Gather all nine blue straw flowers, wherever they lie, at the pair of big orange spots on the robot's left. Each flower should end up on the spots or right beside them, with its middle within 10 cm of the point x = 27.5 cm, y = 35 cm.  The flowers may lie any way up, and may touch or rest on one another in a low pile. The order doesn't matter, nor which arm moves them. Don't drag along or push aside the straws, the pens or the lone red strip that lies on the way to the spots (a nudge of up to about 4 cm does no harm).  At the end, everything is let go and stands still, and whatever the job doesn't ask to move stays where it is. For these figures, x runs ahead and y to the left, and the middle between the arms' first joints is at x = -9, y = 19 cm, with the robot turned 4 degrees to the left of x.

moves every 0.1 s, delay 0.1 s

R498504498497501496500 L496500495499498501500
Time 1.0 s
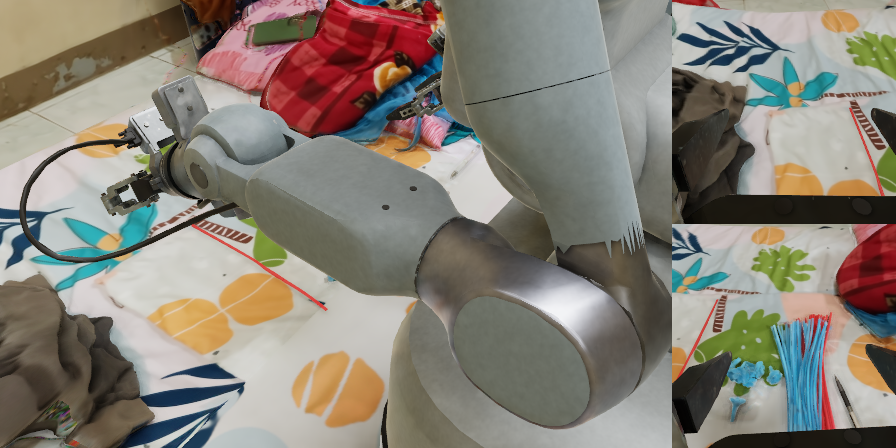C538 R524640503430560540549499587101e653560436 L436634442444557561572496569101e542584331

R495507497494503492500 L493499491498496502500
R488507495490504489500 L488498484497494503500e495497492
R485509494488505486500e475534517 L485497480496492503500e492496489
R483509495488506485500e487530592 L484497479496492504500
R482509494488504485500 L486498481496492504500
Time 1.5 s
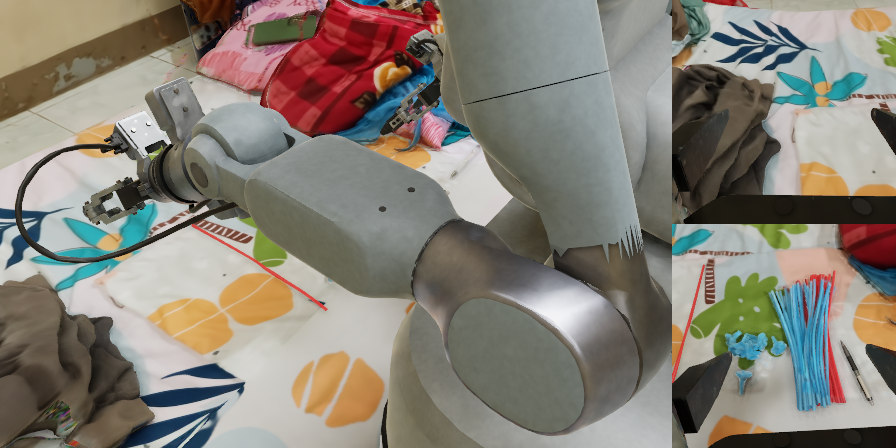C538 R522646500447578533556503583101e645570442 L430634434436557552565503576101e541583329

R488516492487503480500e464514646 L484498479496492504500
R491520491485504476500e442514627 L484498479496492504500e493498494
R493523493484505474500e429516601 L483498477496491504500e489498492
R493522496484505473500e423517575 L485498480496492504500
R490521498486510477494e428519544 L488499485497494503500
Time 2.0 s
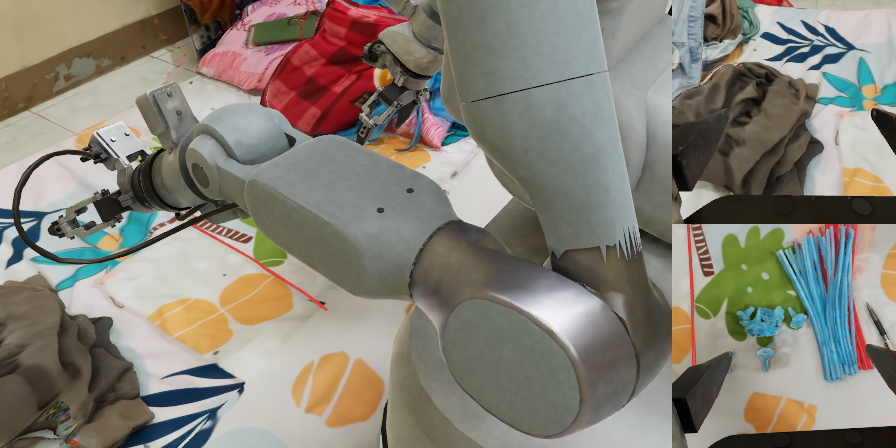C538 R516653494472595515565507576101e630579485 L422632423425555537551514585101e540583328

R486519499489515483494e437519520 L490499488497495502500e492500497
R484516498494519492487 L494499493498497501500e489498493
R490516496496521496490
R491514494497522499485e484506497 L501501502
R491513495499523500490e487503500
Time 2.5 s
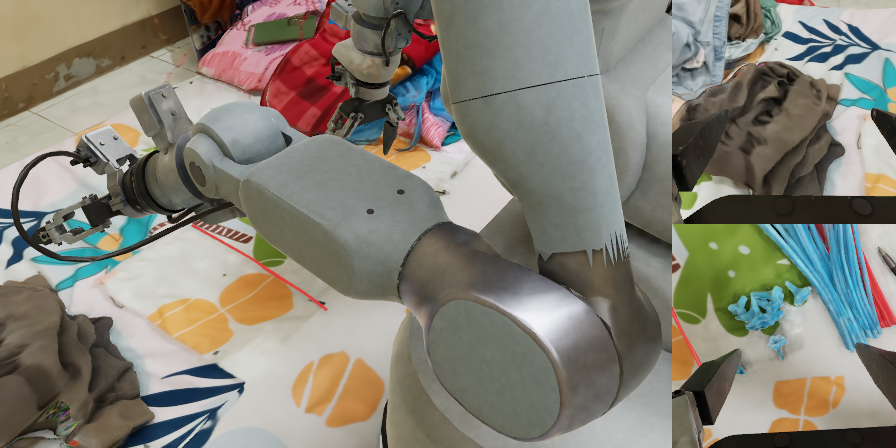C538 R511662491494600504586503551088e606587491 L419632419421554530546518587101e538583327

R492513496500522499485 Le490497491
R491513492498522499489 Le489496490
R492513493498522499484
R494513494498522499489e488505492
R494513493498522499484e487504496
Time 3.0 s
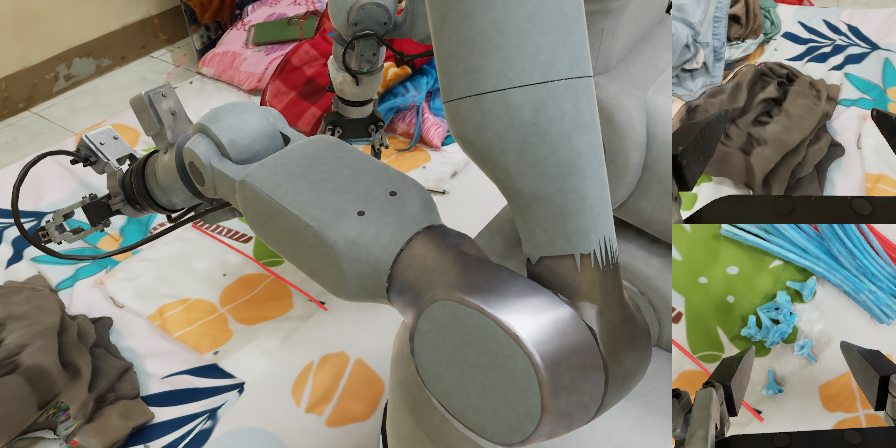C538 R506668489496600504599503513066e600591486 L419632419421554531546518587101e535582325

R491512496498522499489
R490512493497522499485 Le491496492
R492513495497522498489 Le490496492
R495511496498518498489e489500504
R496508496498513499493e492497513
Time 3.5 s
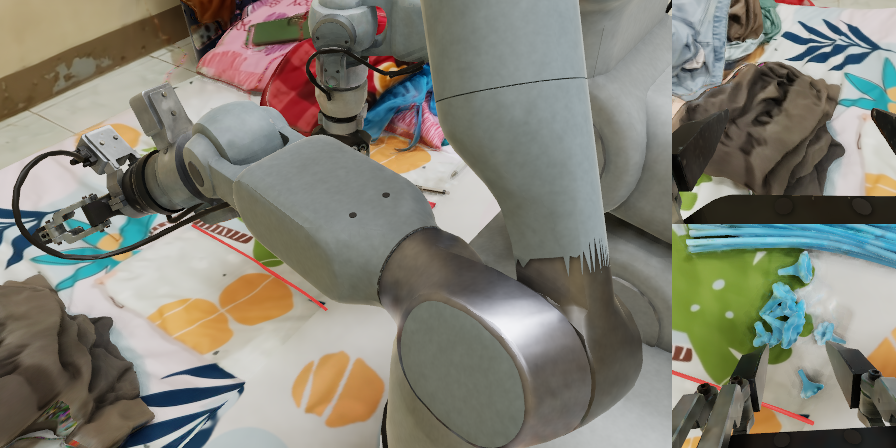C538 R502674485499600500596501473045e593593481 L419632419421554530546518587101e533581324

R497504502500505500500
hold
hold
hold
hold
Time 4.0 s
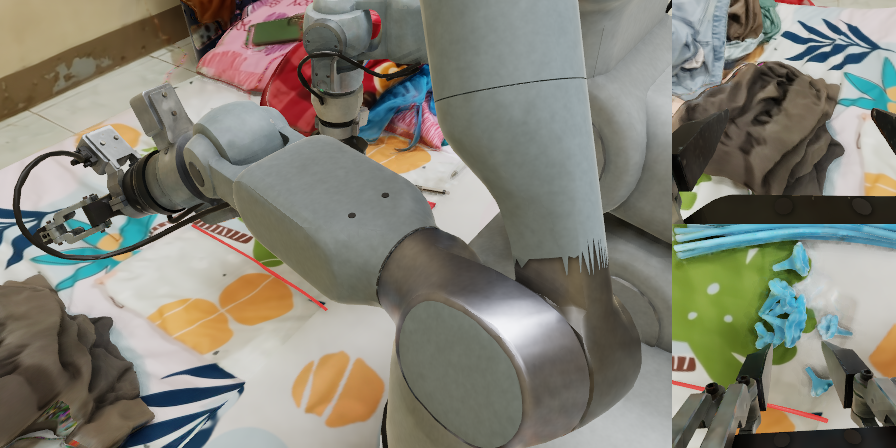C538 R502675485500600500594500466040e592593483 L419632419421554530546518587101e533581324

hold
hold
R499508500500501500489
R498516501500502500489
R499522499500502499489e494498507
R499523499500501499494e494497510
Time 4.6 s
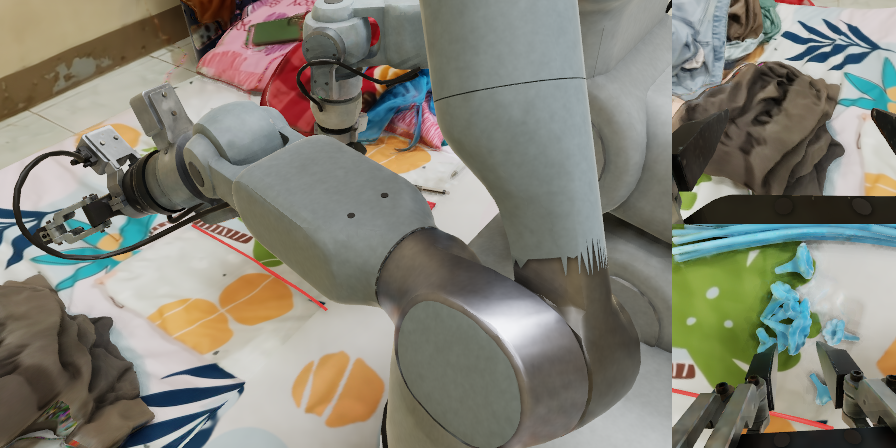C538 R501679485499600500593500464031e591593483 L419632419421554530546518587101e533581323

R501519503
R502515501
R501508499499500500479
R500503497499500500479e499498505
R500501498500500500486e499498506
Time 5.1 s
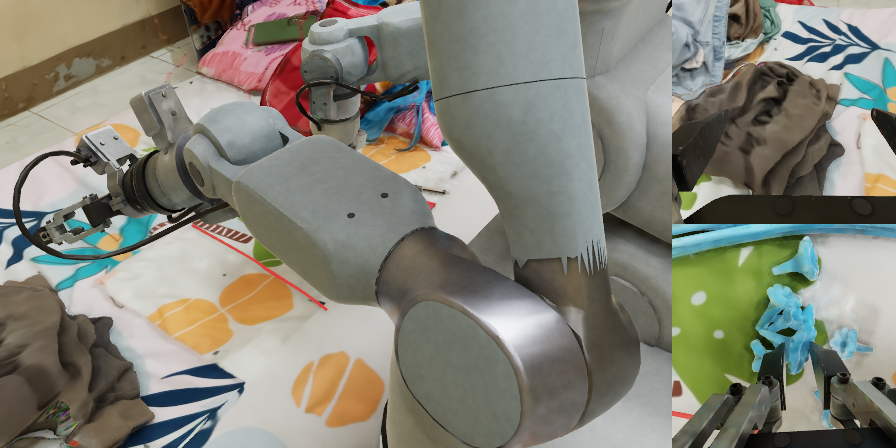C538 R501687486500600500593500463016e589592485 L419632419421554530546518587101e533581323

R500500501501500500495
R500500500500500500495
R500500500500500500495
R500489499
R500477499
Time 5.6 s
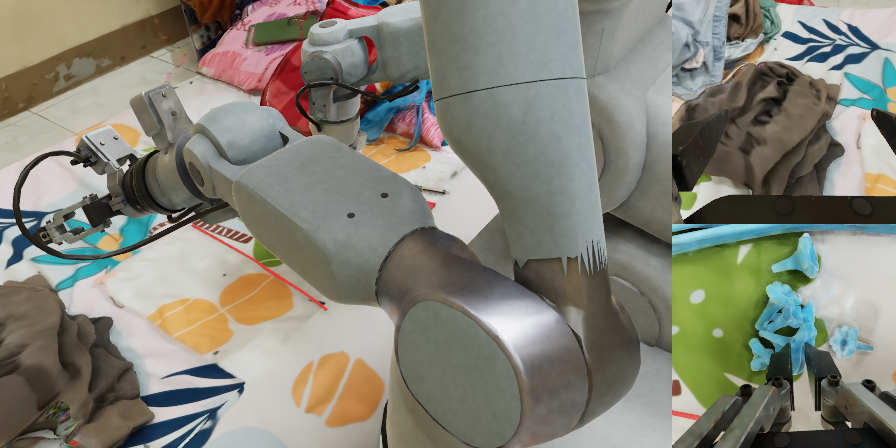C538 R501686485500600500593500463011e589592487 L419632419421554530546518587101e533581323

R498471500
R496470501e501492519
R497481501e500493516
R497492501
R500499498
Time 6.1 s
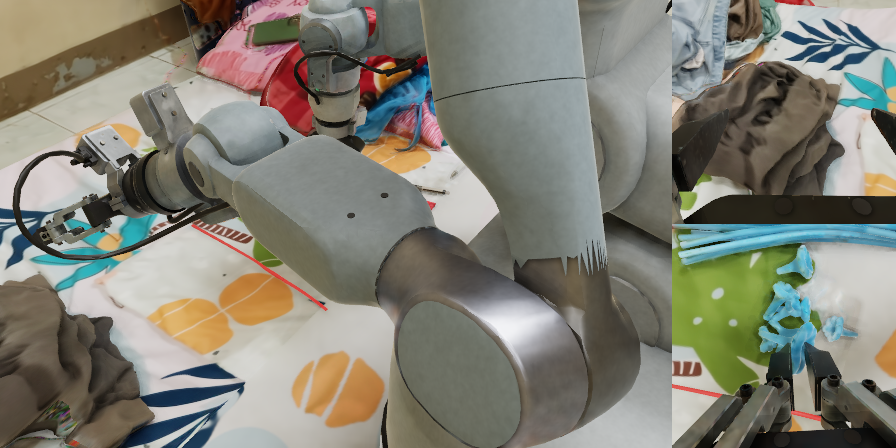C538 R501676486500600500593500463011e590589492 L419632419421554530546518587101e533581323

R501500498
hold
R489500490499496503490
R477500481499492507490
R460499468499487512490
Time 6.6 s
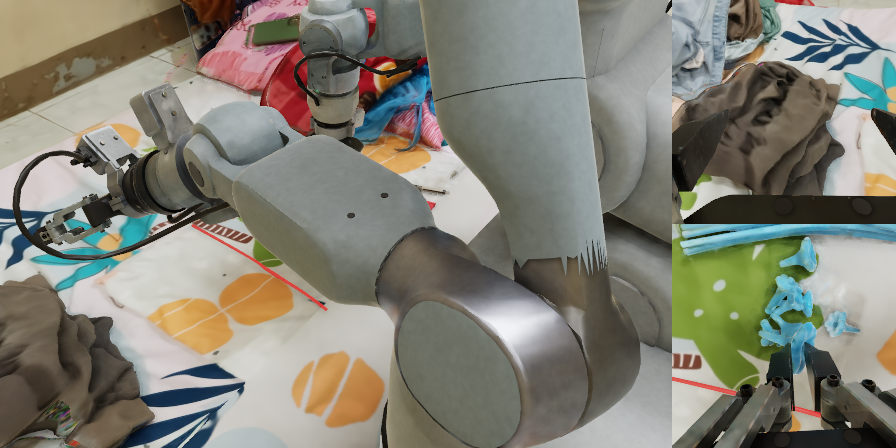C538 R498675484497600500594503467011e589590492 L419632419421554530546518587101e533581323

R451500460498483515490e486503494
R448500455498482515490e482503494
R448500458499482515490
R446500456498482516490
R448501458498483515490
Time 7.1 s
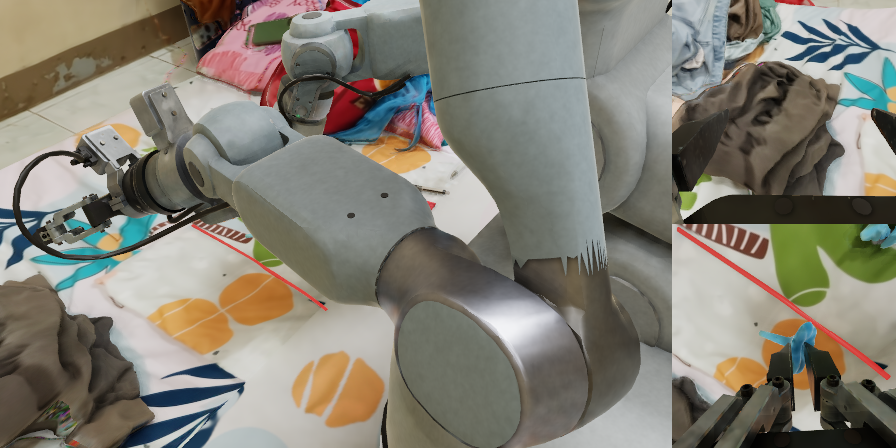C538 R472675463471595491596528495011e582591488 L419632419421554530546518587101e533581323

R449504459499483515490
R448506458499482515490
R467525473499488509490
R484541488500495504490
R499539499
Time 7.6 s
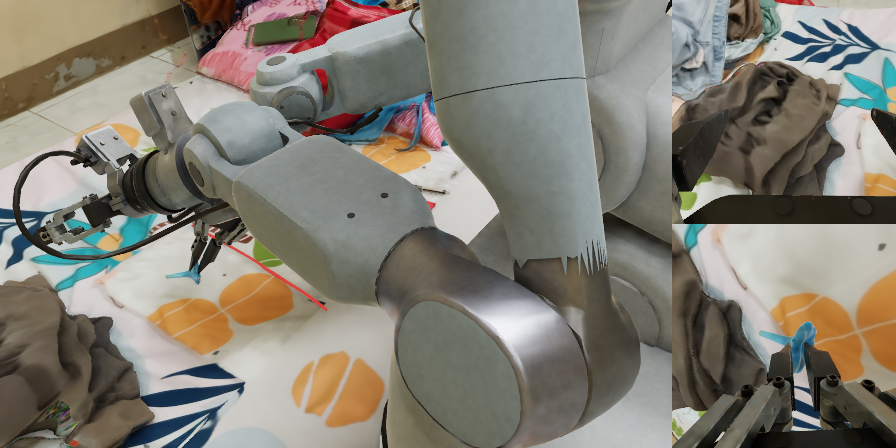C538 R448679444453585479584551518010e570592483 L419632419421554530546518587101e533581323

R503526500
R500511501500500500517e493496507
R500505500500499500517e493495510
R498502503501499500513
R499502502
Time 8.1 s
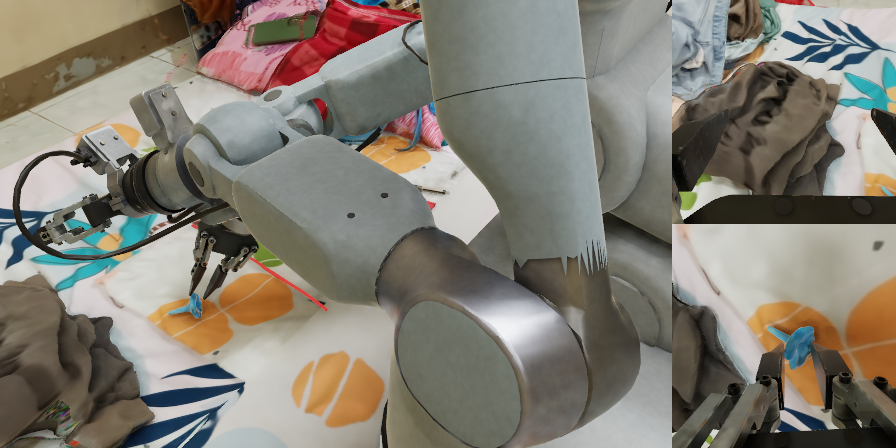C538 R448688443453586478584551519023e566591483 L419632419421554530546518587101e533581323

hold
hold
hold
R506487502
R513474506
R528470520502503497500
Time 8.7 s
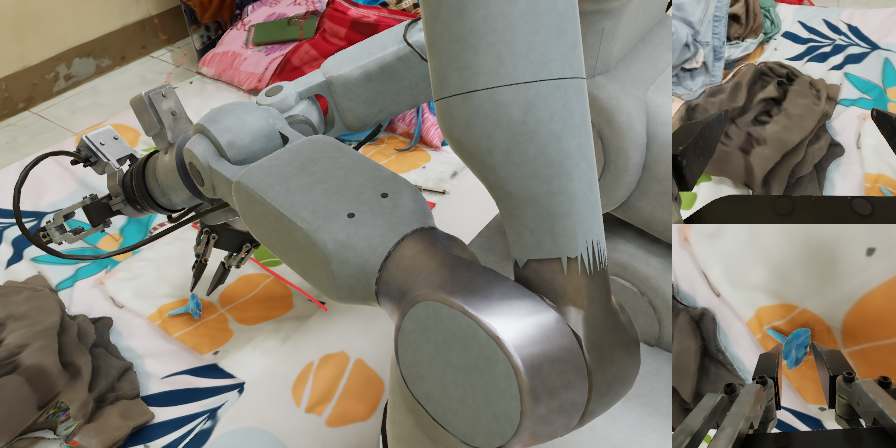C538 R450686445454586479584550520025e568591485 L419632419421554530546518587101e533581323

R539471531503505493500
R544483540504507489505
R544493545505509487505
R546499547506509486506
R547500549506509485500
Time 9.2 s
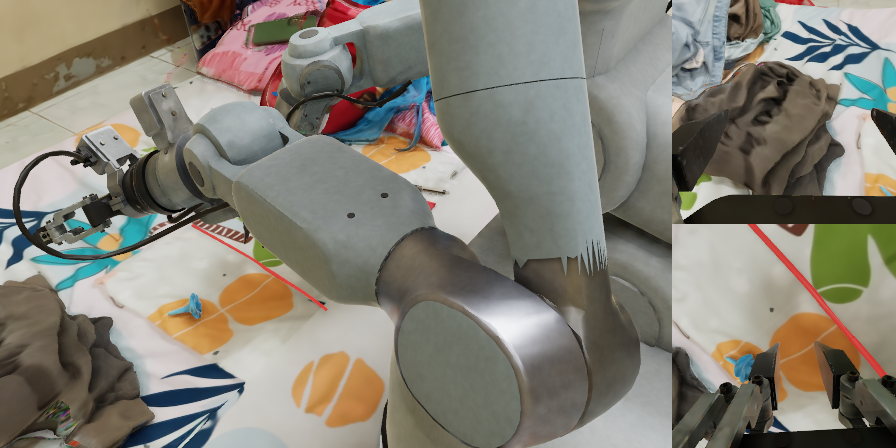C538 R472678464469595491594532512029e581588495 L419632419421554530546518587101e533581323

R545501549506510485505
R543502550506510486500e512495508
R529509534504506491500e508499502
R517516518502503495500
R509513506
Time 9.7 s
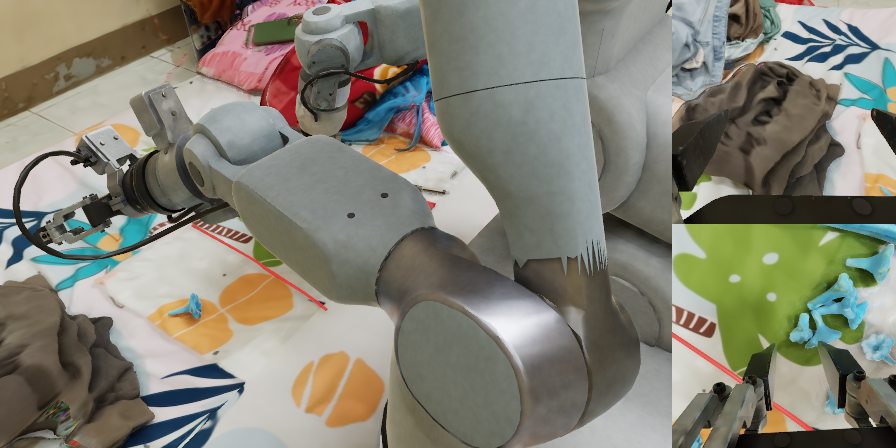C538 R491681486490599502600510500034e586586500 L419632419421554530546518587101e533581323

R504505502
hold
hold
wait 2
R498511501500500500483
R495521503500500500483
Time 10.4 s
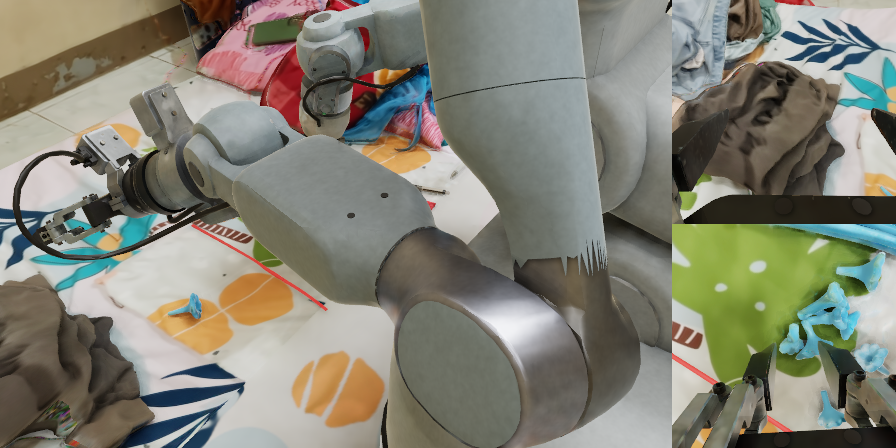C538 R492684487492600503600508500032e585586499 L419632419421554530546518587101e533581323

R497524503500500499488
R499521504
R499511503500501500487
R501504502500501500487
R500500501500500500492
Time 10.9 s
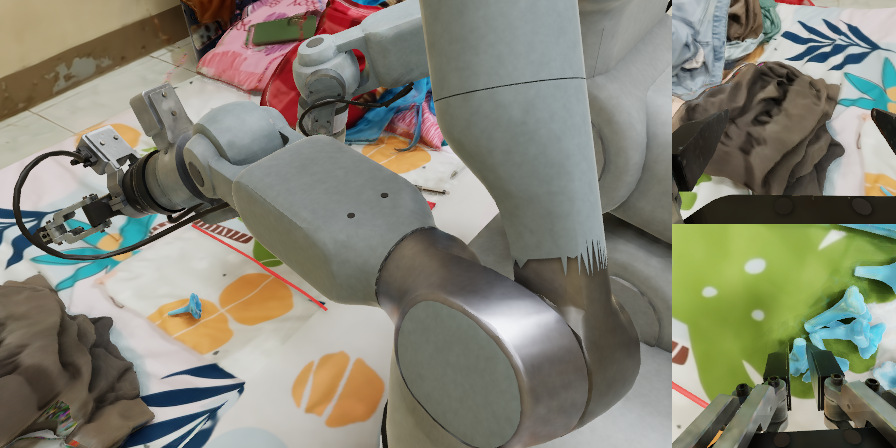C538 R491692488492600502600508500012e582587497 L419632419421554530546518587101e533581323

hold
hold
hold
R500488501
R500476501
R497468501
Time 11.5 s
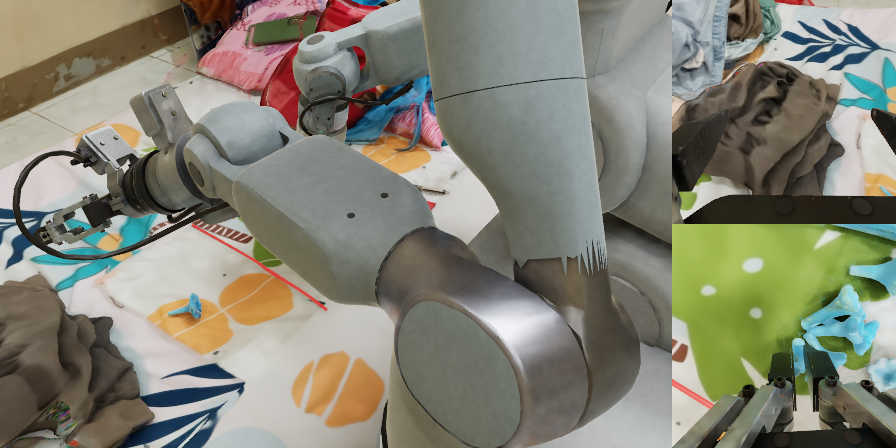C538 R492690487493600502600507500009e583587498 L419632419421554530546518587101e533581323

R496466500
R497478500
R497491501
hold
hold
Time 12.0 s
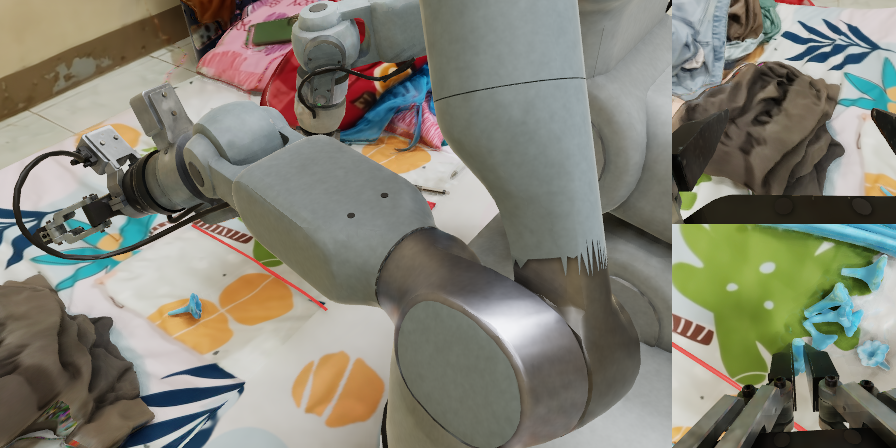C538 R491680487492600502600508500009e584586500 L419632419421554530546518587101e533581323

hold
R492499489499499503500
R484499476498497505500
R475499456497494508500
R469498444496492510500
R467498439494491511500
R466498440494491512500
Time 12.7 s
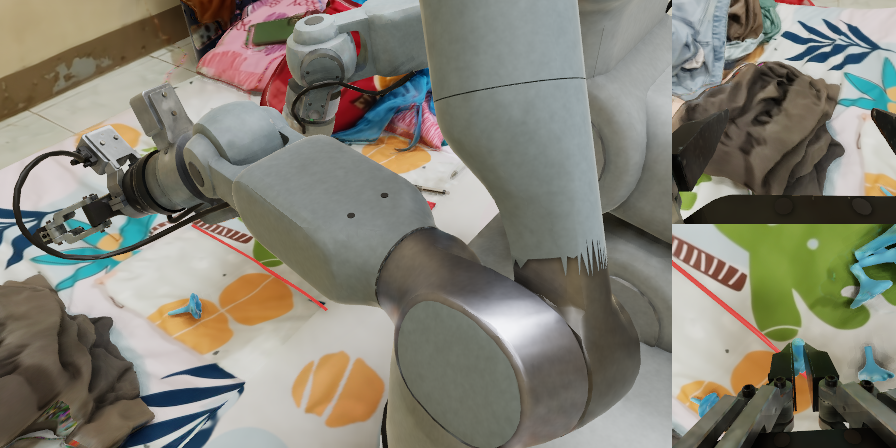C538 R480679470479598497597521507009e582588495 L419632419421554530546518587101e533581323

R468499441495492511500
R469500440496492511500
R468503441496492511500
R470508442495492510500
R482526463497494506500
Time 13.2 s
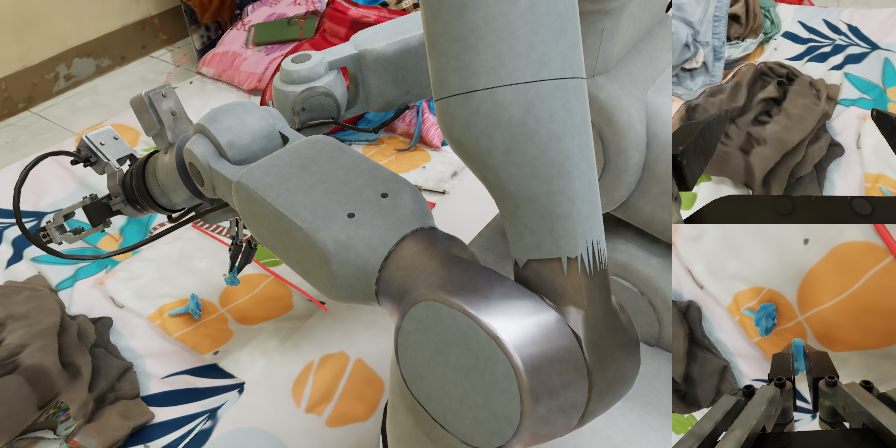C538 R461678441460590484589543518009e576592485 L419632419421554530546518587101e533581323

R495543483499497502500
R504539498
R505526499
R501511499500500499516
R501505498500500499516
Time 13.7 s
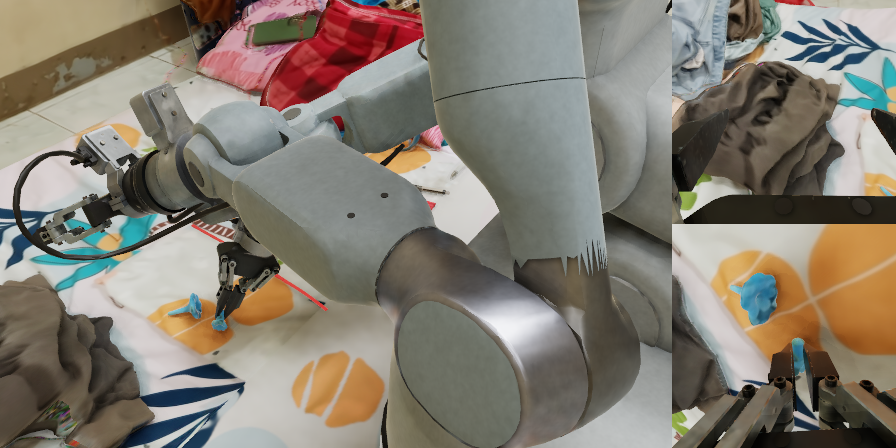C538 R458691434457588481586546520010e571593478 L419632419421554530546518587101e533581323

R499502498500500500513e495498506
Re496498506
hold
R501501502
hold
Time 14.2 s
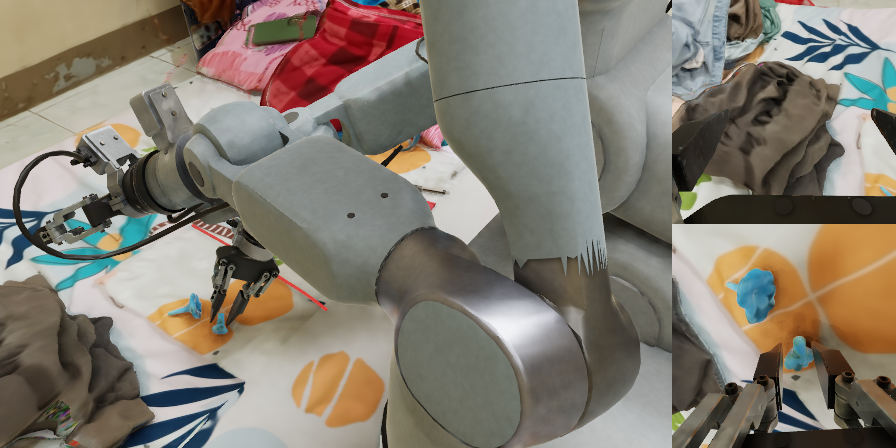C538 R458692433457588481586546520024e570593479 L419632419421554530546518587101e533581323

hold
R506488502
R511476505
R521465513501499499500
R527458521501498498500
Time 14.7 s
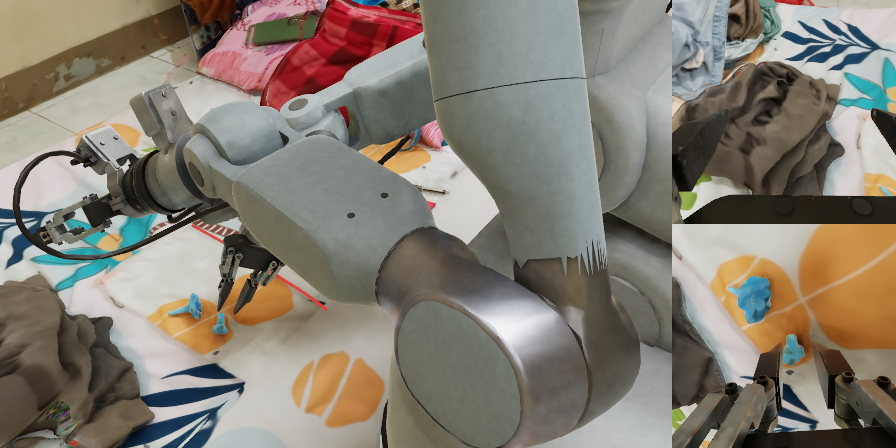C538 R462686436459589482587545521024e574592483 L419632419421554530546518587101e533581323

R530471536504497495500
R530487545507495492500
R531496552508495490506
R531498554508495490506
R531499554508495490507
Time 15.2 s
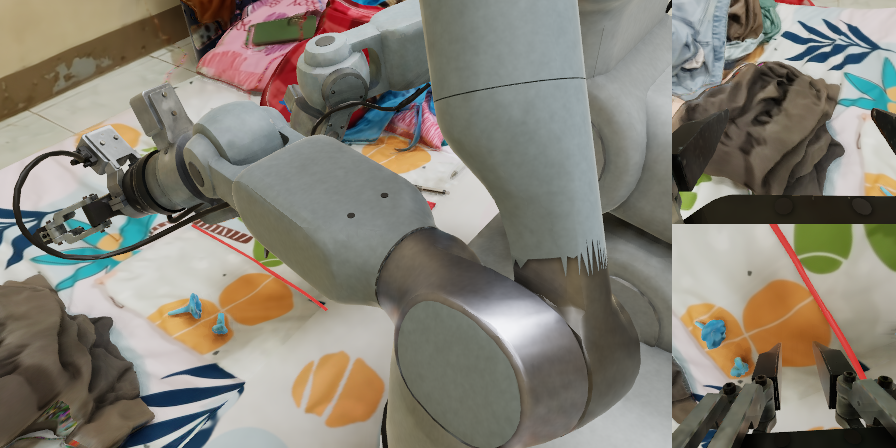C538 R479679458473596489590529531027e583587498 L419632419421554530546518587101e533581323

R531499554509495490500e511490516
R531502553509495490505e511492512
R531506550507496490500
R521513534505498494500
R509518519503499497500
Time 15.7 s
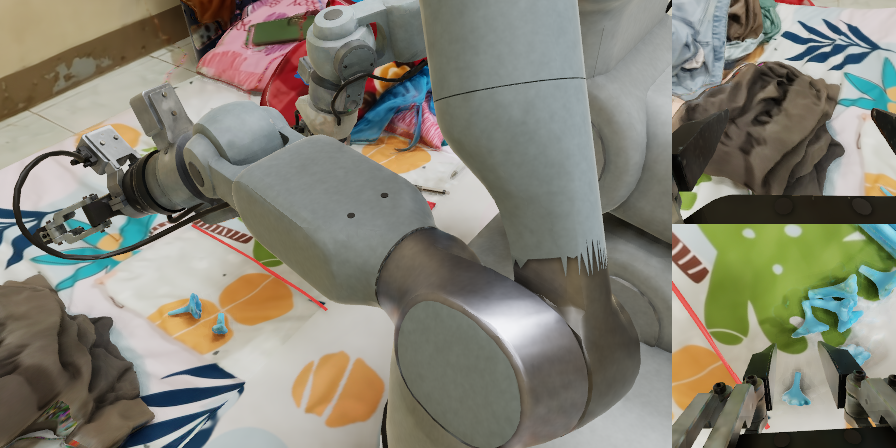C538 R495681484490599501591509541034e587582506 L419632419421554530546518587101e533581323

R504513503
R502505500
hold
hold
hold
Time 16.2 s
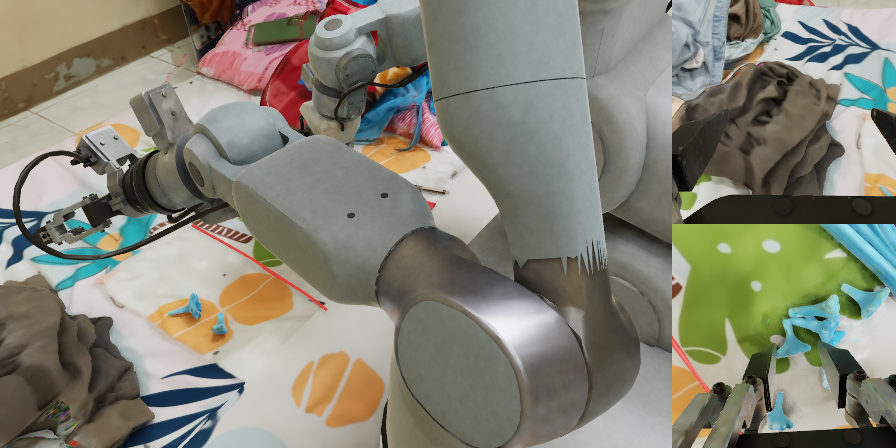C538 R497684487492600503591506542035e586581507 L419632419421554530546518587101e533581323

hold
hold
R497507500500500500488
R494514499500500500488
R497519500500500500488
R499521501500500500494
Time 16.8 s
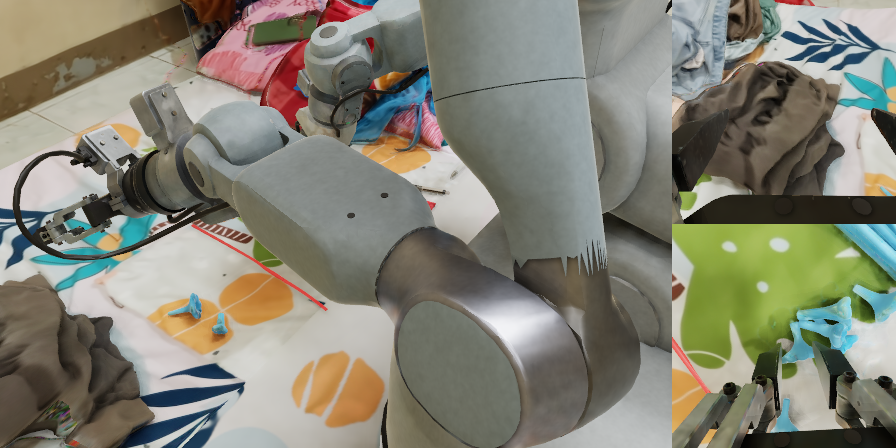C538 R495688486491600503590507542024e585582505 L419632419421554530546518587101e533581323

R501518502
R502515500
R502508500500500499485
R503504500500500499485
R502501499500500499491
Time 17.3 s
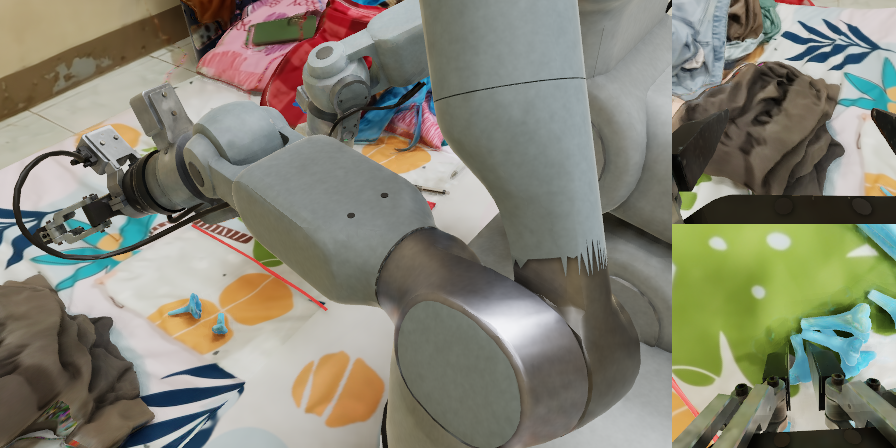C538 R494694487491600503590507542010e582583504 L419632419421554530546518587101e533581323

hold
hold
hold
R501486500500500500505
R501471500
R497462500
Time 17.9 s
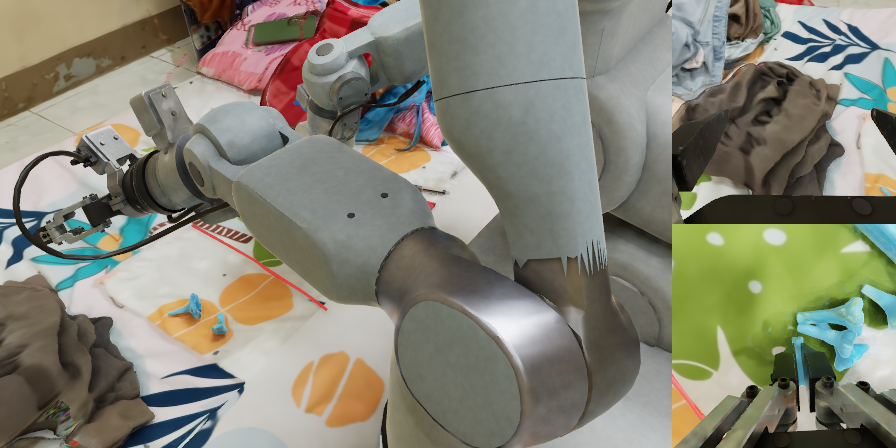C538 R495691486493600503590505542006e583583504 L419632419421554530546518587101e533581323

R495461500
R496476500e506499502
R497491500e503501498
R501499499
hold
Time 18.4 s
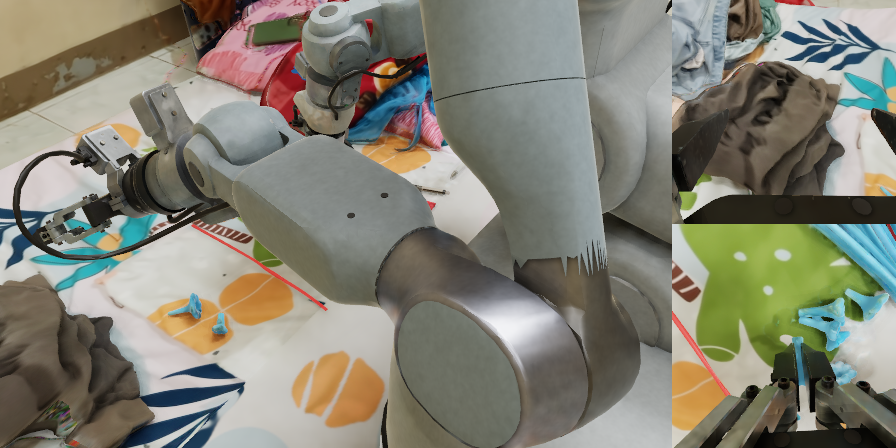C538 R494680487492600503590506542006e585582506 L419632419421554530546518587101e533581323

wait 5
R492500489499500502500
R485499478497500503500
R474499461496499505500
R468499453495499507500
R466499447494499507500
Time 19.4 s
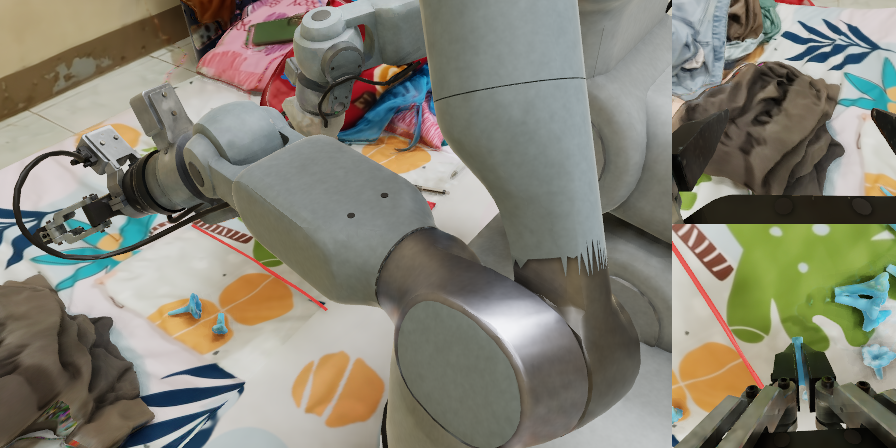C538 R486679476486599499590513542006e582584502 L419632419421554530546518587101e533581323

R467500450495499507500
R466500449495499507500
R467500449495499507500
R468507453496499507500
R471514455496499506500e482509471
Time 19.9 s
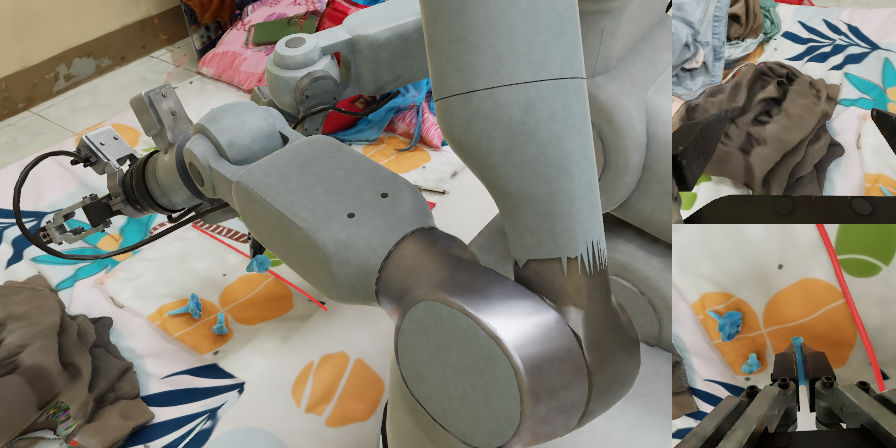C538 R468678449473596489586529542006e573589491 L419632419421554530546518587101e533581323

R485530474498499503500
R497542491
R505537504
R504523502
R500510500500500500516
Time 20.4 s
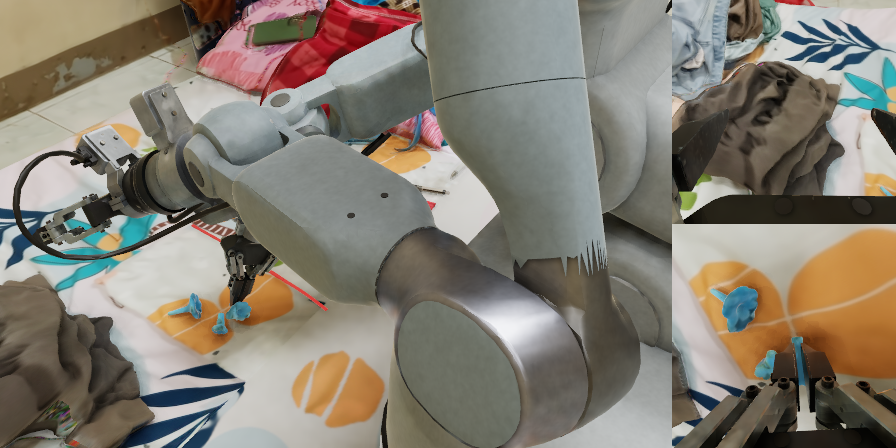C538 R462691440469594486584534542006e567592482 L419632419421554530546518587101e533581323

R500505500500500500516e494497506
R500502500500500500512e495497507
R499501504
R499501504
R499501503
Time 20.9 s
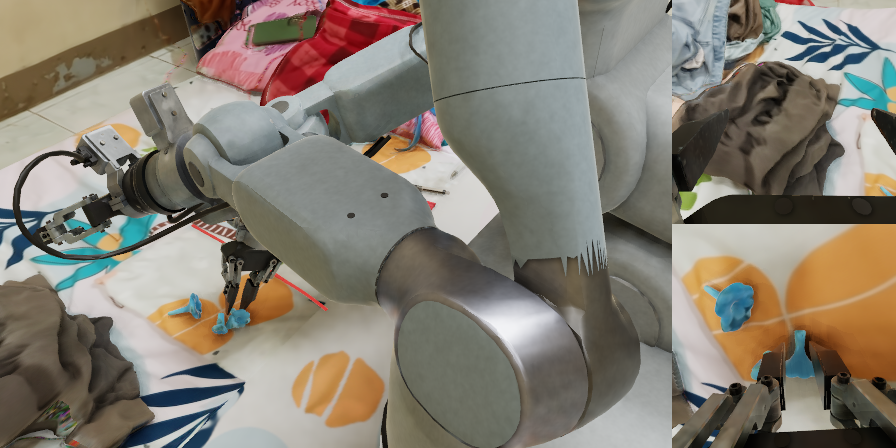C538 R463693439469594486584534542020e566591483 L419632419421554530546518587101e533581323

hold
hold
hold
hold
R505487502
R509474504
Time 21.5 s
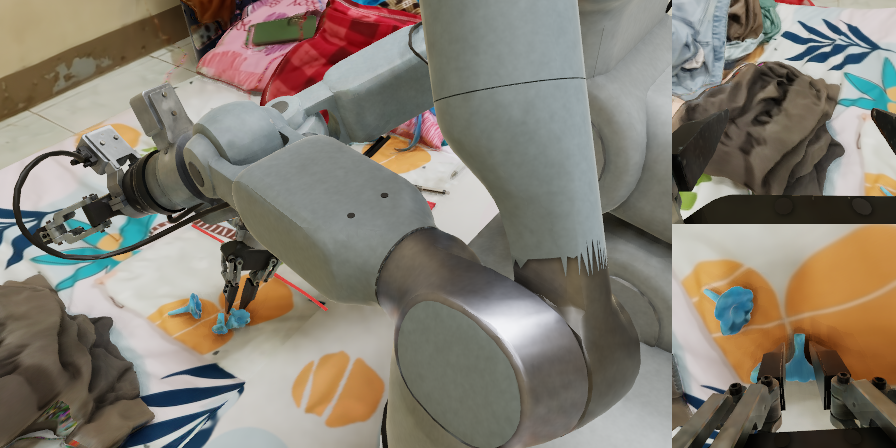C538 R463692440469594486584534542020e567591484 L419632419421554530546518587101e533581323

R517461512500500499500
R523455519501500498500
R528471535503499497505
R531487543504499496505
R536498554505500493507
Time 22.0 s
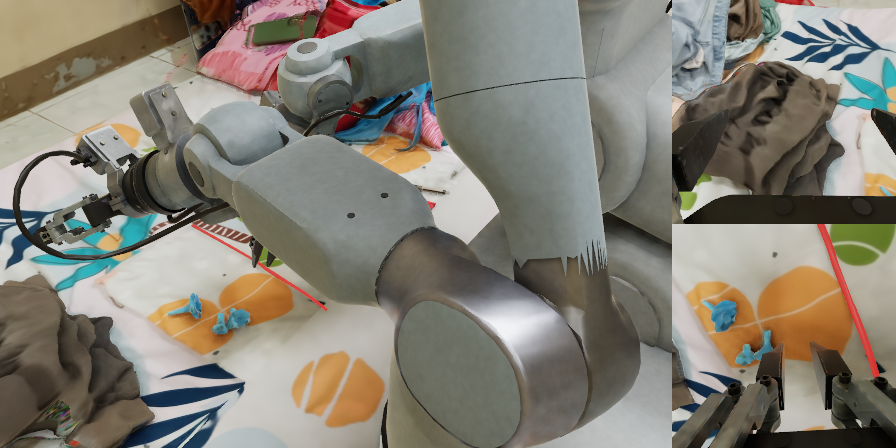C538 R475679452474596490586528543023e577588495 L419632419421554530546518587101e533581323

R534498553505499493505
R533498553505499494506
R534499553505499494500e525490515
R534500553506500494506e524491512
R535502550505500493500
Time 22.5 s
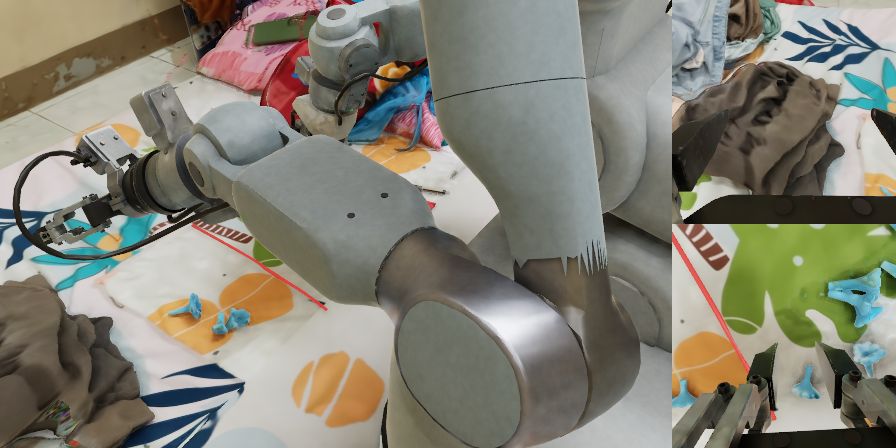C538 R493679481486599499588513546031e588581507 L419632419421554530546518587101e533581323

R526507535503499495500
R514510524503500497500
R506508509
R502503502
hold
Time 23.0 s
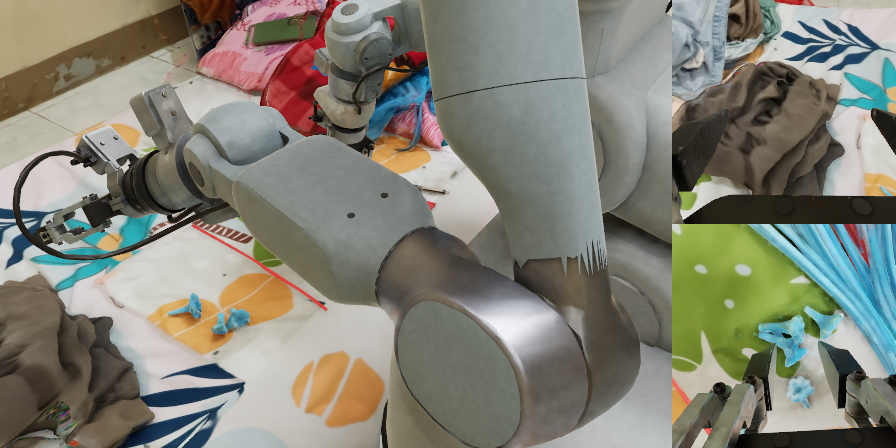C538 R503682495493600504589505546034e593578510 L419632419421554530546518587101e533581323

hold
R498511502500499500491
R496521504500499500491
R498523503500500500494
R500520501
R501512500500500499479
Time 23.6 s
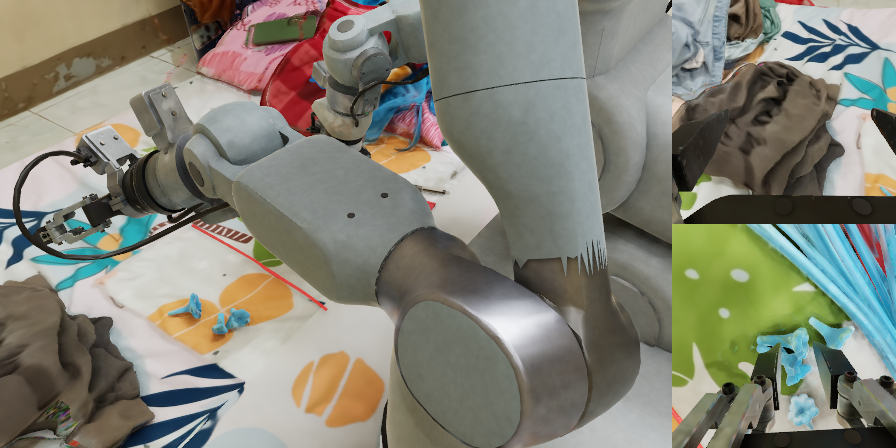C538 R501689496492600504588505547027e591579509 L419632419421554530546518587101e533581323

R501505498499500499479
R500501498499500500486
hold
hold
hold
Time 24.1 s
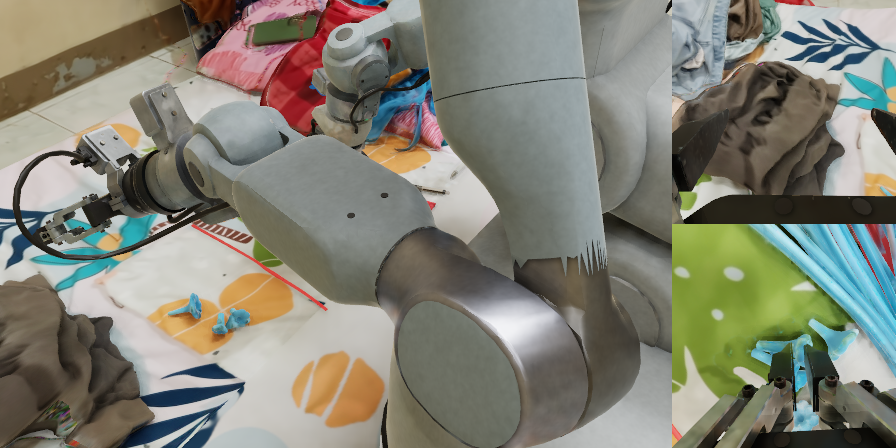C538 R501691496492600504588505547009e590580508 L419632419421554530546518587101e533581323

R500488499
R500477499
R499471500
R497470500
R497481500e504499501
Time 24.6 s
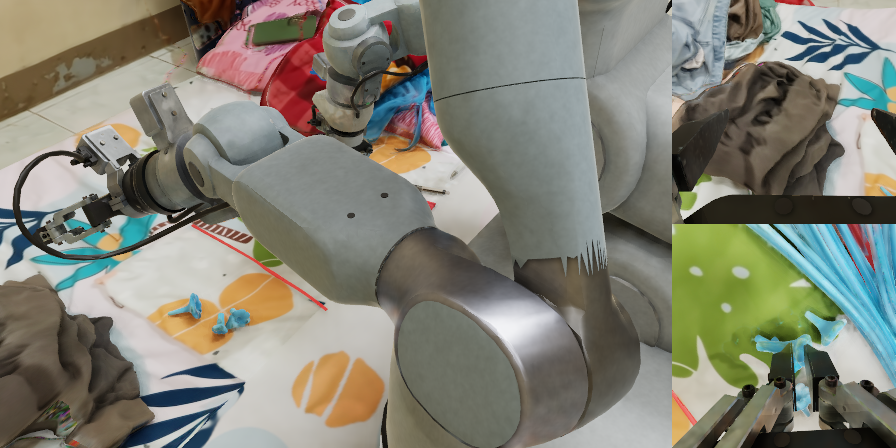C538 R502683496493600503588505547009e592579510 L419632419421554530546518587101e533581323

R497493500e502502498
hold
R501500497
hold
hold
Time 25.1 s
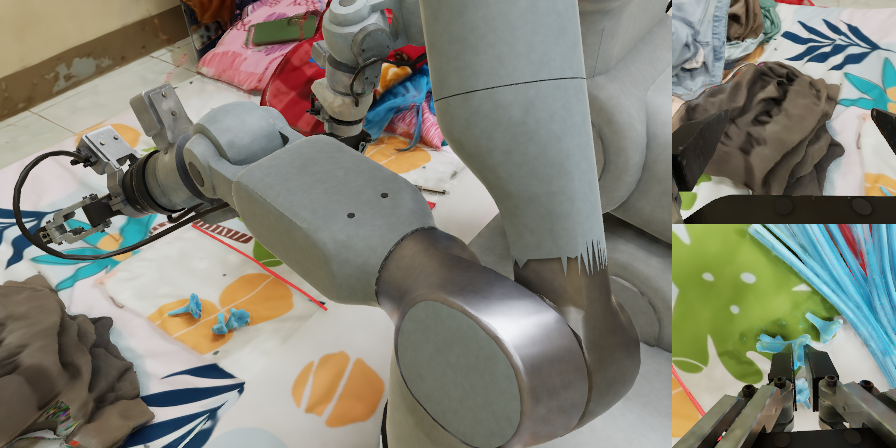C538 R502680496492600503588505546009e593578510 L419632419421554530546518587101e533581323

hold
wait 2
R490500489500497501500
R481499479500494502500
R469498463498490503500
R462498457498488503500
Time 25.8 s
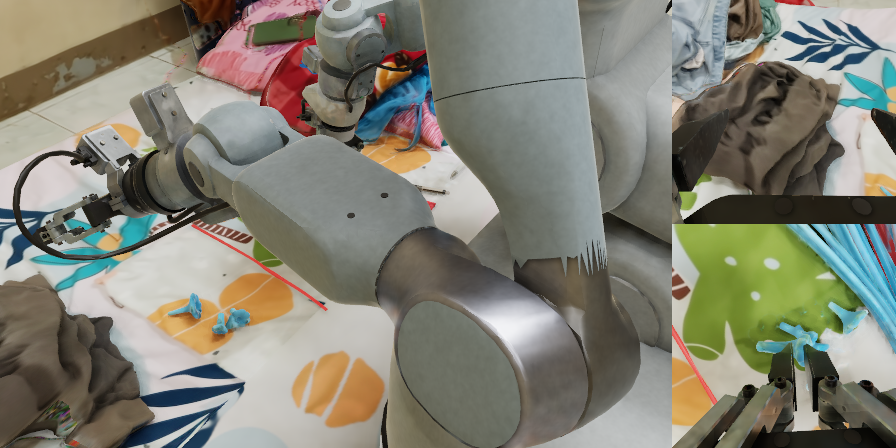C538 R496679489490599502585507552009e589580508 L419632419421554530546518587101e533581323

R457497452498487504500
R457498452498486504500
R457498453499486504500
R457498453499487504500e461506479
R458501453498487504500
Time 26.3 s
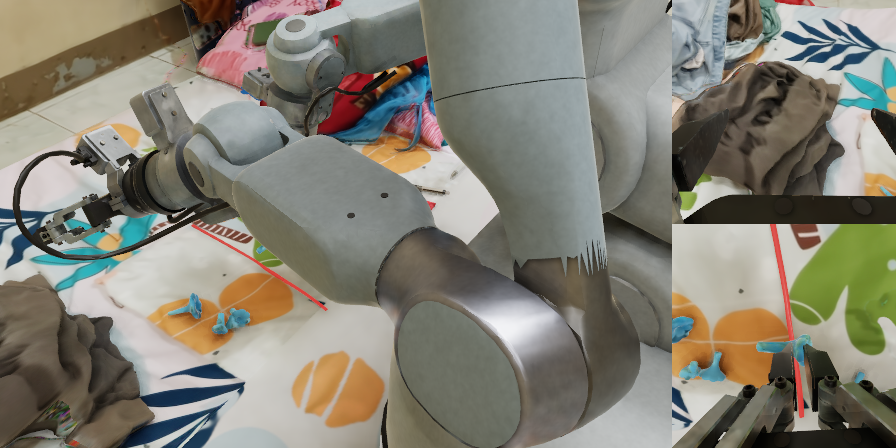C538 R474677464483598496570515570008e571584500 L419632419421554530546518587101e533581323

R459505455498487503500
R474523473500492502500
R488539490500496501500
R502538502e486496498
R504525504e488494502
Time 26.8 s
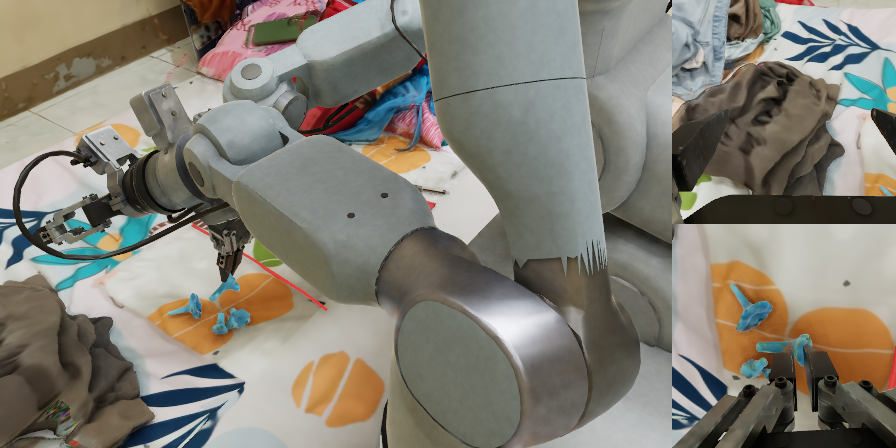C538 R460686447479597490557521580008e556585490 L419632419421554530546518587101e533581323

R499510505502500500517
R500505503501501500517
R500502501500500500512
R500501502e496497504
Re496497504
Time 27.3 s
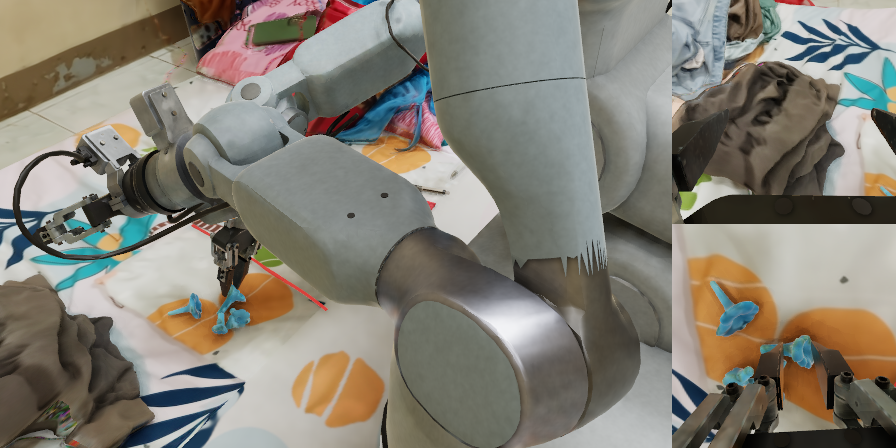C538 R460690447480597490557520580023e554584490 L419632419421554530546518587101e533581323

R499501504
R500501503
R500501502
hold
hold
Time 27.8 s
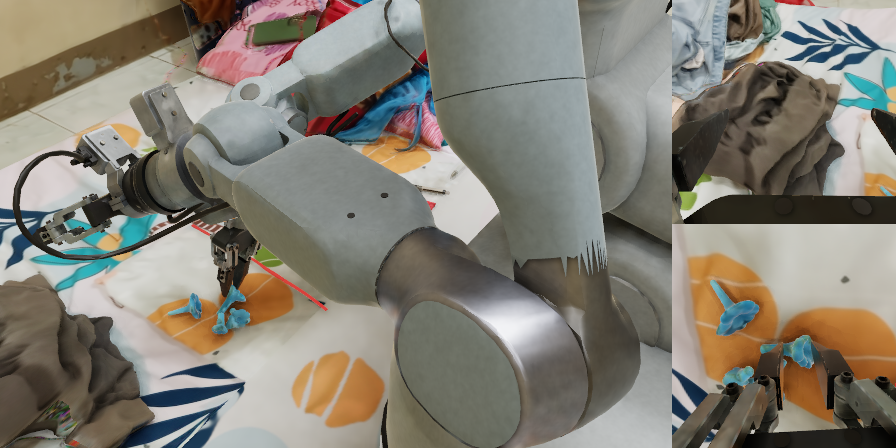C538 R460690448480597490557520580023e554583492 L419632419421554530546518587101e533581323

R503486502
R506472503
R516465516502495500500
R527465527503491499500
R537480542505487497506
R539492545506484497506e520475543
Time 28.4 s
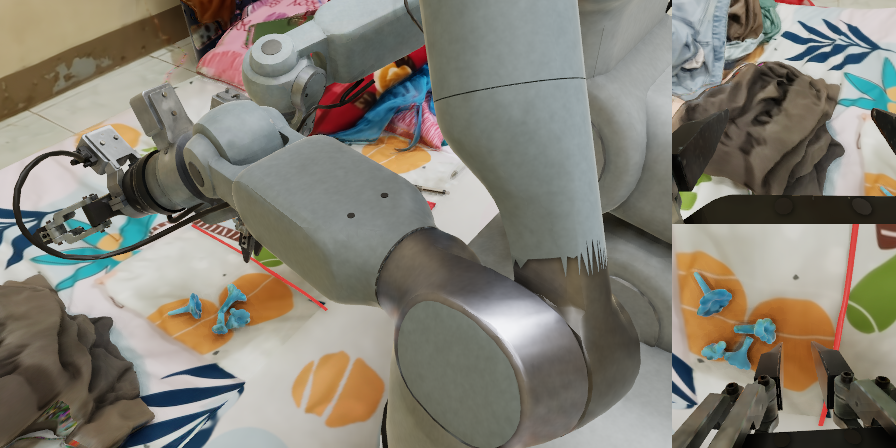C538 R470679458483598493551515585024e561580503 L419632419421554530546518587101e533581323

R542499548507483497507e519470543
R544500549507483496505
R543502547506484496506
R542505545506484497500
R528512529504490498500e505478519
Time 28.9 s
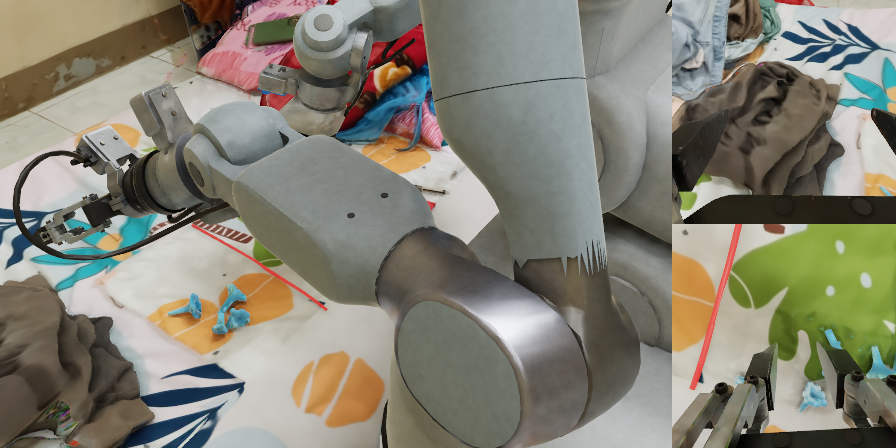C538 R492679484490600501525501597033e572568521 L419632419421554530546518587101e533581323

R514518512502496498500e490486509
R503512503
R502505502
hold
R498500498
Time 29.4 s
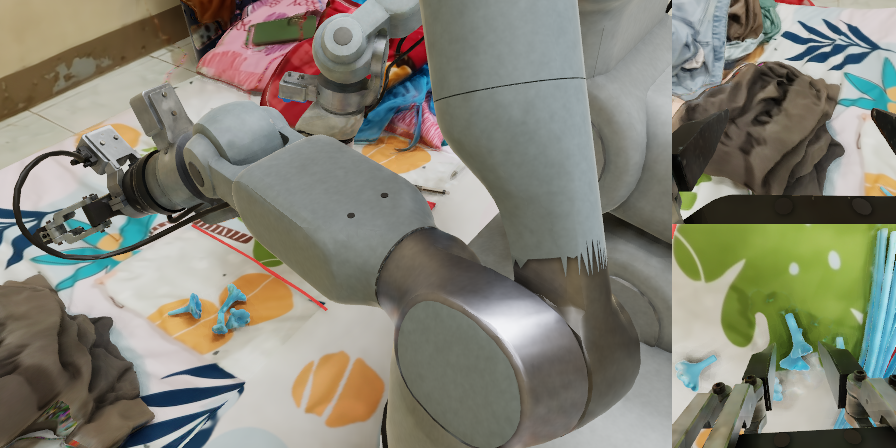C538 R498685490492600504519498598035e573562525 L419632419421554530546518587101e533581323

R498500498
R499500499
hold
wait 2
R496506501500496500489
R492513501500493500489
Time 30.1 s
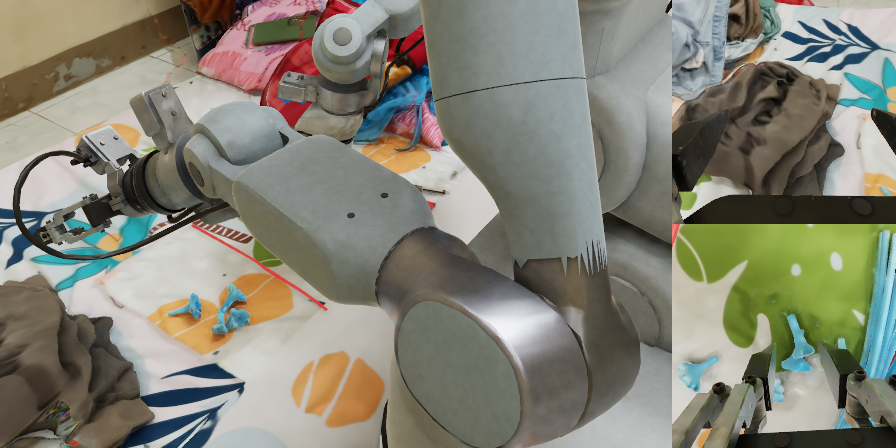C538 R497685490492600503517498598034e572562525 L419632419421554530546518587101e533581323

R494518502501495499490
R498520502501498499495e477494499
R500518502e477491501
R500514505
R500507504500500500483
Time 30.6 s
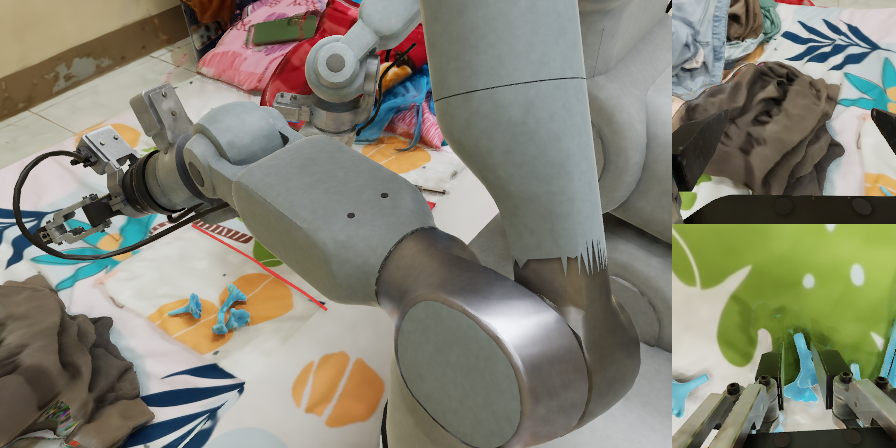C538 R495693490492600503512498599022e564561524 L419632419421554530546518587101e533581323

R501503501500500500483e496497501
R502501500500500500489e496497501
hold
hold
hold
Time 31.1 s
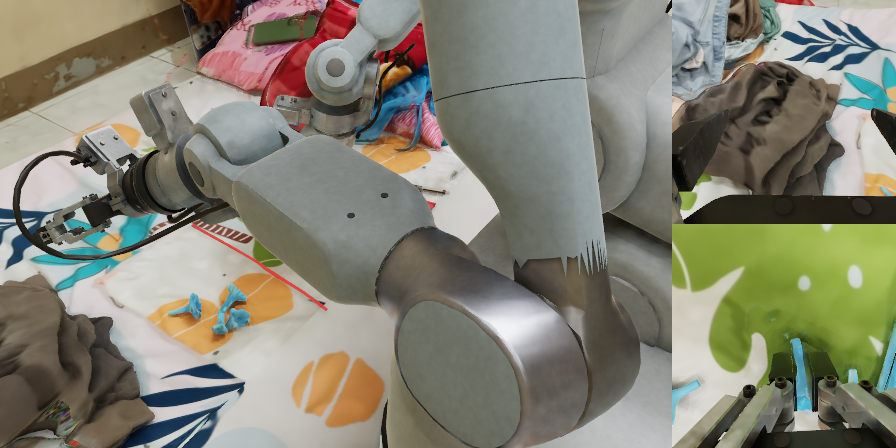C538 R495694490492600503512498599008e562560525 L419632419421554530546518587101e533581323

R501486499
R501472499
R497463500
R496462498e496472516
R498477498e492479511
R498491501
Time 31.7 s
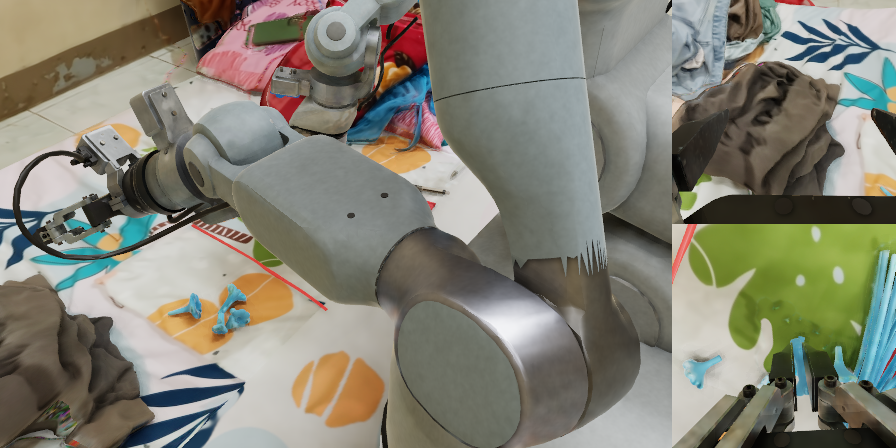C538 R495681490492600503512498599008e563553529 L419632419421554530546518587101e533581323

R502500501
hold
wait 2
R490499492499501500500
R479499485498502501500
R462498473497503503500
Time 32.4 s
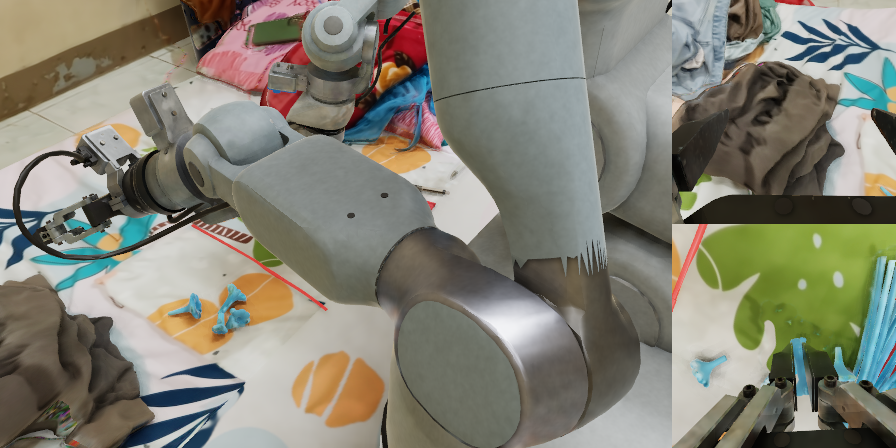C538 R493680488492600502512499599008e560552529 L419632419421554530546518587101e533581323

R455499468497504503500e463504482
R450498463496505504500e459503478
R448497468497504504500
R450499468496505503500
R449499465495505504500
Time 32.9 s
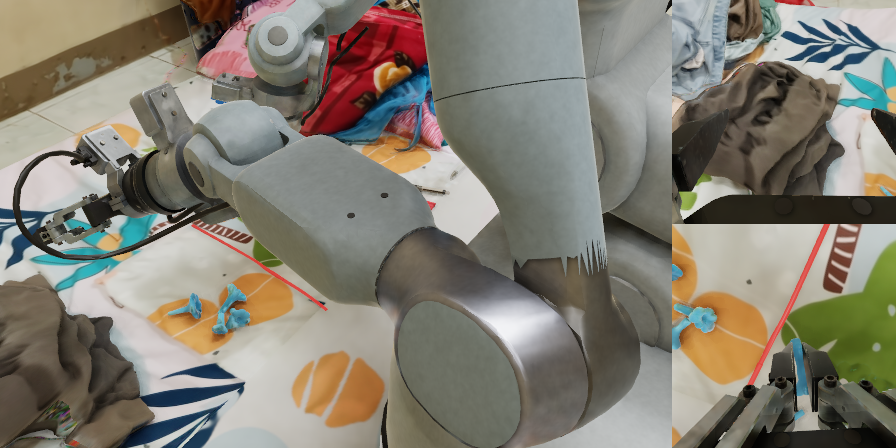C538 R470678471486599496519506598008e544555519 L419632419421554530546518587101e533581323

R454508468496505503500
R458517471497505503500
R476531485498503501500
R493541498
R503534507
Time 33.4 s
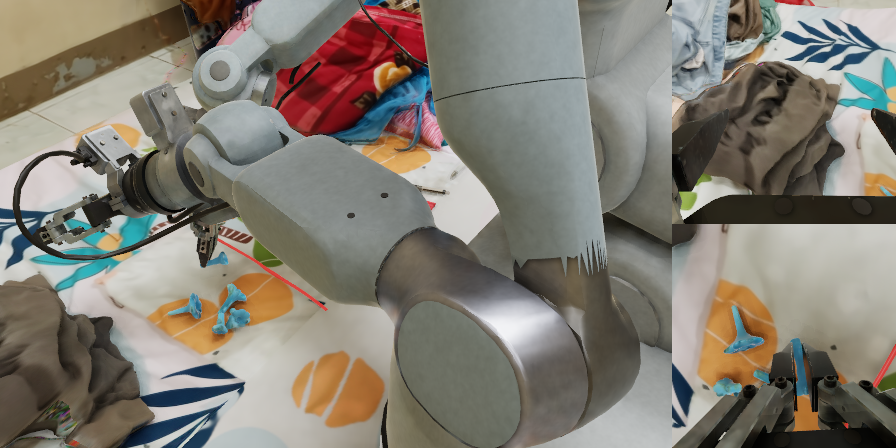C538 R450686456481598491524514596008e532562503 L419632419421554530546518587101e533581323

R503521503
R499509500500501500516
R500505499500500500516
R501502499500500500513
hold
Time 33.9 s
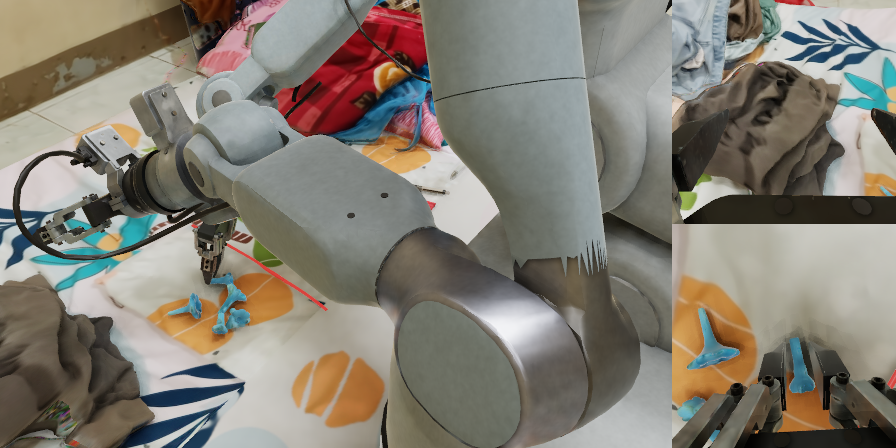C538 R451693458481598492525513596021e531565498 L419632419421554530546518587101e533581323

hold
R500501498
hold
hold
R503487501
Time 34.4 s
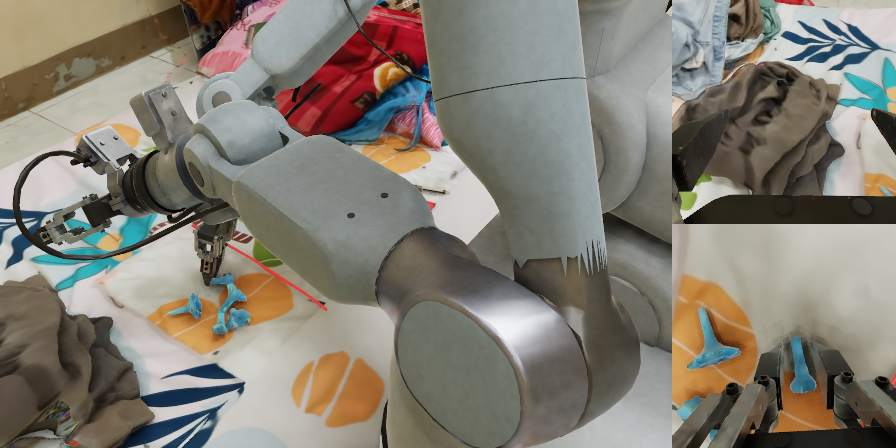C538 R451694457482598492525513596023e532565499 L419632419421554530546518587101e533581323

R505474502
R512460509
R521453512500500500500
R536470521502501499500
R544488524502501498500
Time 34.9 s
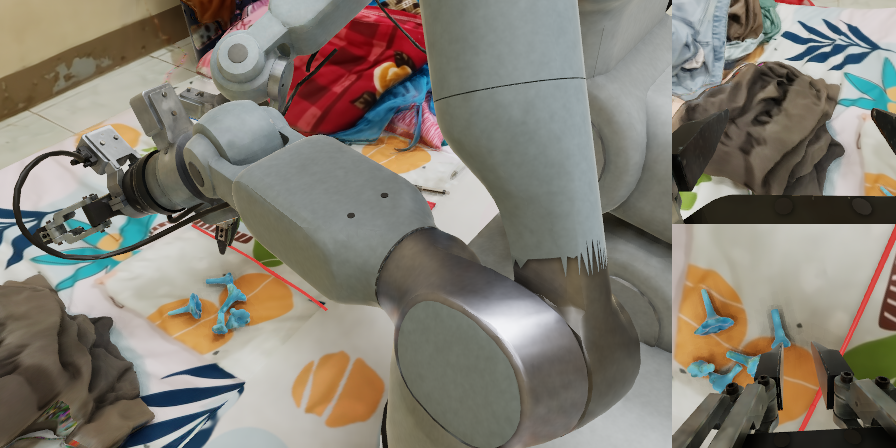C538 R459679463483598494527511596023e539559512 L419632419421554530546518587101e533581323

R554499529503502496507
R553500531503503496507
R553500530503502497508
R553501531503502497500
R552504530503502496505
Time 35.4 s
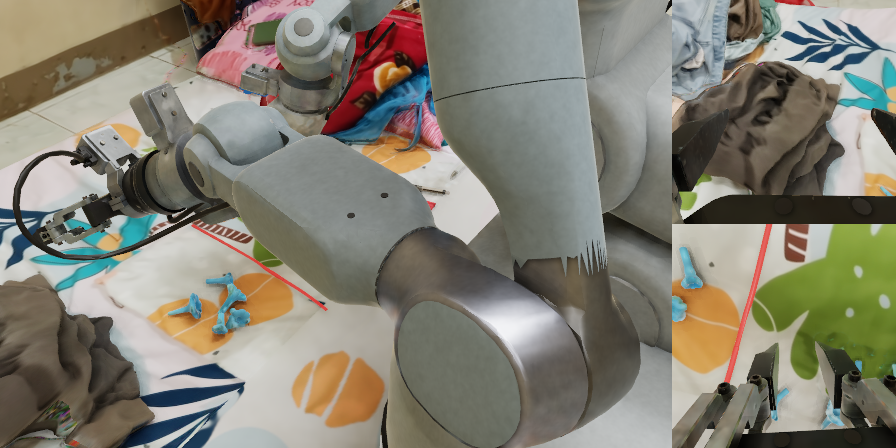C538 R485678480488599500532504595031e555555525 L419632419421554530546518587101e533581323

R550506529503502496500
R533513518502502498500e524501506
R517519508e511508498
R505512500
R501504503
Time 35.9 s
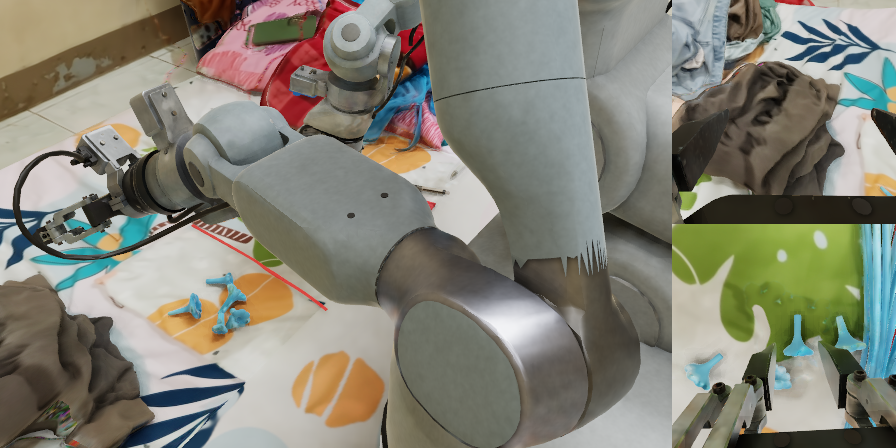C538 R502684489492600503535500594035e567554530 L419632419421554530546518587101e533581323

hold
hold
R497507501500500500490
R495515502500500500490
R497520502500500500491
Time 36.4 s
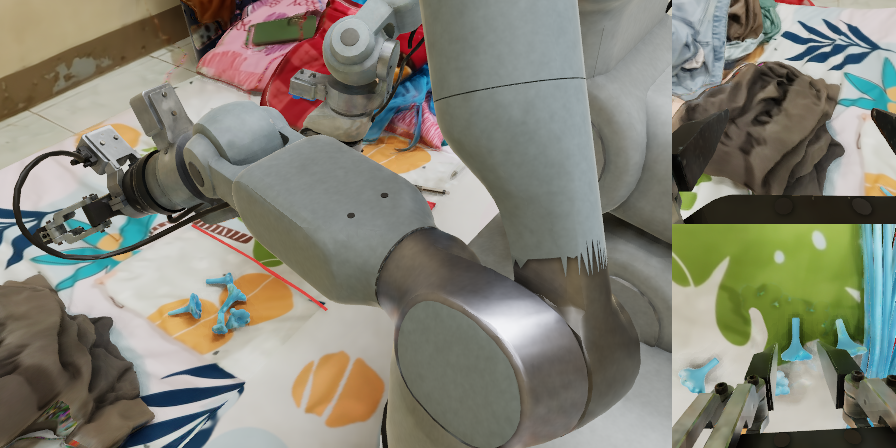C538 R501686490492600503535500594030e566555529 L419632419421554530546518587101e533581323

R500521503
R501517502
R500513502
R499507502500500499481
R500503501500500499481
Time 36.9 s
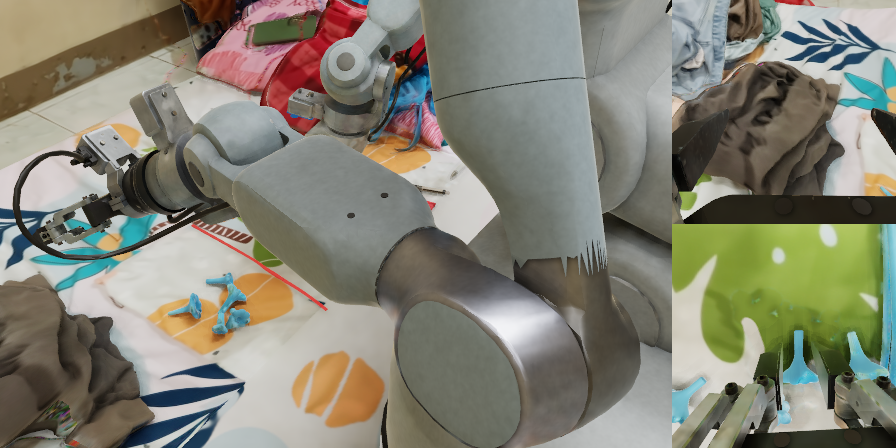C538 R500694490492600503535500594021e564558526 L419632419421554530546518587101e533581323

R500501501500500500488
hold
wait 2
R501486500500500500505
R501471500
R497462500
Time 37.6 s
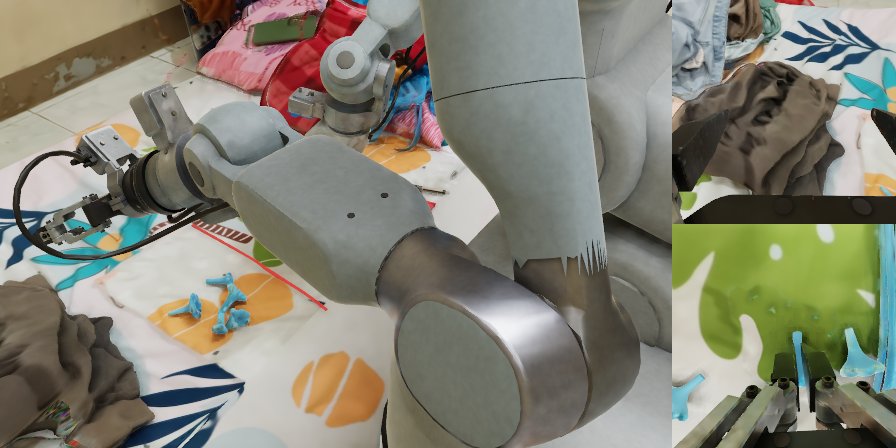C538 R501691490493600503535499594006e564557527 L419632419421554530546518587101e533581323

R496461498
R497476498
R498491498
hold
hold
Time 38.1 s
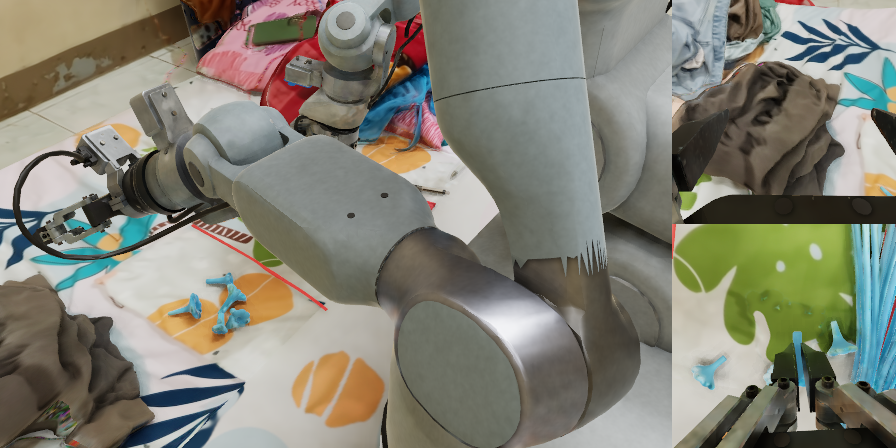C538 R500680490492600503535500594006e566552531 L419632419421554530546518587101e533581323

hold
R491499489
R482498477499499501500
R466497459497498503500
R460498452496499503500
R455498447496499504500
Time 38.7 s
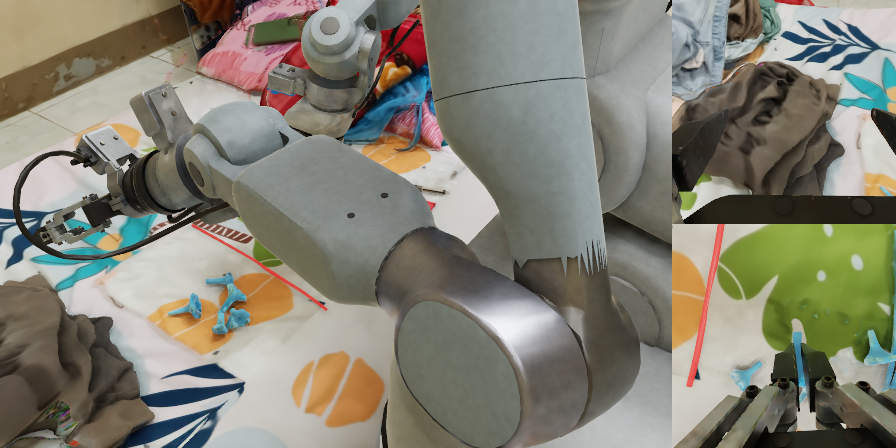C538 R491679479490600500533503594006e560555526 L419632419421554530546518587101e533581323

R456498449497499504500
R457502449496499503500
R457506450496499503500e473523462
R472525470e485525465
R489542486
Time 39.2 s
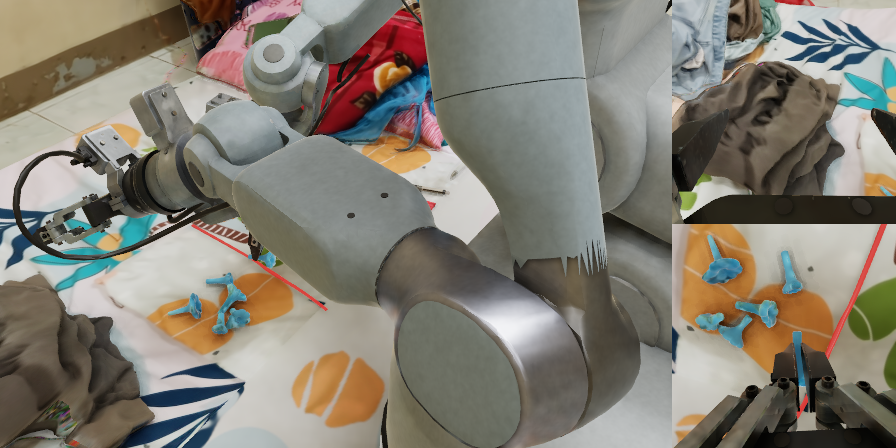C538 R469680452484598493530512595006e544564512 L419632419421554530546518587101e533581323

R500538502
R502524503
R500511502500500500516
R500506500500500500516
R499502499500500500512
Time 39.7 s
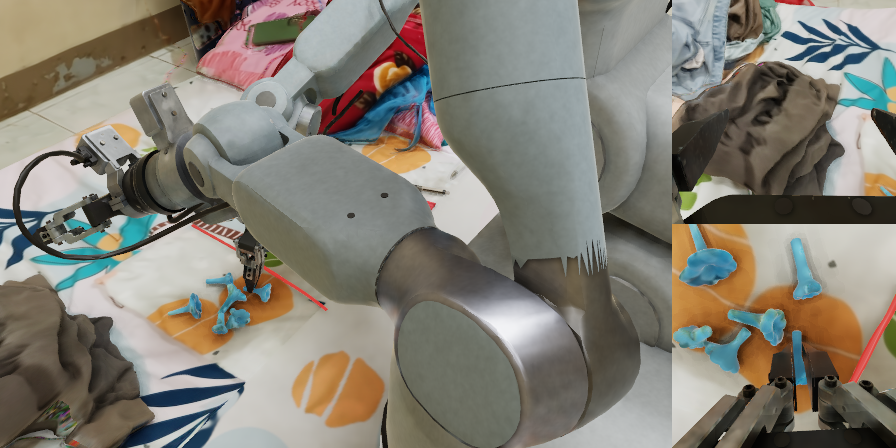C538 R468692451484599493531512594013e542570504 L419632419421554530546518587101e533581323

hold
hold
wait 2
R503487500
R505473502
R511461513
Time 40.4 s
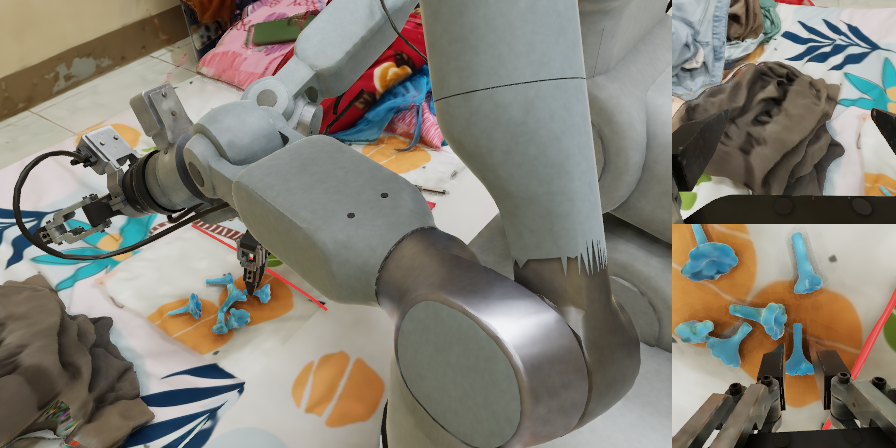C538 R469690451485599493531511594020e543569505 L419632419421554530546518587101e533581323

R517455522501499500500
R528472536503499499506
R532489543503498499506
R539500550503499497507
R538500551503499497500
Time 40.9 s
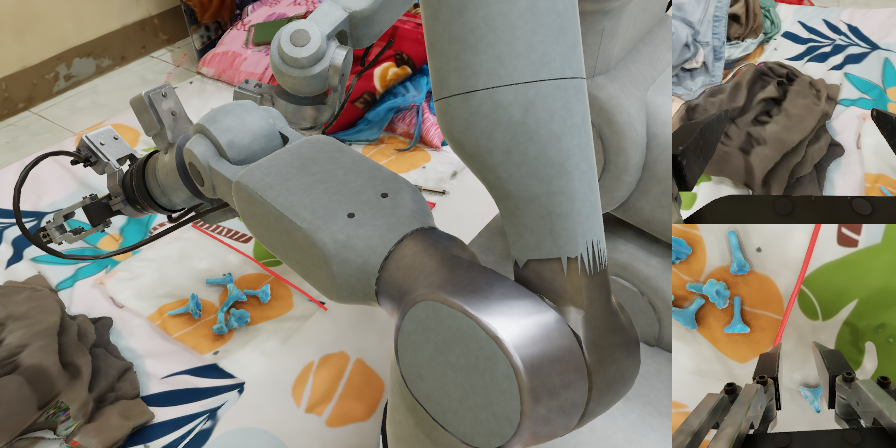C538 R482678468487599497530507595026e555561521 L419632419421554530546518587101e533581323

R536499550504499498506
R537499550504499498500
R537502549503499498506
R536505549503499498500
R524512532502499498500
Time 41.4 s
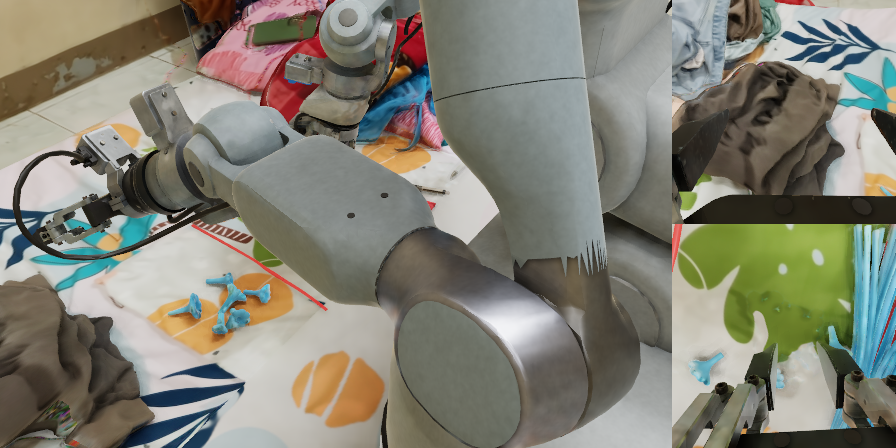C538 R501680494491600503529500596033e570552531 L419632419421554530546518587101e533581323

R511517515
R502512504
R502505503
hold
hold
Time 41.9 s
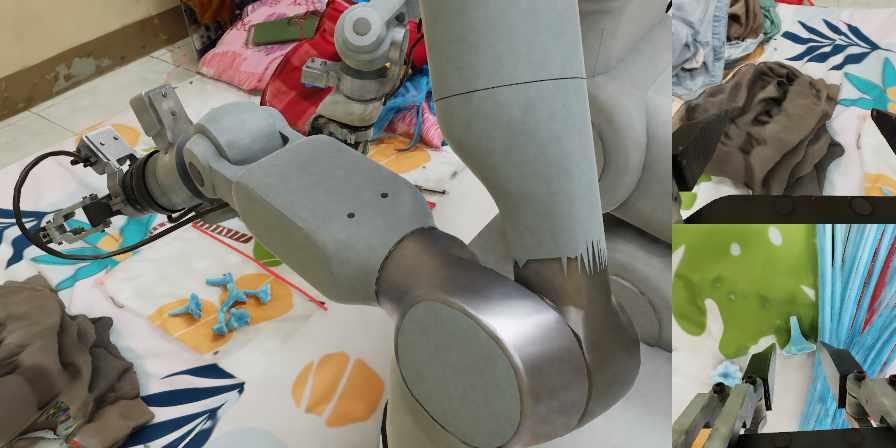C538 R506684500493600504528498596035e573552532 L419632419421554530546518587101e533581323

hold
R497507501501500501489
R495514502501500500489
R498520501500501499490
R499521502500501500495
R501518503e487502496
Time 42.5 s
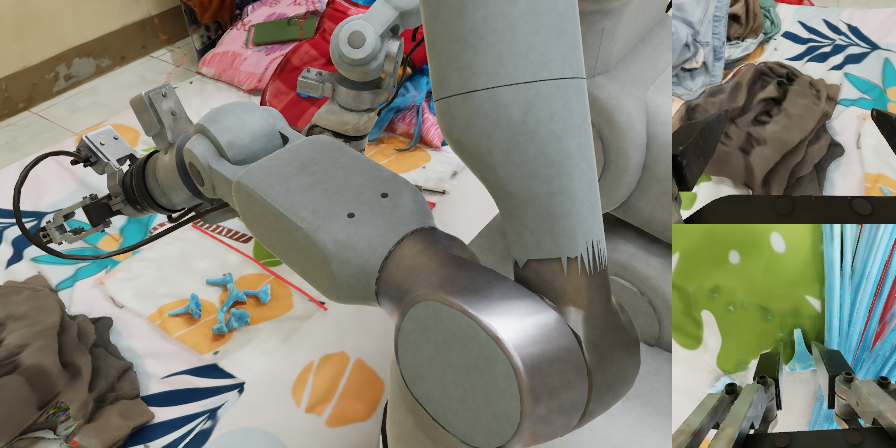C538 R504690500492600504528498596024e570554531 L419632419421554530546518587101e533581323

R502514502e486499498
R500506504501499499483
R500501503501500499483
R500500501500500500489
hold
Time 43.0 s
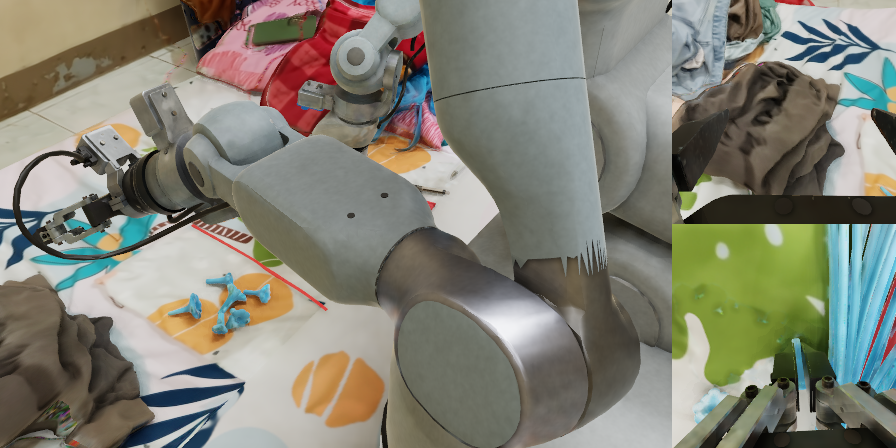C538 R504694500493600504528498596006e567555529 L419632419421554530546518587101e533581323

hold
hold
R500485502500500500505
R500471501
R498462499
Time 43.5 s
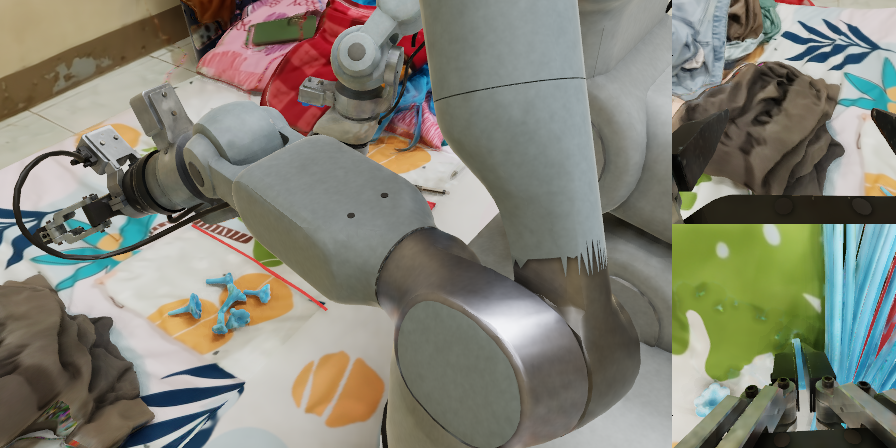C538 R505691501493600505529498596006e568553530 L419632419421554530546518587101e533581323

R497462496
R498477497
R498491497
R501499498
hold
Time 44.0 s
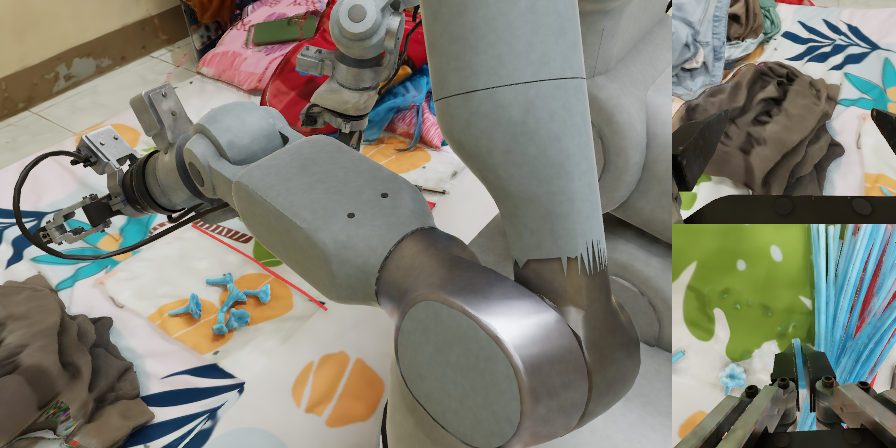C538 R504680501492600504528498596006e570547534 L419632419421554530546518587101e533581323

hold
R492499489499501501500
R483499478498501503500
R468499461496502505500
R462499453495503506500
R457498449494503507500
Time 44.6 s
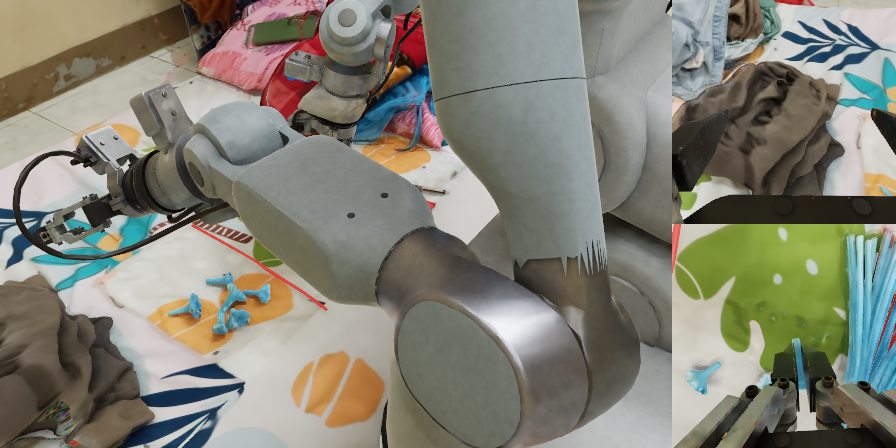C538 R495679490488599501531503595006e566551531 L419632419421554530546518587101e533581323

R459499450494503506500
R459500451494503506500
R458499451495503507500
R458499451495503507500e484528471
R459499449494503506500e486529468
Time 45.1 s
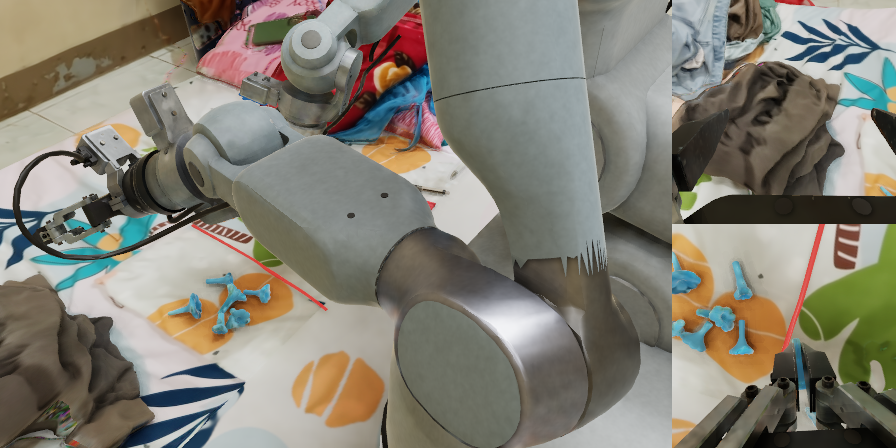C538 R474678465475597492534516593006e554560521 L419632419421554530546518587101e533581323

R460501450494504506500
R458500451495504506500
R459504452494504506500
R460509454494504506500e486524457
R477528474497502503500e495524461
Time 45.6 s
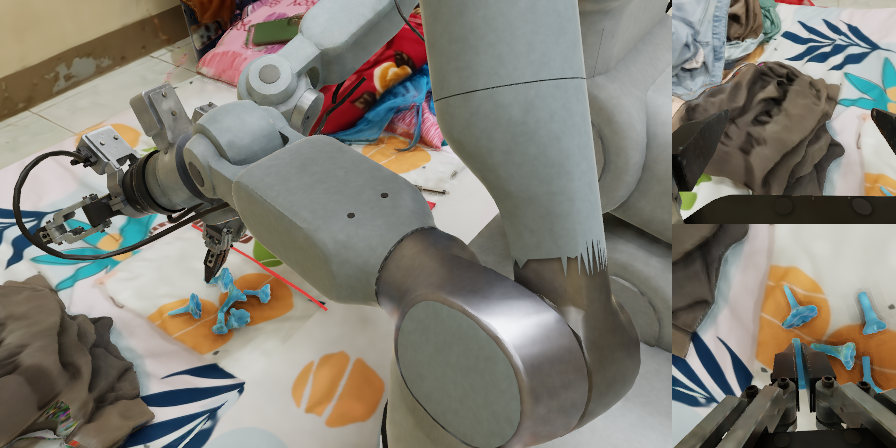C538 R452678439464592484536530588006e545571504 L419632419421554530546518587101e533581323

R493542488
R501537503
R501523504
R500510501500501501516
R500505500500501501516e504505495
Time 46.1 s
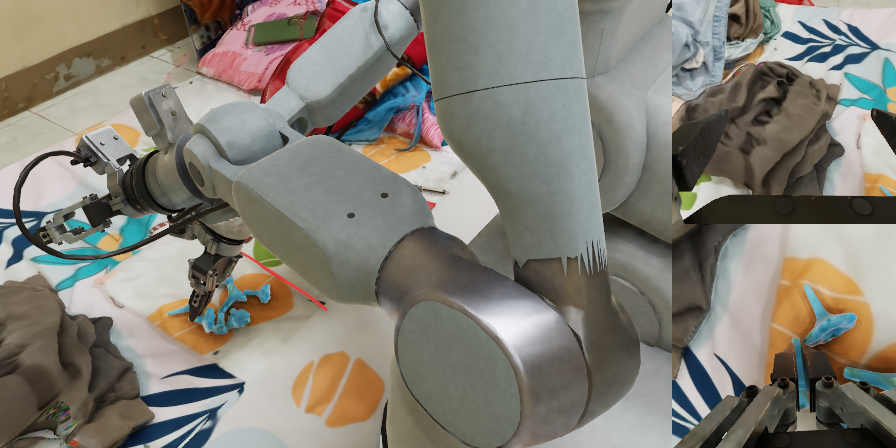C538 R448691434462591482537532587007e543578492 L419632419421554530546518587101e533581323

R501503499500500500512
hold
hold
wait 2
R505488501
R510475503
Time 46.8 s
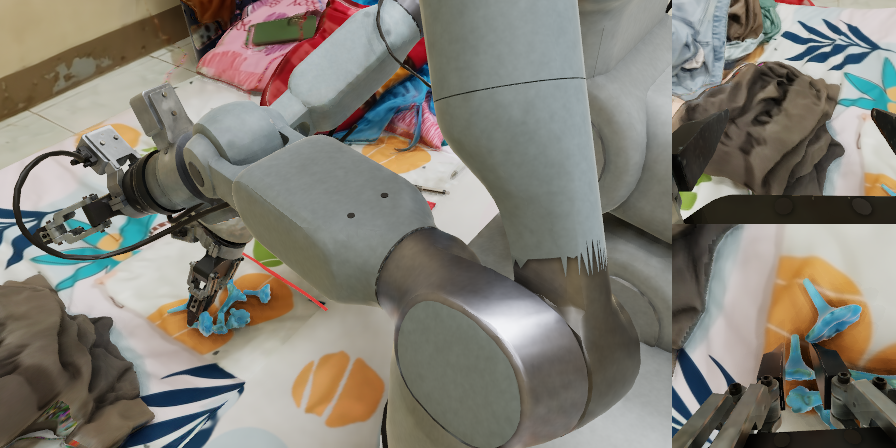C538 R449692434462591483537532587021e545579493 L419632419421554530546518587101e533581323

R521463510500501499500
R529455515500501499500
R541470521502502497500e538497530
R548486525503503494500e540501522
R555497526502503492507
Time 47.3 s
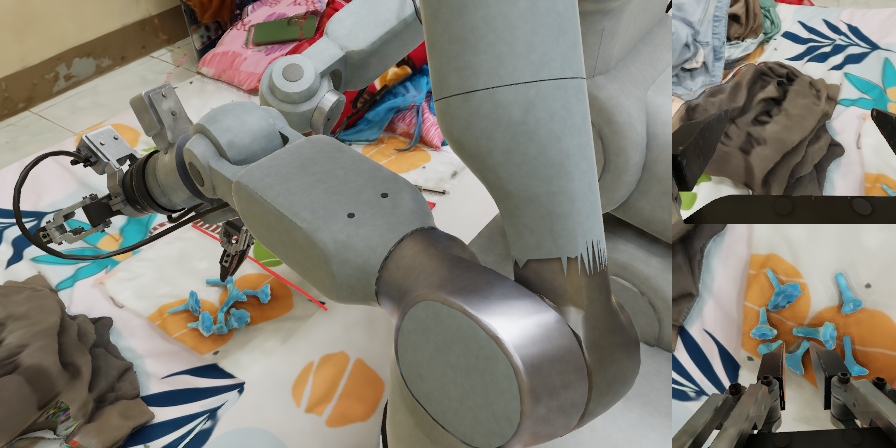C538 R464678444466593488542527587021e557576506 L419632419421554530546518587101e533581323

R553498530503504492507
R553499532503504492508
R553499529503504492500e540496514
R554500532504504492505e541496511
R554500529503504493500
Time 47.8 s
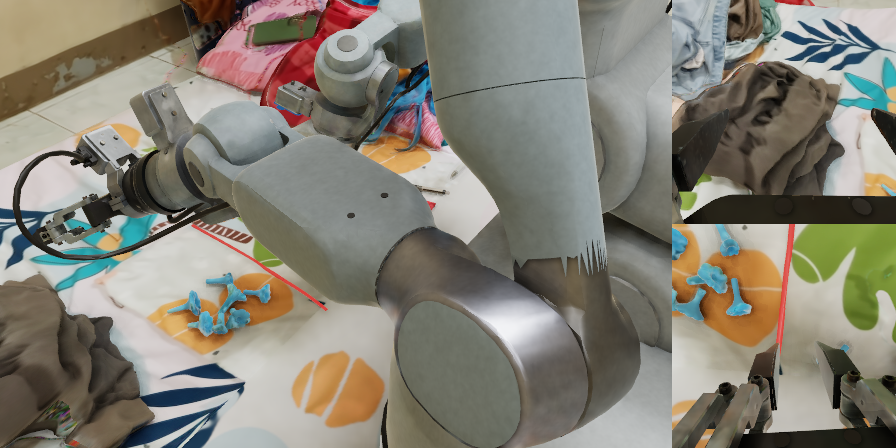C538 R492679461480598496551514585030e576573516 L419632419421554530546518587101e533581323

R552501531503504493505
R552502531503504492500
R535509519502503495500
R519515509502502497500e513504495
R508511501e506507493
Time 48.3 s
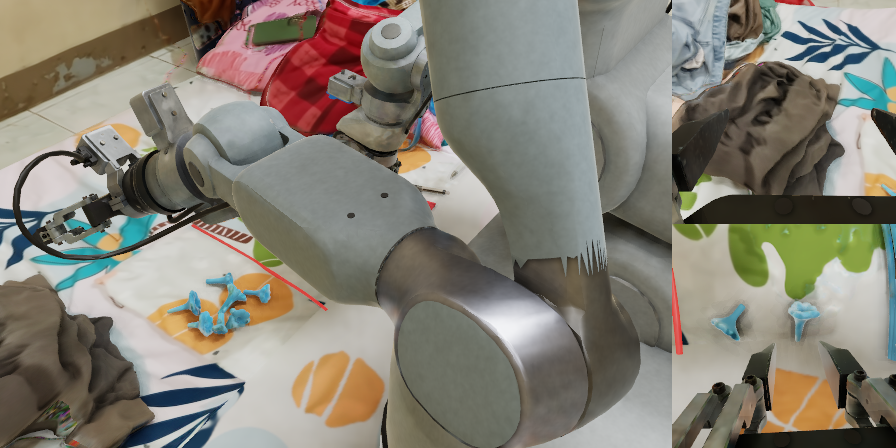C538 R514681475491600502557503582035e590569521 L419632419421554530546518587101e533581323

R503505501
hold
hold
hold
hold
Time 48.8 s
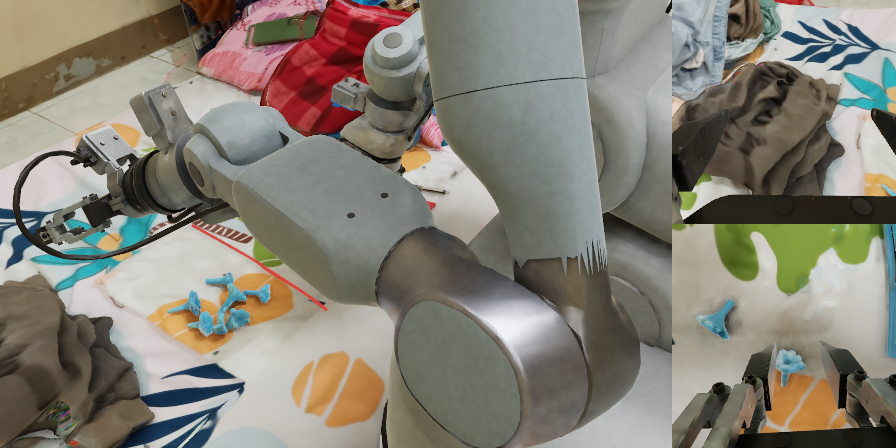C538 R516684476492600503558502581035e591570519 L419632419421554530546518587101e533581323

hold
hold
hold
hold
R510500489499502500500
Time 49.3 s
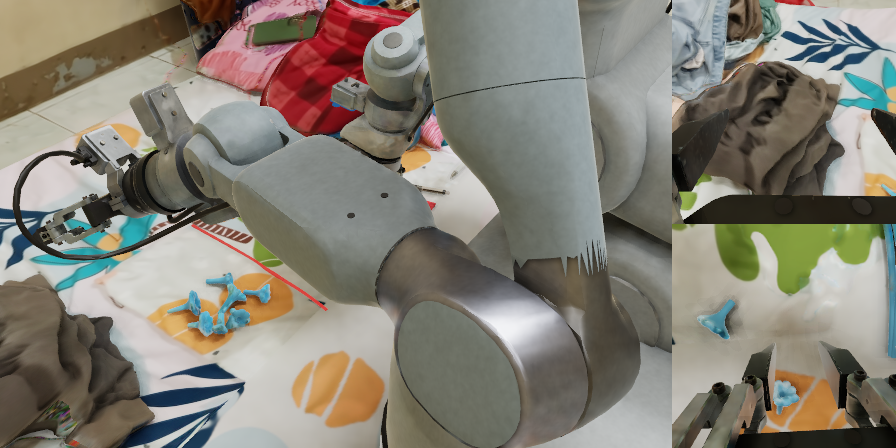C538 R515684476492600503558502581035e591571519 L419632419421554530546518587101e533581323

R520501477498504499500
R518501480498503499500
R518501481499503499493
R521500478499505499493
R518501480498503499495
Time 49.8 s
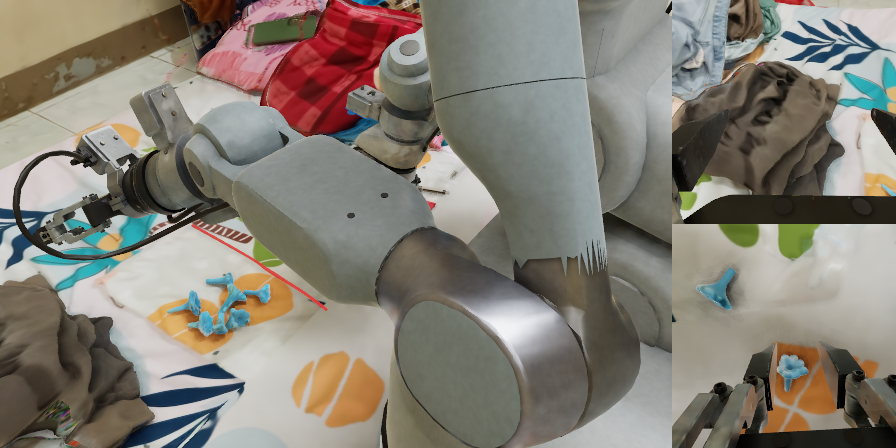C538 R522684468493600502563503577032e595572517 L419632419421554530546518587101e533581323

R517502480499503499495e512507489
R520503478499505499500e514509486
R518514477498504498500
R507523489
R502525498
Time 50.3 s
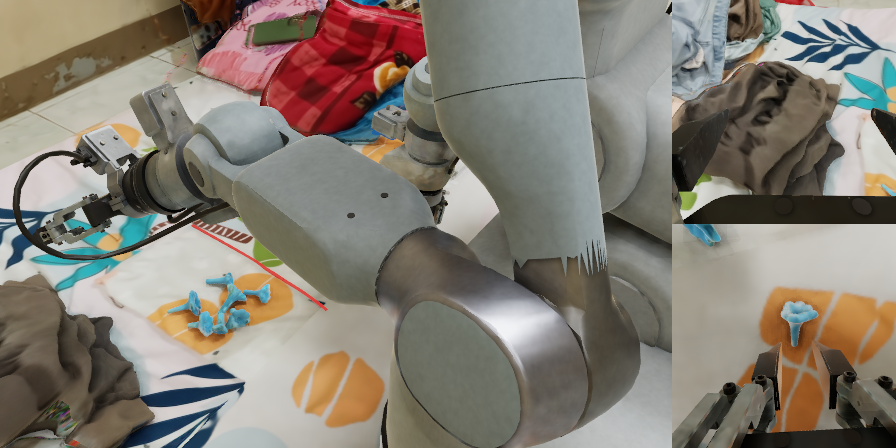C538 R530688458495600500568504574026e599576511 L419632419421554530546518587101e533581323

R504522500
R502512500500501500480
R502504500500500500480
R502501500500500500487
R501500500
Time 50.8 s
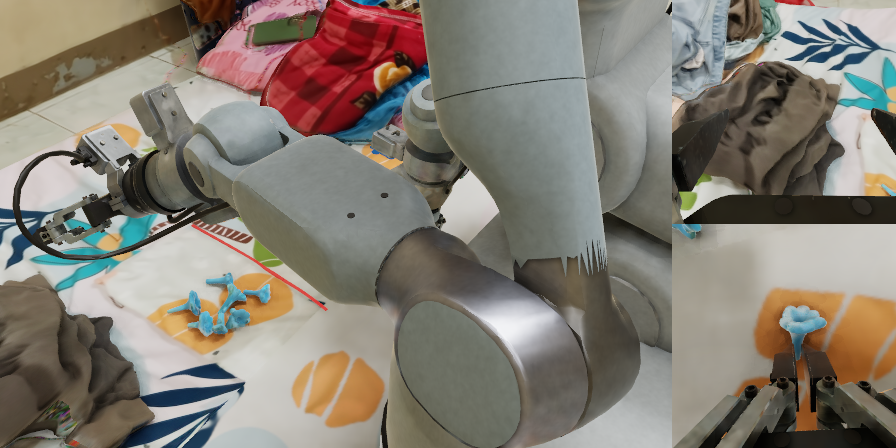C538 R530694458495600500568503573006e598578509 L419632419421554530546518587101e533581323

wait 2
R501486499
R501471499
R498463499
R495462500e510493505
R496476500e508497501
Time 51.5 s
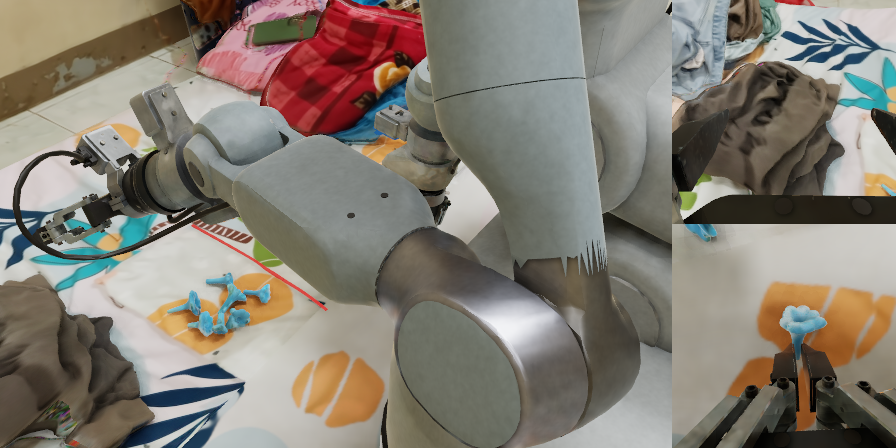C538 R531684458495600501568502573006e600576512 L419632419421554530546518587101e533581323

R498491498
hold
hold
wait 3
R487499495499500500500
R473499491499499501500
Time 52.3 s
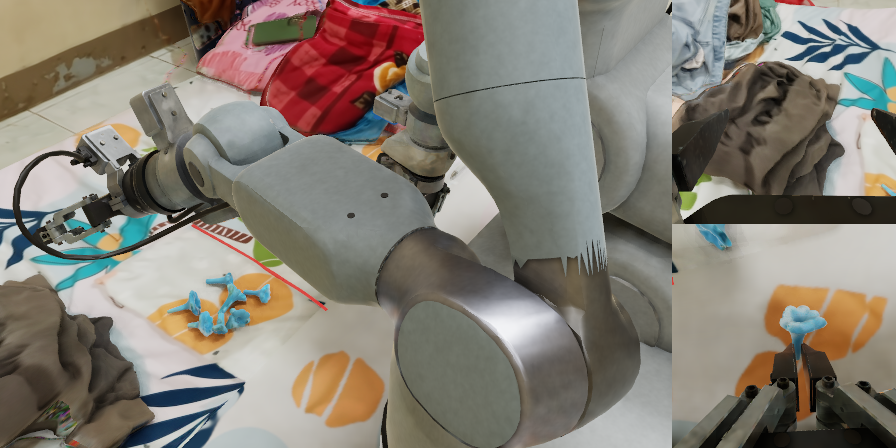C538 R530680457495600500568503573006e600576511 L419632419421554530546518587101e533581323

R451498486498499503500
R442498484498499503500
R435498483499499504500
R435499483499499504500
R436499483498499503500
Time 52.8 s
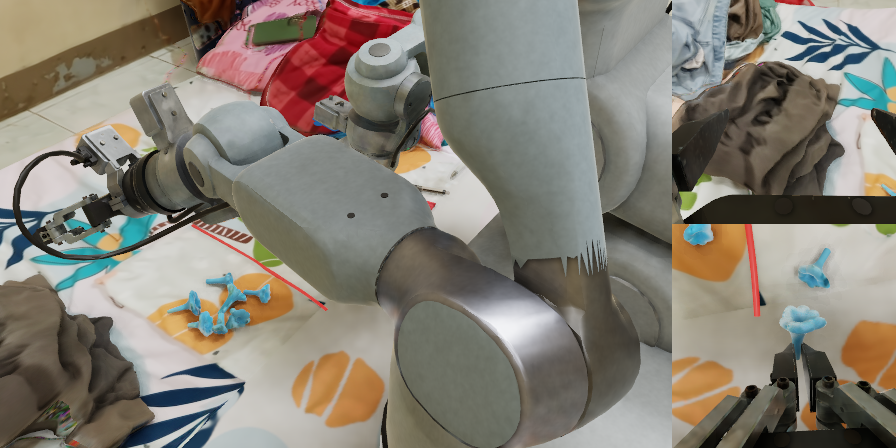C538 R505679448490599496566509575006e584583504 L419632419421554530546518587101e533581323

R435499483498499503500e456509475
R437505484499499504500e457507473
R441512484499500503500
R466529493
R486542501
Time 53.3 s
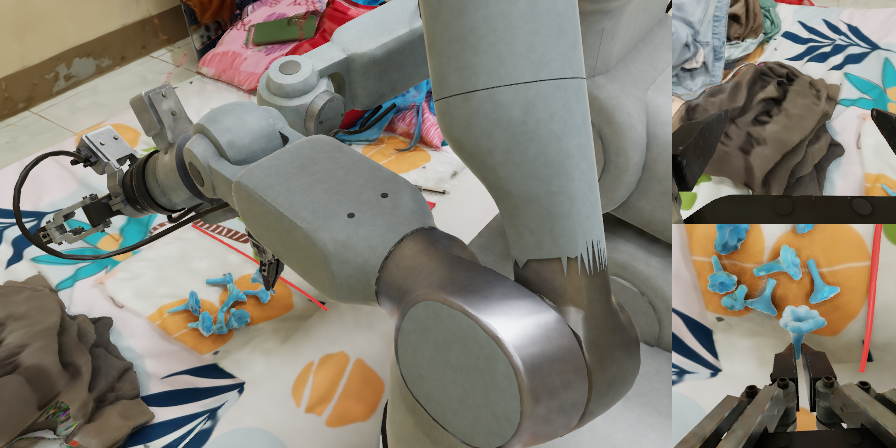C538 R475681438484598492563516576006e563587492 L419632419421554530546518587101e533581323

R502539505
R503524501
R500510499500500500516
R500505499500499500516
R500502499500499500512
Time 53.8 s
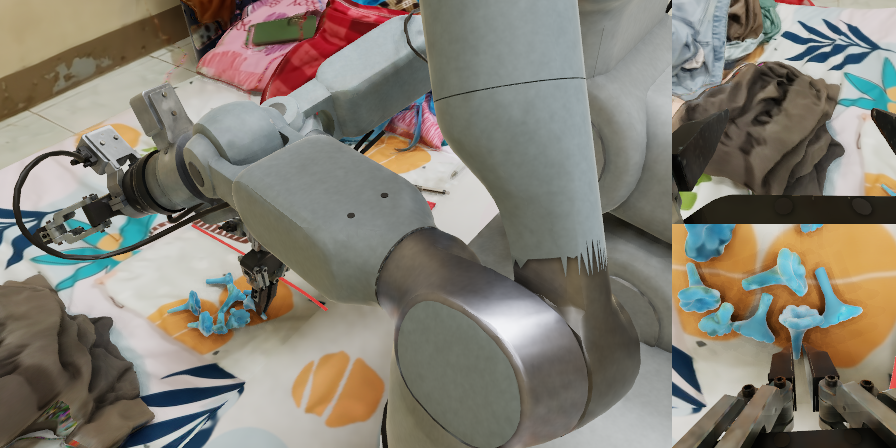C538 R473693439485599493564515575009e559588487 L419632419421554530546518587101e533581323

hold
hold
hold
R501486500
R503473502
R512460511500504500500
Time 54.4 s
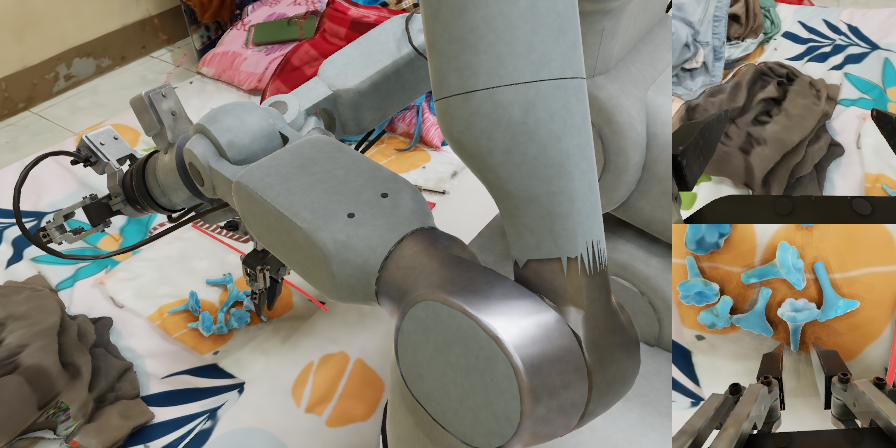C538 R474691439486599493563514576021e561587489 L419632419421554530546518587101e533581323

R521454520500508500500
R534472530500514499509
R542490536500518497509
R549503542501519495511
R545504542501519496507
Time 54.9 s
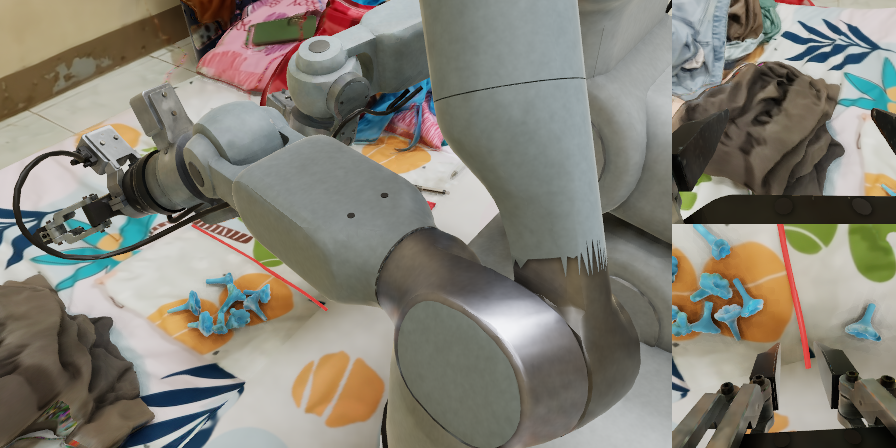C538 R490679454488599498579510560029e576586499 L419632419421554530546518587101e533581323

R531510527501513497505
R517515514500507499500
R506510504
R505505505
hold
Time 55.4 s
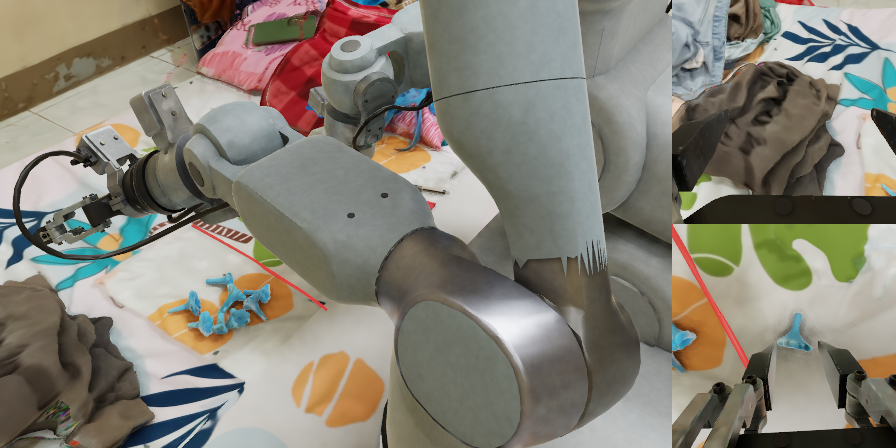C538 R501683464491600500588508547035e587585502 L419632419421554530546518587101e533581323

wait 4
R500508502500500500491
R498516504500500500491
R499522503501500499490
R499523500500499499495
R500519499
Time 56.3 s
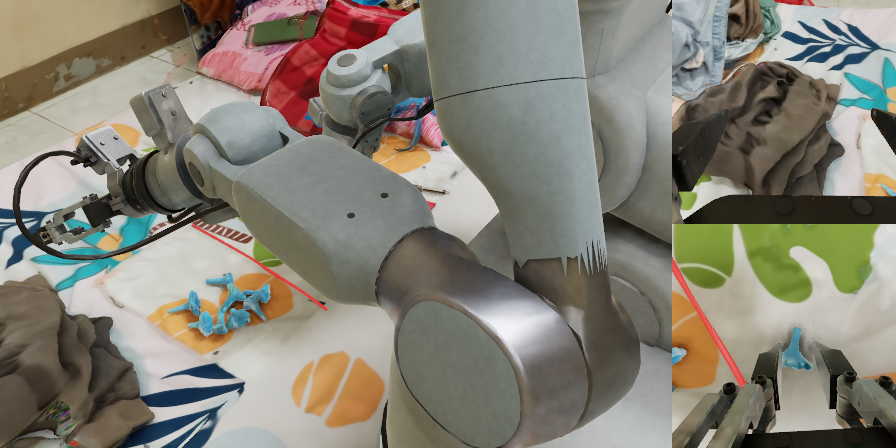C538 R500689466491600501588508546025e586585501 L419632419421554530546518587101e533581323

R501515500
R500508498500500500482
R500503498500500500482
R500500498500500500488
R499499498
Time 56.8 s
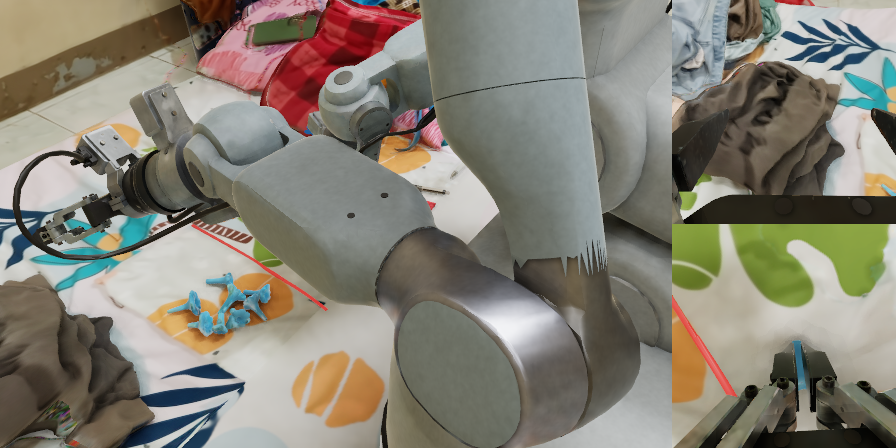C538 R500694466491600501588507546006e585586499 L419632419421554530546518587101e533581323

R499499498
hold
R500500499500500500505
R500485499
R500471500
R497463500
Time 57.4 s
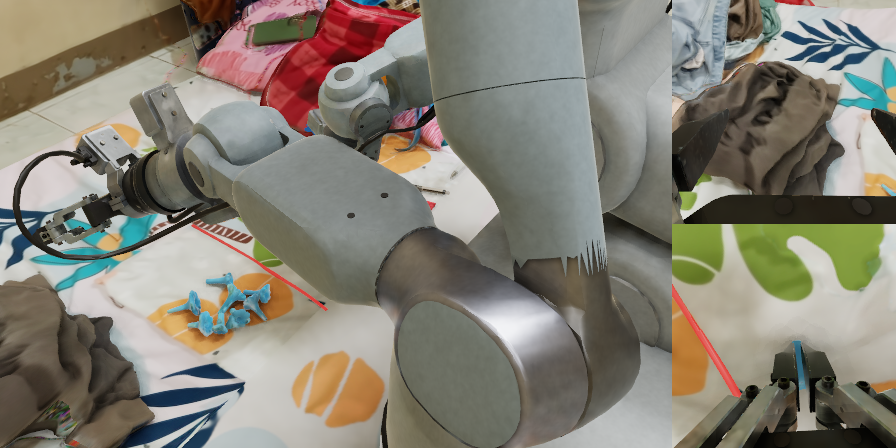C538 R501691465492600501588507546006e585586500 L419632419421554530546518587101e533581323

R496462501
R496476500
R497491501
R500498502
R500499502
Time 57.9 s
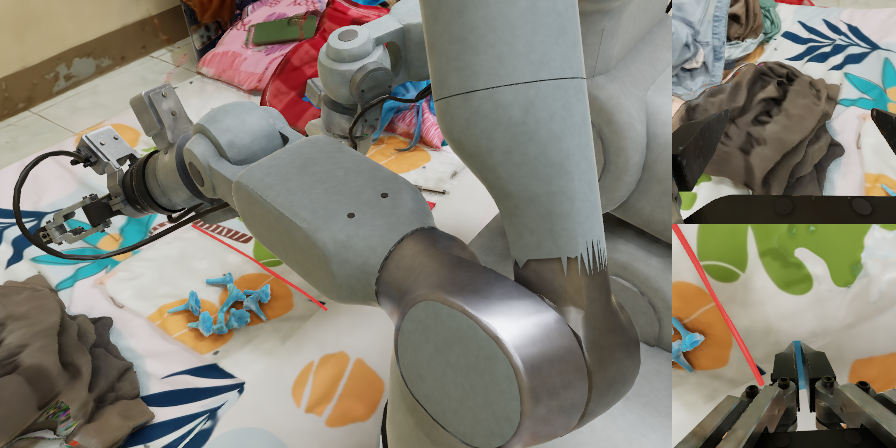C538 R500680465491600500588507546006e586584503 L419632419421554530546518587101e533581323

hold
R499499502
R499499502
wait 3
R486500496499498502500
R472499492498496504500
R451498486497494508500
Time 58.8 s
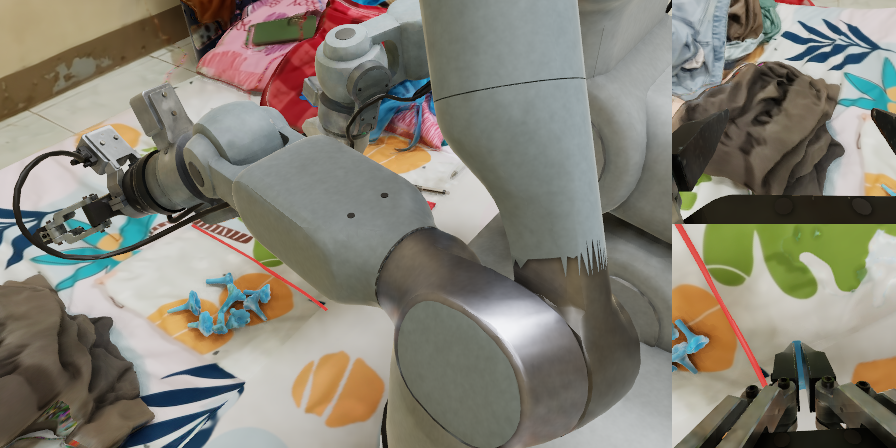C538 R497680465490599500587509548006e584584502 L419632419421554530546518587101e533581323

R440498483496493510500
R435498482496492510500
R435500483496492510500
R436503484496492510500
R438507485497493509500
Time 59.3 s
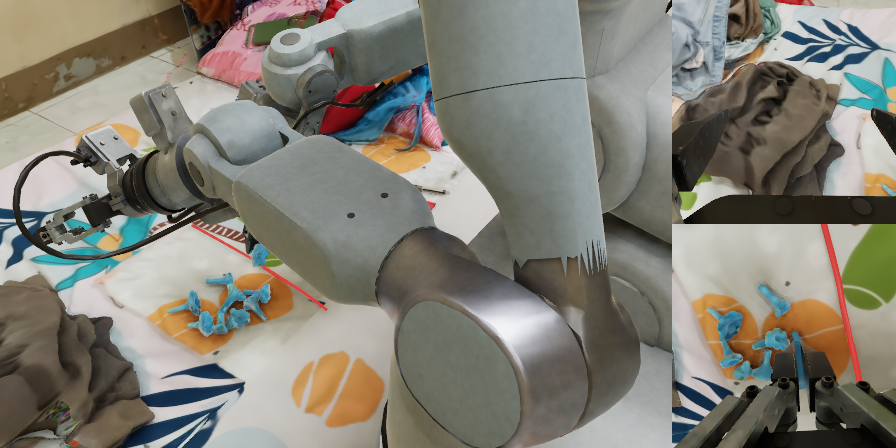C538 R465678455472595489577529557006e569585497 L419632419421554530546518587101e533581323

R461526491498496505500e471502480
R483543497499498502500
R501541502
R505528502
R502513498500500499516
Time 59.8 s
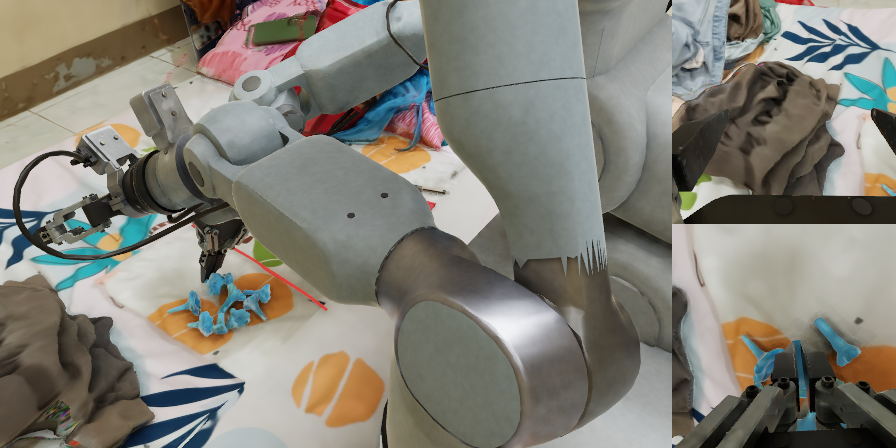C538 R450690452465593485571536561006e557586490 L419632419421554530546518587101e533581323

R502507498500499499516
R502503497500499500512
R501501498
R500501498e498498503
R501501498
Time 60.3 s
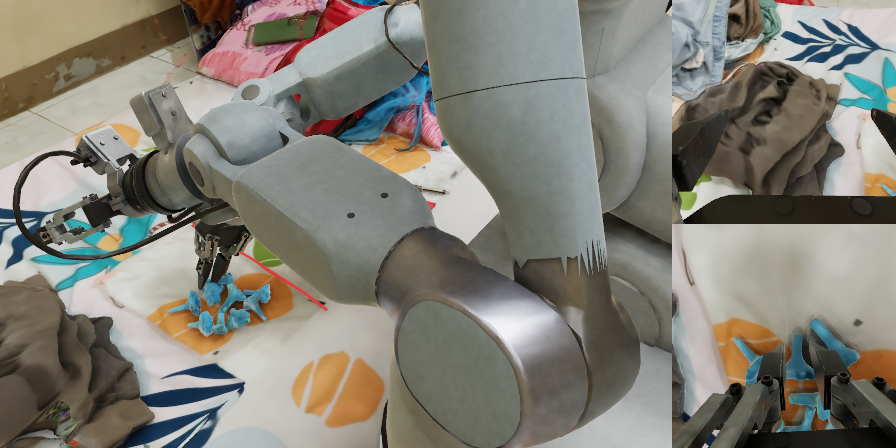C538 R450692452466593485571536561020e556586489 L419632419421554530546518587101e533581323

hold
hold
R504488501
R509475503
R517459501500500500509
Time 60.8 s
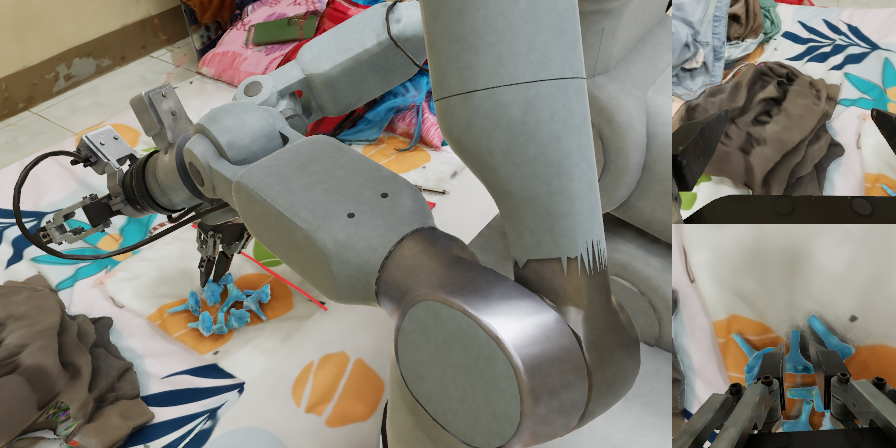C538 R452689453466593485571535561020e558585492 L419632419421554530546518587101e533581323

R524448496499500501509
R531447484498499501533
R536451476499499501528
R531462474499499501534
R525471478498499501520
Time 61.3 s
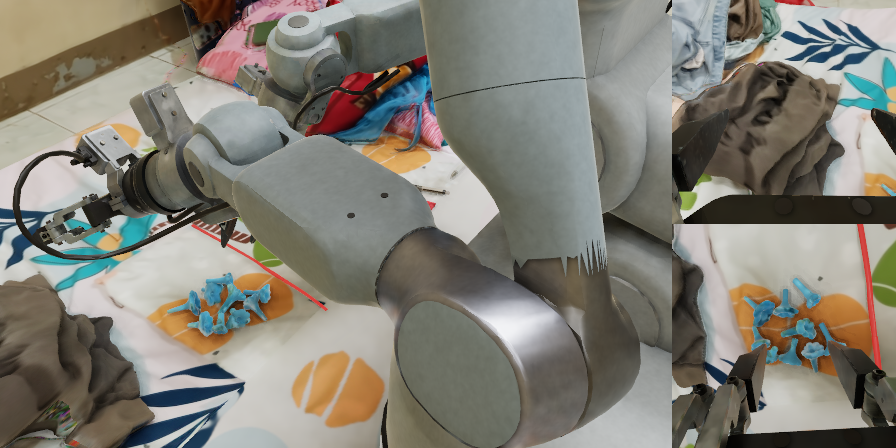C538 R466668450467593486572535561054e572584501 L419632419421554530546518587101e533581323

R514485488499499501512
R506495494
R503500497
R503501498
R503501498
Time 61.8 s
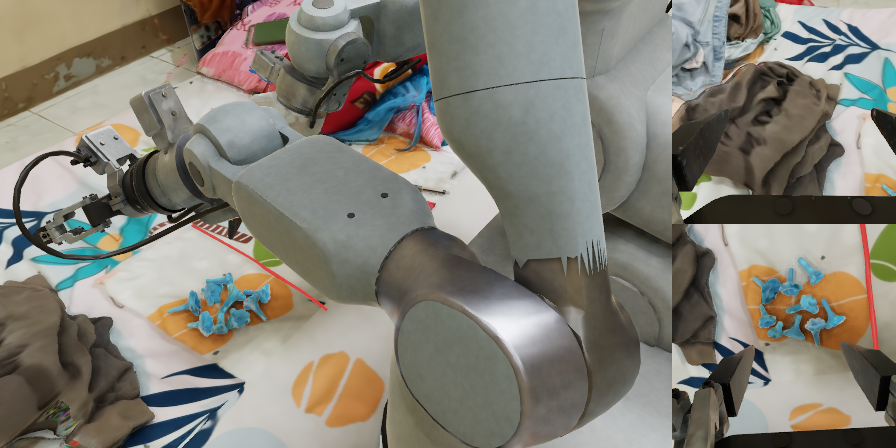C538 R470662446465593485571536561070e576584502 L419632419421554530546518587101e533581323

R502501499
hold
hold
hold
hold
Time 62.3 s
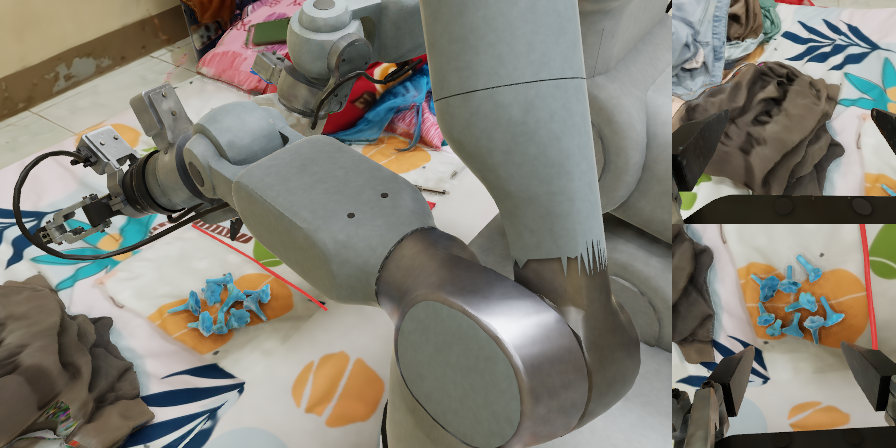C538 R471662446466593485571536561070e576584502 L419632419421554530546518587101e533581323

hold
hold
hold
hold
hold
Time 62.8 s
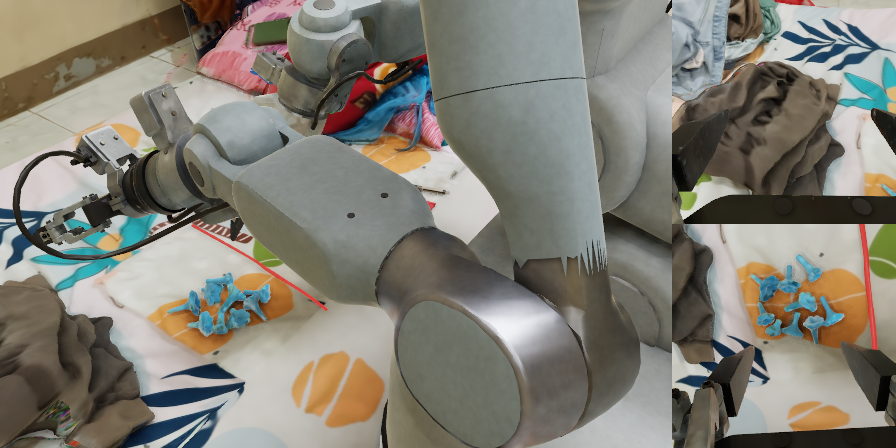C538 R471662446466593485571536561070e576584502 L419632419421554530546518587101e533581323

hold
hold
hold
hold
hold
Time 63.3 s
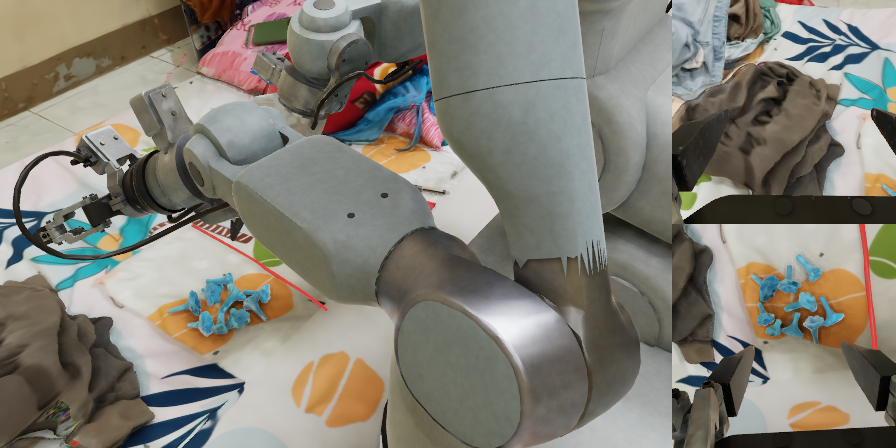C538 R471662446466593485571536561070e576584502 L419632419421554530546518587101e533581323

done
